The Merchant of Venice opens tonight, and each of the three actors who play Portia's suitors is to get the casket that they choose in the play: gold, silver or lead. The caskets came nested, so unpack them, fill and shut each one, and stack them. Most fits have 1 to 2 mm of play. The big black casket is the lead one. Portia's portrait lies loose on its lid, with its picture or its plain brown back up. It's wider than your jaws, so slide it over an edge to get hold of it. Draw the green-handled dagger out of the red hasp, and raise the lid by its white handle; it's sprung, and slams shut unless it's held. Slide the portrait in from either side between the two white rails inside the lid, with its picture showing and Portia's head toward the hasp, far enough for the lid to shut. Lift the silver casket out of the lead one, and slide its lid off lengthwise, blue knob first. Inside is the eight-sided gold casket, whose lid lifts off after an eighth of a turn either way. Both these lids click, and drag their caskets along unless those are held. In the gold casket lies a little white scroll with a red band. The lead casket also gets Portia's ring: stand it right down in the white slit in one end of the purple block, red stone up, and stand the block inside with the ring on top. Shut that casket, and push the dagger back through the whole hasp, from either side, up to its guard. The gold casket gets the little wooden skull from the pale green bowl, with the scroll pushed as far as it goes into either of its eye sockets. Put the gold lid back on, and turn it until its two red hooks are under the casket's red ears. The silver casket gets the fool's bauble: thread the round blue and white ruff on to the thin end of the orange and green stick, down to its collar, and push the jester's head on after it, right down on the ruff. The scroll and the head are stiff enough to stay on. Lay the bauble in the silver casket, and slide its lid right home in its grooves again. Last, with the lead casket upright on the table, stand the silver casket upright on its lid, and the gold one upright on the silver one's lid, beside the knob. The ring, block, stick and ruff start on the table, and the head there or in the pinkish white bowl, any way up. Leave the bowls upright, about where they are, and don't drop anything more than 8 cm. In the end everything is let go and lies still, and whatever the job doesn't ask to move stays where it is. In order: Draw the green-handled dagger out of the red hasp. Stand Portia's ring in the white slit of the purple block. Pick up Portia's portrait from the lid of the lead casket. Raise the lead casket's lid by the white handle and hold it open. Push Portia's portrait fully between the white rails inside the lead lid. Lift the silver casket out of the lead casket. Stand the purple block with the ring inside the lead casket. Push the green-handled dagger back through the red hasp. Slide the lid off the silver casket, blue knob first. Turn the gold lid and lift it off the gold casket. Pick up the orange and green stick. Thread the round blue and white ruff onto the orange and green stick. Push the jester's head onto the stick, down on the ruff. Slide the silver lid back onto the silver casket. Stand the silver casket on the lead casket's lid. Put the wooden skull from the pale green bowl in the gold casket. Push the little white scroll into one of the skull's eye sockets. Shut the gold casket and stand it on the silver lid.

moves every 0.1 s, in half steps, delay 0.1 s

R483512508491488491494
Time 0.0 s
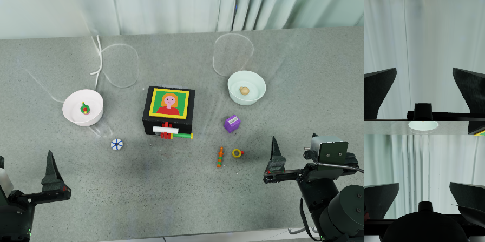C560 R563624309491520598400500491083 L434616295487507599401499487084

R464522515482478482494
R435530528471458467483
R416526538466444457486
R406530543464436453478
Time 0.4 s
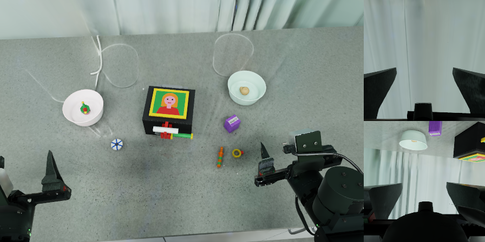C560 R554635312476545586406512468066 L434616295487507599401499487084

R404534543462436452485
R406540541460436452479
R408548538456436450486
R410552534454436452481
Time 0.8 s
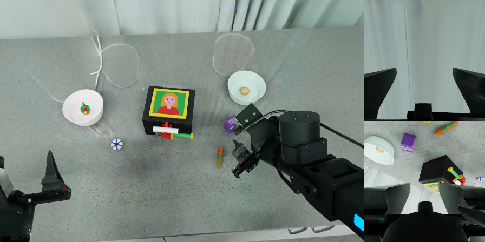C560 R536643320466575556433522429039 L434616295487507599401499487084

R413554532452436449487
R423552527454442452487
R432550520458446456493
R447542513463456464500
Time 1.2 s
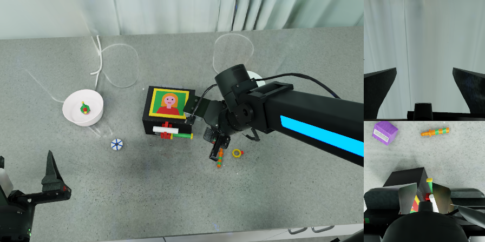C560 R521652327477595520470513405022 L434616295487507599401499487084

R455534510469462469500
R472522503478474478500
R480514498483482484500
R492506497491490493500
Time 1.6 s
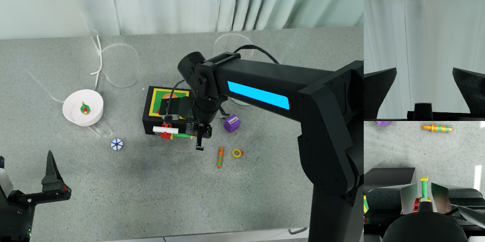C560 R515657329489599502489501401022 L434616295487507599401499487084

R494504499494496497500
R496502500
R496502500
R496502500
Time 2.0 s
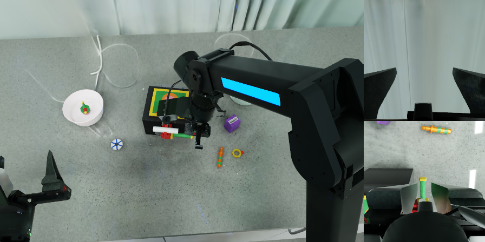C560 R514657329490600501490500400022 L434616295487507599401499487084

R496502500
R496502498
hold
hold
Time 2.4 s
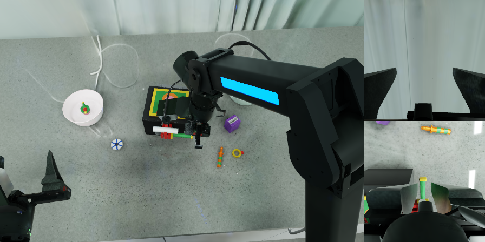C560 R514658329491600500491499400022 L434616295487507599401499487084

hold
hold
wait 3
R494506503
R487514507502500502500
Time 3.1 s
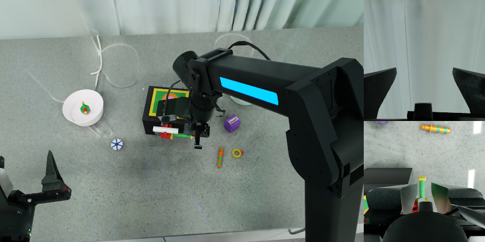C560 R514658329490600500491499400022 L434616295487507599401499487084

R479524508
R475530510504502502500
R479530508
R483526508
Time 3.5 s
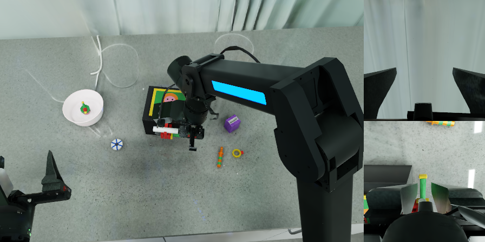C560 R510663330490599500491499400022 L434616295487507599401499487084

R487522507
R489518507
R493512505
R495508506
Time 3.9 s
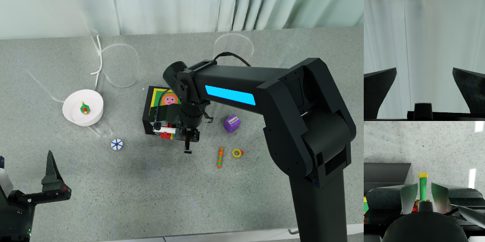C560 R508667330489599500491499400022 L434616295487507599401499487084

R498504504
R500504504
R500502504
R502502504
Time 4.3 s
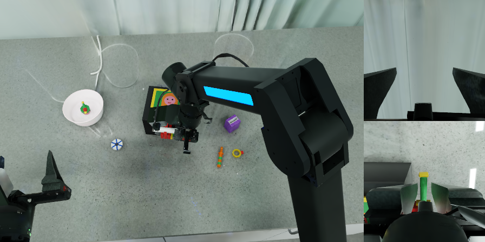C560 R507667331489599500491500400022 L434616295487507599401499487084

R502500504
R502500504
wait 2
R502500502500502500479
R502500500500502500479
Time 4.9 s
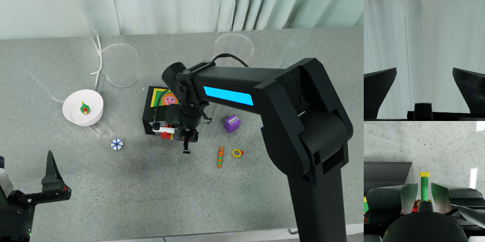C560 R507667331489599501490500400011 L434616295487507599401499487084

R502500500500500500491
R502500500500500500491
R502500500500500500491
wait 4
R512500499
R524500498
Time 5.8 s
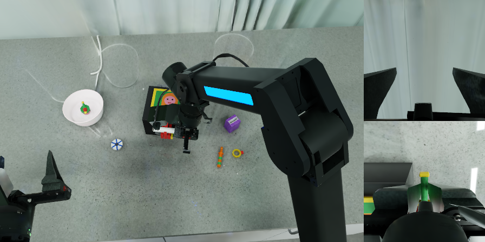C560 R508667331489599501490500401010 L434616295487507599401499487084

R543500496
R555500495
R563500494
R563500494
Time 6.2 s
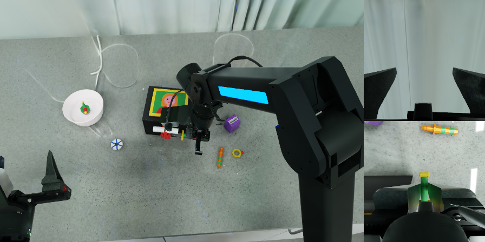C560 R518668330490599501489499401010 L434616295487507599401499487084

R581508469502484496491
R599518445503474494491
R611522430503466492491
R611524430505464492491
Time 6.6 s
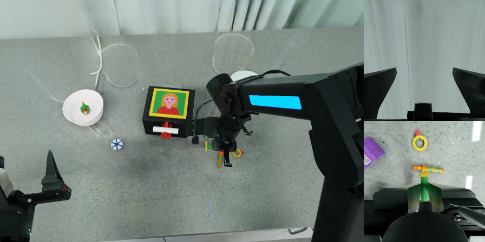C560 R537671319493600499499499400010 L434616295487507599401499487084

R611522432505462492491
R611524432505462492491
R576532455505472494491
R542542476504480496491
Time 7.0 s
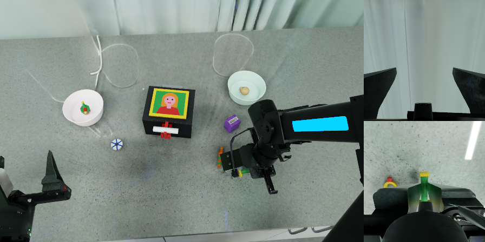C560 R557676306498600499518499402010 L434616295487507599401499487084

R512534497504488500491
R504522500502494500491
R498510502
R498508500
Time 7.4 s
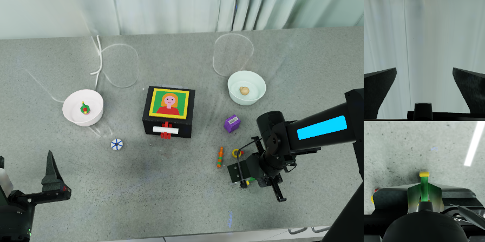C560 R559681306498600501522502403010 L434616295487507599401499487084

R498504498
hold
hold
hold
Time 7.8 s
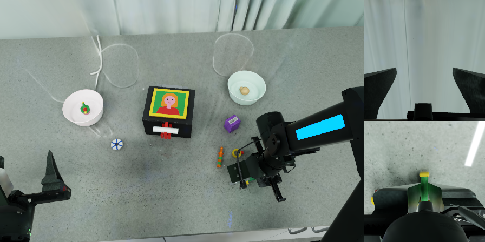C560 R559682306498600501522502403010 L434616295487507599401499487084

hold
R498500498498498500517
R498500498498498500517
R498500498498500500513
hold
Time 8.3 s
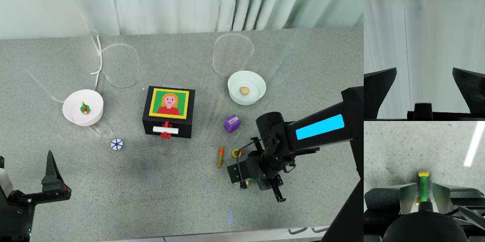C560 R559682305498600501523501403026 L434616295487507599401499487084

hold
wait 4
R500484500
R500466500
R500454502500512502500
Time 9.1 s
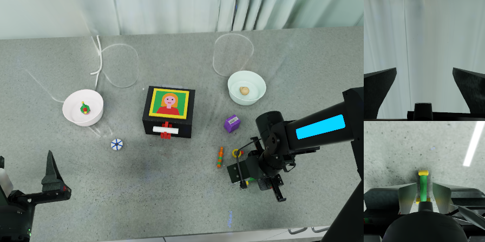C560 R559679306498600500523501403026 L434616295487507599401499487084

R498452504498526504500
R493468507495558508500
R487486513493586511500
R484498517491602511506
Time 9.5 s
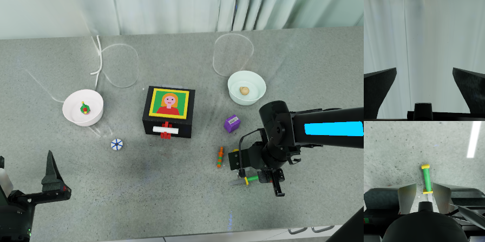C560 R558673307495600500493499400026 L434616295487507599401499487084

R484500521489606511506
R486498521489606511507
R486498521487606511500
R484498521485606511506
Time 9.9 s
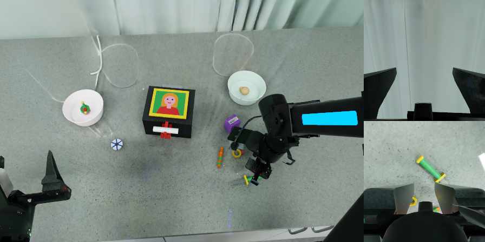C560 R555673311489599497435491424034 L434616295487507599401499487084

R484498523485608511500
R486498523483608510505
R486498523481606508500
R486498523479604508500
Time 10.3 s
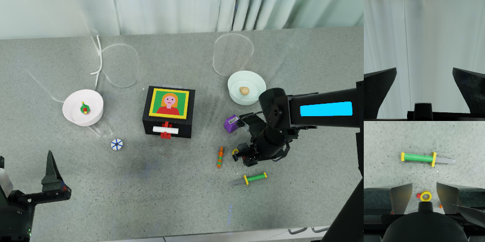C560 R552673315482598496404481481040 L434616295487507599401499487084

R488498525479604508500
R490498525477606508500
R490498525475604506500
R488498523471604505500
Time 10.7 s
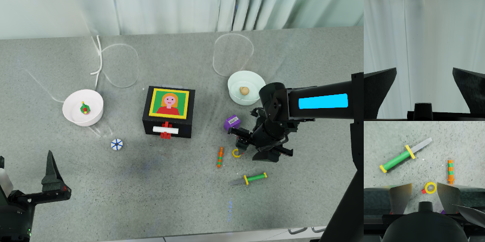C560 R549672319475597496413479544040 L434616295487507599401499487084

R490498523469604505500
R492500521471596505500
R494500520472588503500
R495500516476574504500
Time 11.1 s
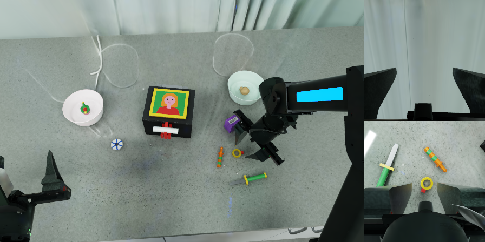C560 R546672322468595495454489588040 L434616295487507599401499487084

R497500514480562502500
R501502510486544501500
R503502510492530499500
R505502507496516498500
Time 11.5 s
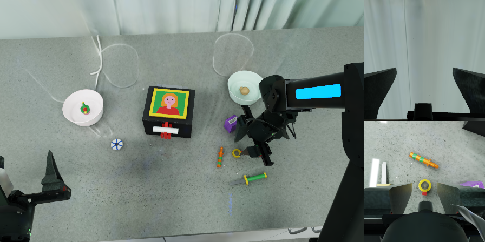C560 R545672324465593495482499598040 L434616295487507599401499487084

R505502507500508496500
R505502507
R506502505
R506502505
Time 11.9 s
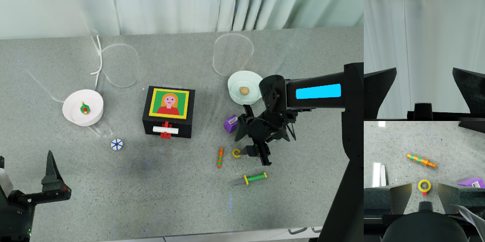C560 R544672324464593495485499599040 L434616295487507599401499487084

R508502505
R506502503
R504502502
hold
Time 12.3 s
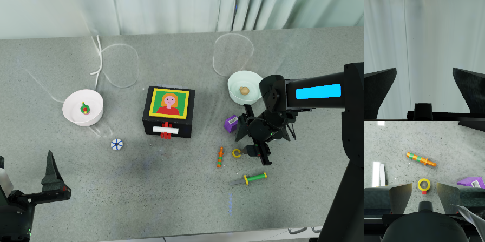C560 R545672325466594496485499599040 L434616295487507599401499487084

hold
hold
R500512498
R502524498498500500500
R502536498
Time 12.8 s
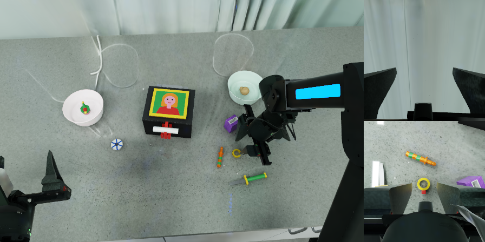C560 R545674325466594496485499599040 L434616295487507599401499487084

R500542496
R500536498
R500528500
R502518500
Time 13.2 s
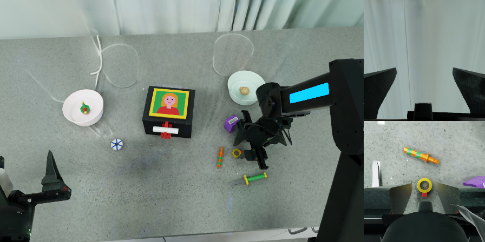C560 R545680325466594495485499599040 L434616295487507599401499487084

R502514498
R500508498
R502506498
R502502496
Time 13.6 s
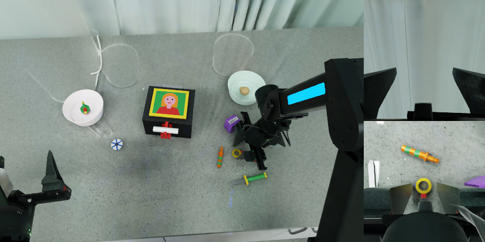C560 R545682325466594496485499599040 L434616295487507599401499487084

R500502496
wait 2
R502502498500500500460
R500502498500500500460
R500500500500500500474
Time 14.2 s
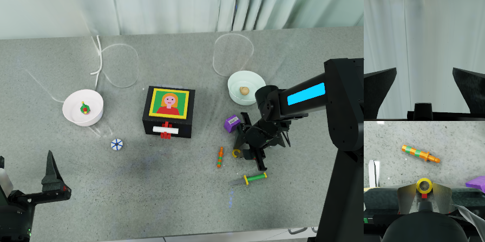C560 R545682324466594495485499599025 L434616295487507599401499487084

R500500500500500500476
R500500500500500500476
R500500500500500500476
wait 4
R500484500 L512514519493508487494
R500466500 L523528538486516475494
R501442510523478490490 L544542570478532452486
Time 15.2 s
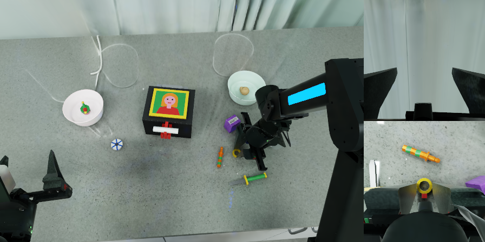C560 R545680324466594496485499599025 L435622298491516598401505490079

R500430522546458478490 L558544592476540436489
R499436534563442472490 L567538605479544428483
R498446540569436468490 L568536607479544428488
R500456542571434466490 L569542605477546428482
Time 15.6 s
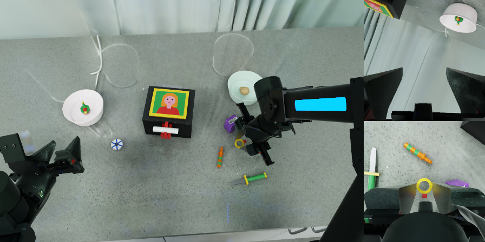C560 R546668328478596518455473585025 L446635316525535590412547506059

R498458546573434467490 L569550599473546427488
R500460548573434467490 L567554597469546425484
R497462550575434467490 L566558594465546426489
R493464550577432467490 L566560592463548426489
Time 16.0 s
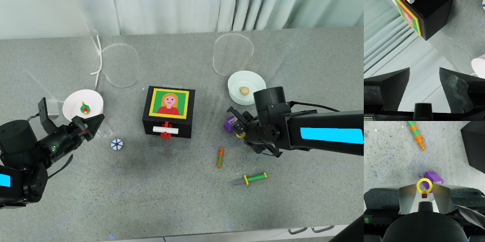C560 R546664333483585550421458544025 L457646336564530571446584512038

R491466551577432467490 L568562589461548426493
R491468551579432467490 L558552570468540437500
R489472549579430467490 L545540552473534449500
R486476545581430467490 L524518526485520470500
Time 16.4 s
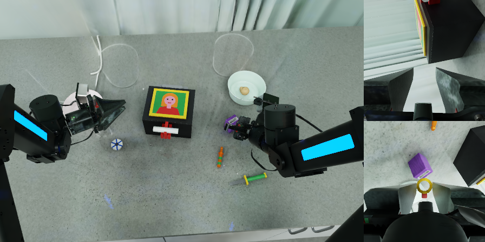C560 R547663339472563572406468492025 L468657352587511547486599502032

R484478543581428467490 L510506505493508487500
R485490533571440472490 L502500496
R485500527558452479490 L500504498
R487504515537470487490 L502508496
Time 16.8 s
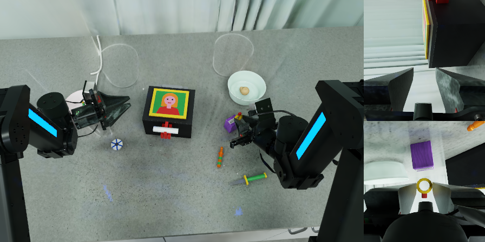C560 R546666345453540579413493452025 L469657353589508545492600499032

R489502507521484494490 L502508496
R490500503512492499490 L502506498
R492500501508494501490
R492494501506494501490
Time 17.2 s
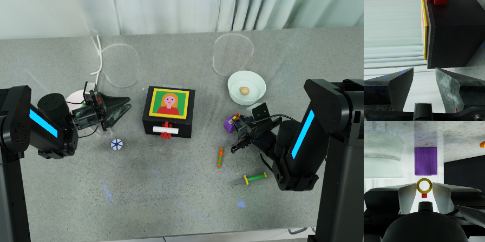C560 R545669346451536579415499447025 L469658352589508544492600499032

R492490501506496501490
R494490501504496500490
R494490501504496500490
R494490499504496500490
R494490499506496501490
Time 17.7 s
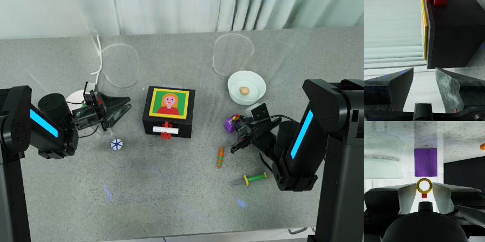C560 R545669346450536579415499447025 L469658352589508544492600499032

R494490499504496500490
R494494499
R496498500
hold
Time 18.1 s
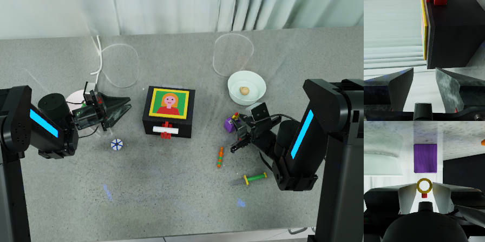C560 R544667346449535579416500446025 L469658352589508544492600499032

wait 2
R500506500
R500512502502502502490
R500512502
R500510502
R502512504
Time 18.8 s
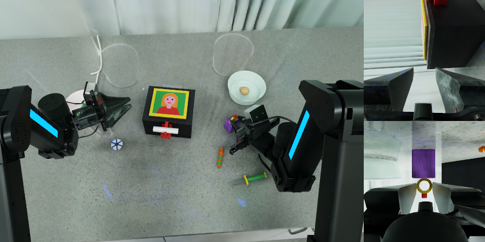C560 R544669346449534579416501445025 L469658352590508544492600499032

R502512502
R504506502
hold
hold
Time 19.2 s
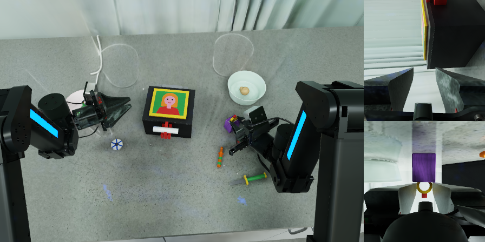C560 R544671346449534579416501445025 L469658352590508544492600499032

hold
hold
hold
hold
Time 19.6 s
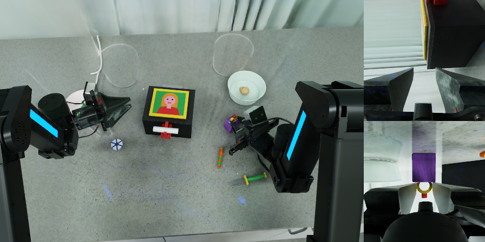C560 R544671346449533579416500445025 L469658352590508544492600499032

hold
R502502500500502500514 L498474500
R502502500500502500512 L500448500
R502500500498500500510 L500404500
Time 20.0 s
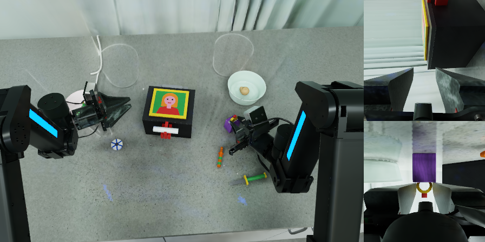C560 R545671347450533580415501447035 L469654352590508544492600499032

L500378500
R501492490 L500366498
R505480484 L500370498
R512462481 L500456498496502500500
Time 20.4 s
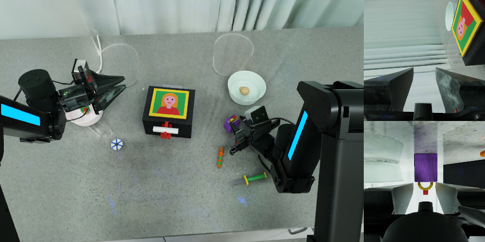C560 R545670345450535579415499447036 L469629353590507544492600502032

R516450479500500500500 L500540502
R518432502470514497484 L500608500494502499500
R518418524442526497484 L498624502
R485436529420536497478 L498614502
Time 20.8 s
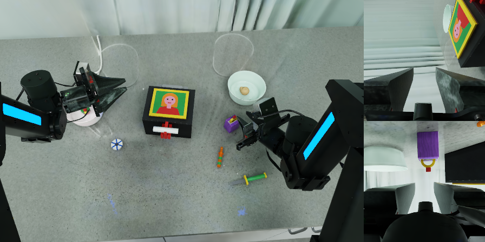C560 R549653348456543579412495453021 L470644353590508542492600498032

R453476512404540499486 L500604502
R412506498408538499487 L500556502
R396510496416538498495 L500516502
R382522493430534498500 L498492504
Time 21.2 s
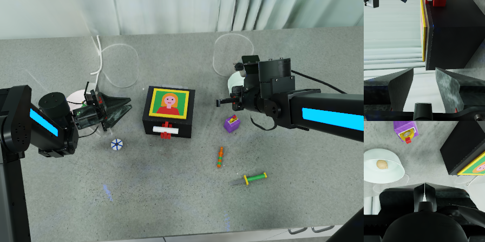C560 R533649352471580553404477481000 L470658353590508542492600499032

R382524493440532496500 L500494502
R412532492458524496500 L500496502
R442536493474516498500 L500496502
R478532498488510497500 L500496502
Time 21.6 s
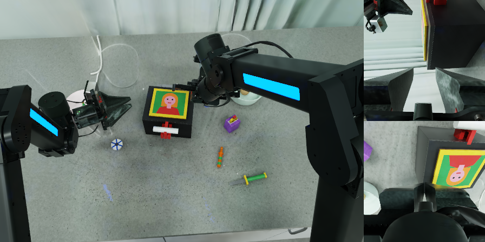C560 R514655351478593531403476501000 L470658353590508542492600500032

R492522503496506498500 L500496502
R497512508
R497506510
R495500510
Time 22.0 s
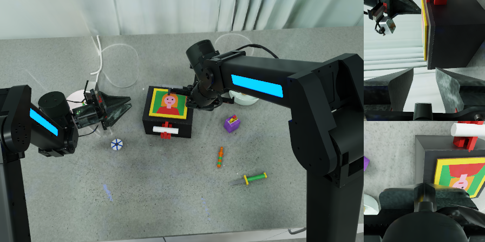C560 R513660351479594528403477504000 L470657353590508542492600500032

R497494508
R497496508
R497496508
R497496508
R497496506
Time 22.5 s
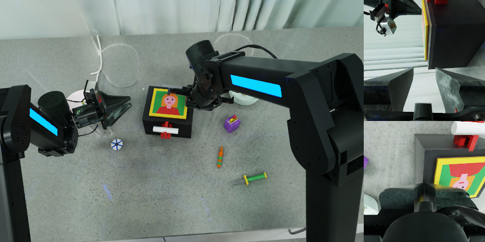C560 R513659351480593529403478504000 L469657353590507542492600500032

R498496504
hold
hold
hold
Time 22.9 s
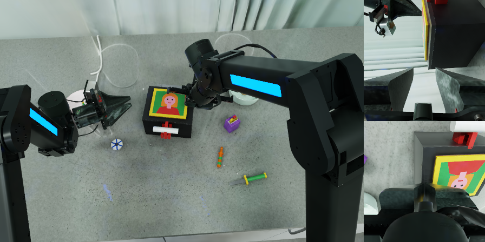C560 R513659352480593530403478504000 L470657353590507542492600500032

hold
R496502500 L506502503
R490502499 L511502507
R480502500 L523502512
R472500501 L529506515
R468500501 L527510513
R468500499 L523512508
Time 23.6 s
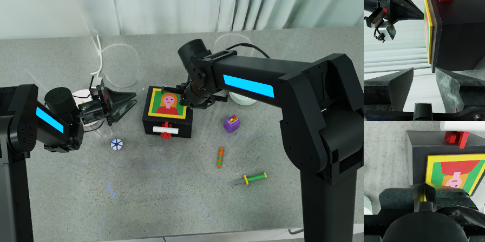C560 R508659353480593531403477503000 L475656356591507542491600501032

R470502499 L512510505
R470502499 L504510502
R470502499 L498510500
R468502499 L498510498
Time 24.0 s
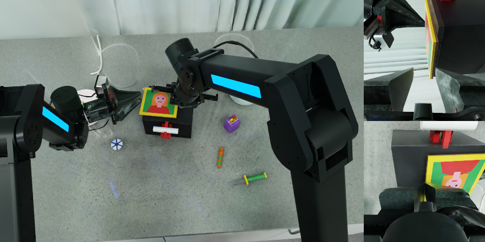C560 R501659353480593531403478503000 L477656356591507542491600501032

R474502498 L498510498
R482504498 L498510498
R494500497 L498506498
R502498498
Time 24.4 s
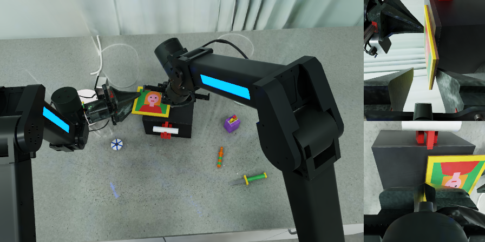C560 R497659354480593530403477503000 L476657356590508542492600500032

R525478494
R545458494
R551452495
R543460494
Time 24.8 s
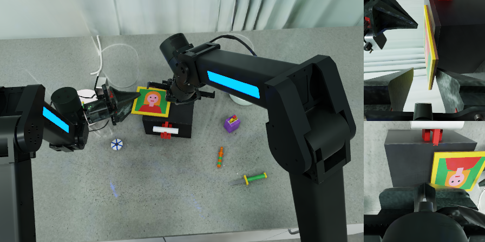C560 R503653354480593531403477505000 L476657357590508543492600500032

R527478488
R521486490
R511492493
R507496495
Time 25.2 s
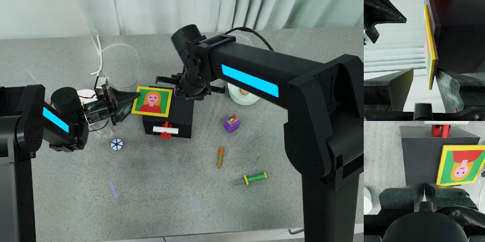C560 R507649353480593531403478505000 L476657356590508543492600500032

R503498494
R502498496
R502498496
hold
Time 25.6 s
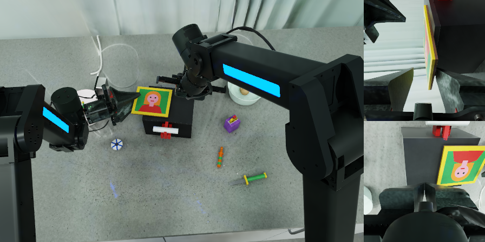C560 R507649353480593530403478504000 L476657356590508543492600500032

hold
hold
hold
hold
L500500500500500500468
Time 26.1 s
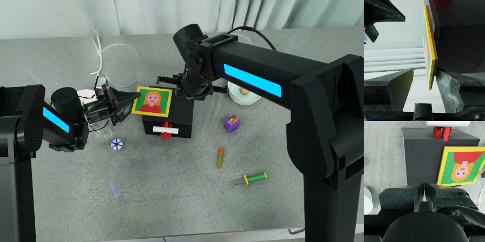C560 R507649352480593530403478504000 L476657356590508543492600500032

L500500500500500500468
L500500500500500500481
L500500500500500500495
L500500500500500500495
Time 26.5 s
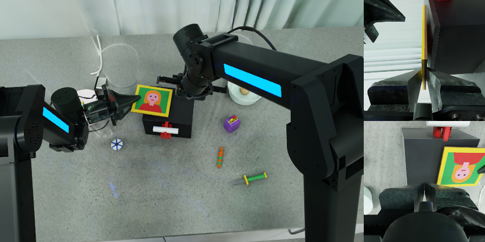C560 R507649352480593530403478504000 L476658356590508543492600500006

L500500500500500500495
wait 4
R516492495496480500500 L500482500
R533486491494462499500 L500464498
R560472485488432501514 L494434459506500503495
R572462479486408503506 L489416421512500505495
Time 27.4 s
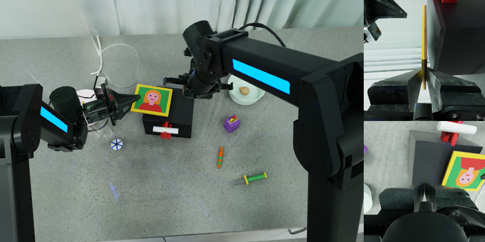C560 R514647351474594521404477485003 L476653353590508543491600498006

R573464471487396511506 L494412395529504511495
R564474460488392519500 L501414386541506514495
R550482454495394534510 L522420392566508522495
R540480456502396544509 L539426403588510528495
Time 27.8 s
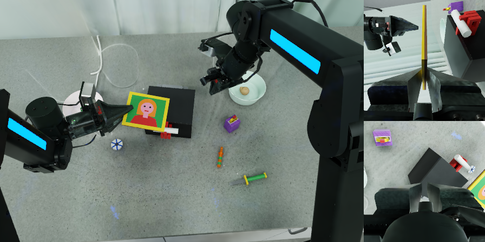C560 R528640347459591494433465435011 L476638332591506542484597519006

R526482456511404557511 L552442433601510533495
R516486455518412568506 L560454457605510536495
R500490456529424577506 L564468480607508536495
R490492459539436582500 L563478492607508536495
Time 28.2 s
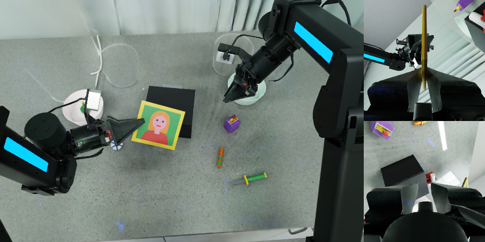C560 R533638341436572474492459409022 L487630321594501535472563573006

R472498459552452585500 L566486502605508534495
R463506460560464586500 L569490512605508534495
R453508470561480576500 L559496515588504528495
R446506477558490568500 L545502514568502524495
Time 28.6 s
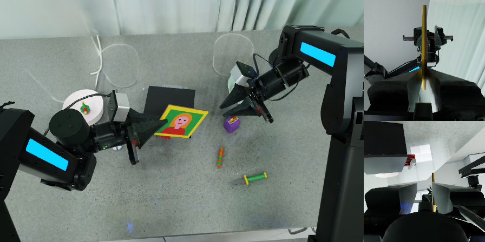C560 R528641332413543474527496404024 L500628321596500528472502596006

R451504487536496542500 L523502510537500513495
R456500494518498520500 L507502507516498505495
R470498497503500508500 L501500506
R480496498 L499498506
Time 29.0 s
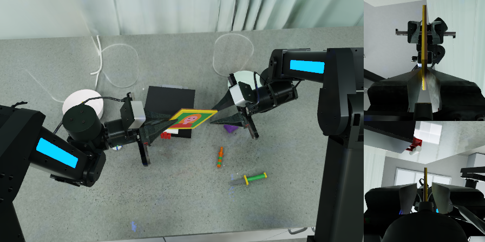C560 R521642331408532478529519406024 L503628322596501527473485595006

R490496497494504503500 L500498504
R492496497494504501500 L502496504
R494494499494502501500 L502498504
R494494499494502503500 L500498502
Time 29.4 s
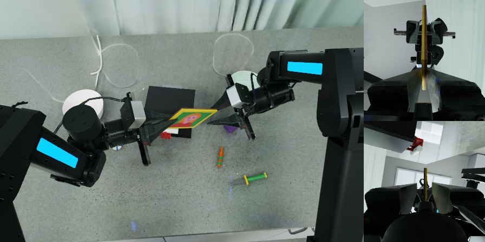C560 R520643331408532479528519406024 L503628322596501528472484595006

R496494498494502503500
R494496495494502503500
R496498496494500501500
hold
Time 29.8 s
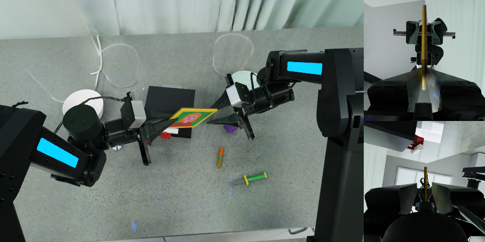C560 R520642330407531479527517405024 L503628322596501528472484595006

hold
hold
hold
R492502499
R486502497
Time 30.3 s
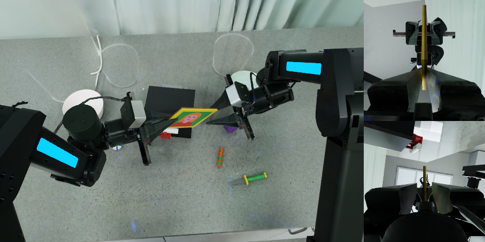C560 R519642330407530478527516405024 L503628323596501528472484595006

R472506493500500502500
R467508493
R468506495
R474506498
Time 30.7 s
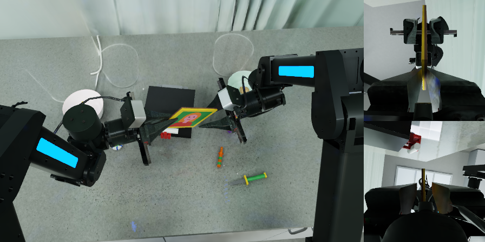C560 R514644328407529477528516405024 L503628323596501528472484595006

R482502500
R488500501
R494498501
hold
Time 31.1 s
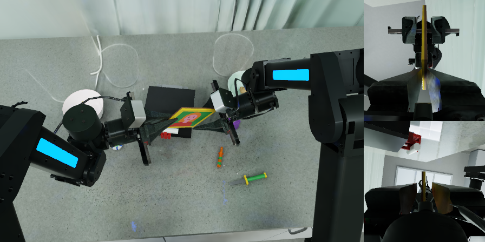C560 R511645328407530478528516405024 L503628323596501528472484595006

hold
hold
hold
hold
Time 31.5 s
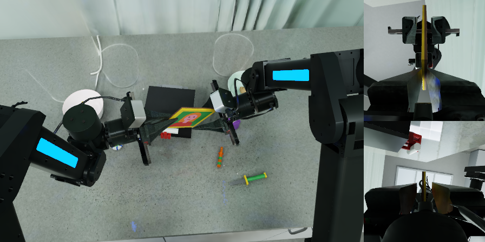C560 R511644328407530478527516405024 L503628323596501528472484595006

R500500502500500500477
R500500500500500500477
R500500500500500500489
hold
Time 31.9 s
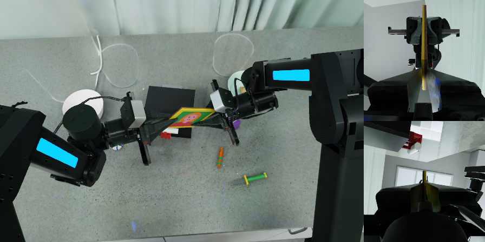C560 R511644328407530478527516405006 L503628323596501528472484595006

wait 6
L500500500500500500519
L500500500500500500519
L500500500500500502514
hold
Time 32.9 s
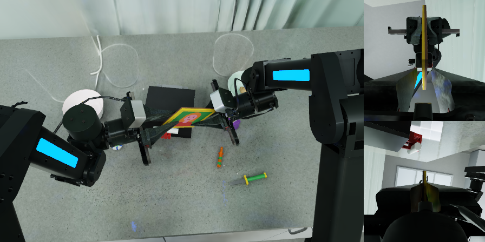C560 R511644328407530478527516405006 L503628323596501528472484595023

hold
hold
hold
hold
hold
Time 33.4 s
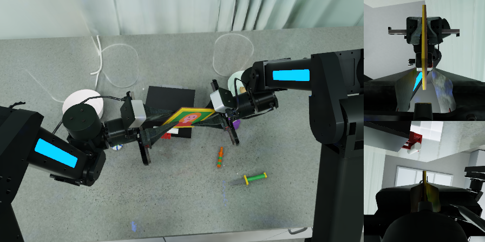C560 R511644328407530478527516405006 L503628323596502528472484595023

L484500495
L469500491
R514504517497506494496 L451500487498500498500
R529510537493512487496 L445498483496502498500
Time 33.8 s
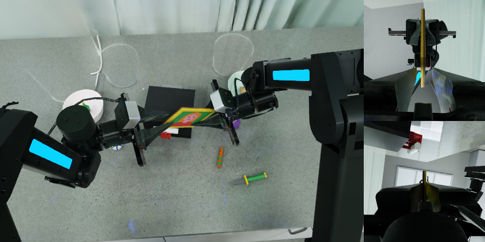C560 R511644329407530479527516405006 L497629322595502530470485594023

R560524572488522473496 L437510490461496492500
R582534596484530460496 L432524500427490487500
R595538607480536454496 L433536506403484483500
R595538605478538454496 L439540506397484482500
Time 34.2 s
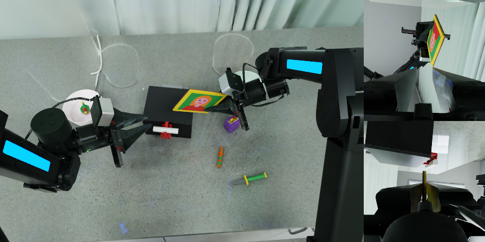C560 R524648346412547492512506401006 L484632322593508536463521591023

R593540603478538456496 L451540506395484482500
R595542603478538456496 L459540508395484482500
R563530562483524470496 L469540509397482482500
R530518521489512485496 L473540510397482482500
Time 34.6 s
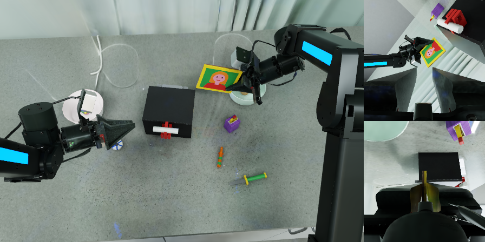C560 R540654364426567504490495401006 L476640324590522537460574554023

R506508499494502495496 L483540510397480482500
R502506500 L489542511397480482500
R502506500 L499542510397480482500
R502506500 L505540513397480482500
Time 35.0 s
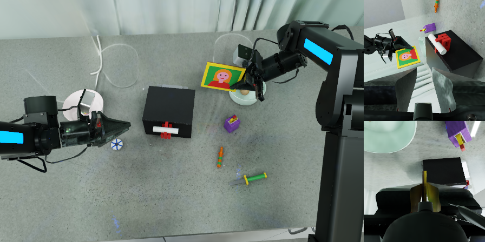C560 R541654364427568503489493401006 L473647327589535530465594494023

R502506500 L515540513397480482500
R502504500 L523540514395478484500
L531536513403480485500
L535532511409482486500
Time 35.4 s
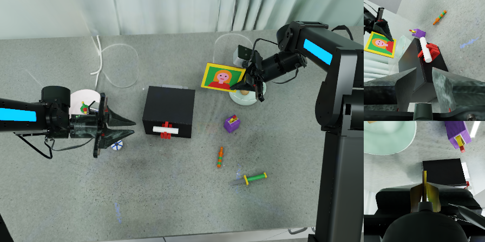C560 R541655364428569503489492401006 L477654330589541517478573436023

L531526511425484487500
L527520509437486490500
L520512506457490492500
L516508503470494493500
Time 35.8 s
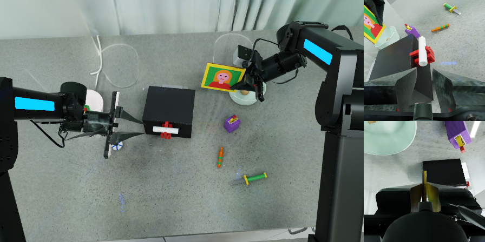C560 R541655364428569503489492401006 L481658332590542508488544411023

L508504501484498495500
L506500501492500495500
L504496498
L504496500
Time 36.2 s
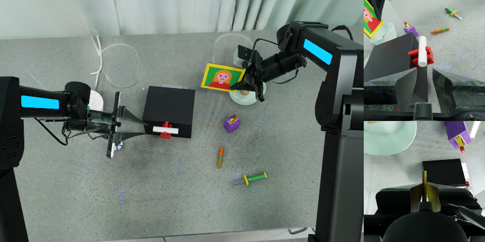C560 R541655364428569502489492401006 L482659332591542507489538408023

L504498500
L504498500
hold
hold
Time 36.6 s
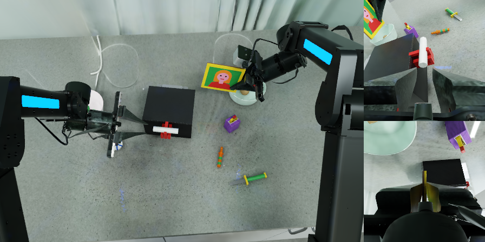C560 R541655364428569502489492401006 L482659332591541506490538408023

hold
hold
L508502501
L516506501
L526510502
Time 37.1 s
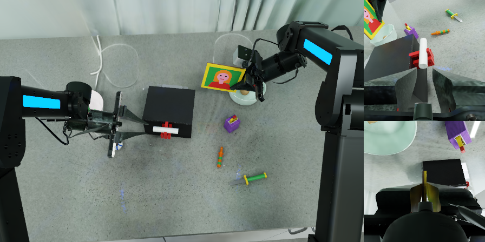C560 R541655364428569502489492401006 L484659332591540506490538408023

L532516503
L528516505
L522514506
L514510505502498500500
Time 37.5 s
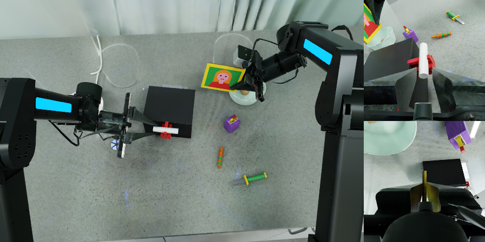C560 R541655364428569502489492401006 L490661332592539506490537408023

L510510503
L502508502
L500506502
L498504502
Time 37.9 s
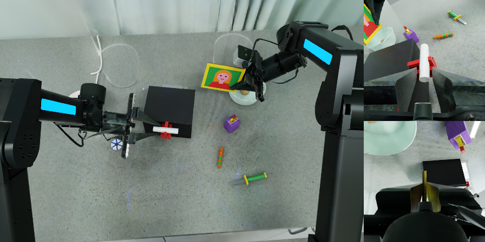C560 R541655364428569502489492401006 L491662333592539506490538408023

L498504502
L498504502
L498504502
hold
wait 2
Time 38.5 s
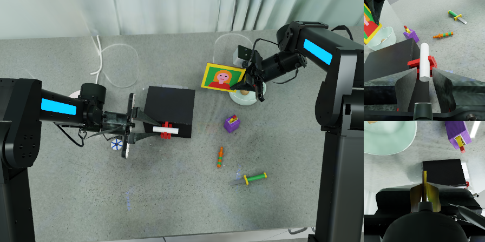C560 R541655364428569502489492401006 L491662333592539506490538408023

L498502500500500502477
L500500500500500500477
L500500500500500500486
L500500500500500500486
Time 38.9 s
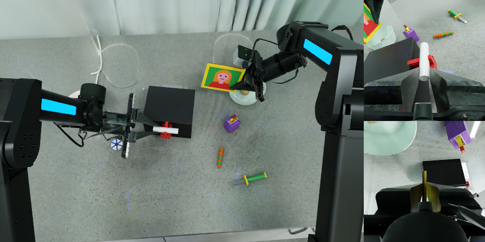C560 R541655364428569502489492401006 L491662333592540507490538408015

L500500500500500500486
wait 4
L500482502504500500490
L500464504510500499490
L501434512518500500490
L502414522524500498490
L503406534526500498490
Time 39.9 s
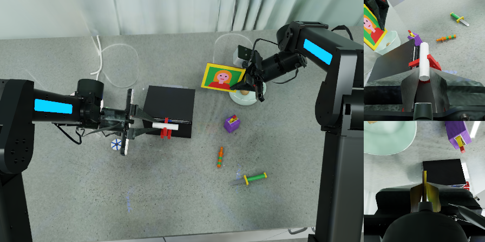C560 R541655364428569502489492401006 L491653334592538509490545411015

L504408547528500497490
L507412559530500497490
L508416569532498497490
L507426579532498499490
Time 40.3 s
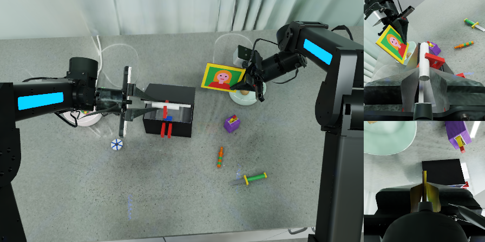C560 R541655364428569502489492401006 L492638343593534514491558419015

L508434583532498499490
L508450587530498499490
L508464589528498501490
L508476587526498500490
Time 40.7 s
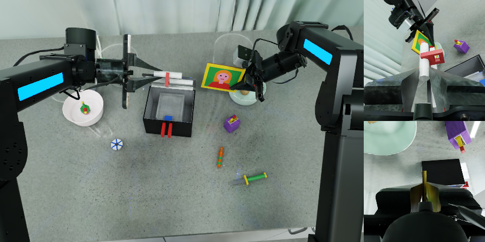C560 R541655364428569502489492401006 L494627359594528520493573432015

L507488581522498500490
L506498567518498500490
L505504557516498501490
L502506540510498501490
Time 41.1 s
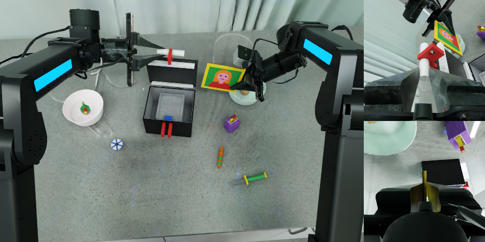C560 R541655364428569502489492401006 L495625372594524524494581442015

L501508528508498501490
L501508516
L499506508
L499506506
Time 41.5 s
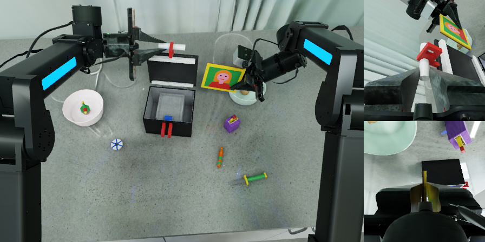C560 R541655364428569502489492401006 L495625375594523524494583444015

L499508506
L500508504
L500506504
L500506504
L500506504
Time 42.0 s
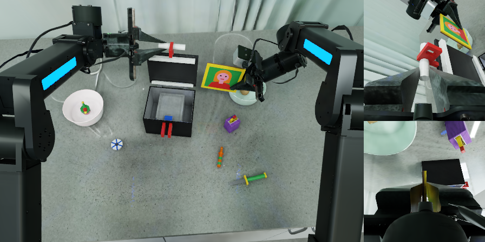C560 R541655364428569502489492401006 L495625375594523524494583445015

R494500503 L498506504
R487500505 L498506502
R487500505 L498506502
R485500507 L498506502
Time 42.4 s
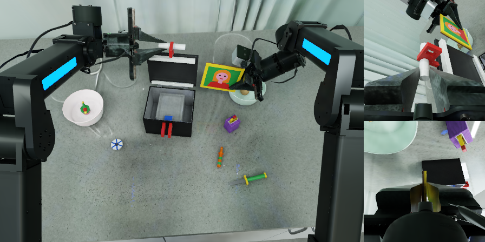C560 R540655365428569502490492401006 L495625375594523525494583445015

R485500507 L498506502
R487500505 L498504502
R487500505 L498504502
R489500507 L498504502
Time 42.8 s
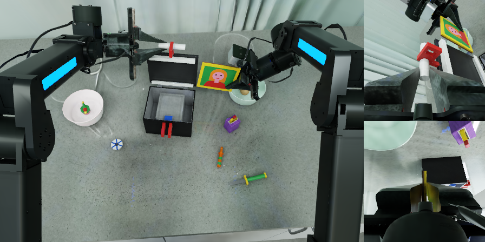C560 R538655365428569502490492401006 L495625375594523525494583445015

R489500507 L498504502
R489502507 L500504502
R489502505 L500504502
R489504505 L498504502
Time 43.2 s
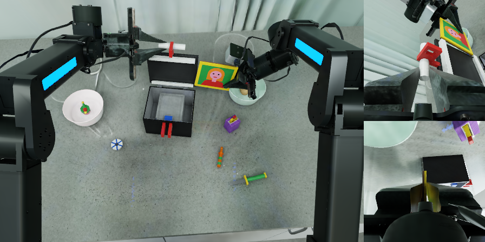C560 R536655366428569502490492401006 L495625375594523525494583445015

R490506503 L498504502
R492508503
R490506501 L498504502
R490506501500502498496
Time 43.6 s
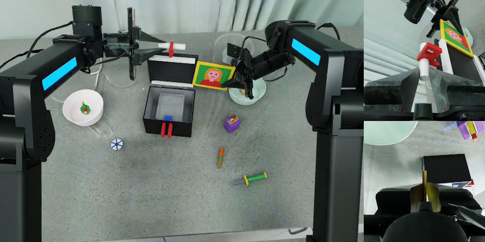C560 R534656366428569502490493401006 L495625375594523525494583445015

R488502501500500496496
R486502501501500494496
R484500501501500492496
R486498501499500490496
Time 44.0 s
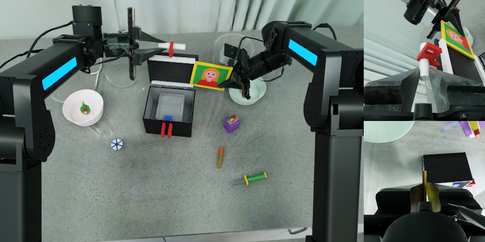C560 R532655367428569502490493401006 L495625375594523525494583445015

R490498501499500490496
R490496501499500490496
R490496501499502490496 L500504500
R492496499499502492496
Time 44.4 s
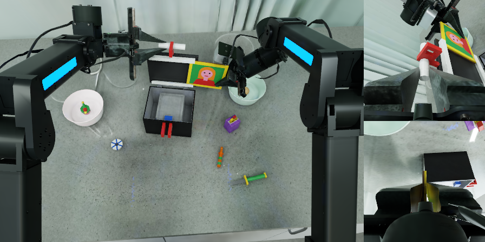C560 R530655367431572502490493401006 L495625375594523525494583445015

R490496501499500490496
R488494501499500490496
R488494501499500494496 L498504502
R488498499 L498504500
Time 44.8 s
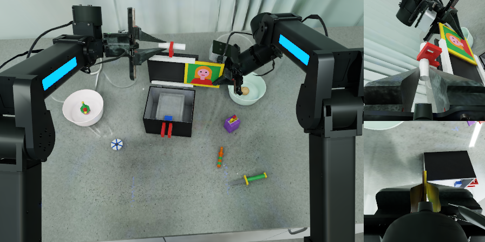C560 R528653367435576502490493401006 L495625375594523525494584445015

R486500501
R484500501 L498504500
R482500502
R482500502 L500504500
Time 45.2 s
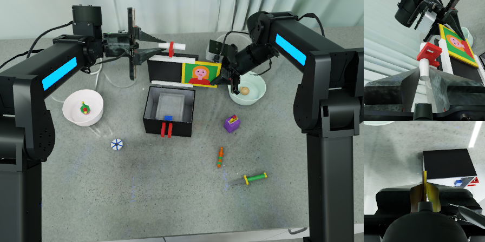C560 R526653367435576501490493401006 L495625375594523525494584445015

R482500500
R484500501
R482500502
R482500502
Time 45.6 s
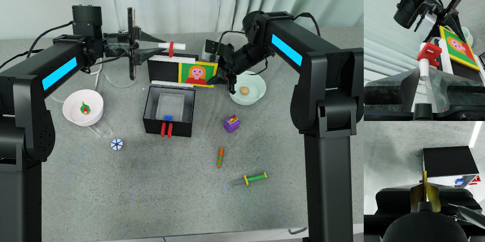C560 R524653367435576501490493401006 L495625375594523525494584445015

R482500502
R482500500 L498504500
R482500500
R482500502
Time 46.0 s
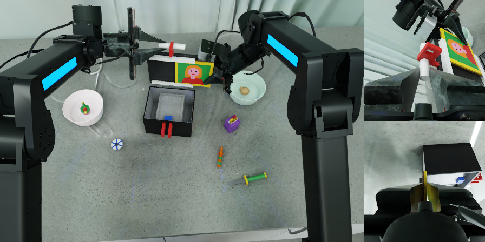C560 R521653368435576501490493401006 L495625375594523525494584445015

R480498502
R482498502
R488500501
R494500499
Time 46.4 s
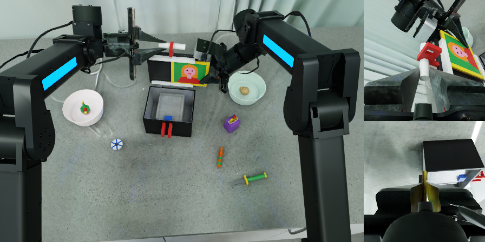C560 R519653368435576501490493401006 L495625375594523525494584445015

R496500500 L498504500
R496500500
hold
hold
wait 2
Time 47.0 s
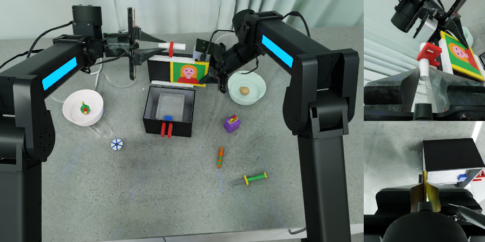C560 R518653368435576501490493401006 L495625375594523525494584445015

hold
R498500500500500500514
R498500500500500500513
R500500500500500500510
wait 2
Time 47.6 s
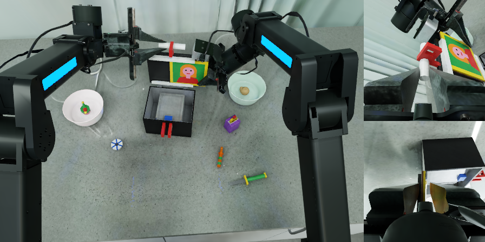C560 R518653368435576501490492401017 L495625375594523525494584445015

hold
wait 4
R522500498
R545500496
R570490480511488487508
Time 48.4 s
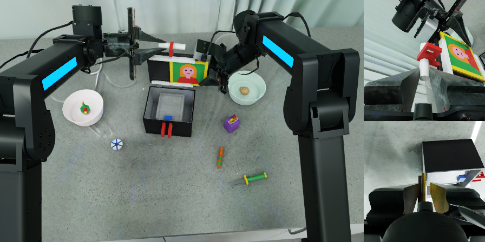C560 R522654368435576501489492401017 L495625375594523525494584445015

R584478466522476474508
R587466450538458455520
R592462444548446440516
R580468455552438433524
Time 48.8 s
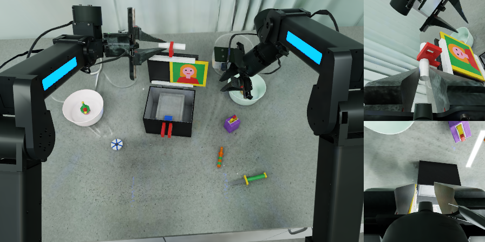C560 R538648359453588505510511401039 L495625375594523525494584445015

R567474470555436431516
R541488488555436431524
R528494503557436429517
R506502527557436429520
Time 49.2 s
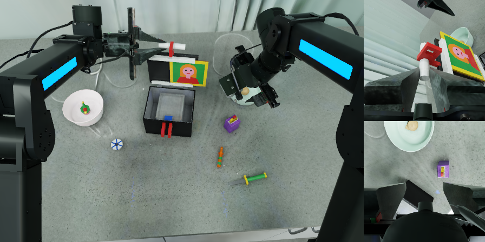C560 R546645354486596525556528422069 L495625375594523525494584445015

R492504539557438429512
R473510554554442435509
R464512561552448441500
R463506551538466459500
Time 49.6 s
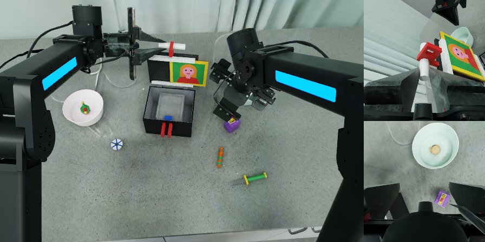C560 R541649361507584554589519459083 L495625375594523525494584445015

R469502533522480474500
R482494518511492487500
R491494509505498492500
R497492506503502494500
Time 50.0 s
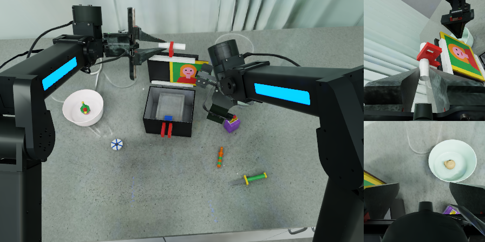C560 R537650365509578561594514469083 L495625375594523525494584445015

R502494504
hold
R504498500
R504498500
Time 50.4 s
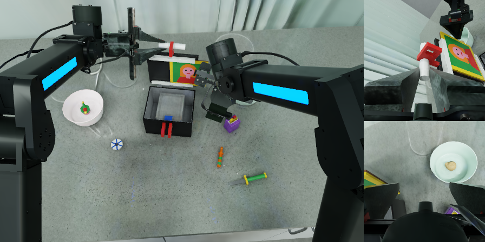C560 R536649365510578562594513469083 L495625375594523525494584445015

R504498500
hold
hold
R494500501
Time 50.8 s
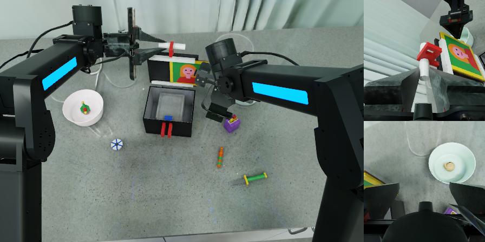C560 R537649365511578562594512468083 L495625375594523525494584445015

R488500501
R488500499
R488500499
R488500501
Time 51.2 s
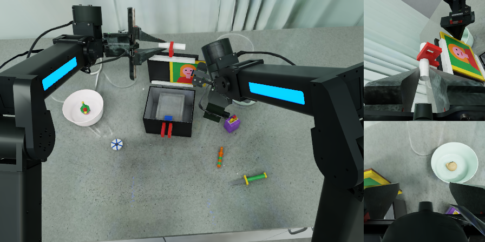C560 R534649365512578562594511468083 L495625375594523525494584445015

R486500501
R486500501
R484498501
R486498501
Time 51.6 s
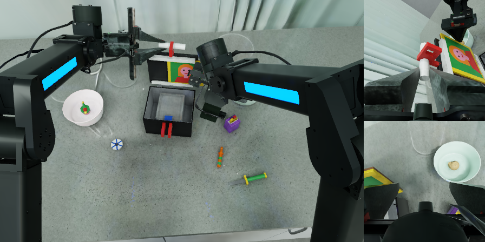C560 R532649365512578562594511468083 L495625375594523525494584446015

R484500501
R484500501
R486500501
R486498501
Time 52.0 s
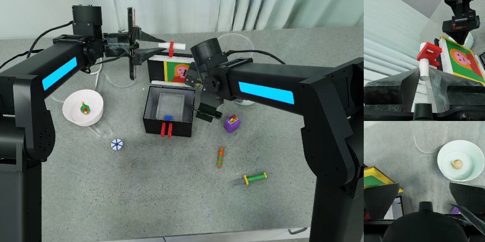C560 R529649365512578562594511468083 L495625375594523525494584446015

R486500501
R484500501
R484500501
R486500503
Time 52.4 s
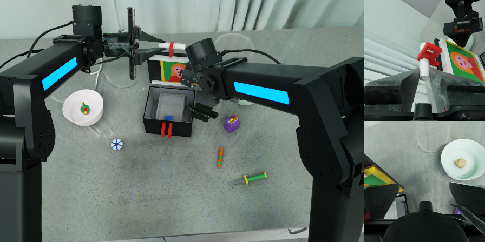C560 R527649365512578562594511468083 L495625375594523525494584446015

R488500501
R486498501
R484498503
R484500503
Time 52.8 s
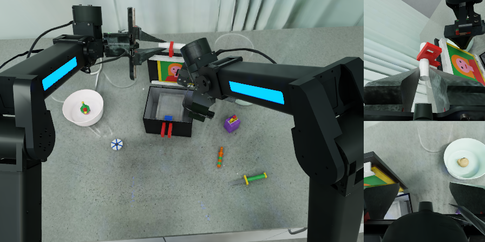C560 R524649366512578562594511468083 L495625375594523525494584446015

R492500501 L498504500
hold
hold
hold
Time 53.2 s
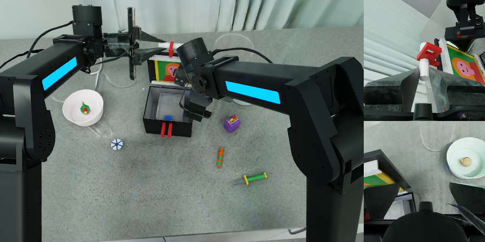C560 R523649366512578562594511468083 L495625375594523525494584446015

R503498488
R506498476
R484504460492492501500
R456510454482486500500
R421524461466478499500 L499504506
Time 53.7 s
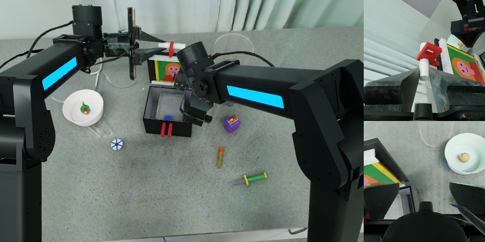C560 R521650360510580559595509471083 L495625375594523525494584446015

R402534473458472498500 L501504512500500500490
R416538476458474496500 L503504516502500500490
R432534474462478495500 L502504518
R456524480472484495500 L501504512
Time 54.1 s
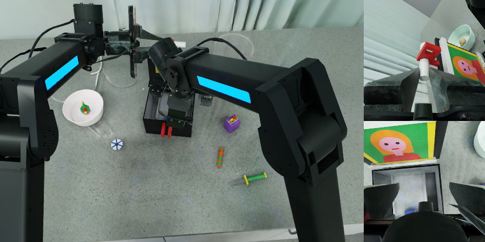C560 R504655358504591540599503484083 L496626378594523526494584446015

R471518483480488496500
R489512487488492497500
R497508492494496499500
R499506494
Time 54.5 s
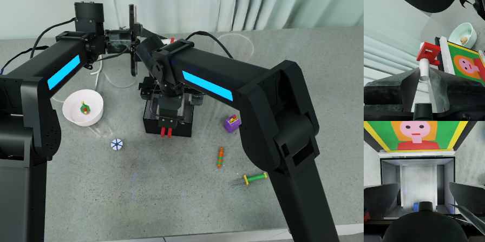C560 R500656356503594534599501488083 L496626379594523526494584446015

R499504494
R501504494
R501504494
R501504494
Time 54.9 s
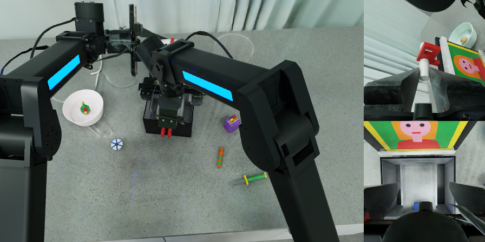C560 R500656356503594534599501488083 L496626379594523526494584446015

R500504496
hold
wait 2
R488504501
R476510502
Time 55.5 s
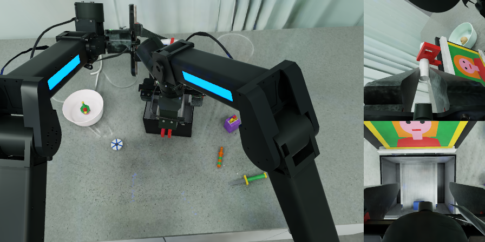C560 R500657356503594533599501489083 L496626379594523526494584446015

R480508502
R492504501
R500512504
R502524504
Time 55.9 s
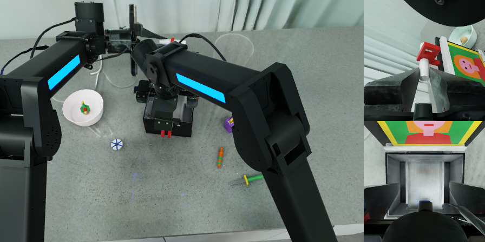C560 R497659356502595532600501490083 L496626379594523526494584446015

R502536504
R502542504
R501538506
R501536506
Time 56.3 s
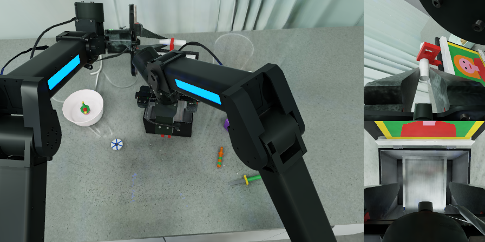C560 R497666355503595532600500490083 L496626379594523526494584446015

R501528506
R501524506
R501516506
R502512504
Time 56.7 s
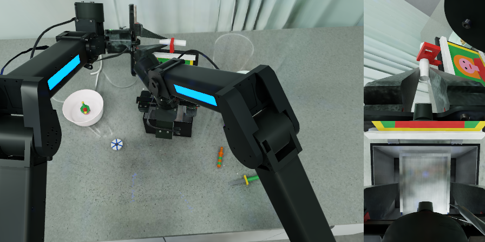C560 R497670355503595532600501490083 L496626379594523526494584446015

R504506504
R504504504
R504502504
R504502504
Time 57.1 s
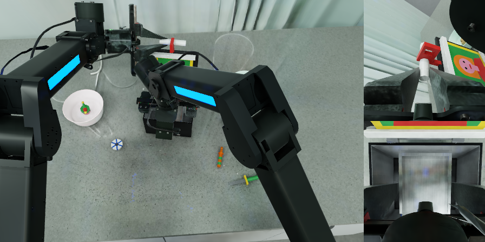C560 R497671356502595532599501490083 L496626379594523526494584446015

R504502504
R504502504
hold
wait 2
R500500500500500498460
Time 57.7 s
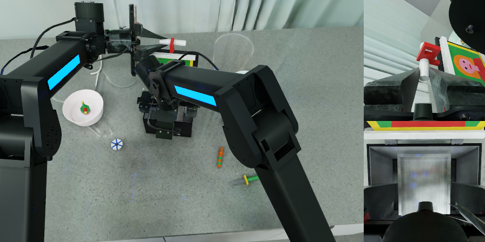C560 R497671356502595532599501489083 L496626379594523526494584446015

R500500500500500498460
R500500500500500500460
R500500500500498500460
R500500500500498500460
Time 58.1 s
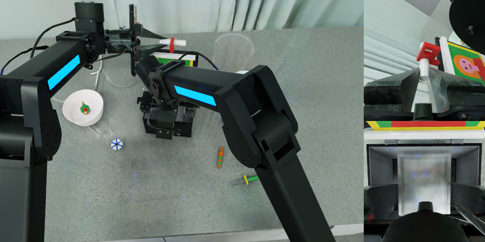C560 R497671356503595532599501489076 L496626379594523526494584446015

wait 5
R500486500
R500472500
R502446498
R500422500
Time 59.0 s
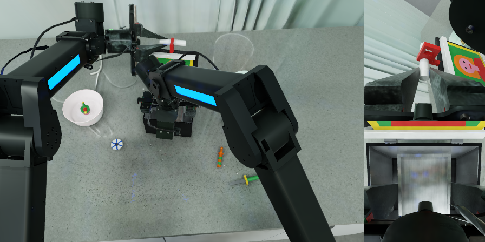C560 R498670355504595531599499490076 L496626379594524526494584446015

R495402506
R493400505
R493404505
R494406503
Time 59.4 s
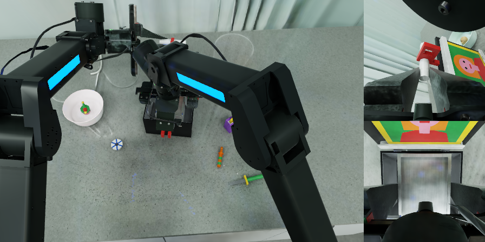C560 R498656355504595530599499490076 L496626379594524526494584446015

R510424479502516504490
R526440454497532508490
R550450416491558511490
R564450393487578513490
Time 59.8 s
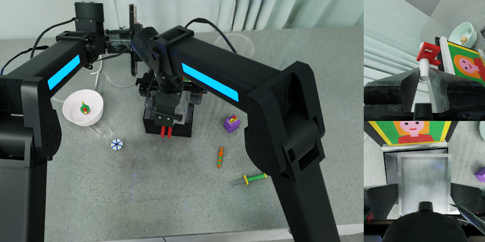C560 R503647347506596526597501474076 L496626379594524526494584446015

R559458385489594513490
R547470388489604511490
R525498402491610505490
R514516413492612501490
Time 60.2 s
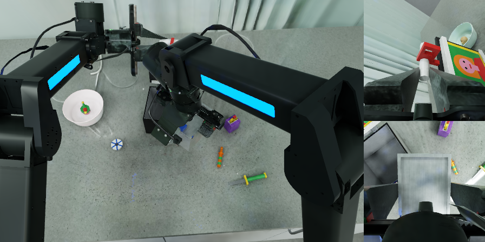C560 R513644326515598511565499424076 L496626379594524526494584446015

R494540429496612496490
R481556440499612490490
R458582458503612484490
R442596473506612480490
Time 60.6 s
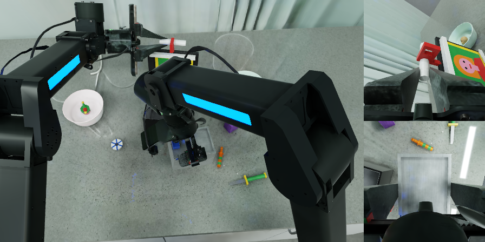C560 R511656314526597496504495400076 L496626379594524526494584446015

R451584489507582485490
R475564492505552490490
R494530497505524494490
R496512504504510498490
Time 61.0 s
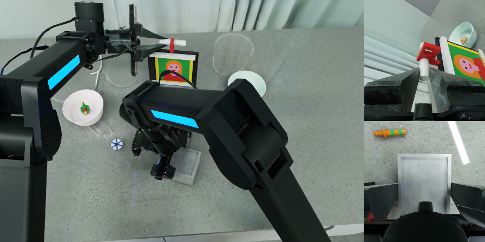C560 R505672312530594488468498405076 L496626379594524526494584446015

R496500504
R496502502
R496500502
R496500502
R496500502
R496500502
R496500502
R496500502
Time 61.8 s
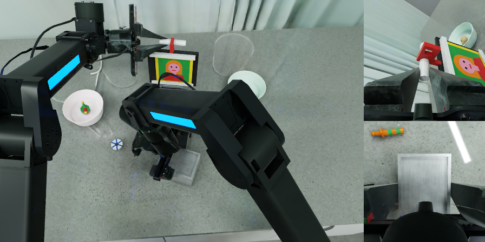C560 R504672313531595489467499406076 L496626379594524526494584446015

hold
hold
hold
R500500502500500500514
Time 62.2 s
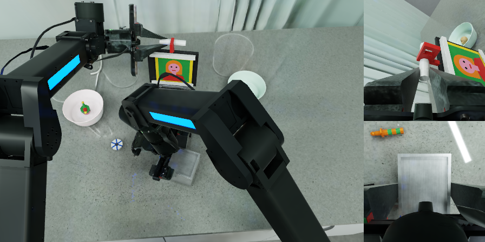C560 R504672313531594489466500406076 L496626379594524526494584446015

R500500502500500500509
R500498500500500500508
R502498498
hold
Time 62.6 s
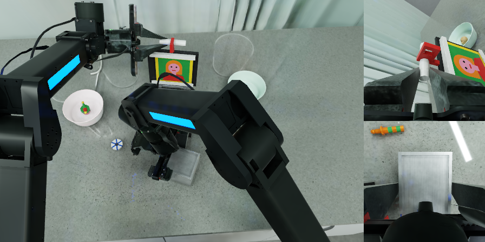C560 R504672313530595489466500406083 L496626379594524526494584446015

R502498498
hold
hold
hold
R498484500
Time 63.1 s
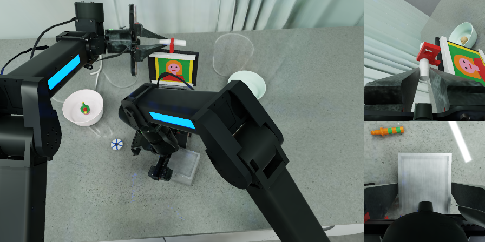C560 R504672313530595489466500406083 L496626379594524526494584446015

R496468502
R501446506502496502500
R505432513502492502500
R539418536500474504486
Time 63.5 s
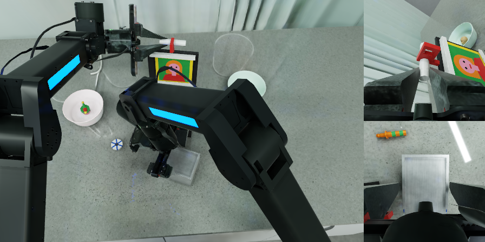C560 R503664314530595490468500405083 L496626379594524526494584446015

R571414557499456506486
R598424573501442506478
R605442580501434508485
R603480584499426510483
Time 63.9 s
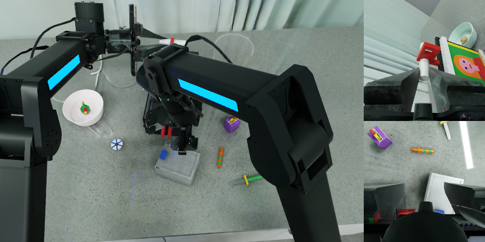C560 R519650326527596498497499400057 L496626379594524526494584446015

R604506590499424510490
R589536581501430510494
R576550571501438510500
R551550555501450510500
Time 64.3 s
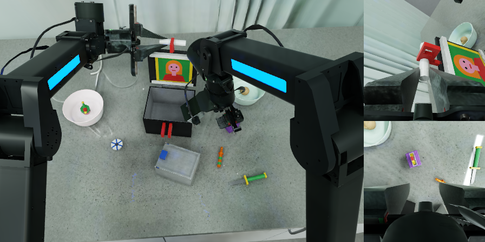C560 R538654340520598506536498407047 L496626379594524526494584446015

R538548546501460508500
R522538528499472506500
R514528519499480506500
R503514508500490504500
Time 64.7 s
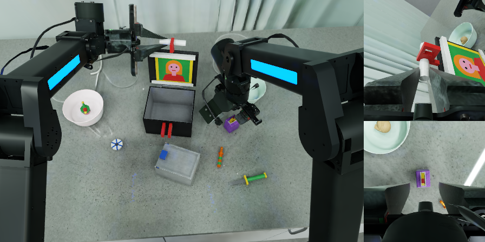C560 R545661347516598510552500415047 L496626379594524526494584446015

R498508502500496504500
R496504500
R496504498
R496504498
R496504498
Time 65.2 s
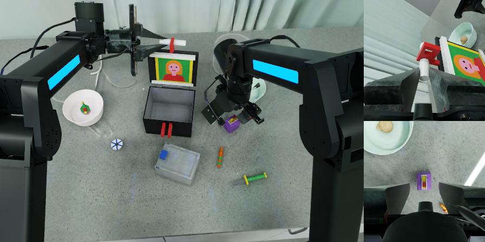C560 R545662347515598510553500415047 L496626379594524526494584446015

hold
hold
hold
hold
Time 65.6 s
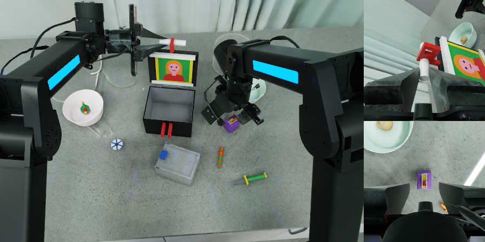C560 R545662347514599509554500416047 L496626379594524526494584446015

R500510500
R498520500
R498536500
R498544500500498500500
R498542502
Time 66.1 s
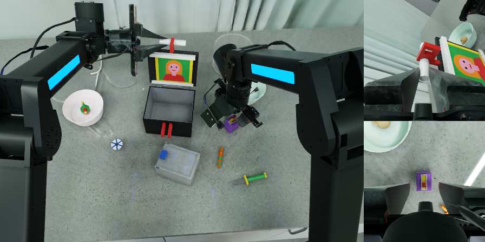C560 R545668347514599509554500416047 L496626379594524526494584446015

R498534504
R498526504
R498522502
R498516500
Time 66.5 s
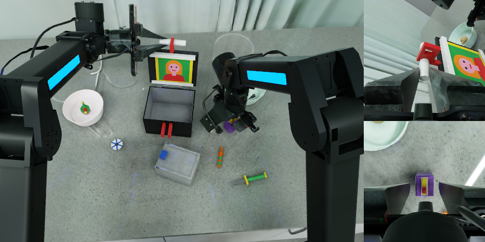C560 R545673347514599510554501416047 L496626379594524526494584446015

R500512500
R500506500
hold
hold
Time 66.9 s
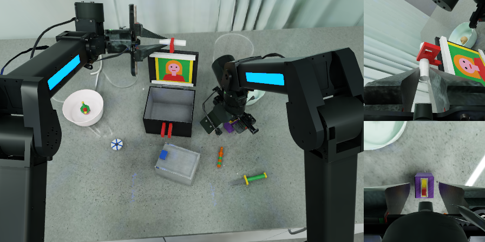C560 R545675347514599510554501416047 L496626379594524526494584446015

hold
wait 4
R500500500500500500460
R500500500500500500460
R500500500500500500468
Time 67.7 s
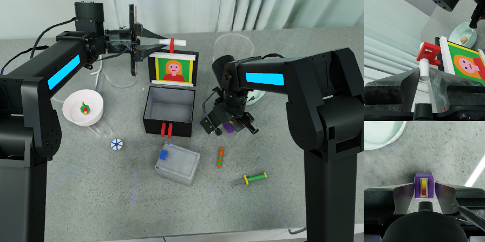C560 R545675347514599510554501416029 L496626379594524526494584446015

R500500500500500500472
R498500500500500500472
R500500500500500500472
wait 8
R500482500
R500466500
R486426501500492500490
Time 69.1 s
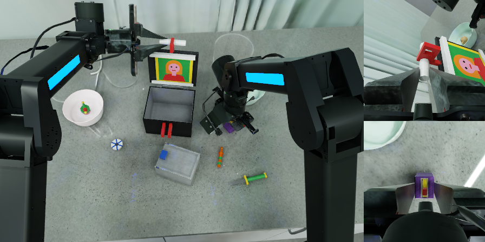C560 R545673346514599509554500416029 L496626379594524526494584446015

R471396507502484500490
R439382506502466500490
R419384505500452498490
R397400503498438498490
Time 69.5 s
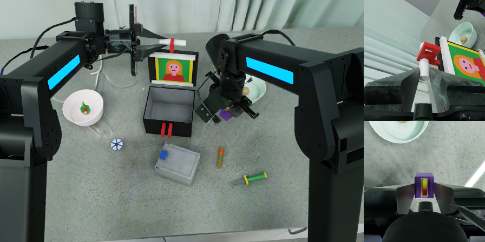C560 R535654349511598513569502427029 L496626379594524526494584446015

R387414506498430498490
R377456507498422496490
R371492506496418496490
R381530507498424496490
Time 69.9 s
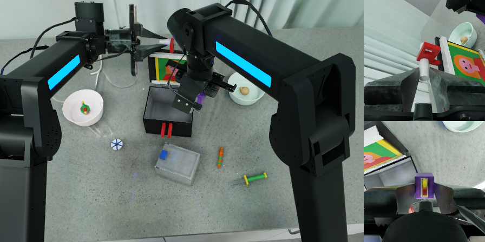C560 R511644352504598517594502466029 L496626379594524526494584446015

R395550506498432496490
R443538507500460496490
R480520504502482498490
R499528506
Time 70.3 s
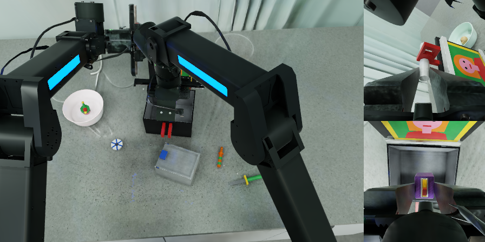C560 R498652352501599516600500495029 L496626379594524526494584446015

R501554506
R499566508
R499572510
R499566508
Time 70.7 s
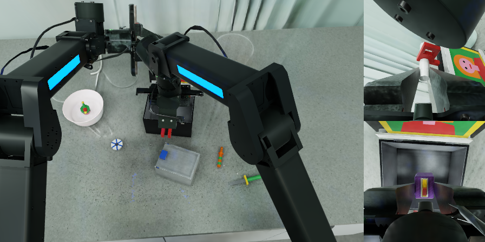C560 R498664353500599516600500496029 L496626379594524526494584446015

R499558506
R499536506
R501522506
R501510506
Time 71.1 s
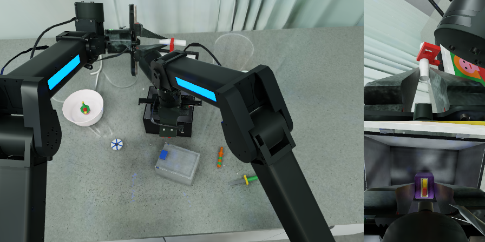C560 R497673353500599517600501496029 L496626379594524526494584446015

R502506504
R502504502
R504500502
R504500502
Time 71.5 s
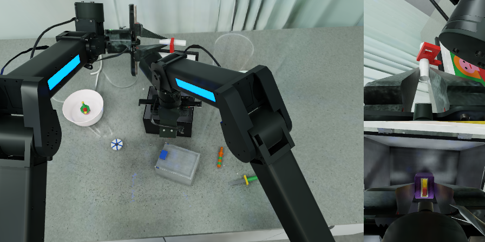C560 R498673353500599517600501496029 L496626379594524526494584446015

hold
hold
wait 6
R500500500500500500514
R500500500500500500514
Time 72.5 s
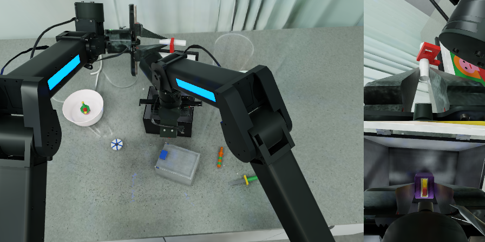C560 R498673353500598517600500496030 L496626379594524526494584446015

R500500500500500500512
hold
hold
hold
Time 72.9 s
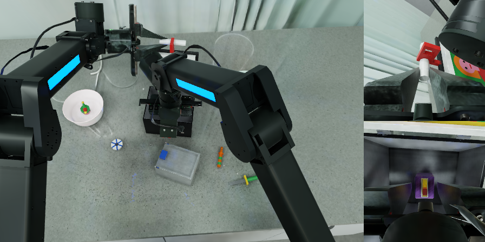C560 R498673353500598518600500496042 L496626379594524526494584446015

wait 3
R500480500
R500458500
R500436498
R500422500
R522428482496514504500
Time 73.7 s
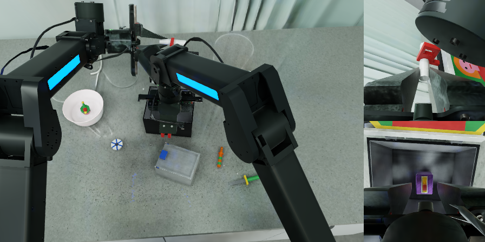C560 R498664354500598518600501496042 L496626379594524526494584446015

R544438462491526505500
R576460437487546509495
R596478420485562513495
R604492417484570517491
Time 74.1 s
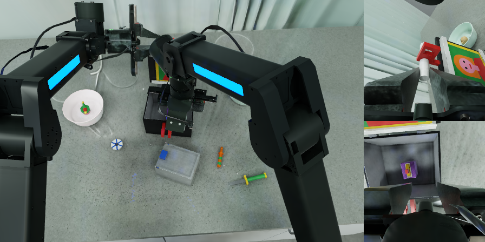C560 R512656343501599511596502472038 L496626379594524526494584446015

R602500421486572519493
R600510421486572519493
R596516420486572517500
R594526422488570517500
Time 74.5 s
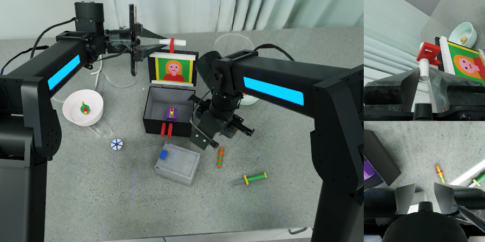C560 R533658326496600501574504433029 L496626379594524526494584446015

R593532424488568517500
R584536433490562517500
R576538443493556515500
R556534455495546514500
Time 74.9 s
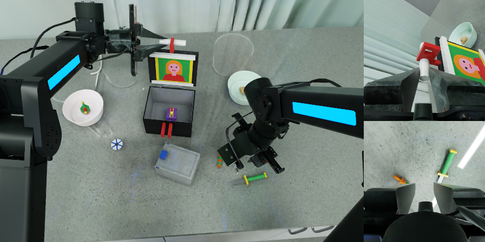C560 R552666312489599496541501409029 L496626379594524526494584446015

R546528464495538512500
R526516478499526510500
R515510487499518508500
R502502496501508506500
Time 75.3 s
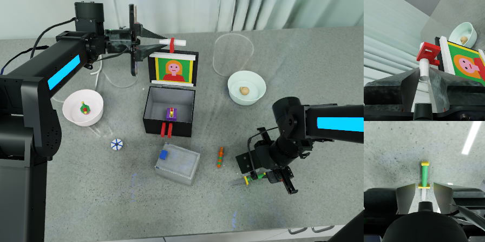C560 R559671306485599496524499403029 L496626379594524526494584446015

R496498500502504504500
R494496501
R494496501
R494496501
R494496501
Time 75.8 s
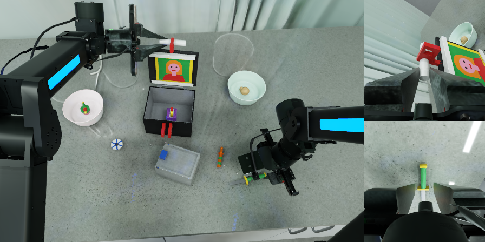C560 R560671306484599496523500403029 L496626379594524526494584446015

R494496501
R496498500
hold
hold
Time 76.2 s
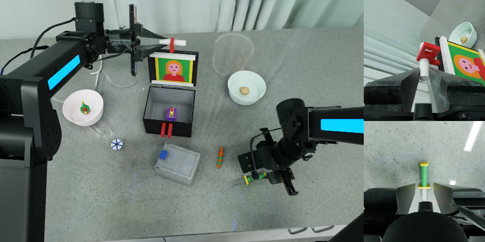C560 R559670306483598496522500402029 L496626379594524526494584446015

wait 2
R500512502 L498500478496500500490
R502526502 L496498457490500499490
R502544500 L493504427480500500490
R504552502 L490510409472500501490
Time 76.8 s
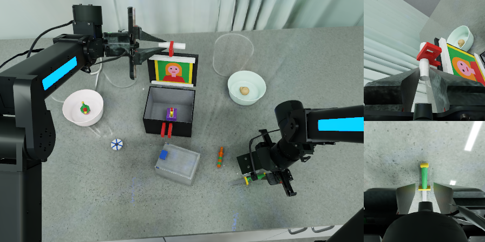C560 R559675306483598496522500403029 L495625372594525525494582443015

R504544504 L491524401468500503490
R502534504 L491536403468500503490
R502518502 L490550409470500503490
R502508500 L491558419473498506490
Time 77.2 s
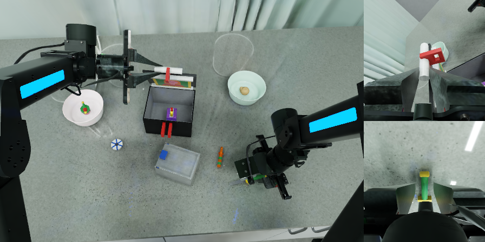C560 R559681306483598497522500402029 L493631352594530518492567426015

L492562431477498506490
L493552445486500505490
L496548461490500503490
L497552470490500501490
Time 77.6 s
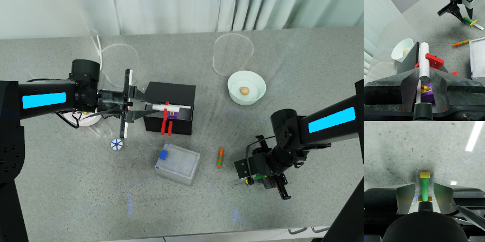C560 R559681306483598497522501402029 L491649338591540512490549413015

L500544480490502495490
L503530488493504491490
L508510497497504490490
L510498499499504488490
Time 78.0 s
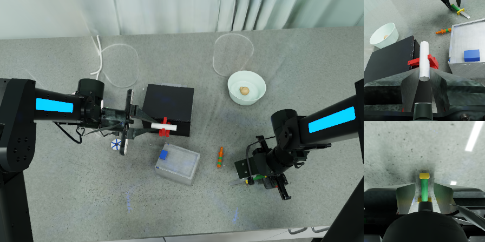C560 R559682306483598497522500402029 L489662334589544508490539408015

L510488503501504488490
L510494503501504492490
L510496503
L508498503502502498490
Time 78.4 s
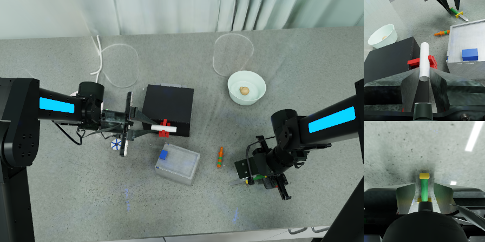C560 R559682306483598497522500402029 L489662334592539507491538408015

L506498505
L506498505
L508498505
L506498505
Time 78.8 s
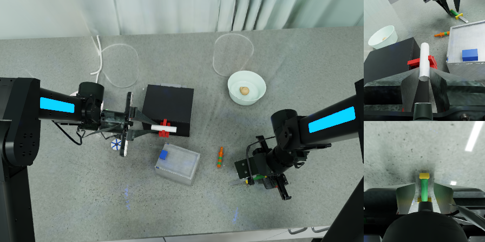C560 R559682306483598497522500402029 L490662334592539507491538408015

L506498505
L506498505
L506498505
L506498505
R500500500500500500472 L506498505504500502514
R500500500500500500472 L506498505504500502510
R500500500500500500485 L508496505502500500507
R500500500500500500491 L510480505505502494500
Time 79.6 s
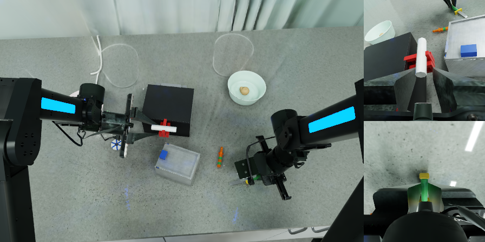C560 R559682306483598497522500402010 L489664334591542507490537407024

R500500500500500500491 L510482505505502494500
R500500500500500500491 L508484505505502494500
L506484505505502494500
L504486504
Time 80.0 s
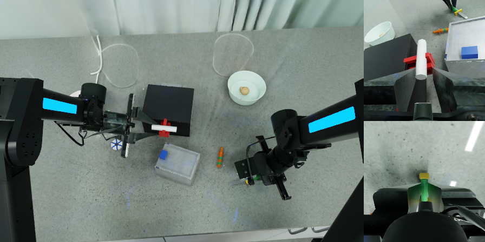C560 R559682306483598497522500402010 L490664334591542506490537407024

L504486502
L504488502
L502488502
L502490502
L502492502
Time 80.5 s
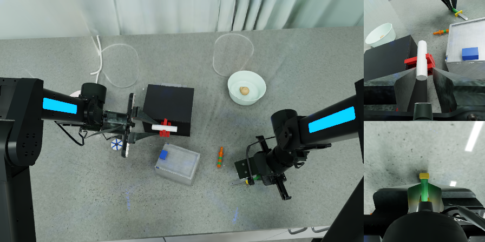C560 R559682306483598497522500402010 L490663334591540506490537408024

L502496500
hold
hold
hold
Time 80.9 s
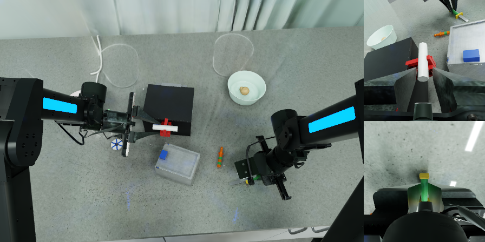C560 R559682306483598497522500402010 L491662334592539506490538408024

hold
L498504498
L496508498
L496508498
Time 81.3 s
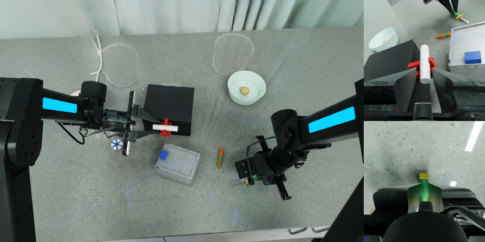C560 R559682306483598497522500402010 L491661334592538506490539409024

R500484500 L486504497
R500468500 L476498498
R511452529500510502491 L460488496500498504500
R525444561499520506491 L450478493499500506500
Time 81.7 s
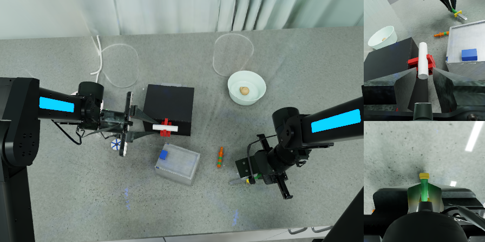C560 R560677308483598497521501402010 L487661334592539507490538408024

R486452581499528508491 L449450469491504531508
R440464581497532512491 L453430443483506559508
R398476563495530512491 L457442424477510578509
R385478550495528510491 L456474414472510588505
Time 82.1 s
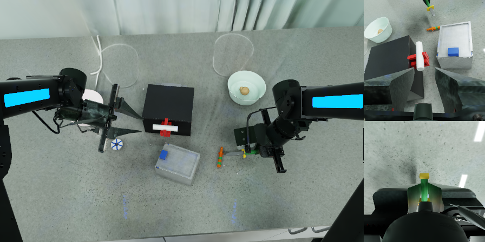C560 R553670324478598502505503400010 L479648328577564502478529407032

R376482539495524510491 L454520415470508584500
R374484535495522508491 L455538426475504574500
R397488523497518506491 L468532457484502545500
R418492515498514504491 L480516478490498521500
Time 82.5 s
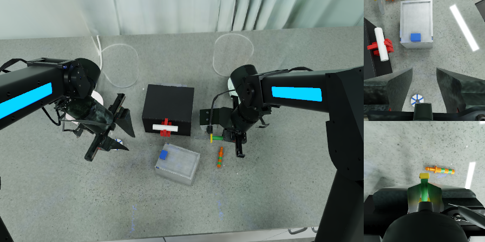C560 R530667330474597502494501400010 L473652315542590487464503407035

R449496511498510502491 L491504493495498508500
R463498509 L492504495497498506500
R479498506 L492504495
R486498505 L494502497
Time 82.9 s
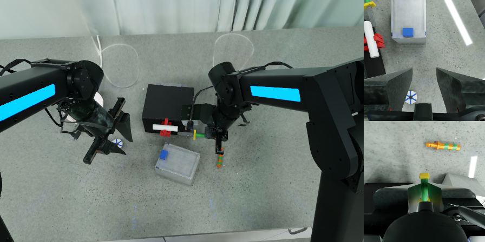C560 R523667331473596502491499400010 L472652315541590487465502406035

R491498505 L496502498
R496500504 L498502498
R498500504
R497498506
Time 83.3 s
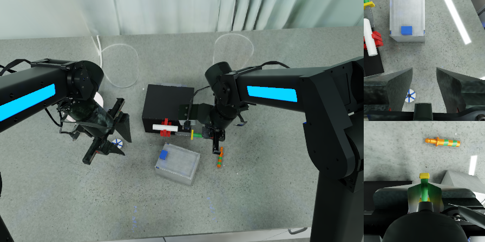C560 R522667331473596502491499400010 L472652314540591486465501406035

R499498506
R500498504
R500500504
hold
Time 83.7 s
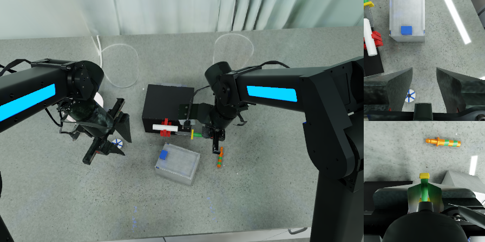C560 R522667331474597502490499400010 L472652314540591486465501406035

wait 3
R492500501
R488500503
R486500503
R488500503
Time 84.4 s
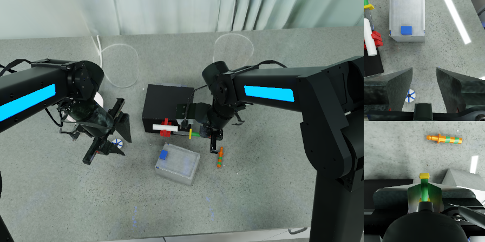C560 R520667332474597502490500400010 L472652314540591486465501406035

R486500501
R488500499
R488500499
R488500501
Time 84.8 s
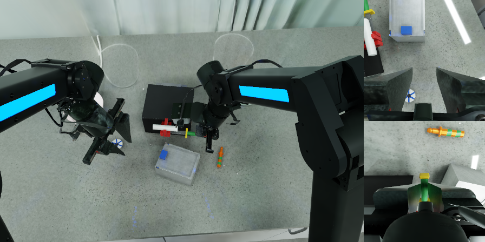C560 R517667332474596503490500400010 L472652314540591486465501406035

R488500499
R488500499
R488502501
R488502501
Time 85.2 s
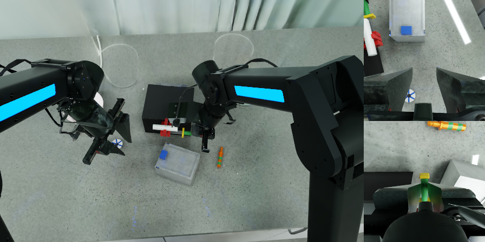C560 R515667332474596503490500400010 L472652314540591486465501406035

R488500499
R488500499
R490500501
R490502501
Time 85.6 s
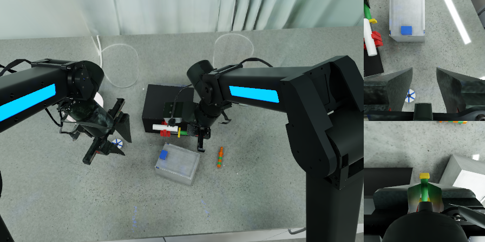C560 R512667332474596503490500400010 L472652314540591486465501406035

R488502499
R488500501
R488500501
R488500501
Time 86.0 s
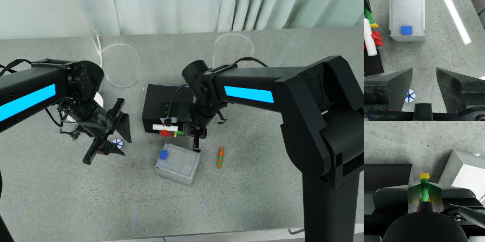C560 R510667333474597503490500400010 L472652314540591486465501406035

R488502499
R488500499
R488502501
R490500501
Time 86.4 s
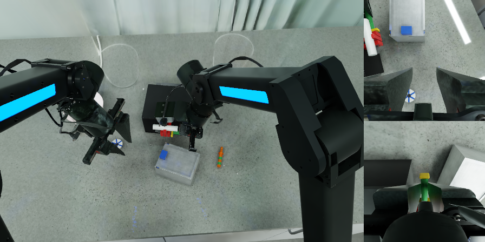C560 R507667333474597503490500400010 L472652314540591486465501406035

R494502499
R496500500
R496500500
R496500500
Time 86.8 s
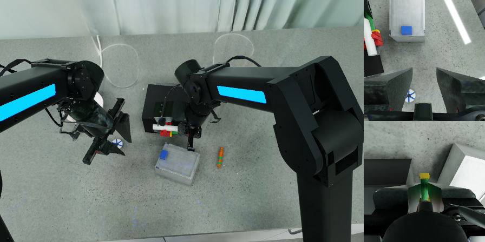C560 R507667333475597502490500401010 L472652314540591486465501406035

R494500499
R496502500
R496500500
R496500500
R496500500
hold
hold
R500500500
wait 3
R500500500500500500514
R500500500500500500511
R502500500500500500508
R510502499
R510502499
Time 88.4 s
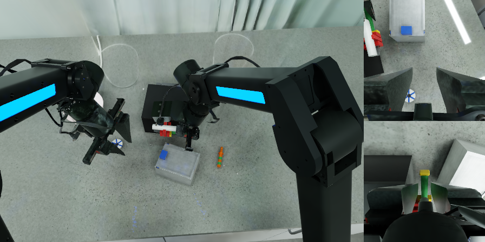C560 R506667333473596503490500400020 L472652314540591486465501406035

R510502499
R508502499
R506500499
R504484500
R506470501
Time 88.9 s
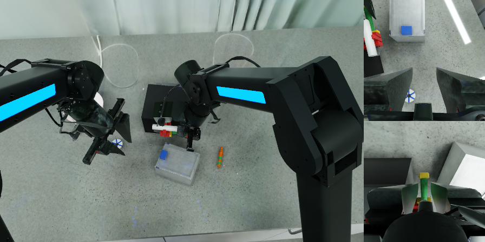C560 R507667332475597502490499401020 L472652314540591486465501406035

R506452501 L540514502
R506442503 L582530506
R543444492503504508516 L617542511
R580448481505510516516 L625546516502498496500
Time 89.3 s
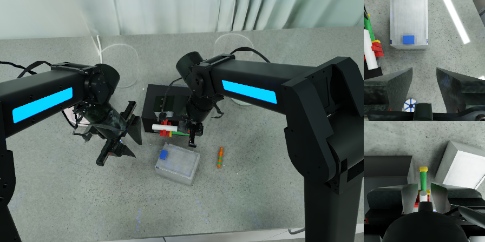C560 R510658331474596503489500401026 L484657314538591484464499407035

R585462472506512523526 L579528515
R565474470510512527518 L531510509
R531492465509512531527 L501498508
R511500465509514533519 L499498506
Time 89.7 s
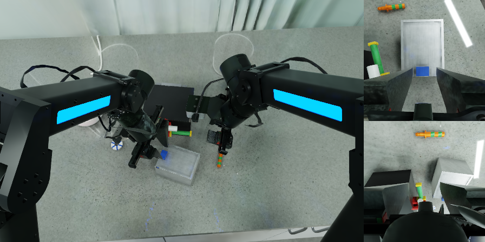C560 R526654324461592509478500402059 L494661315540591485465500406035

R475516462511514533524 L500498504
R451526463511516533515
R436526472509512529509
R435520482510512525500
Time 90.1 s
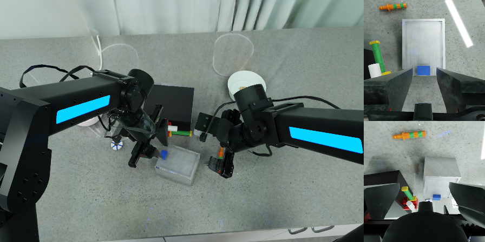C560 R521660315448584516470499405083 L494661316540591486465501406035

R448512493508508517500
R464508497505506513500
R482498504503504506500
R491496505
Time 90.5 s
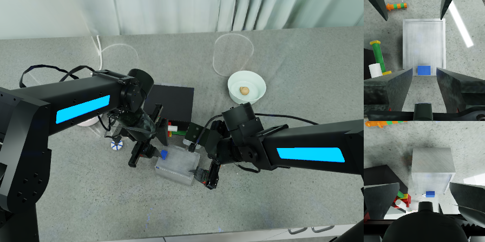C560 R514663313443579520466499406083 L494661316540591486465501406035

R495496506
R495496506
R495496506
R495494506
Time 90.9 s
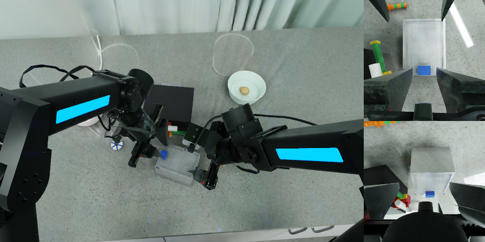C560 R514663313443579520466499406083 L494661316540591486465501406035

R496496504
R498496504
R498496504
hold
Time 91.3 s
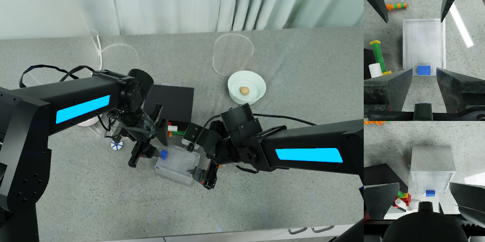C560 R513662313442579521466500406083 L494661316540591486465501406035

hold
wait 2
R484504497 L500512500
R469506491502500502500 L500522500
R461508490 L500532500
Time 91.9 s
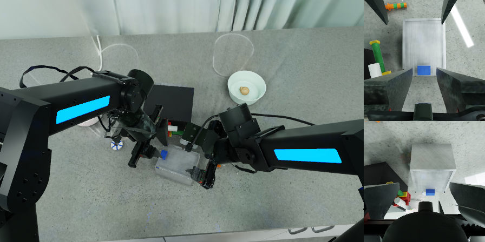C560 R510662313442579521467500406083 L494662316540591487465502406035

R465510493 L500540500
R480510496 L500528500
R494506499 L500514500
R500516502 L500506500
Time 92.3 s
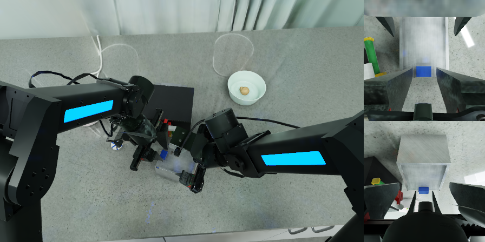C560 R506664312441578521466501406083 L494666316540591487465502406035

R500530500 L500506500
R502536498 L500506498
R502534498 L500506498
R502528500
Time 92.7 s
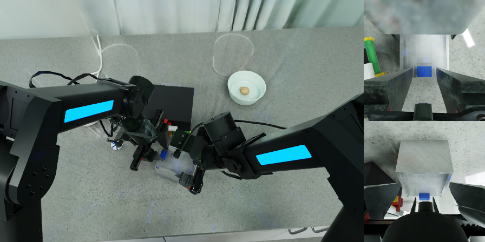C560 R506669312442578521466500406083 L494667316540591486465501406035

R502522500
R502516498
R502514498
R502510496
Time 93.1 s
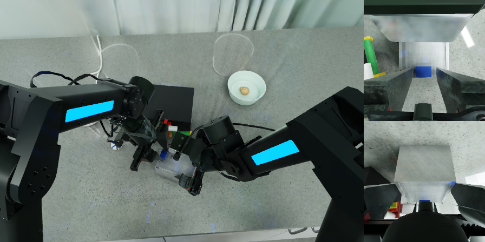C560 R506672312441578522466501406083 L494667316540591486465501406035

R504506496
R504504496
R504504496
R502504498
R502504498
R502504498
hold
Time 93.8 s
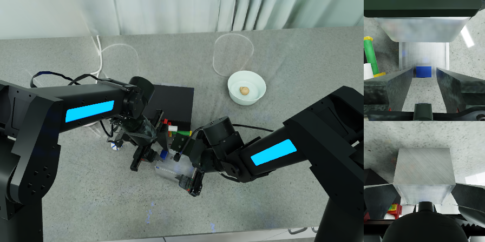C560 R506672312441578522466501406083 L494667316540591486465501406035

hold
R500500500500502500460 L500500500498500500465
R500500500500502500460 L500500500498500500465
R500500500500500500460 L498498500500500500478
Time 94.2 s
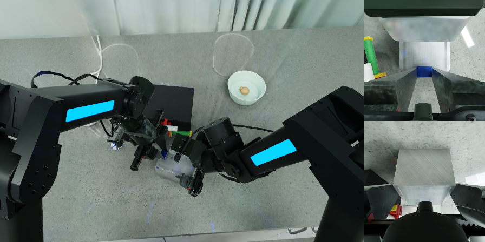C560 R506672312442578522466501406076 L494667316540591486465501406021

R500500500500500500460 L498498500500500500479
R500500500500500500460 L498500500500500500479
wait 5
L496498500
L492498501
L484498505
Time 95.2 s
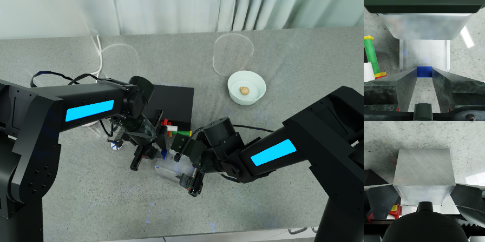C560 R506672312442578522466501406076 L494667316540590486466501406022

L477498508
R498500500 L465498513
L456500516
L444500523
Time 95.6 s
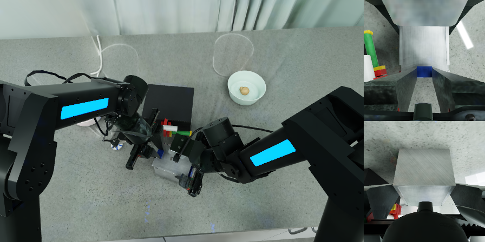C560 R505672312441578522466501406076 L488667318540590486466500406022

L448500523
L446500523
L442500523
L448500521
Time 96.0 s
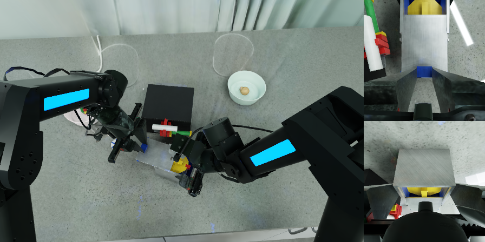C560 R506672312441578522466501406076 L477667322540591486467500406022

L452500518
L462500515
L469500513
L481500508
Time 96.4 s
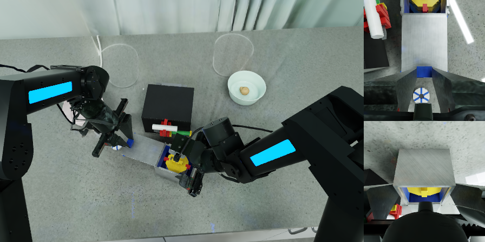C560 R506672312441578522466501406076 L469667325540591486466501406022

L487498505
L496498502
hold
hold
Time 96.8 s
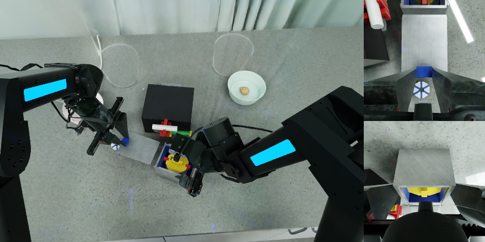C560 R506672312441578522466501406076 L467667325540591486466501406022

hold
hold
hold
hold
hold
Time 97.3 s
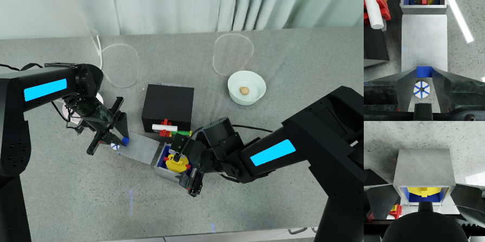C560 R506672312441578522466501406076 L467667326540591486465501406022

R500500500500500500514 L502482500
R500500500500500500509 L500464500500498502490
R500500500500500500508 L489422485500482500490
R498496502 L477386472502464500490
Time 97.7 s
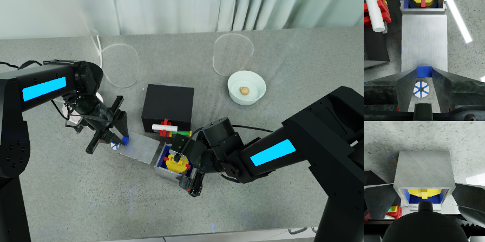C560 R506673312442579522465501406083 L467661325540591487467500406022

R496482502 L496384500500436498490
R496466502 L527402535498416498490
R496446500 L563460574496420496490
R498438498498498500500 L581500600498432496490
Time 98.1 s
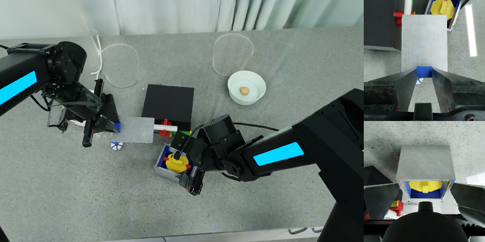C560 R506667312442578523465501406083 L470643329542591504509500400022

R502438500496500496480 L580536612500446498490
R506444503495500493480 L576548607500454498490
R510460505495500489471 L554550585502466498490
R512474505495498489481 L539550560504476498490
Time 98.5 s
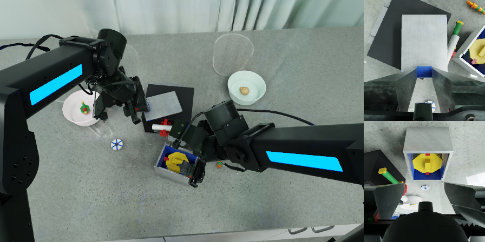C560 R506656314444580522464500407056 L486652347540591514534499406022

R512492505495498489476 L515536534502486500490
R509500507497498492484 L504522518504492500490
R507514507499500492484 L499504512
R507522509499500492491 L499500510
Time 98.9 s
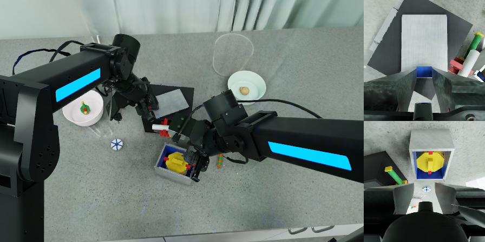C560 R508656315449584519464500407029 L488658350539591516539500408022

R505526509499498494495 L499500506
R503522510 L499500506
R499512508 L499500506
R495502506 L497500506
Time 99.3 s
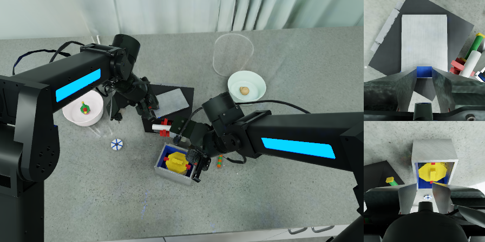C560 R510661315452586517464499407025 L488658350539591517540500408022

R496498504 L500500504
R496498502
hold
hold
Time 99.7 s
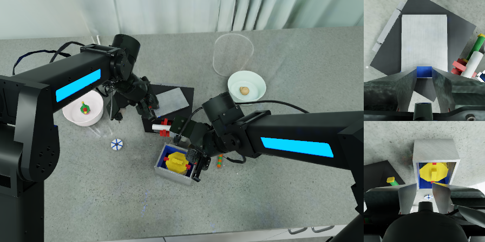C560 R510660316452586518464499407025 L488658351539590518540501408022

hold
hold
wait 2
R482504494498500498500 L500498500500500500515
R467508487 L498500500500500500515
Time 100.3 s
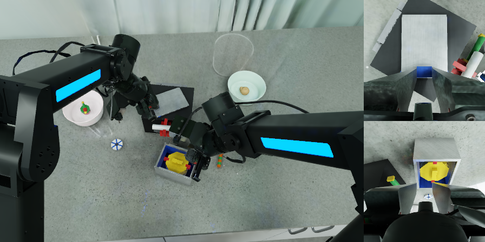C560 R508661315451586518466500406025 L488658351539590518540501409023

R463524487498500496500 L498500500500500500513
R467538493
R482546500 L496488498
R493544505 L494474495
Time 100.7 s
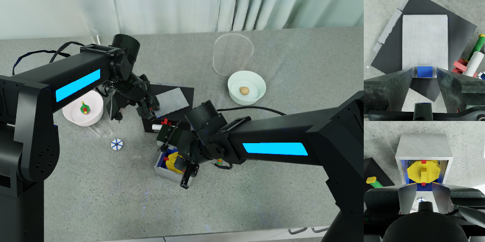C560 R502667313453587516468499405025 L488658351539590518541501409035

R501528506 L489456493
R504512504 L485446493
R502500504 L444468477500510500508
R504502502 L405494459498520502508
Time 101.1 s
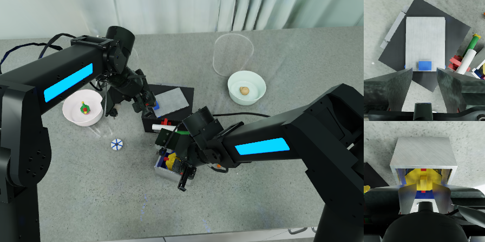C560 R501670313452586517467500406025 L484650349539590518540501408038

R504502502 L384534451498524504509
R504502502 L392558454500526502506
R504502500 L419570462502526500500
L432572472504524500500
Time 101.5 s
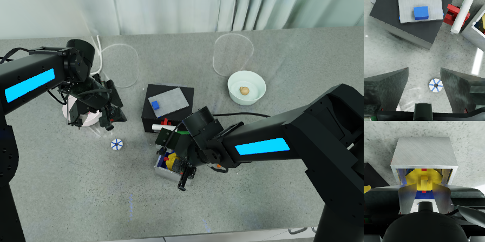C560 R502671313453587517466500406025 L462658341540591512528500404047

L450570477502518500500
L459562482502514500500
L475542490502510500500
L485528493502508500500
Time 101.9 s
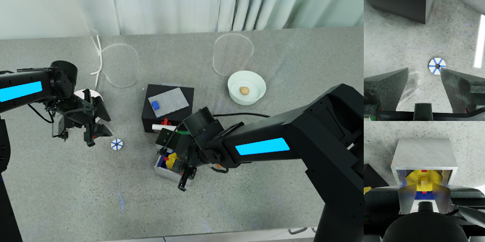C560 R502671313453587517466500406025 L454670337541591509521500402047

L494514497
L498508498
L500504498
L500504498
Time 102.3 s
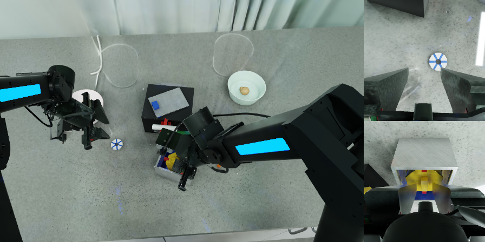C560 R502671313453587517466500406025 L453671337541591509519501402047

L500504498
L500504498
hold
hold
R500500502500500500476
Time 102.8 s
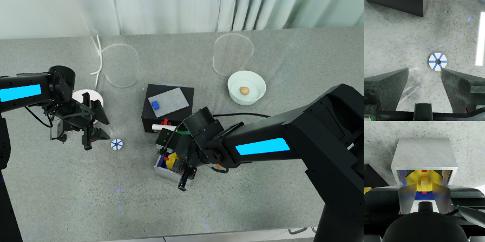C560 R502671313453587517466500406025 L453671337541591508518501402047

R500500500500500500476
R500500500500500498488
R500500500500500498492
R500500500500500498492
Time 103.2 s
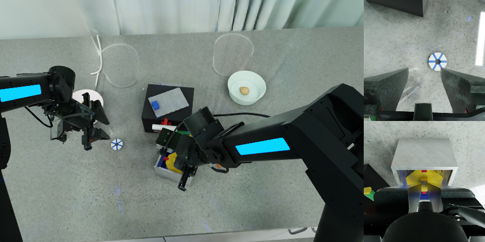C560 R502671313453587517466500406009 L453671337541591508518501402047

R500500500500500500492
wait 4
R500486500
R500472500
R498448500
R496430502
R496424500
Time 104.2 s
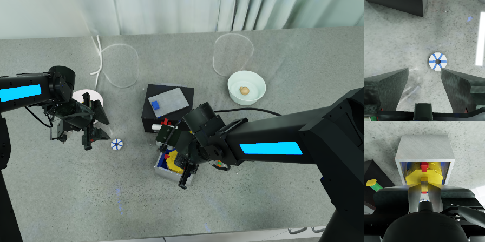C560 R502663314454587518465501406009 L453671337541591508518501402047

R498426496
R520444506498504500492
R539460518498510500492
R577460539498520500492
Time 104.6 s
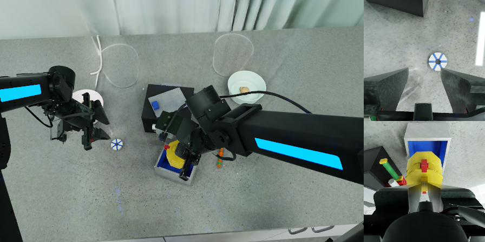C560 R506652315455587519462500408009 L453671337541591508518501402047

R601450556500528502492
R610454574502536504492
R605468580502540504492
R582510590500550504492
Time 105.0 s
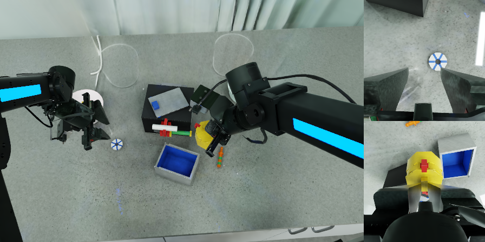C560 R527645329462587530441501420009 L453671337541591508518501402047

R561544600500558504492
R517582596502558504492
R485596593506554505492
R472586564505536507492
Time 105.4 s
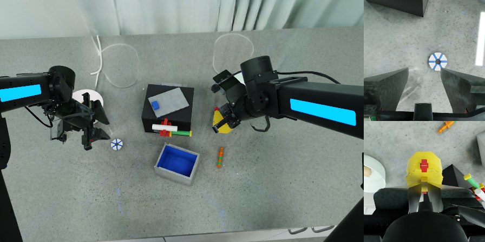C560 R533661344475589539417501445009 L453671337541591508518501402047

R480566540505522507492
R492534525508510505492
R492516517506504503492
R495504512
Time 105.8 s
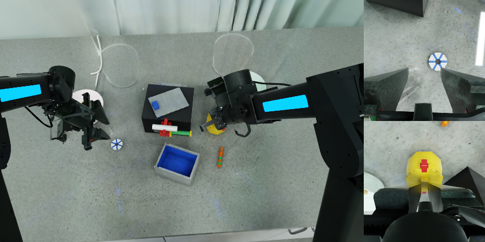C560 R532670349478588543412500453009 L453671337541591508518501402047

R495506506
R495500508
R495498506
R496498504
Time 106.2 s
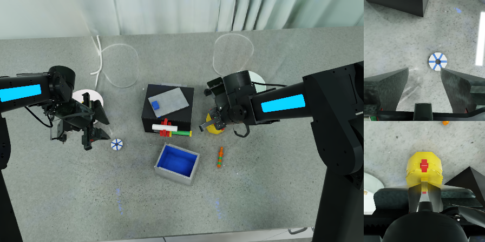C560 R532671349478588543412500453009 L453671337541591508518501402047

R496498504
R496498504
R496498504
hold
hold
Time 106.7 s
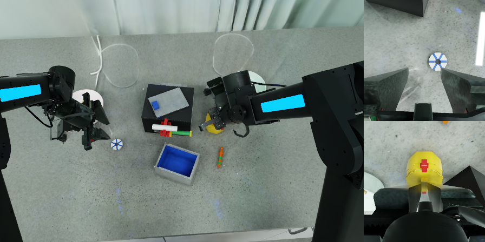C560 R531671349477587543412500453009 L453671337541591508518501402047

hold
R500500500502500500518
R500500500502500500518
R500500500500500500514
R502502496
R502504496
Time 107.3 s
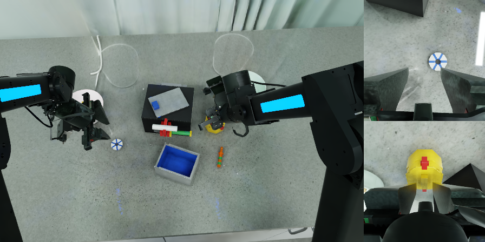C560 R531671350477587544412501453026 L453671337541591508518501402047

R500502498
hold
hold
hold
R502488496
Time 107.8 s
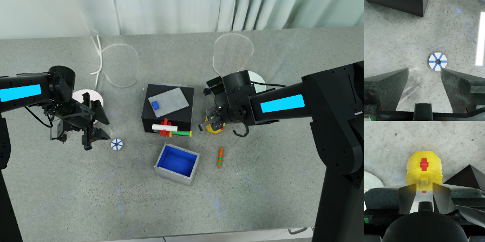C560 R531671349477587544412500453026 L453671337541591508518501402047

R503474492
R507458485498504500500
R510454477494508499500
R519488446474536498500
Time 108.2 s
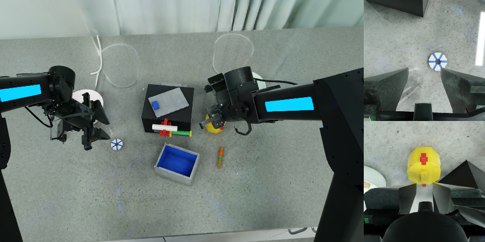C560 R532664347477587543411500455026 L453671337541591508518501402047

R526522418456562496500
R529540406448574493500
R528536412450572493500
R524528432460562494500
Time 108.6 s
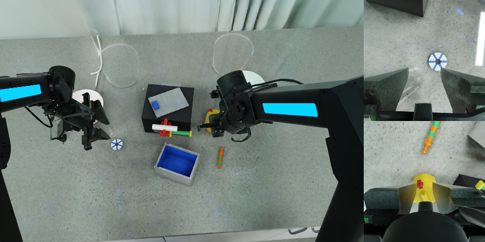C560 R535669332493597523400495493026 L453671337541591508518501402047

R521522442467552493500
R516514461478536494500
R513508473484524495500
R509504487492512497500
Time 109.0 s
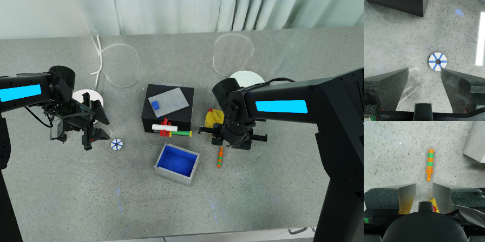C560 R537672324500600507402498518026 L453671337541591508518501402047

R507502493496506498500
R504500496
R504500496
R504500496
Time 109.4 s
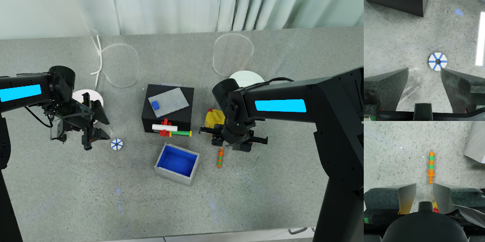C560 R538672324500600506402499520026 L453671337541591508518501402047

R504500498
R504500498
R504500500
hold
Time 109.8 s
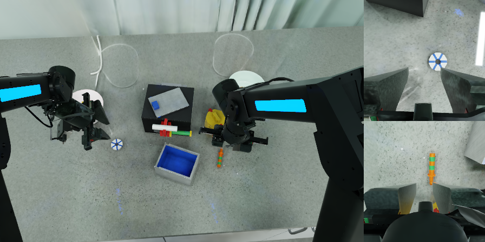C560 R538672323501600506402499521026 L453671337541591508518501402047

hold
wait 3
R491504489 L511502489
R480506478 L520506478
R471520469 L527518470
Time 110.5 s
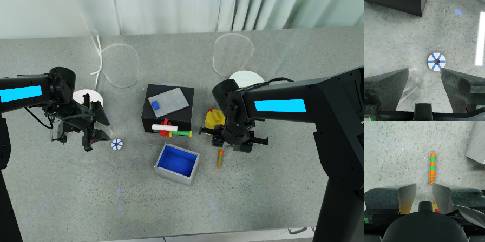C560 R537673322501600505402500520026 L454673334541591507518500402047

R467530471 L528526475
R479534486 L517530488
R490536495 L506530499
R498528502 L499526506
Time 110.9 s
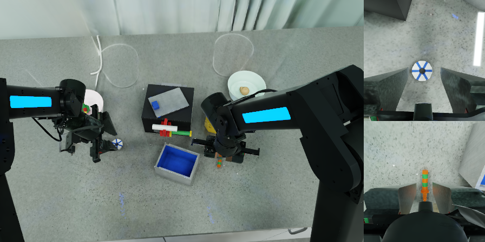C560 R533679318501600505402500520026 L458678331541591508517501402047

R500524502 L500526498
R500516502 L500516500
R500512500 L500512500
R500506500 L500506498
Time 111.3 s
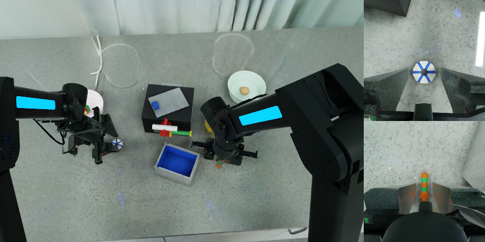C560 R533682318501600506402500521026 L458681331541591508518501402047

hold
hold
hold
hold
hold
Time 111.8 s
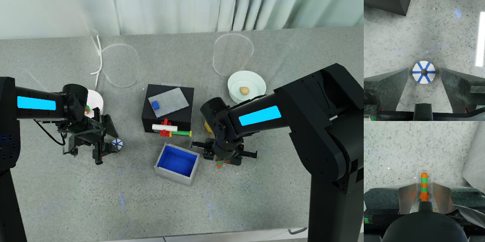C560 R533682318501600506402500521026 L458682331541591508518501402047

R500502498500500500475 L500500500498500500460
R500500498500500500475 L500500500500500500460
R500500500500500500487 L500500500500500500466
R500500500500500500492 L500500500500500500468
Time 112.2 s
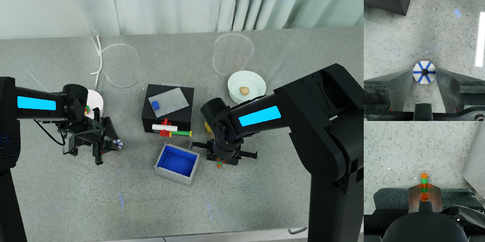C560 R533682318501600506402500521009 L458682331541591508518501402033

R500500500500500500492 L500500500500500500468
R500500500500500500492 L500500500500500500468
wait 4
R500484498 L500484500
R500466498 L500466498
R506436505515480511492 L514428495499504494490
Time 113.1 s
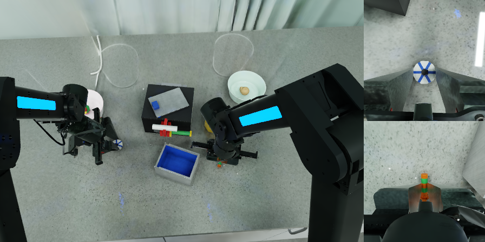C560 R533680318501600506402500521009 L458680331541591508518501402033

R509416509528460521492 L529398493499508490490
R502418518543440532492 L551382489497514484490
R490430519549428539492 L564380484496518480490
R472440520553422539492 L574384477494520475490
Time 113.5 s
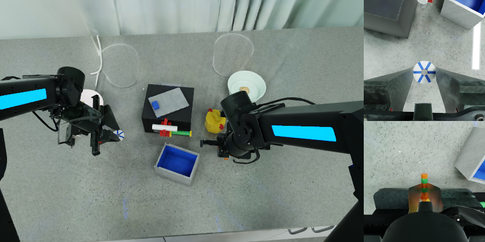C560 R536666319480595524402482491009 L466660330549587504512499401033

R454442520556422541492 L579386473494522473490
R434448516558420542492 L591394470495526471490
R422452515558420542492 L599402469493528467490
R405458511558420544492 L589446472495524471490
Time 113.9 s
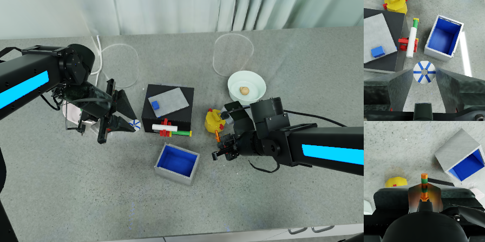C560 R527659321444576534424470442009 L482641326562578493496495400033

R393464506558422544492 L577486475496518478490
R386472499556428541492 L543516486497508488490
R382474499553434539492 L520518496499504494490
R398476501545446534492 L506508503
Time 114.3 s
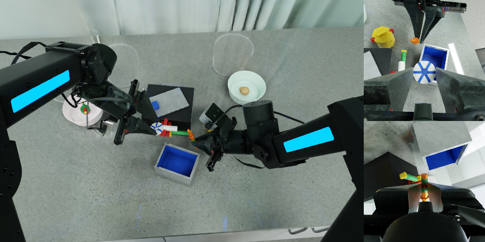C560 R508658322416550522463479410009 L491641322568572486487493401033

R414480498537454530492 L504502500
R440484496526468521492
R458486494519476516492 L502498502
R478486494511486509492
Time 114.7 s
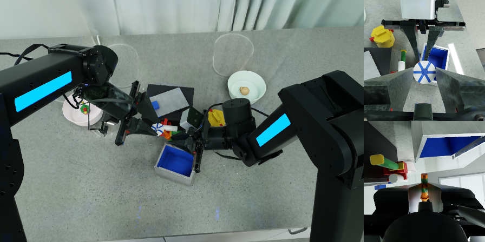C560 R496657322408536512484491402009 L492641322568572486487493401033

R489490493507490507492
R494490495504494504492 L502498502
R494490495504494504492
R494490495504494504492
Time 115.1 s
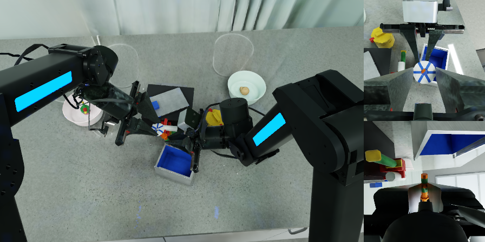C560 R495657322407535511485492401009 L492641322569571486487493401033

R494490495504494504492
R496492496502496502492
R496496498
R498496498
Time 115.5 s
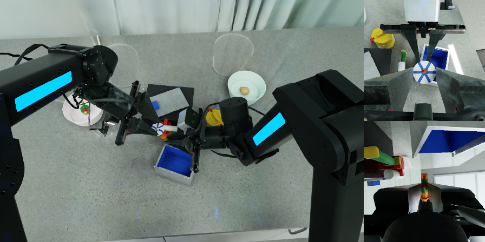C560 R495656322406534510487493401009 L492641323569571486487493401033

hold
hold
hold
hold
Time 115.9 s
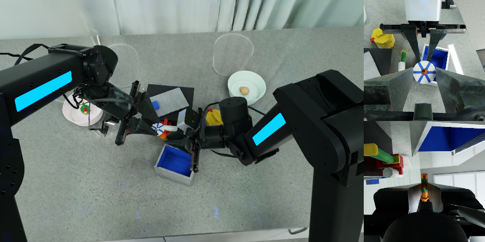C560 R495655322406534509488493401009 L492641323569571486487493401033

L504504498502498500490
L506510499504496500490
L506508499
L506506499
L506508499
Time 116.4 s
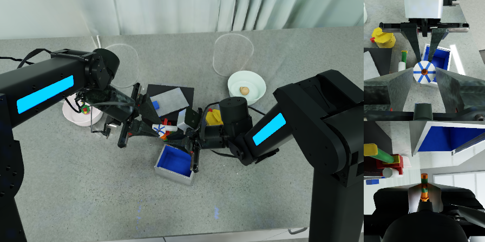C560 R495655322406534509488493401009 L493643323569571488489495401033

L504510496
L504510498
L504514496
L504514496
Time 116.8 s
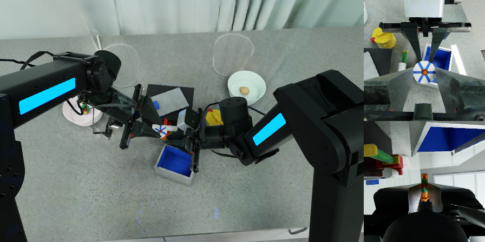C560 R495656322406534509488493401009 L493645323570571489489495401033

L504516496
L504516496
L504514498
L502510498
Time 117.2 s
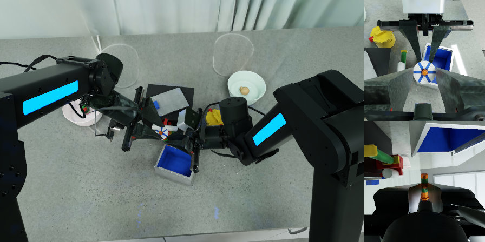C560 R495656322406534509488493401009 L494647322569571489489495401033

L502506498
L502504498
L502504498
L500504498
L500504498
hold
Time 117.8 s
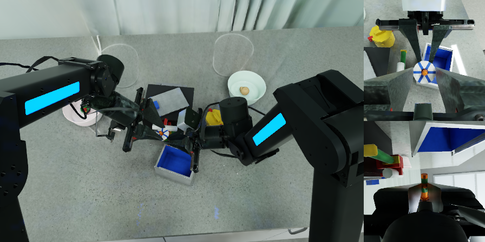C560 R495655322406534509488493401009 L494647322569571489489495401033

hold
hold
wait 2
L500500500500500500516
L500500500500500500516
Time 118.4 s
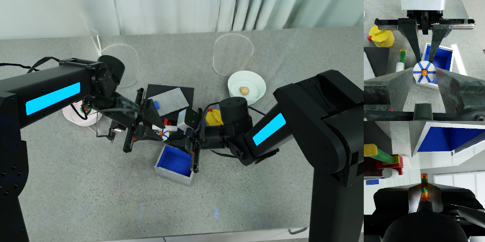C560 R495655322406534509488493401009 L494648322569571489489495401033

L500500500500500500514
hold
hold
hold
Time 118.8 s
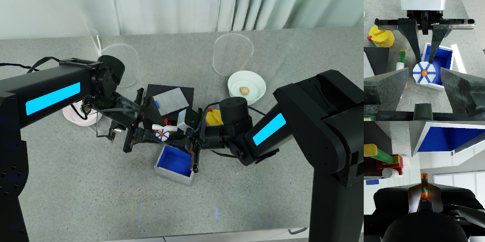C560 R495655322406534509488493401009 L494648322569571489489495401047

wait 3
L494486499
L490474501
L469462511505508507500
L452454522513516513500
L416476540527532531500
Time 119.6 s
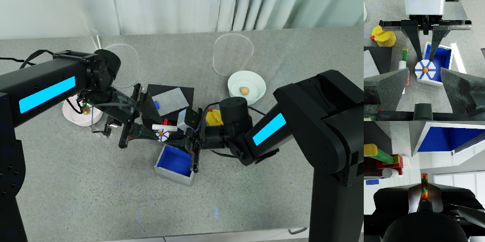C560 R495655322406534509488493401009 L490641325567574489486498401047

L389502552534546545500
L374524559539556554494
L374530559539558556494
L380538559539558554494
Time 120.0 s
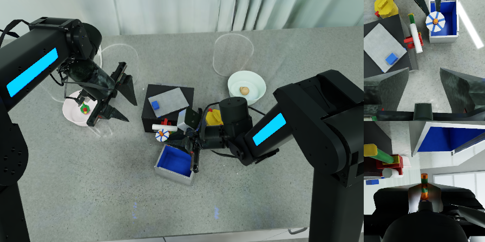C560 R495655322406534509488493401009 L469644336539592493456512411043

L382544563541558554500
L381552569541556552500
L385558574541554552500
L395562569536550547500
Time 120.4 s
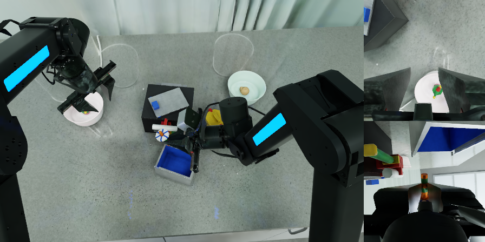C560 R495655322406534509488493401009 L448653347509599508426512434040

L406558566534546543500
L424548557529538535500
L437538550525530528500
L458526536518522520500
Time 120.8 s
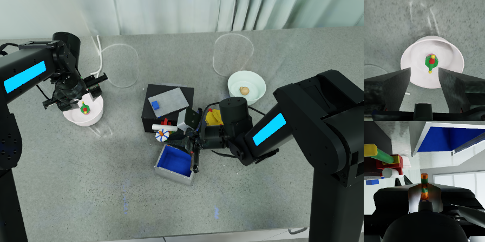C560 R495655322406534509488493401009 L434664356492597524411503455040

L471516527515516513500
L484506519509510509500
L491502513506504505500
L495500508
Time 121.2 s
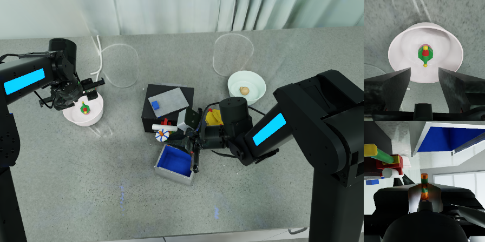C560 R495655322406534509488493401009 L431666358489595530408501462040

L495500506
L495500508
L495500506
L497498506
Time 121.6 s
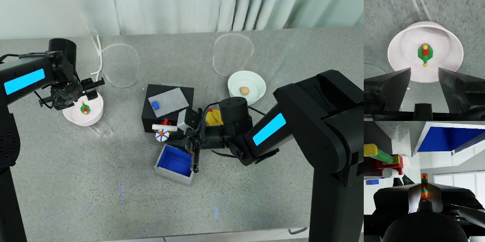C560 R495655322406534509488493401009 L430666358488595530408501462040

L498498504
hold
hold
hold
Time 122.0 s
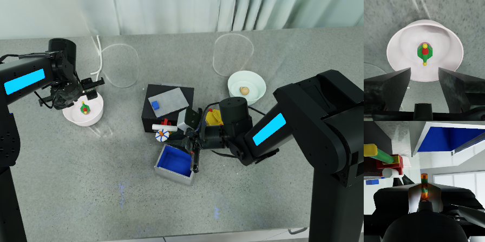C560 R495655322406534509488493401009 L430666359488594531408501462040

L500510502
L500520502
L500534502
L500544498
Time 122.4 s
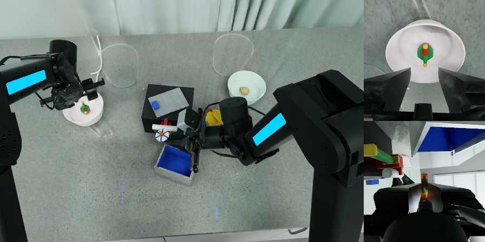C560 R495655322406534509488493401009 L430669360488594531408501462040

L500544498
L500538498
L500528500
L500524500
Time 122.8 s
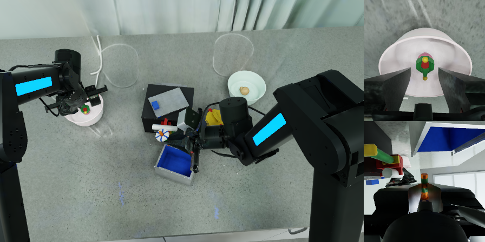C560 R495655322406534509488493401009 L430676359488594531408501462040

L500518498
L500512496
L500508496
L500506498
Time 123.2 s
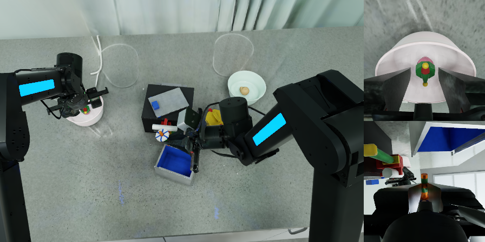C560 R495655322406534509488493401009 L430678360488594531408501462040

L500504496
L500504496
hold
hold
L500502498500500502460
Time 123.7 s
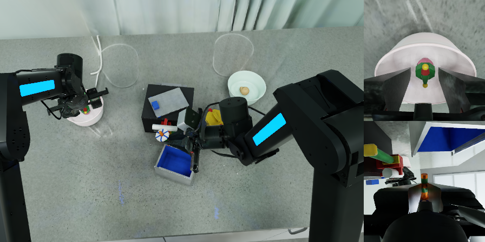C560 R495655322406534509488493401009 L430678359488594531408501462040

L500502498500500502460
L502500500500500500474
L502500500500500500474
L502500500500500500474
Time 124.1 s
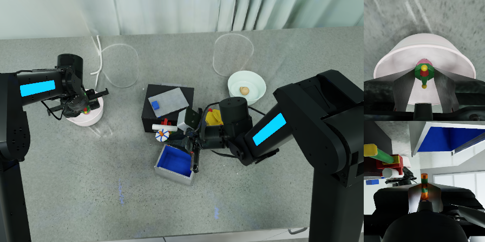C560 R495655322406534509488493401009 L430678359487594531408500462026

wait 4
L500482500
L500466498
L502434498
L502406502
L538404481503512494490
L574414457501522488490
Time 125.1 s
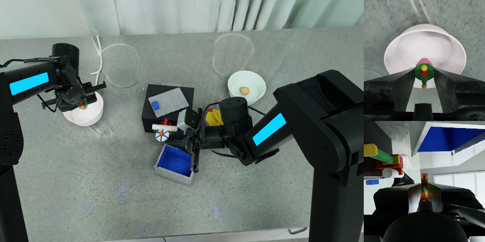C560 R495655322406534509488493401009 L431665358488594532407501463026

L604432437498530480490
L619440435498534478490
L619440433500534478490
L613438434500532480490
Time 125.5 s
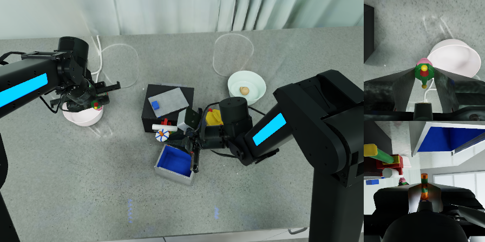C560 R495655322406534509488493401009 L452653346506595531402512482026

L615436434500532478490
L615438432500534478490
L615438430500534478490
L615438430500534478490
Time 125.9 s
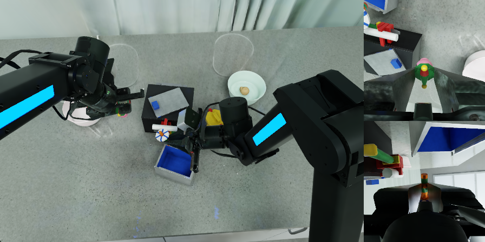C560 R495655322406534509488493401009 L473642334523593528403524502026

L600454439500528482490
L585470448499522484490
L549496468499512490490
L527510486501504494490
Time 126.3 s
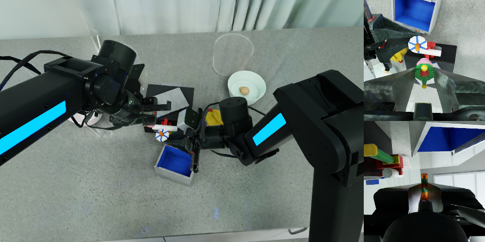C560 R495655322406534509488493401009 L489637324535591523407532516026

L510512499
L508508503
L506502505
L504498504
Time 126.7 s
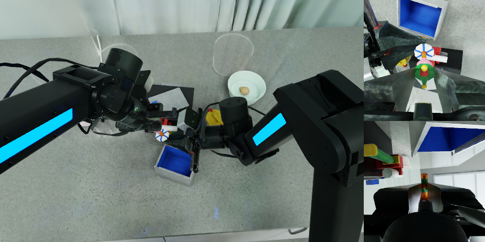C560 R495655322406534509488493401009 L490640323536590523407533516026

L502496502
L502494502
L502494502
L502496502
L500496502
L500496502
hold
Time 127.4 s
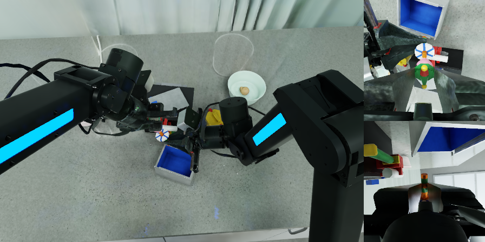C560 R495655322406534509488493401009 L490640324536590524407533516026

hold
L502502500
L504508498500502498490
L504512496
L506514497
L508516497
L508516497
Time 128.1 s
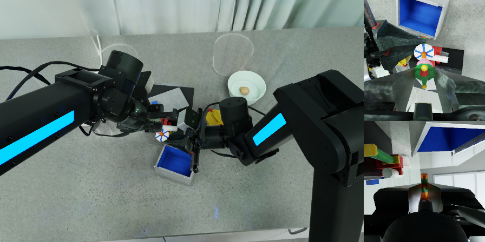C560 R495655322406534509488493401009 L491641324537590525407534517026

L507520495
L509520495
L509518495
L506516497
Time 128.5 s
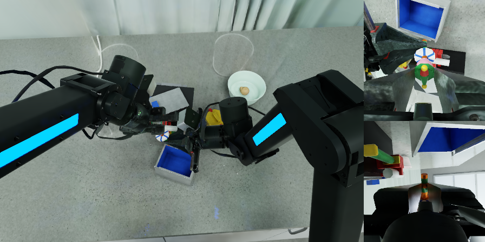C560 R495656322407534510487493401009 L492643323537590524407534517026

L504516496
L502510496
L500504496
L500504496
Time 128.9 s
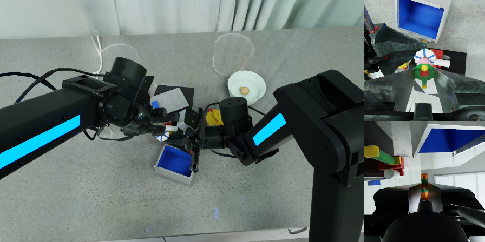C560 R495656322407535510487493401009 L492644323537589525407534517026

L500504496
L502504496
L500504496
L500504498
L502504498
hold
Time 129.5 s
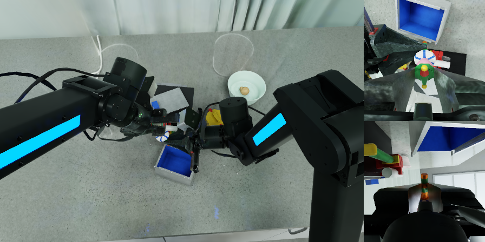C560 R494655322406534509488493401009 L492644323537590524408534517026

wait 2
L500502500498500500514
L500500500498500500514
L500500500500500500512
hold
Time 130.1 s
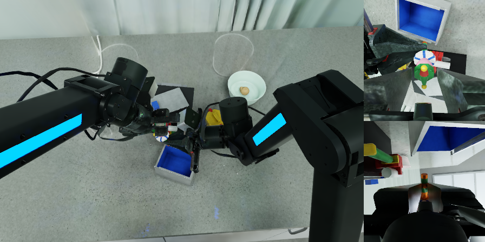C560 R495655321406534509488493401009 L492645323537590523407534517038

hold
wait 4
L496486498
L494474495
R509502495500500496492 L490460499494488497500
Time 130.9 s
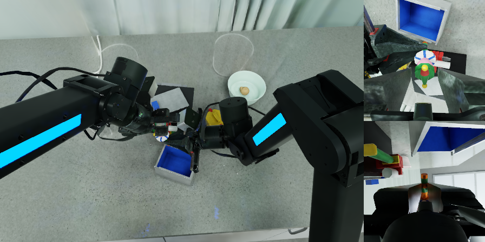C560 R495655322406534509488493401009 L492643322537590523407534516039

R515504487499502492492 L487452507489478493500
R554510457493504467492 L486460521475450488500
R587516432489508443492 L489474531466428481500
R596522422483510422492 L491492537460416478500
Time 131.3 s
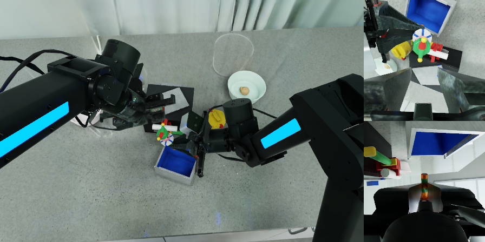C560 R502654316414549511484494402009 L490635327537590524409541488039

R589532424480512410492 L489502537456412478500
R561532447477512403492 L488506539456412478500
R537526471477514403492 L489512537456412478500
R497518508479516404492 L491520537456412478500
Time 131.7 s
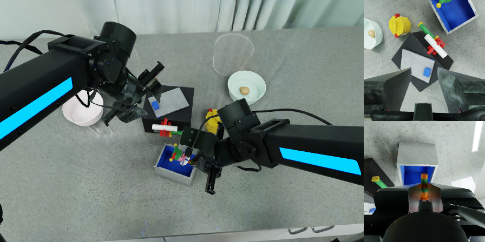C560 R512658307455589508475496403009 L488635335537590521437541434039

R473518528479520404492 L491526537456410478500
R480512522486516434492 L488532539458410478500
R506508503489512463492 L488538539458410478500
R517502494494506483492 L489542537460418480500
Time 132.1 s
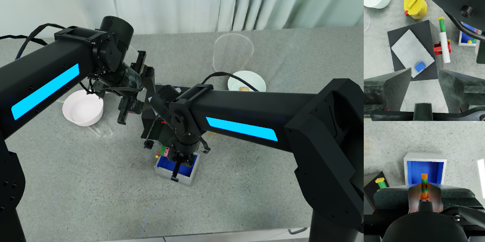C560 R508660311497600502467501405009 L487640343538591519488526404039

R506500497497504494492 L491544535462424480500
R504500496 L491540529469436485500
L494536524473446487500
L497524516481462490500
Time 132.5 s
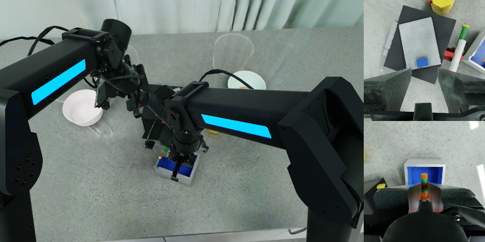C560 R508660311499600501467501406009 L485647349538591518529507404039

L497520510487474493500
L498512504492486497500
L498508502494494499500
L498508498
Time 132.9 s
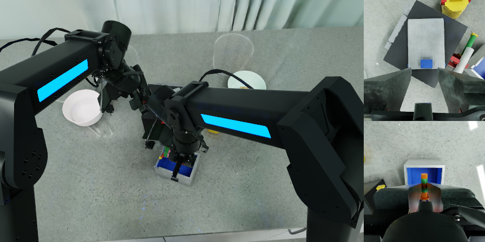C560 R508660311500600500466500406009 L485648351539590519539502408039

L499510494
L497510494
L497510494
L498508496
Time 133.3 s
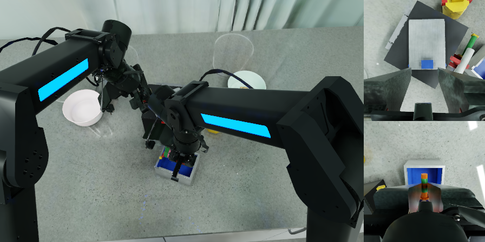C560 R509660311500600500466500406009 L485649350539591518539501408039

hold
hold
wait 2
R500508500 L512508501
R498514500 L524516502
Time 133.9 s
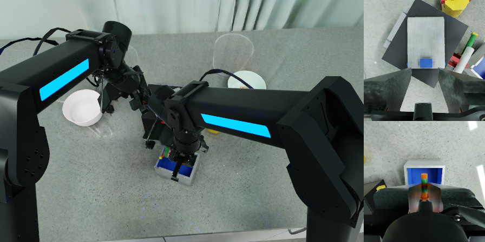C560 R509660311500600500466500406009 L485649350539591517540500408039

R498530502 L520532502
R500544500 L512542503
R500552500 L502540502
R498550502 L498532504
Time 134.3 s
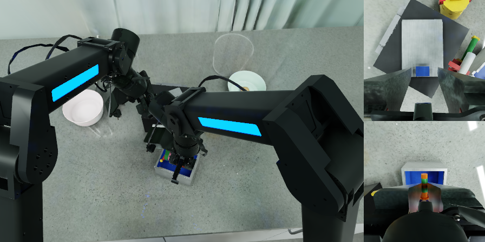C560 R509667311501600499466500406009 L488656350539591516539499408039

R498548504 L498514504
R498544502 L498506502
R498536502
R498530502
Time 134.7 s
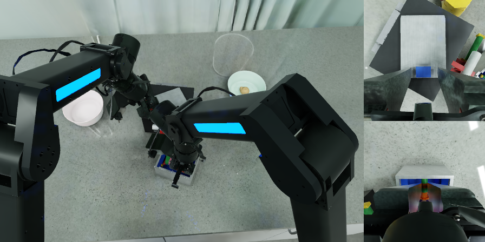C560 R509676311500600500465500406009 L488658350539591516539500408039

R500522500
R500516500
R500508500
R500504500
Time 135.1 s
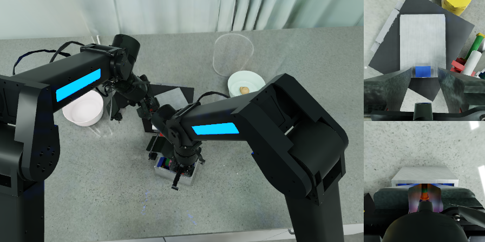C560 R508678311500600500465500406009 L488658350539591517539500408039

hold
hold
R500502498500498500514 L500498502500498500461
R500502498500498500509 L500498502502498500461
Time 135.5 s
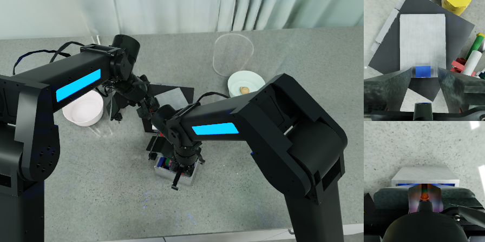C560 R508679311500600500465500406011 L488658350539591517540500408025

R500500498500498500506 L500500502500500500475
L500498500500500500479
L500498500500500500479
L502500500500500500479
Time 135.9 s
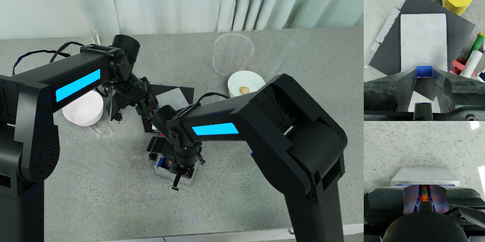C560 R508679311500600500466500406018 L488658350539591517540500408022

L502500500
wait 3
R500486500 L500482500
R500472500 L498466498
R500450500 L462446480500512500490
R500436500 L425432463502522500490
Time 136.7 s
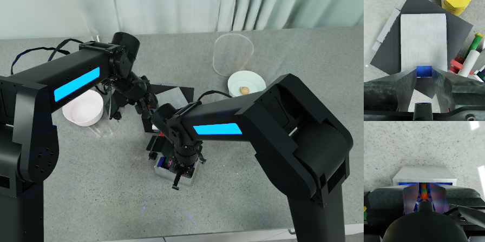C560 R509674311500600500466500406018 L486654349538591516538500408022

R500428500 L396430452502528500490
R500430498 L395438444500532500490
R502454502506500519518 L401444437498538498490
R503478506513502535518 L402448433498540498490
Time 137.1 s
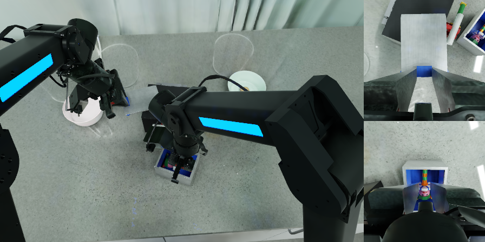C560 R509662311497600502467501406025 L465642341539591510523501403022

R501494516516502546527 L400456429500544498490
R492496521518500548518 L401464425500550498490
R488496521519498550526 L440516432500552498490
R488494521521498550518 L479564440500552498490
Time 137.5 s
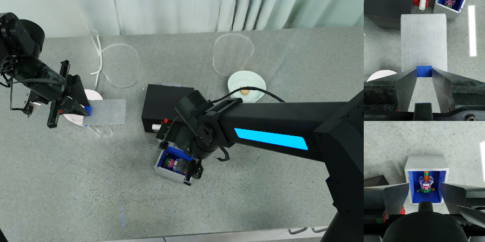C560 R510663312470595511465499406058 L446637329541591499497500400022

R490492525525498559525 L533596467502538498490
R489490527528498567517 L561606494504524496490
R488488525523498554510 L577604511504512496490
R486482521519496538500 L579600515502506496490
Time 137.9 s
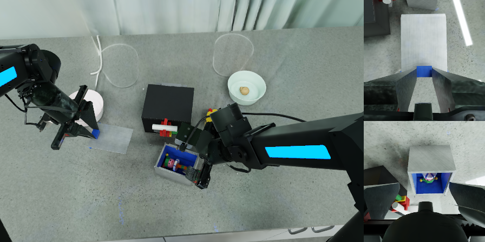C560 R510664314440577522464499407083 L455656324540591490477499403022

R489484515512498521500 L564566508
R495492508505498511500 L548536498
R495494506 L533510495
R498496504 L525506494
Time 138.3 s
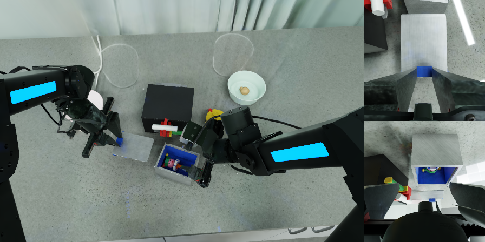C560 R509663315434571524466500406083 L465666324540591490476500403022

R498496504 L517502494
R498496504 L513498495
R498496504 L508496497
R498496504 L506494499
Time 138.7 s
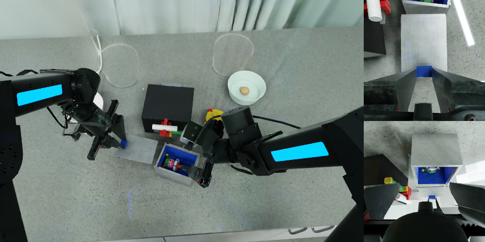C560 R509662316433570524466499406083 L466667324540591490476500403022

L506494499
L506494499
L506494499
L504496498
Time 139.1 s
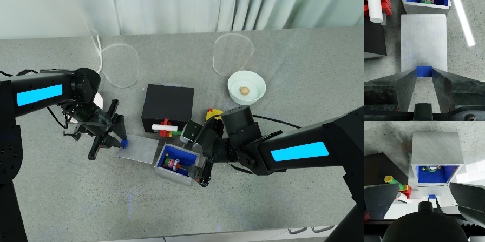C560 R509662316433570524466500406083 L467667324540591490476500403022

hold
hold
hold
R484504495
R469506487
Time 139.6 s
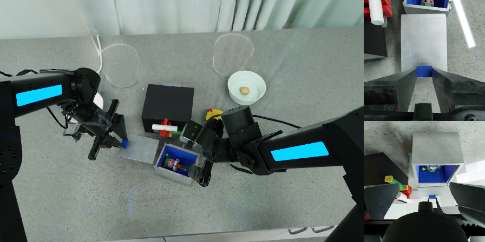C560 R508662316433570524466500406083 L467666324541591490477500403022

R463508485
R467510489
R482510494
R496508500
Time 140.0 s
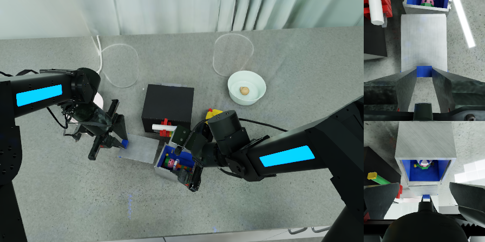C560 R502664313432570523467500405083 L467666324541591490477500403022

R502518504
R502530502
R504534500
R504532500
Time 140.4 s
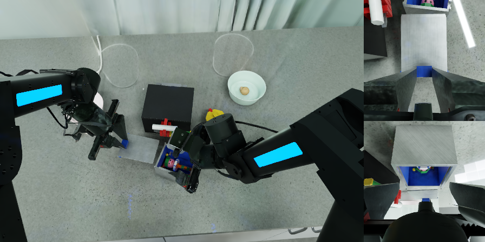C560 R501668313432570523467500406083 L467666324541591490477500403022

R504528500
R504522502
R504516502
R504512500
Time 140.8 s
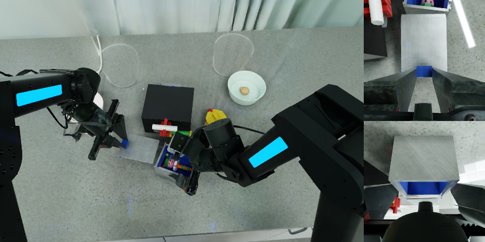C560 R501672313432570523467500406083 L467666324541591490477500403022

R504508500
R504506500
R504504498
R504504498
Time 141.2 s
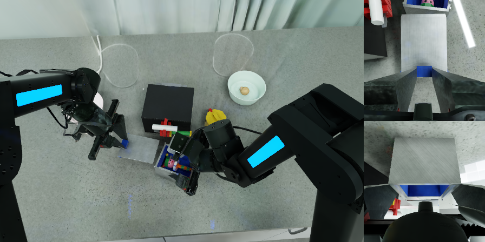C560 R501672313432569524467500406083 L467666324541591490477500403022

R504504498
R504504498
hold
hold
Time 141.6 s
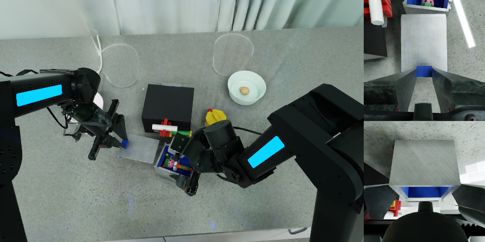C560 R502672313433570524466500406083 L467666324541591490477500403022

hold
R500500500500502500460
R500500500500500500460
R500500500500500500460
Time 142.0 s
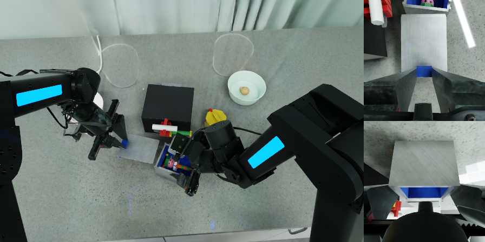C560 R502672313433570525466500406076 L467666324541591490477500403022

R500500500500500500460
R500500500500500500460
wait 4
L506500499
L510500497
L512500497
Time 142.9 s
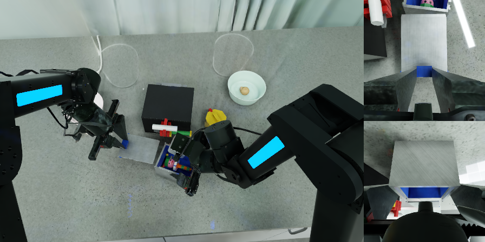C560 R502672313433570525466500406076 L468666323541591490476500403022

L512500497502502500490
L510500497
L508500499500508500490
L506500503500512500490
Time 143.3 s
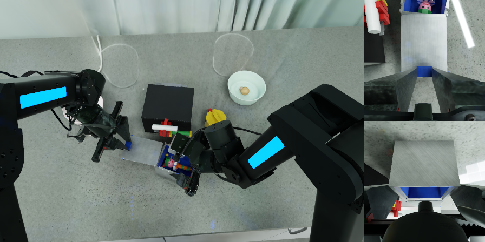C560 R502672313433570525466500406076 L470666322541591489475500403022

L507502507500516502490
L507506507500518502490
L503506506500514502490
L502506504499508506490
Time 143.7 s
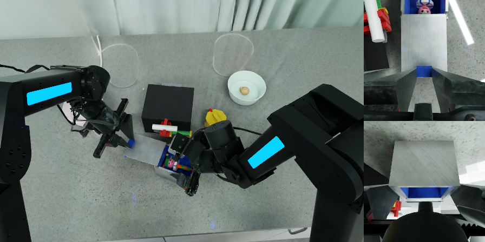C560 R502672313433570525466500406076 L472666324540590486466501406022

L502506502501504508490
L506506501501502508490
L510506499501502506490
L508506499
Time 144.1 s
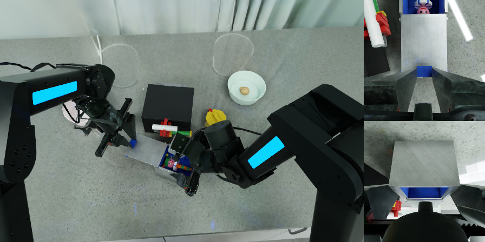C560 R502672313433570525466500406076 L474666323537592486464500407022

L506504499
L508502499
L508500499
L508500497
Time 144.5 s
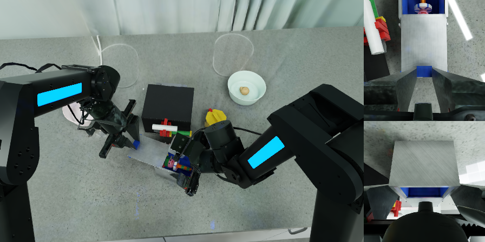C560 R502672313433570525466500406076 L476666323537592485464500407022

L510498497
L510500497
L510500497
L512500497
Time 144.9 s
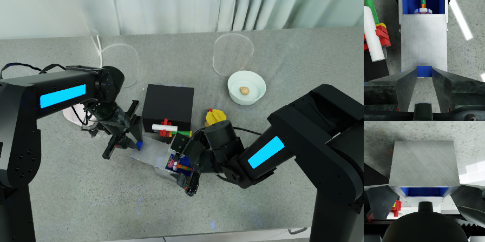C560 R502672313433570525466500406076 L478666322536592486464500407022

L510500497
L512500497500498498490
L513502495
L514500495
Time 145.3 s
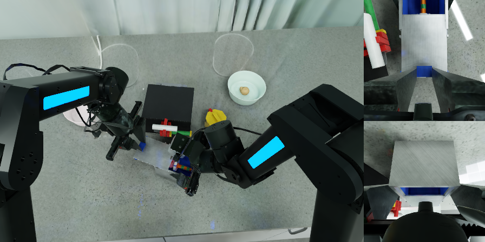C560 R502672313433570525466500406076 L480666321537592486464500407022

L508500499
hold
hold
hold
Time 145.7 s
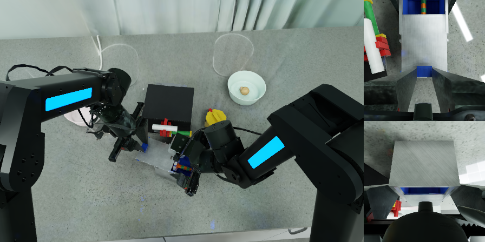C560 R502672313433570525466500406076 L481666321537592486464500407022

L508500499
L514500495
L527500492500500498490
L535500489
L548500484
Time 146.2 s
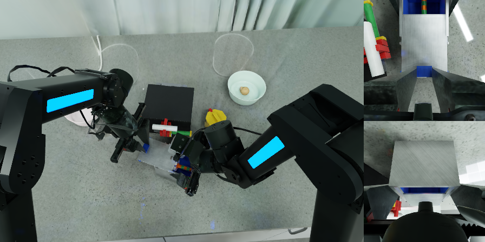C560 R502672313433570525466500406076 L482666320535593487466500406022

L560500479497502492490
L554498481497502492490
L544498484497500492490
L537498487499500494490
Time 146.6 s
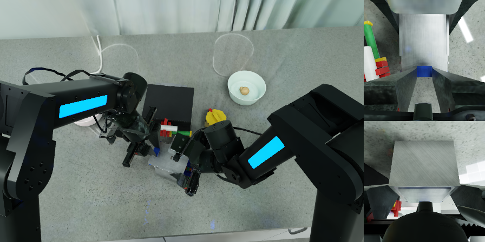C560 R502672313433570525466500406076 L491667317537592486465500406022

L531498489
L525496492
L525498492499502494490
L514498495499500494490
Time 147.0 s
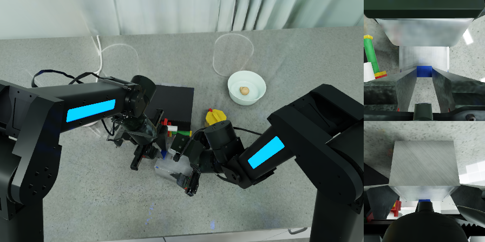C560 R502672313433570525465500406076 L494667316537592486465500406022

L512496497499500494490
L512496497499502494490
L510496497499502494490
L512496497499502494490
L512496497499500494490
L510496497
L510496497
L510496497
L510496497
L510496497
L510496497
L510498497
L510498497498502496515
L508496497498502496515
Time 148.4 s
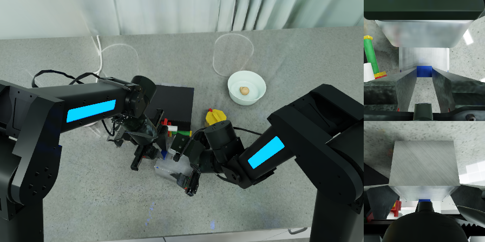C560 R502672313433570525465500406076 L494667316538591486465500406023

L506498499498500498513
L473514512505498516500
L464516517506496519500
L473514510505498516500
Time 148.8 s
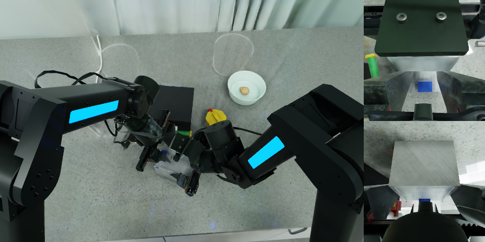C560 R502672313433570525465500406076 L498665315544588484464501407035

L481512506503500512500
L490508503501500506500
L494506499
L492486499
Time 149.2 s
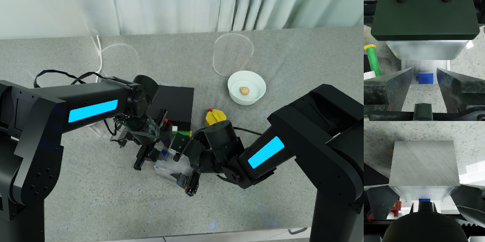C560 R502672313433570525465500406076 L496666316541590485464501407035

L488468501
L478454496508506501509
L472452495516514499509
L467474485538536498520
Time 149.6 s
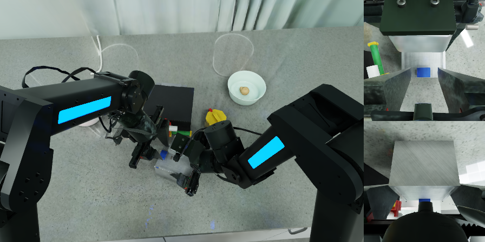C560 R502672313433570525465500406076 L493659315540591488462504408043

L464496479559554495516
L471500489575568493519
L480496504583572492512
L485494509587574492510
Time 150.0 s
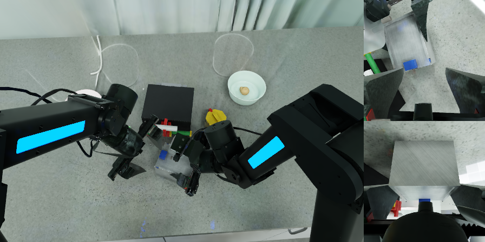C560 R502672313433570525465500406076 L486660309542590506434536434068

L489492509587576492505
L493490509587576490506
L497486508587578490500
R500486500 L497484508589578490500
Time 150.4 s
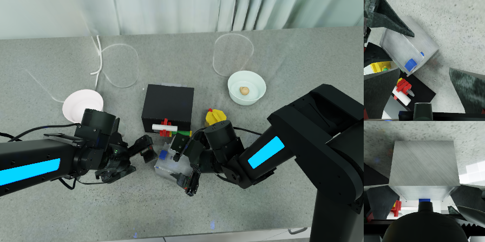C560 R502672313433570525465500406076 L482662308554580526419558491075

R500470500 L499480508591580490500
R502434500 L502480504591580488500
R499398506504496504490 L502484500589580488500
R509364511505490507490 L500484496589580490500
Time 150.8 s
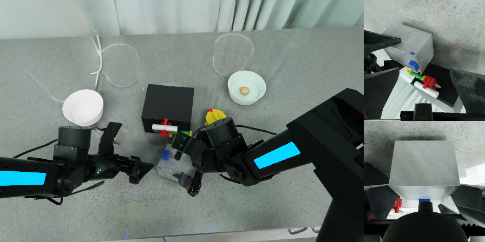C560 R504664312436573523465499407076 L481662308573561532434551555075

R523352510505484507490 L501482492591580490500
R529348509503480506490 L501482490589580488500
R528350507501478506490 L499484488587578488500
R520354526501476506490 L501486484561554490500
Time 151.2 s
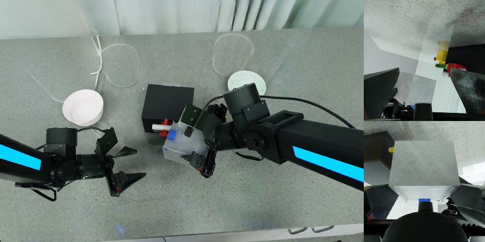C560 R511639316435573520471500404076 L479661308588543519472514595075

R512358543501472508490 L505488484535532491500
R485412579503474508490 L507488491517514494500
R463468601501474508490 L507488495507506493500
R444528603501480508490 L504488496503504492500
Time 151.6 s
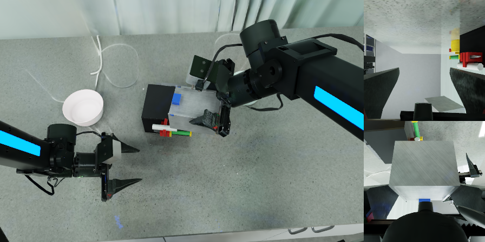C560 R510624331433573511484499401076 L479661307590540514485501599075

R439552599503486510490 L504488496503502492500
R431564592505490513490 L504488496503502492500
R427568592507492513490 L504492498
R439556569507494513490 L502494500
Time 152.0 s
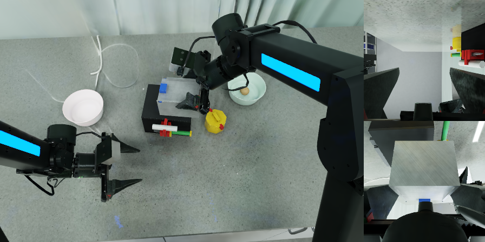C560 R501642349433574507488498401076 L480660306592538513486500599075

R453546550505496513490
R471518527505496513490
R480500516507498513490
R487496505503498508490
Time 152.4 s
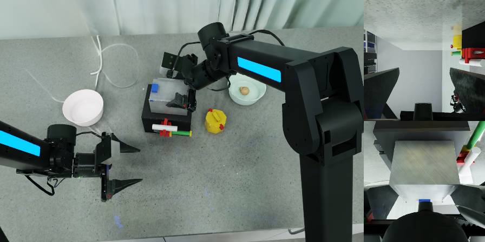C560 R497650355431572507489500401076 L480659306592537513486500599075

R490498503501498506490
R492496503
R492496501
R492496501
R492496501
R492496503
R492496501
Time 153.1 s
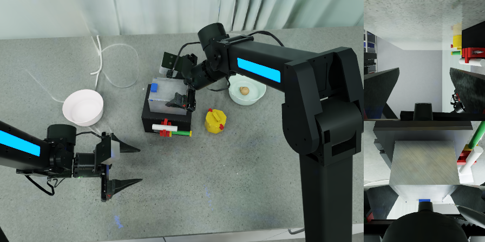C560 R496650355430571508489500401076 L480659306592537513486500599075

R494496501
R496498500
hold
hold
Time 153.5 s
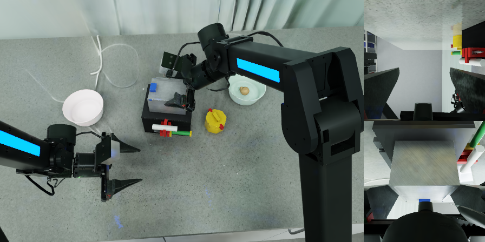C560 R496650355430571507490500401076 L480659306592537513486500599075

R498498500500500502514
R498498500500500500509
R498498500500500500508
R506504499
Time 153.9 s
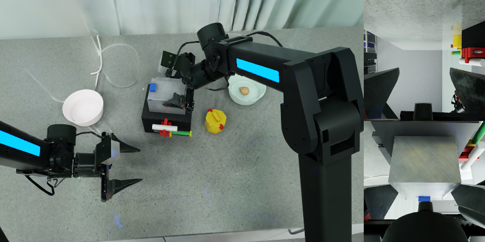C560 R494649355428569507491501400083 L480659306592537513486500599075

R510506501
R508506501
R508504501
R506502503
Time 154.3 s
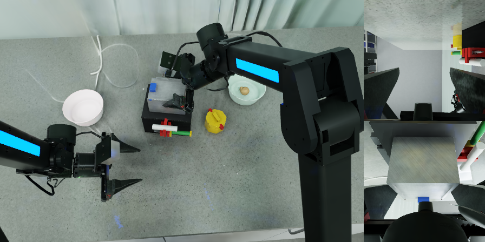C560 R495649355429570507490500400083 L480659306592537513486500599075

R504500502
R508486501
R512472497
R524452496500504500500
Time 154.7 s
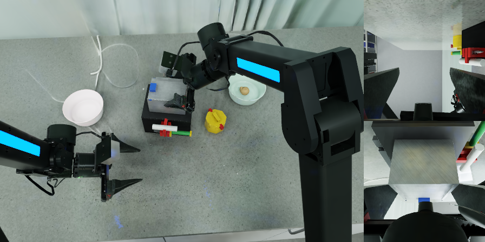C560 R497648355430571507489499401083 L480659306592537513486500599075

R532440497502508502500
R559442493504532504480
R582452487501554506480
R593478495503568506471
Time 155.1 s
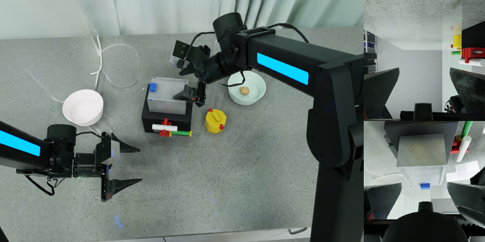C560 R507638352431570520472500404065 L480659306592537513486500599075

R594500503505572509482
R594540503505574509474
R594562505507572509483
R582574508507564507484
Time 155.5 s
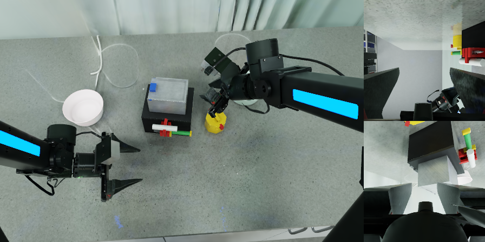C560 R525645350445568549433500426032 L480659306592537513486500599075

R572574509509554507492
R553564511510542505500
R543556508508534505500
R527532509508522503500
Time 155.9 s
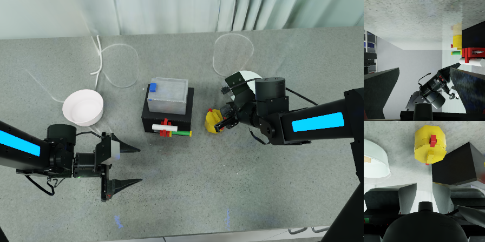C560 R536660349460566564415499448025 L480659306592537513486500599075

R519520508508516503500
R509506507506508501500
R506500505
R502496502
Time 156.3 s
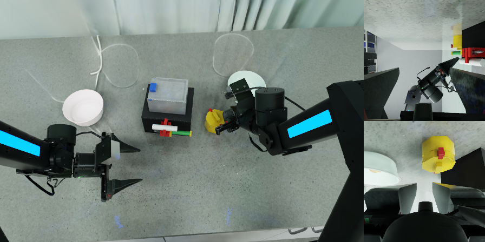C560 R538663350464565567412500453025 L480659306592537513486500599075

R502496502
R502496502
R502496502
hold
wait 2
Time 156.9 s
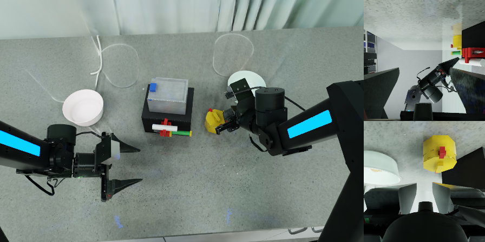C560 R538662350464564568412500453025 L480659306592537513486500599075

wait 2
R486502499
R472504497
R460516498
R458528498
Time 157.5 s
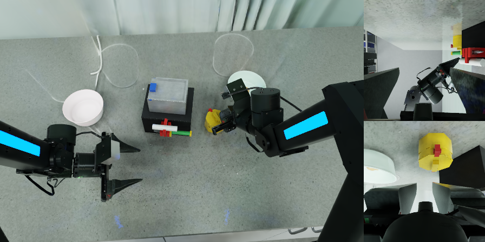C560 R534663350464564568412501453025 L480659306592537513486500599075

R474532502
R490530503
R499524506
R500520504
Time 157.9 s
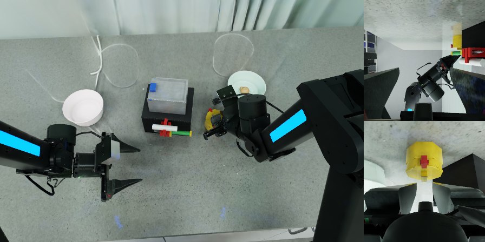C560 R531669349465564568412500453025 L480659306592537513486500599075

R500514504
R500510504
R500504502
hold
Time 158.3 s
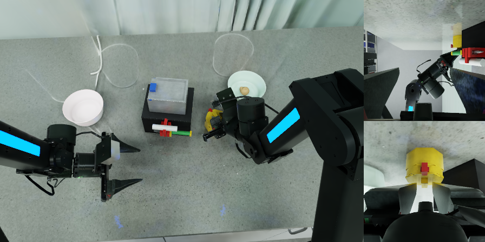C560 R531671350464564568412501453025 L480659306592537513486500599075

hold
hold
R500502502500500502476
R500502502500500502476
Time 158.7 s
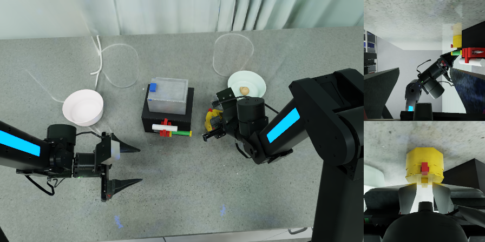C560 R531671350464564568412501453012 L480659306592537513486500599075

R500502500500500500488
R498502500500498500492
R498502500500498500492
R498502500500498500492
R500502498
hold
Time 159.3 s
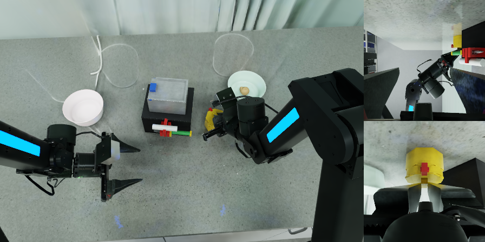C560 R531671350464563568412500453009 L480659306592537513486500599075

hold
hold
R501484494 L510526501
R501464492 L522552504500500502500
R508468440500490500492 L530576503
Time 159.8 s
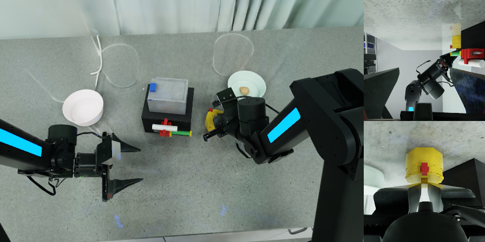C560 R531669349464564568412500453009 L481663306592536513486499599075

R512480393502482500492 L531586507499500506500
R494492365500472500492 L517558508
R474484373506470501492 L505524507
R432480391508466503492 L499504506
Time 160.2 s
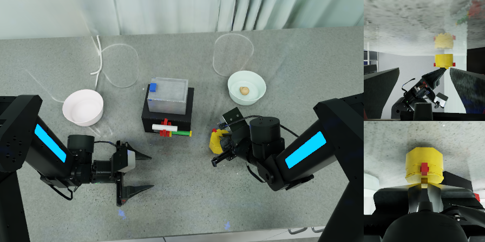C560 R531668325455566560419499441009 L486673307592538512487499599075

R404484405506464503492 L500506502
R379482441506468503492 L500506500
R371484466506476503492 L500506500
R384496489504484502492 L498506500
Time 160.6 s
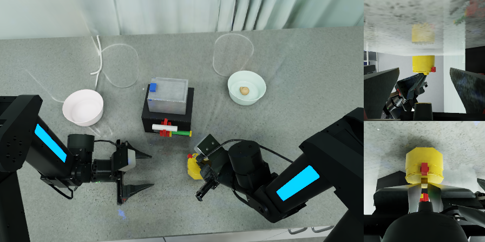C560 R510666310441564549436500423009 L486673307592538513487499599075

R406510495500488502492 L498504500
R451522504
R482524504
R497516506
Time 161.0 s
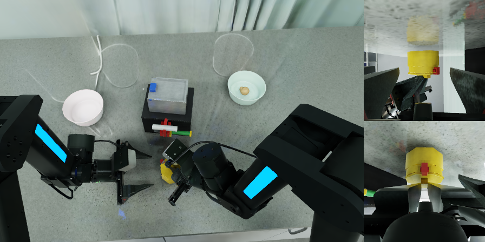C560 R499671309439566544441499419009 L486674307591539513487499599075

R495502510506504503492
R499500506
hold
hold
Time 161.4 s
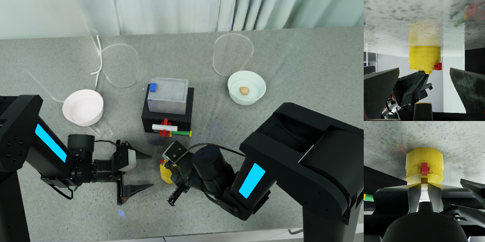C560 R498671310438564546441500419010 L485674307591539513487499599075

hold
L512506501
L526512502500498500500
L539516508
L549518511
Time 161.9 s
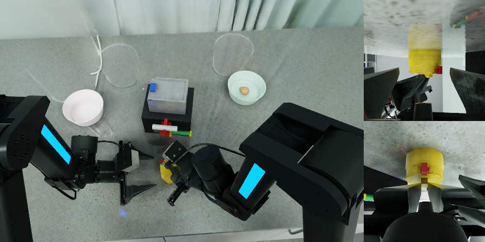C560 R498671310438564546440500420010 L489676307591539513486500599075

L547516510
L541512512
L533508511
L527506509500498498500
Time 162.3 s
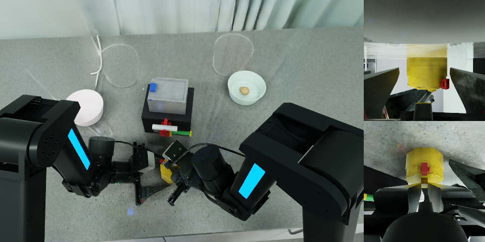C560 R498671310439564546440500420010 L497679308591539513486500599075

L517504508
L514502505
L508500505
L504498502
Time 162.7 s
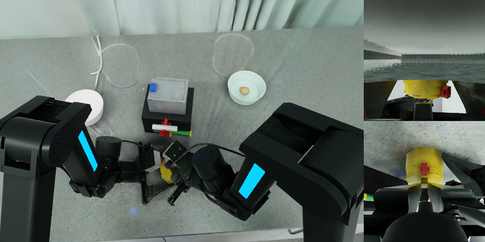C560 R498671310439564547440501420010 L500680309591539513486501599075

L502496502
L502498502
hold
hold
hold
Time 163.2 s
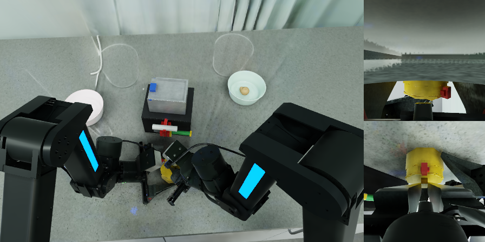C560 R498671310439564547440501420010 L500680309591539513485500599075

L500498500502500500460
L500500500502500500460
L500500500500500500460
L500500498500500500460
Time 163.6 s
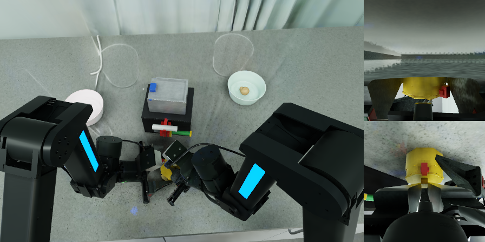C560 R498671310439564547440501420010 L500680310591539514485499599060

L500500498500500500460
L500500498500500500460
hold
hold
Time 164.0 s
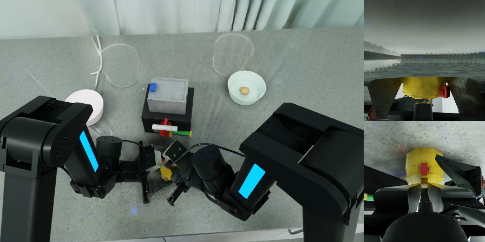C560 R498671310439564547440501420010 L500680310591539514485499599060

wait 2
R498500500500490500492
R500500500500482500492
R500500500500466500492
R498500498500456498492
R498500498502450498492
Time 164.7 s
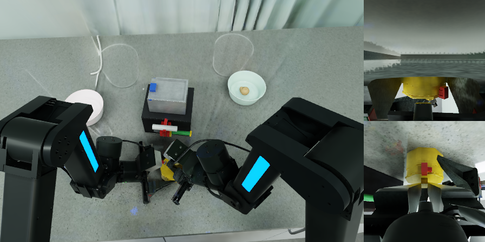C560 R498671310431564534454499411010 L500680310591539514485499599060

R498500498504448498492
R498500498504448498492
R498502498504448498492
R498500498504448498492
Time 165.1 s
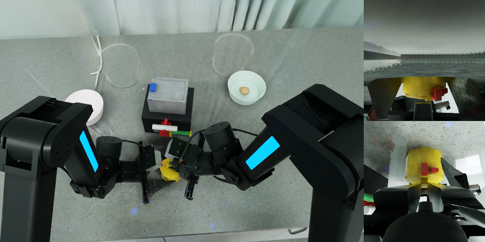C560 R498671310424564512484499401010 L500680310591539515484499599060

R500500496504448500492
R502494496502458500492
R500486496502466500492
R500478498502480502492
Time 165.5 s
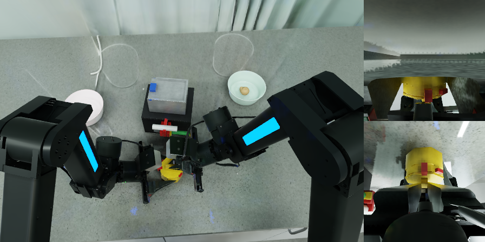C560 R498670310425565492510499400010 L500680309591539514485499599060

R498474498502490504492
R498476496
R496482496
R496488496
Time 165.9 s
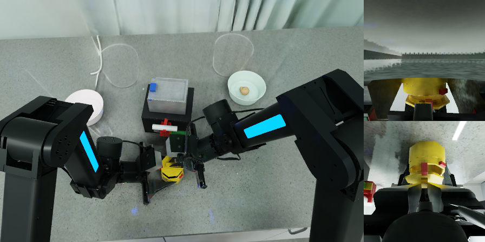C560 R498667310425565491513501401010 L500680309591539513485500599060

R496490498
R496492498
R494492497
R494492497
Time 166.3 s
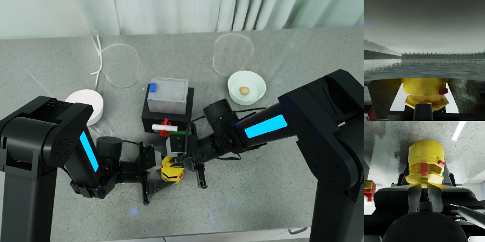C560 R498667310425565491513501401010 L500680309591539514485500599060

R494492497
R496494498
R498496498
R498498500
hold
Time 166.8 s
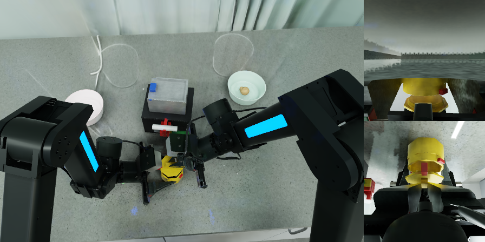C560 R498666310424564490514500401010 L500680309591539514485500599060

hold
hold
R526496504498504500492 L500500500500500500517
R549490511500508500492 L500500500500500500517
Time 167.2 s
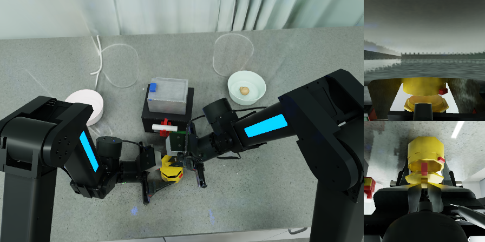C560 R499666310424564490513500401010 L500680309591539514485500599061

R591484520500512498492 L500500500500500500514
R614480525500514498492
R628490532498522500492 L494486497
R625502534498526500492 L486474497
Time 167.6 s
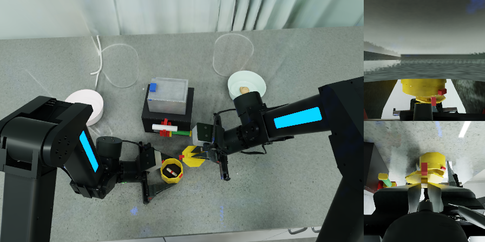C560 R519662317423564500501501400010 L499680309591539515484500599075

R571544539500534500492 L476462494
R518582542500540502492 L475456490
R493582530500530500492 L469450487498504498492
R498560526502518498492 L467446487498504498492
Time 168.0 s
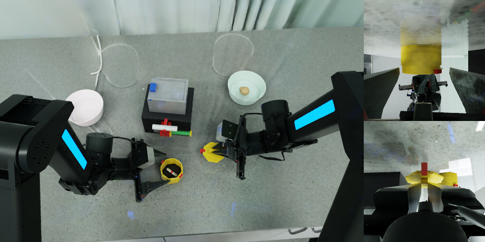C560 R527674322424563515480499402010 L494672310590540516483499599072

R499532514502506498492 L467454485498504498478
R502520504 L471462485498504498482
R502508504 L471466485498504498473
R502506502 L471464487498504496482
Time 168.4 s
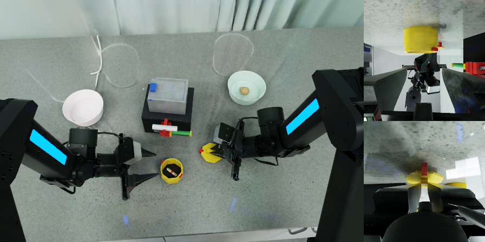C560 R527677324424563517478500402010 L488665309590540515484499599044

R502506502 L475464488498504496476
R502506500 L479466490500504496485
R502506500 L477464490500504496483
R500504500 L475462492500502496490
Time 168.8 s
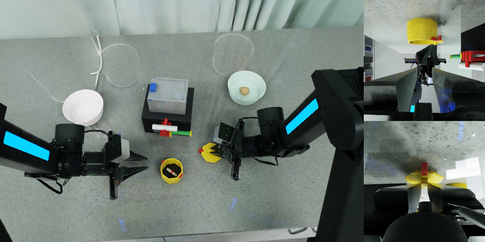C560 R527678324425563517478501402010 L482660308590540515484500599017

L479466492500502496494
L485472493
L495482493
L501486494
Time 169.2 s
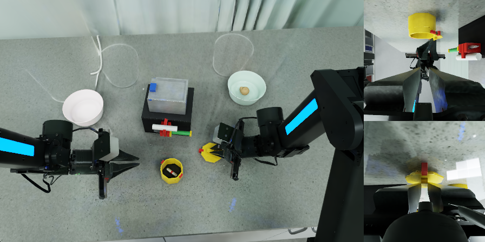C560 R527678324425564517478501402010 L478656307590540515484500599012

L504490498
L504490498
L504490498
L504490498
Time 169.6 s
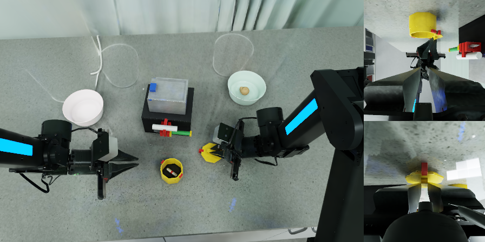C560 R527678324425564517478501402010 L479655307591540514484500599012

L502492498
L502496500
hold
hold
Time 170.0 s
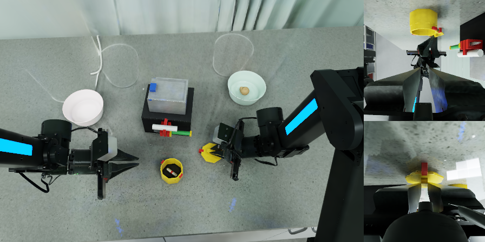C560 R527678324425564517478501402010 L479655306591538514485500599012

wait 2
R500500500500500500518 L508508503503512514500
R500500500500500500518 L515516507507522531500
R500500500500500500514 L525536508513538557500
L531550507515550574500
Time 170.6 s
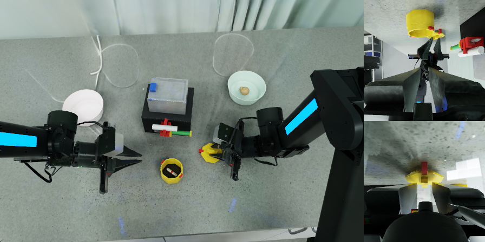C560 R527678324425564517478501402026 L482656309585552505499492600012

R508486499 L531556507516556584500
R514472497 L528558505516556586500
R526454506498506498500 L524556506516556586500
R531444513494512495500 L519554510518556586500
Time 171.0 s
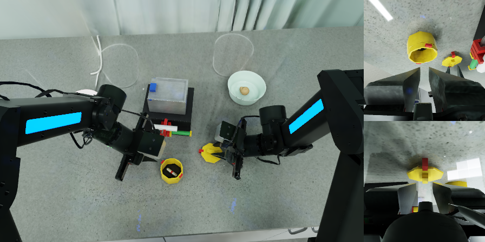C560 R529674324426564518476500403026 L491664312548587489541489590012

R543440554481538486506 L505540507512540563500
R554442593470560477506 L494528501506524543500
R563452618463576470512 L486516501502508522500
R568464617457582470510 L488510499501502512500
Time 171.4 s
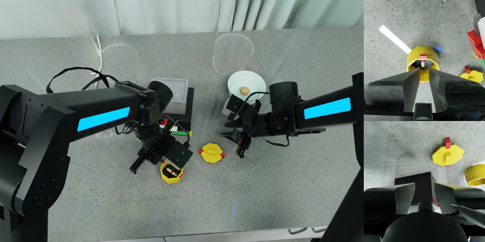C560 R537662340442576530448494415035 L493668313519598489560498580012

R570482615455586468507 L490506497
R570496613453588468500 L490506499
R567510603457582470500 L492506497
R562518590460576472500 L492506497
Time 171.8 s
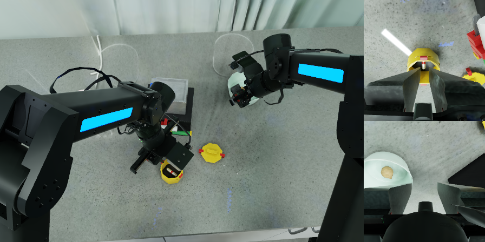C560 R549659365475592530411491454041 L493668313518598489561498580012

R552524569466562477500 L494506497
R543524552472550481500 L496504498
R531518531479536486500 L498502498
R524512518487524489500
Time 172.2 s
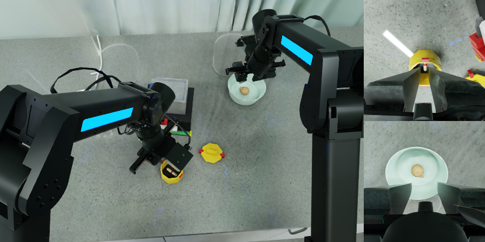C560 R556664377495598519401497486041 L492669313516598489561499580012

R515506507493514493500
R510502501496506496500
R506500499
R506500501
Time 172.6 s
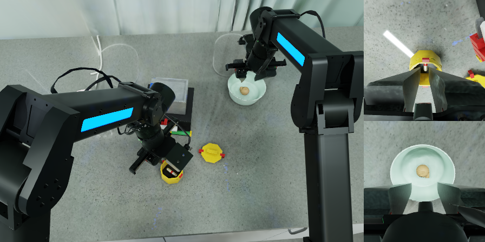C560 R557664378498599516400499491041 L492669313516598488561499580012

R506500503
R506500503
R504500500
hold
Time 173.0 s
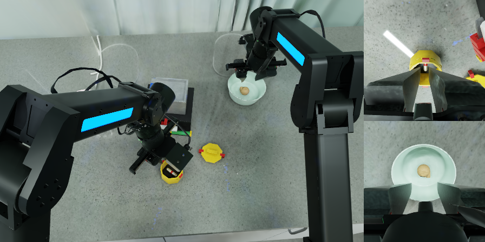C560 R558664378498599516400500492041 L492669313516598488561499579012

hold
hold
R502514502 L515504491
R502528504 L532508481
R501546506 L536510479
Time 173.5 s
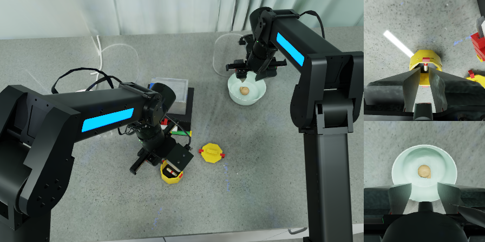C560 R558666378499599516400500492041 L494670311516598488561500580012

R501556506 L532508485500500498500
R501556506 L516510495
R501554506 L510514499
R501536506 L508526499
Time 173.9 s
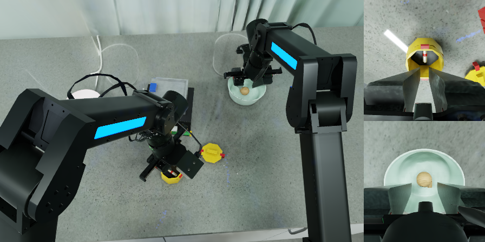C560 R558676379499599515400500492041 L498672309515598488561500579012

R501524506 L510534499
R502508504 L510536499
R502502504 L510534499
R502500504 L510528501
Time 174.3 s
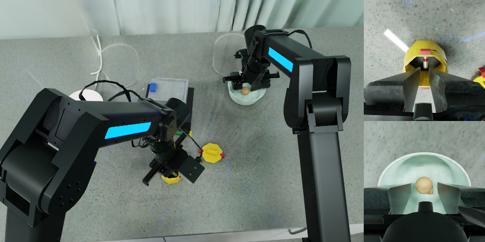C560 R558679379499599515400500492041 L500678308515598487561501579012

L508522501
L506514501
L504510500
L504504502
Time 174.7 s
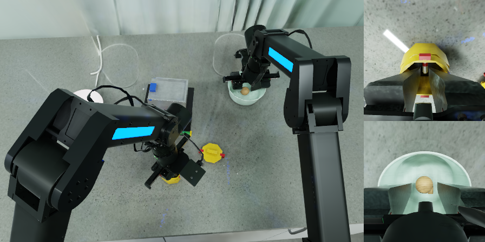C560 R558679379499599516400500492041 L500681308515598488561500579012

L504502502
hold
hold
L504500502
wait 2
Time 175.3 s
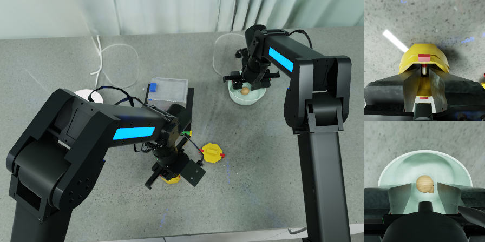C560 R558679380499599516400500492041 L500682308516598488561500579012

R500500500500500500460 L502500500498500498488
R498500500500500500460 L502500500498500498488
R498500500500500500473 L500500500500500500494
R500500498500500500474 L500500500500500500494
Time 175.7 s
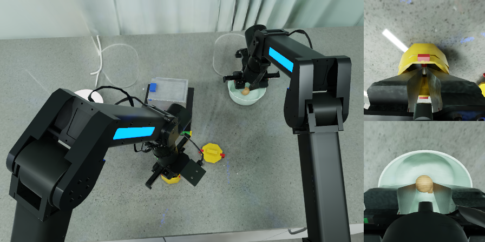C560 R558679380499599516400500492027 L501682308516598488561500579006

R500500498500500500474 L500500500500500500494
R500500500500500500474
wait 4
R500484498 L500488500
R498466496 L500476500
R499436492 L500452498
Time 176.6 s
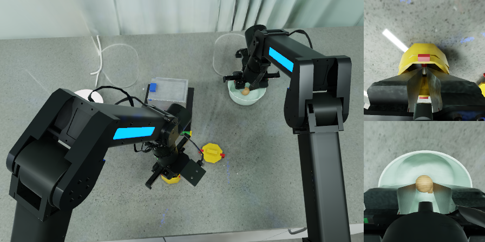C560 R558678379499599515400500492027 L500681307516598487561501579006

R501410492 L502434500
R496420459487526513490 L478430494495510487494
R493438427472554525490 L452434481490518479494
R487462402458574536490 L413442468481532462494
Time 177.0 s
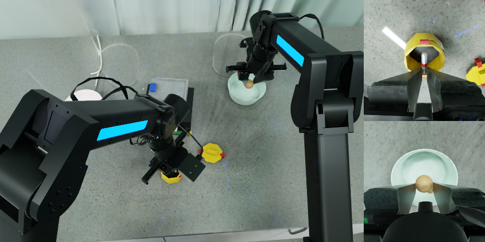C560 R558664373495599510400494506027 L497669307522596484563498577006

R484472396454582538490 L391448458477544448494
R477474403451584532490 L392440454482548430494
R470472411449584527490 L400428453490548417494
R466472416444584521490 L451406467503538406494
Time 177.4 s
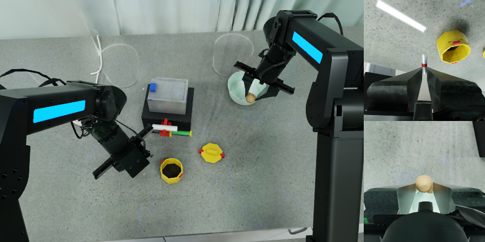C560 R554660356475596489419485557027 L476659301552578465575478562006

R461470418440584517490 L490394483509528402494
R459470424437582512490 L554396507513516423494
R454468427433580508490 L592406523511506445494
R452468433429576504490 L617422533507502469494
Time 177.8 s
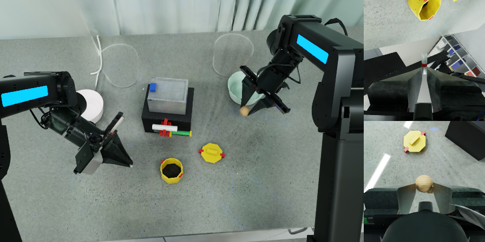C560 R547656343457586472457509590027 L482642304580548464560438550006

R448468435426574501490 L619436535500498482494
R441468438422572497490 L588458528497496492494
R437468440420570495490 L556474521494496495494
R435468446417566490490 L521490510494496499494
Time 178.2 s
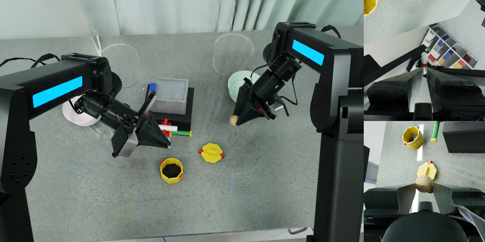C560 R538653333442571459498549587027 L500634309584541465554431549006

R432466450415562488490 L508496501
R428466453411560486490
R426468455407558483490 L498498496
R423468461405556481490 L498498496
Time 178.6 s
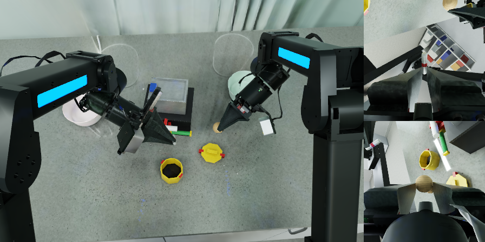C560 R525648326431553451529582549027 L501633310585540465553431549006

R421466467404552479490 L498498496
R422468473408546479490 L500496498
R426468475411542480490 L500496498
R440472480425536483490
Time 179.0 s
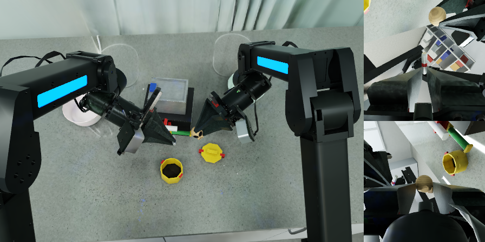C560 R511645321422536449546589494027 L501633310584540465553432551006

R449476485437530486490
R465480491455522490490
R474482494467516493490
R486482497480510496490
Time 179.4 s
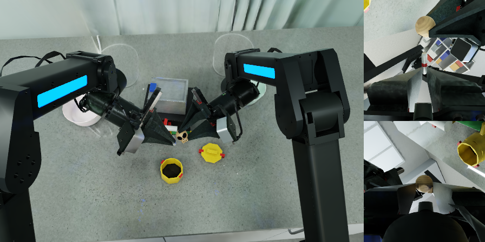C560 R504643319418528450549579464027 L501633310584540464554433551006

R492484497488506499490
R496486498492504501490
R496486498492502501490
R496486498492502501490
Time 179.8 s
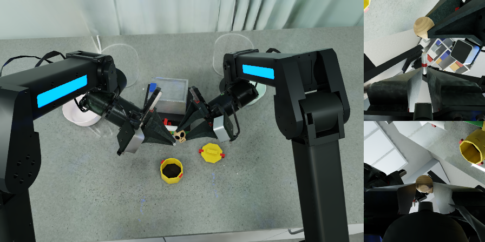C560 R504643319417527451549578461027 L501633310584540465554433551006

R498490496494502501490
R498496498
R500498498
hold
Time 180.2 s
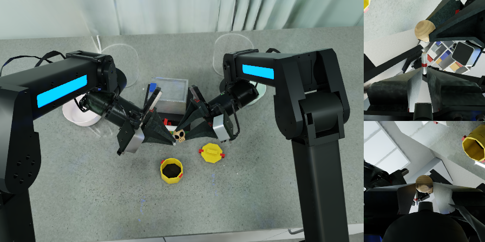C560 R503642319417526451548577458027 L501633310584540465553433551006

hold
hold
L502506498
L504512498
L506512499
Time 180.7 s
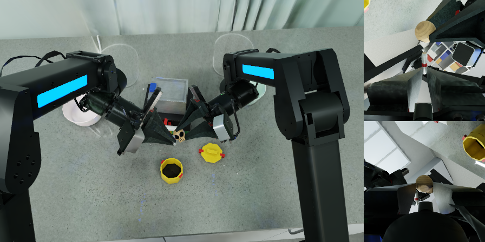C560 R503642319417525451548577458027 L502634309584540464554433551006

L506514501
L508516501
L506516505
L505514509
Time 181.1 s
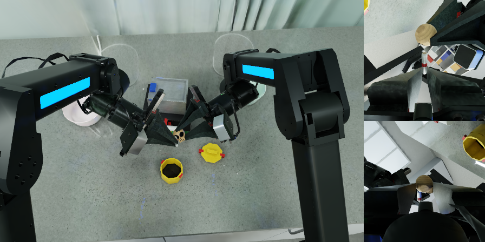C560 R503642319417525451548577458027 L503635310584541465554432550006

L505514511
L505512513
L503512512
L499514514
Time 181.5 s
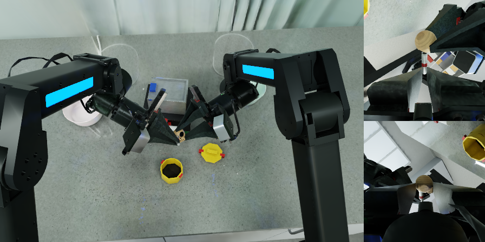C560 R503642319416526451548577458027 L504636311584540464554433551006

L499514514
L497516516
R498498498 L494520520
R498498498 L494520520508502501494
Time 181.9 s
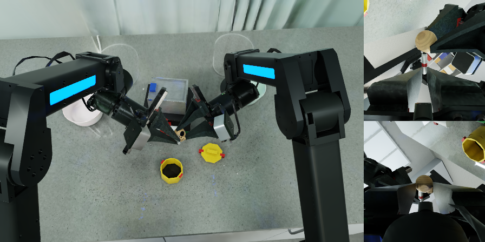C560 R504642320416526452548578459027 L504636312584539463553435554006

R498496496 L500500500500500500494
R499498494 L500500500
R498498496
L499506506
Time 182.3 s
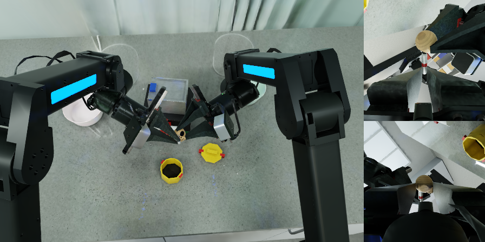C560 R504641319416525451548577458027 L504635311584538462553436555006

L499506506
L500506502508502499494
L500506498514502499494
L500508498514502499494
L500508498512502501494
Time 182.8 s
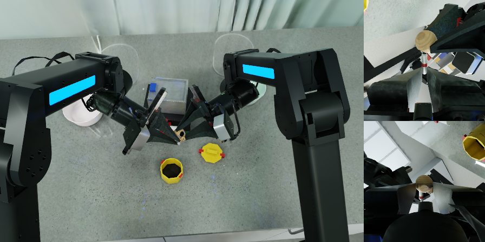C560 R503641319417525451548577458027 L504636311584539464554433551006

L500508498506500501494
L500506500
hold
hold
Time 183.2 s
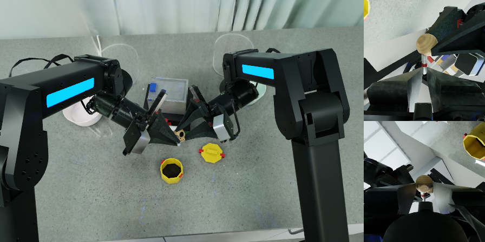C560 R503641319417525451548577458027 L504637311584541465554432550006

hold
hold
L498502502498500502494
L495504508494500503494
L495506512494500501494
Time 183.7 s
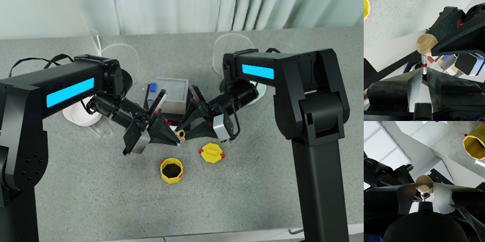C560 R503641319417525451548577458027 L503637312584541465554432550006

L495510512
L495508508
L495508510
L495510514
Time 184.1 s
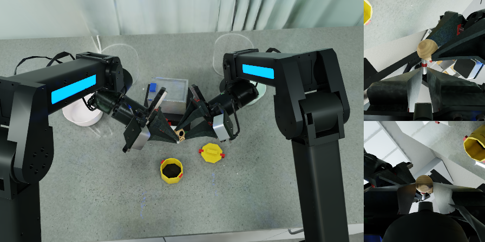C560 R503641319416525451548578459027 L503638313584541464554433551006

L495508512
L495508510
L495508510
L495506508
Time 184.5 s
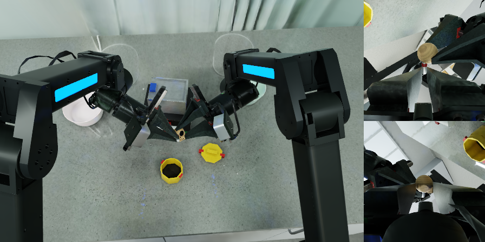C560 R503641320416525452547578459027 L503639314584540463554434552006

R498500496 L496506504
R498500496 L496502498
R500500496 L497500494
L497498494
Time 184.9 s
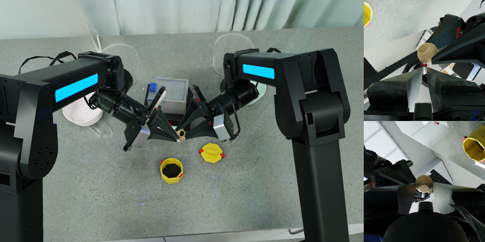C560 R503641319417525451548577458027 L503639314584540464554433552006

L496500498
hold
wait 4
L498500500500500502514
L498500500500500502512
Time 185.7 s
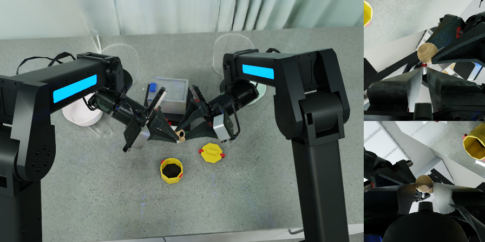C560 R503641319417525451548577458027 L503639314584540464554433551008

L498500498500500502509
hold
hold
hold
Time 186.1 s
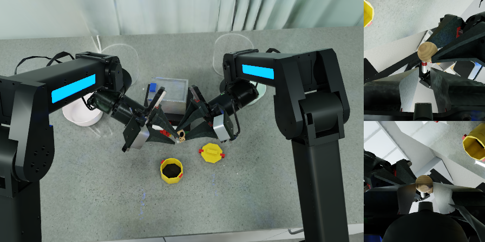C560 R503642319417526451548577458027 L503639313584541464554433551017

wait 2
L484488501
L468476503
R509498491510492501490 L432492498490486501510
R518498480520484500490 L405516489478476502510
R541500452542462502490 L393552484464462503521
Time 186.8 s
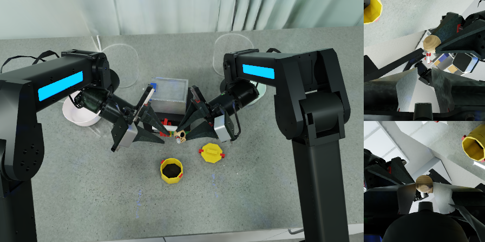C560 R505642318419528449549579465027 L492638313586539468550437559026

R558500433562444504490 L393572480455454504517
R556508435570430506490 L419586480451446504527
R543516446572426509490 L441590487447440503519
R522530460569424512490 L481596492445436503525
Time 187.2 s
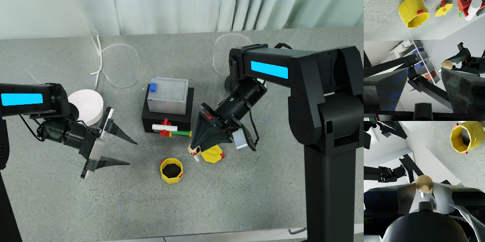C560 R514642307439549437550585518027 L475653308592536486528463588058

R509536473569422512490 L510600497442434503516
R491546491565420512490 L533584507449440503511
R480554504563418512490 L547566516460448502500
R464558521557422511490 L532530523480468498500
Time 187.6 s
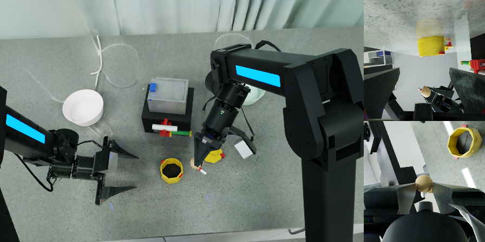C560 R512649303466571438520570569027 L479671304591540507494496600075

R455562530551428509490 L510508521494484497500
R455558534542440506490 L499500512
R457550532536450503490
R469536527526464502490
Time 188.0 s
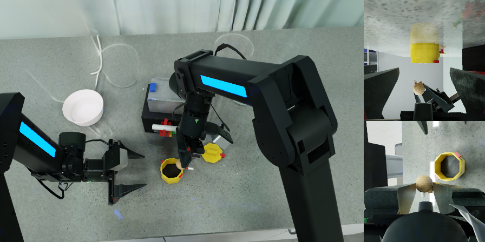C560 R504659308484585450486549586027 L481672307591540512487500599075

R480526520518476502490
R493516513510488499490
R497508508506494499490
R500504504
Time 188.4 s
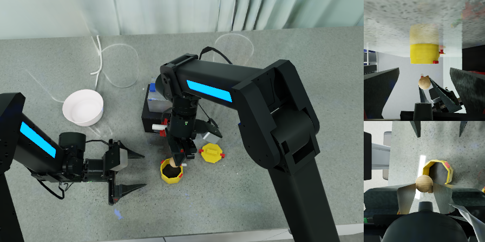C560 R501662310488588454478543588027 L481672307591540512487499599075

R500504504
R500504504
R500504504
R500504504
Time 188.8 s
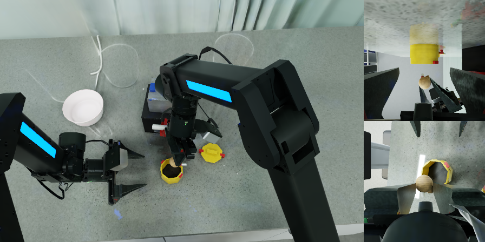C560 R501662310488588455477542588027 L481672307591540512487499599075

hold
hold
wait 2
R496502498512486503490
R494506497524474506490
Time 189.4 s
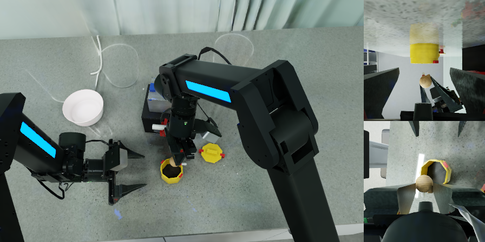C560 R501663310490589456475540588027 L481672307591539512487499599075

R486508495541452510490
R482510498555438513490
R480516500561434516490
R479518506559436515490
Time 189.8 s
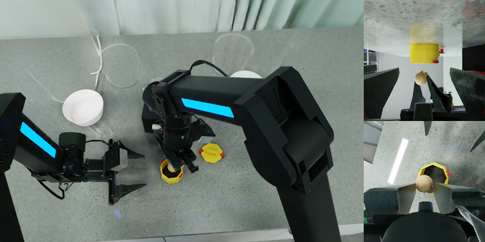C560 R499666307494598480443513581027 L481672307591539512487499599075

R485518513539460512490
R489514515520482506490
R497516514508496503490
R501522508
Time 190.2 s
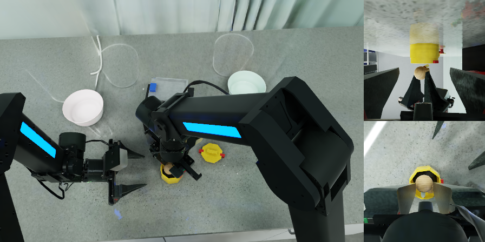C560 R497669308492600495429498571027 L481672307591539512487499599075

R502530504
R502532504
R499528508
R499522510
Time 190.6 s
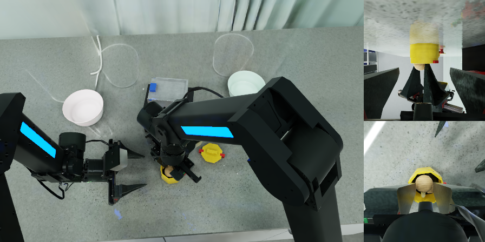C560 R497675308492600495429498570027 L481672307591539512487499599075

R501516510
R501514510
R501510510
R501506508
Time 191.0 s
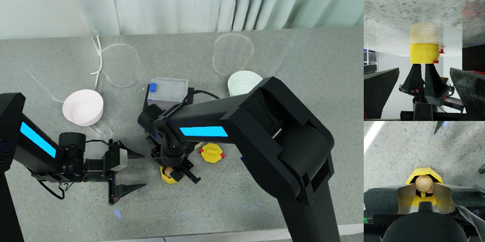C560 R497677308492600495429498570027 L481672307591539512487499599075

R501502506
R501500506
R501500506
R502500504
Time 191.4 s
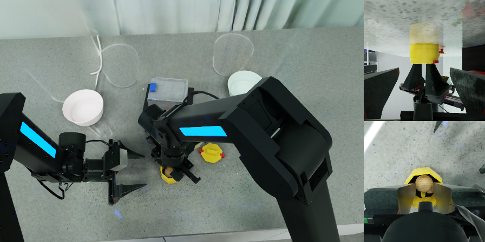C560 R497678309492600495429498570027 L481672307591539512487499599075

hold
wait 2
R500500500500500500514
R500500500500500500505
hold
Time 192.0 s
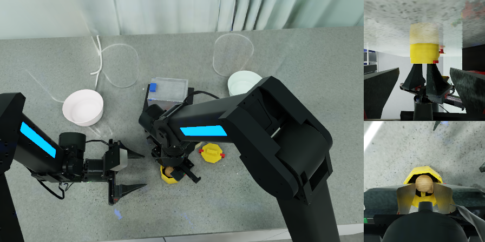C560 R497678309492600496429497570034 L481672307591539512487499599075

hold
hold
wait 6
R502490502 L520510504500506500500
R502482502 L539520508498512500500
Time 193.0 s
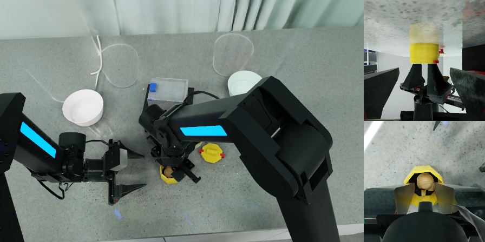C560 R497678309492600496429497570032 L481672307591539512487499599075

R502466502 L533516507500510500500
R502456502 L514506505
R508450505504494500500 L497502506
R513450507508486503500 L498500504
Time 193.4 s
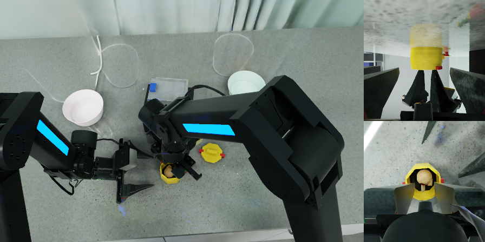C560 R498671310491600497428496570032 L486674307592539507493499600075

R530470519526456504500
R546492526539428508500
R549504539551412509500
R542500546555406513500
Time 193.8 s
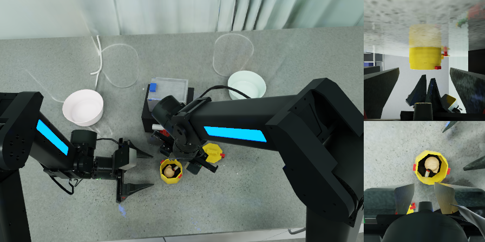C560 R507668312486598511409483538032 L486674307592539507492499600075

R538496548557404513493
R536494547557404515493
R532494545559402515500
R532492543559402515500
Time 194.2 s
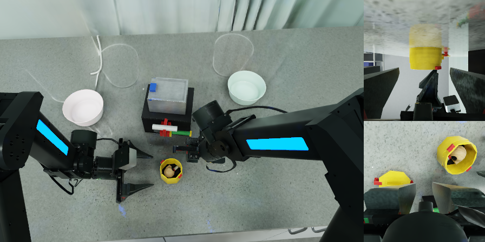C560 R518670319467590528406473478025 L486674307592539507492500600075

R530490541559400515500
R531490539559400517500
R529492531555404515500
R526490526553410515500
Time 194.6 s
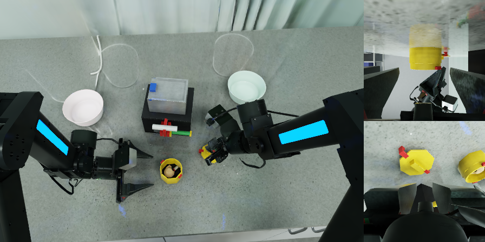C560 R527671326444578528437482425025 L486674307592539507492500600075

R516488522545424514500
R513490511535438511500
R504492502525456510500
R500492500517468510500
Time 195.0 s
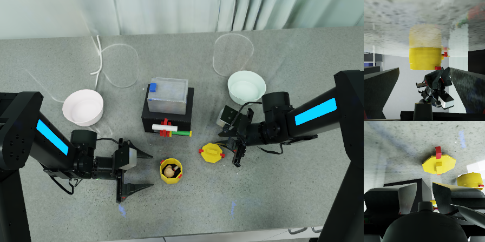C560 R532671330431569521470499405025 L486674307592539507492500600075

R494492497509480509500
R492490497503490508500
R490490497501496508500
R490490499501496508500
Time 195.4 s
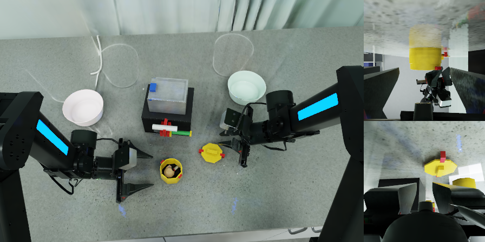C560 R532671330429568518477502403025 L486674307592539507492500600075

R490490499501496508500
R490490499499498508500
R492492499
R494496499
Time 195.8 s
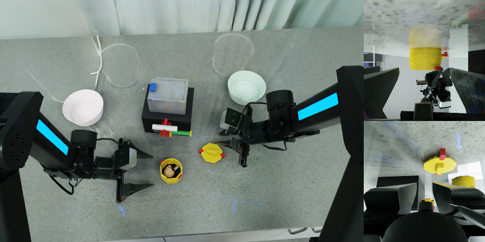C560 R532670330427566518478502403025 L486674307592539507492500600075

R496498500
hold
hold
R489504487 L512506501
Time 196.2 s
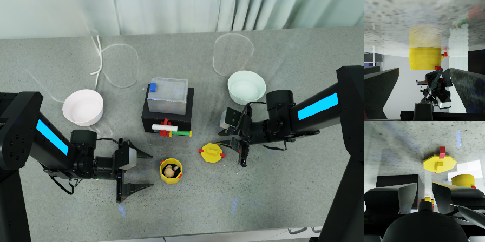C560 R531670330427566518478501403025 L486674307592539507492500600075

R478508472 L524510502
R475524468 L540516504500498498500
R480538476 L548522502
R493544491 L546522504
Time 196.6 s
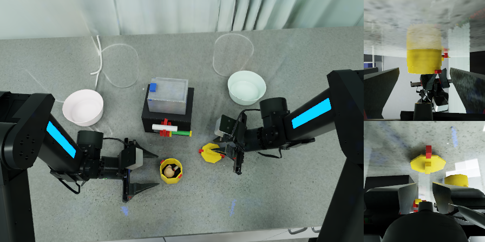C560 R527673324426565516479500402025 L492677308592539507492499600075

R500542498 L540518506
R504524504 L530514503
R504510502 L524512502
R504504502 L516510503
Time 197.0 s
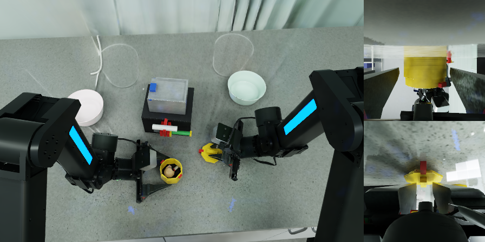C560 R526678324426565517478501402025 L498679309592539508492499600075

R504504500 L512508501
R504504500 L506506501
R504504500 L504504498
R504504500 L502504498
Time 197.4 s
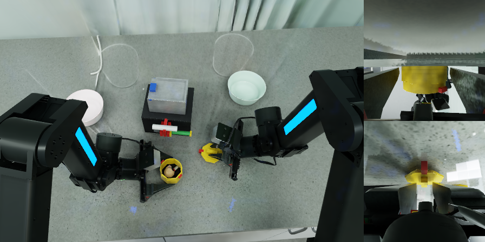C560 R526678324426565517478501403025 L500680309592539508491499600075

L502504498
L500504498
L500504498
hold
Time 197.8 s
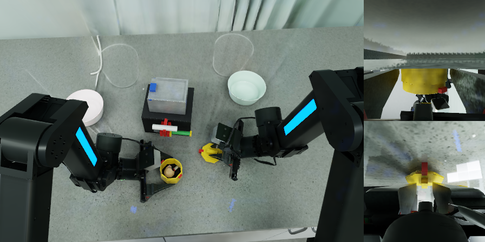C560 R527678324427566518478501403025 L500680309592539508491499600075

R500500500500500500475 L500502498500500500460
R500500500500500500475 L500502500500500500460
R500500500500500500488 L500500500500500500460
R500500500500498500492 L500500500500500500460
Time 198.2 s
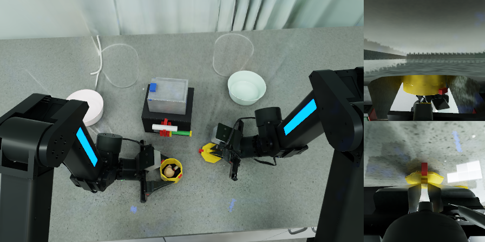C560 R527678324427566518478501403009 L500680309592539508491499600060

R500500500500500500492 L500500500500500500460
R500500500500500500492 L500500500500500500460
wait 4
R500482498
R502464498
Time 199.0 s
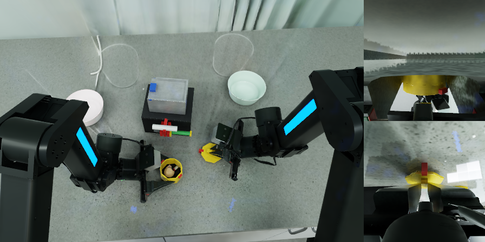C560 R527678324427566517478501403009 L500680309592539508491499600060

R512426483500486500492
R521400466500474500492
R469416449498464502492
R412448436496462504492
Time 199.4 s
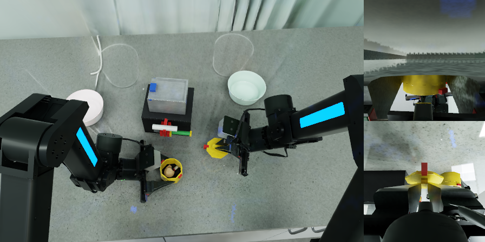C560 R528663321426567510489503401009 L500680309592539508491499600060

R373482438496468504492
R372496456498478504492
R386512473500488502492
R401520483500492500492
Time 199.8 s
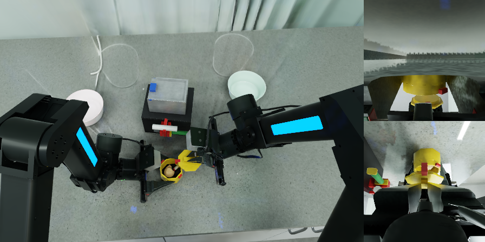C560 R505663310425566494508500400009 L500680309592539508491499600060

R442520497
R476520504
R495514508
R497508506
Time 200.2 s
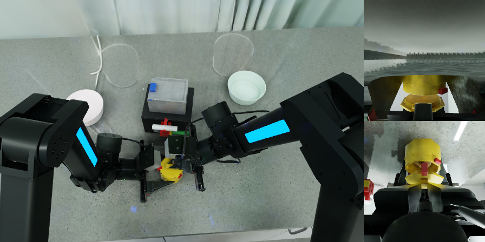C560 R498667309426567493510500400010 L500680309592539508491499600060

R498502504
hold
hold
hold
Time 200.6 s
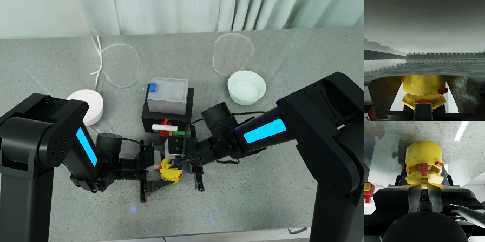C560 R498668309425566494509501400010 L500680309592539508491499600060

hold
R500504502
R500510502498500502492
R502514500
R502514500
R502514502
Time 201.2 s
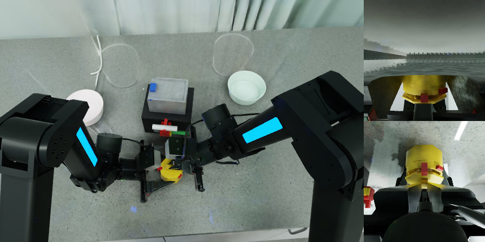C560 R498670309425566493509500400010 L500680309592538508491499600060

R502514500
R504510500
R504506500
R504506500
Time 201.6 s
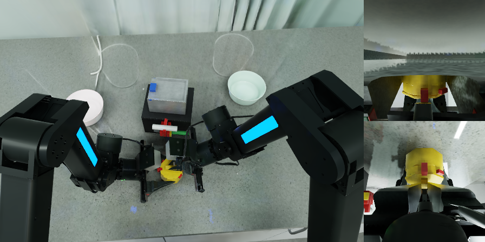C560 R498671309424565493509500400010 L500680309592539508491499600060

R504506500
R504506502
R504506502
R504506500
R504506500
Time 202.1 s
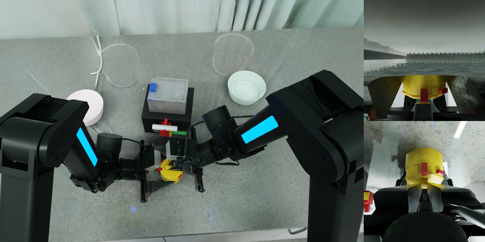C560 R498671309424564492510500400010 L500680309592539508491499600060

R502504502
R502504502
R500500500500500500492
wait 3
R500500500500510500492
R500502500500518500492
R498502502498534498492
R498502502496546496492
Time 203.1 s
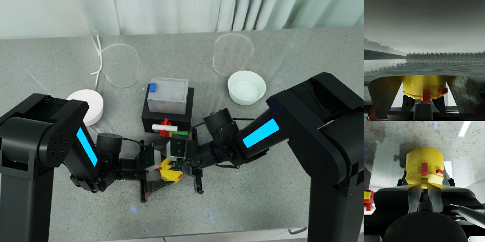C560 R498671309423564500501502400010 L500680309592539508491499600060

R498502502496554498492
R500502502496554500492
R500502502496554500492
R500502502494554499492
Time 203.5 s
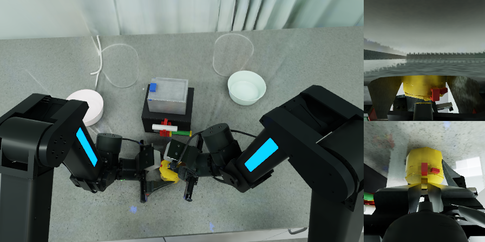C560 R497671310428565525469502405009 L500680309592538509491499600060

R502502500494550501492
R502502500496548502492
R504502500496540502492
R502502500496532502492
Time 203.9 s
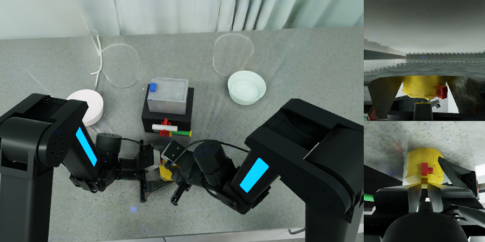C560 R497671310438565544444501417009 L499680309592538509491499600060

R502502498496522502492
R502502498496516502492
R502502498496510500492
R502502498496504500492
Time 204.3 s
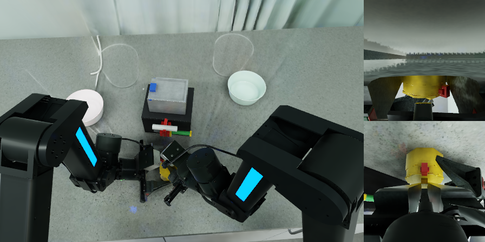C560 R497671310442565549436501423009 L499680309592538509491499600060

R504504498
R502504498
R502504498
R502504498
R502504498
R502502498
R502504498 L500502500500500500517
R502504498 L500502500500500500517
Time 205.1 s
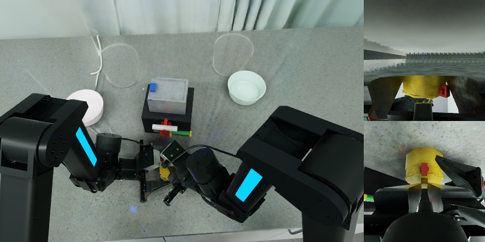C560 R497671310442565549435501424009 L499680309592538509491499600061

R502502498 L500500500500500500515
R502504496
R502502496
R502502496
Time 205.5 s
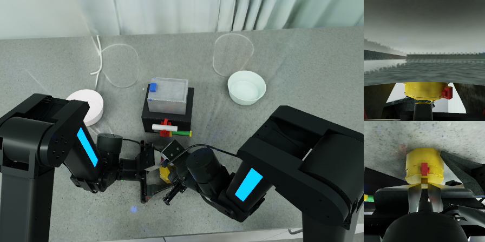C560 R497671310443565550435500424009 L500680309592539508491500600075

R502502496
R500502496
hold
L490484499
L480468498
R500486498 L472456495
R500472498 L471452491
R512430503502494502492 L445444491494482501500
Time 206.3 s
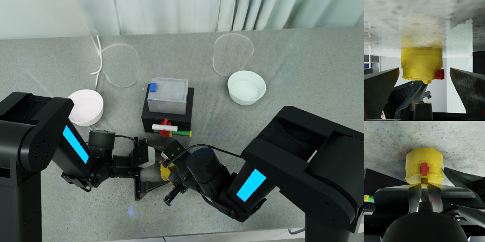C560 R499671309445568548435500424009 L495673310591539510490499599075

R519390512506488505492 L420438495491460505500
R530362523509478507492 L393434504489434509500
R540360524508468505492 L378432513487420513500
R536360542506460503492 L370428516485412513500
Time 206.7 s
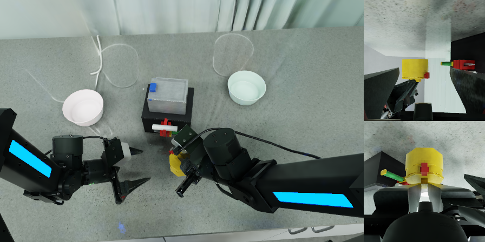C560 R507650312441568543440499420009 L476661308580545538456503590075

R525362557506454503492 L368430514485412513500
R502380583508450503492 L369434508481410512500
R483398599510448505492 L367438504479410512500
R459432615510450505492 L365440502479410510500
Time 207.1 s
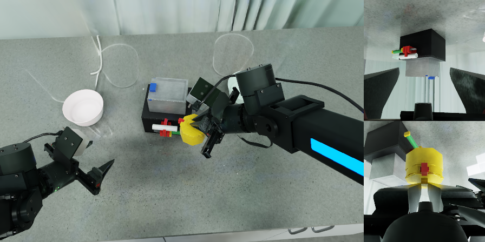C560 R511630327432569526461497408009 L452646311544555571414502552075

R442452623509452507492 L363440499479408510500
R433474616509460507492 L402456499485434507500
R434484604509466507492 L442476497491460505500
R450496568509476507492 L478492498496484502500
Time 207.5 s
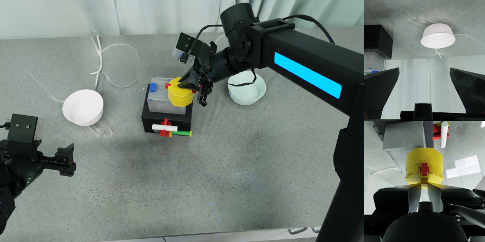C560 R502628350428569510482497402009 L434639310509565576401500511075

R464504537509484509492 L489490505500494502500
R476500516509490509492 L495488508
R481490512511492509492 L495490506
R483482512511492509492 L495490506
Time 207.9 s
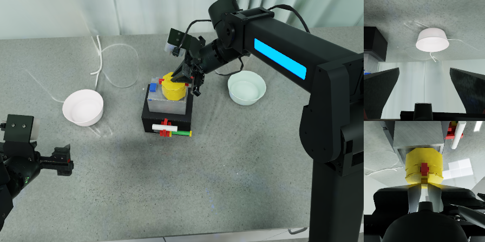C560 R499632354428569506487496401010 L433638310507566575400500509075

R483480510511494509492 L495490506
R483478510511494509492 L497490506
R483476510511494509492 L498494504
R483476508511494509492 L500496502
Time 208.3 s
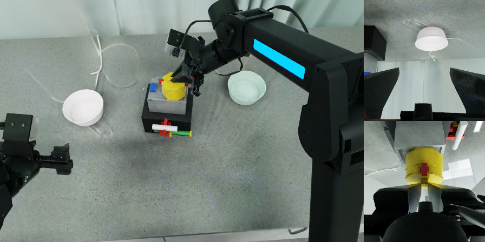C560 R499633354428569506487496401010 L432637311506565576400499509075

R483476508511494509492
R487480509509496509492
R491484507506498505492
R496490504
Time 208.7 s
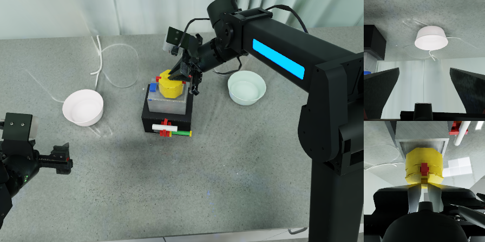C560 R497631355426566507489499401010 L432637311506565576400499509075

R498496500
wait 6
R500502500
R500506500502500502492
R500512500
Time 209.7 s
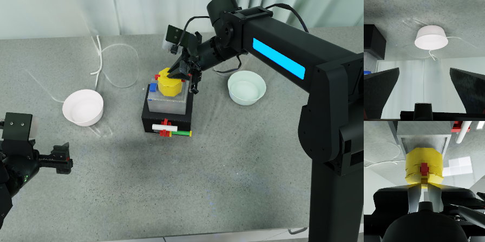C560 R497631355425566508490500401010 L432637311506565576400499509075

R502514500
R502512502
R502510502502500502492
R502508502
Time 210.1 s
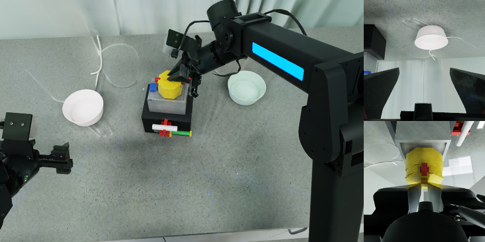C560 R497633354425565508490501401010 L432637311506565576400499509075

R504506502
R504502504
R504502502
hold
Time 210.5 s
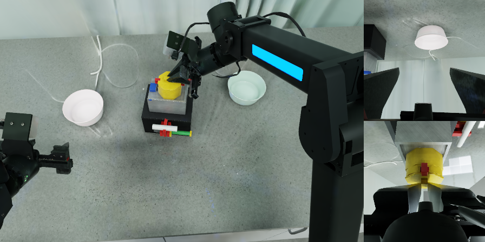C560 R497633354424565508490501401010 L432637311506565576400499509075

hold
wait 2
R502500502500500500518
R502502502500500500518
R500502500500500500514
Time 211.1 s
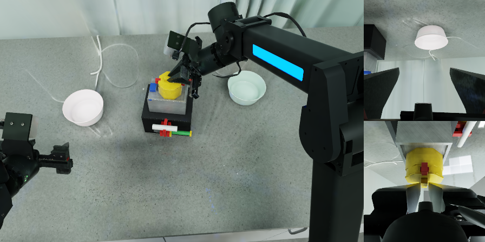C560 R497633355424564508490501400024 L432637311506565576400499509075

hold
hold
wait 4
R506488501
R512476499
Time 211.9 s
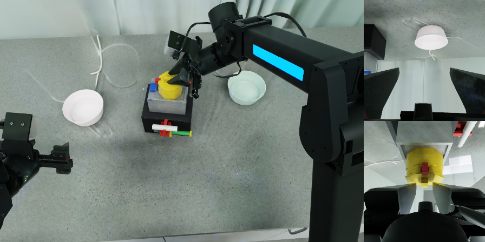C560 R497633355424564508490501400026 L432637311506565576400499509075

R520460498
R524448498
R559458487
R595472477
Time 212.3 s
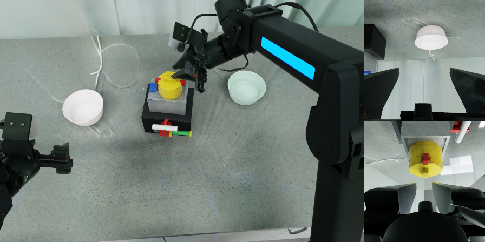C560 R503626354424564509490502401026 L432637311506565576400499509075

R613488472
R611496472
R587498472
R571496474500496500500
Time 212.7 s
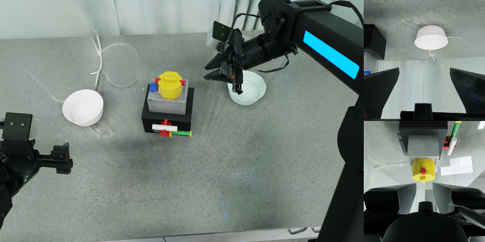C560 R524624350424565510488501401026 L432637311506565576400499509075

R546494480
R530494485
R513496489
R505496492
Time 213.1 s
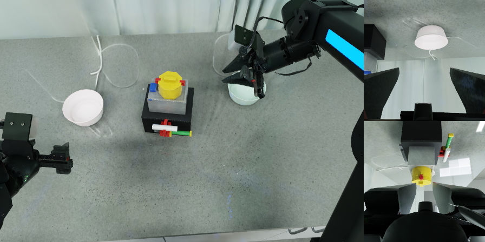C560 R531624348425565509490502401026 L432637311506565576400499509075

R499496494
R498494496
R498494496
R498494496
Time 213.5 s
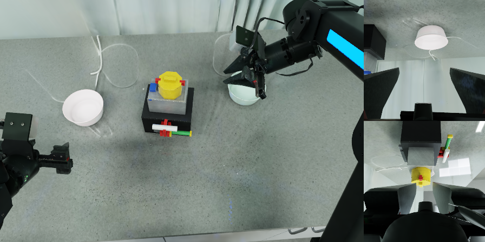C560 R531624348425565509490502401026 L432637311506565576400499509075

R500496498
hold
hold
hold
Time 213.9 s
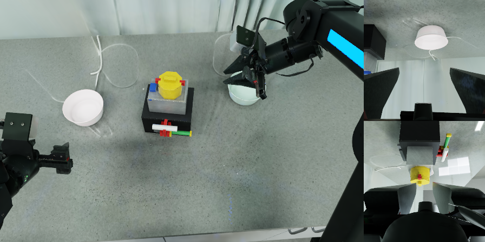C560 R531624348424565508490501401026 L432637311506565576400499509075

hold
hold
hold
hold
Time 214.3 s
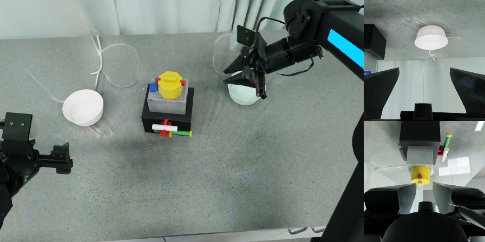C560 R531624348424564509490502401026 L432637311506565576400499509075

hold
hold
hold
hold
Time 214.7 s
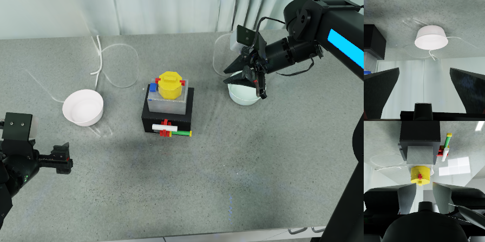C560 R531624348424564509490502401026 L432637311506565576400499509075

hold
hold
hold
hold
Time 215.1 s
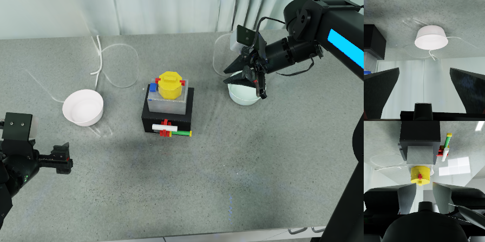C560 R531624348424564509490502401026 L432637311506565576400499509075

done
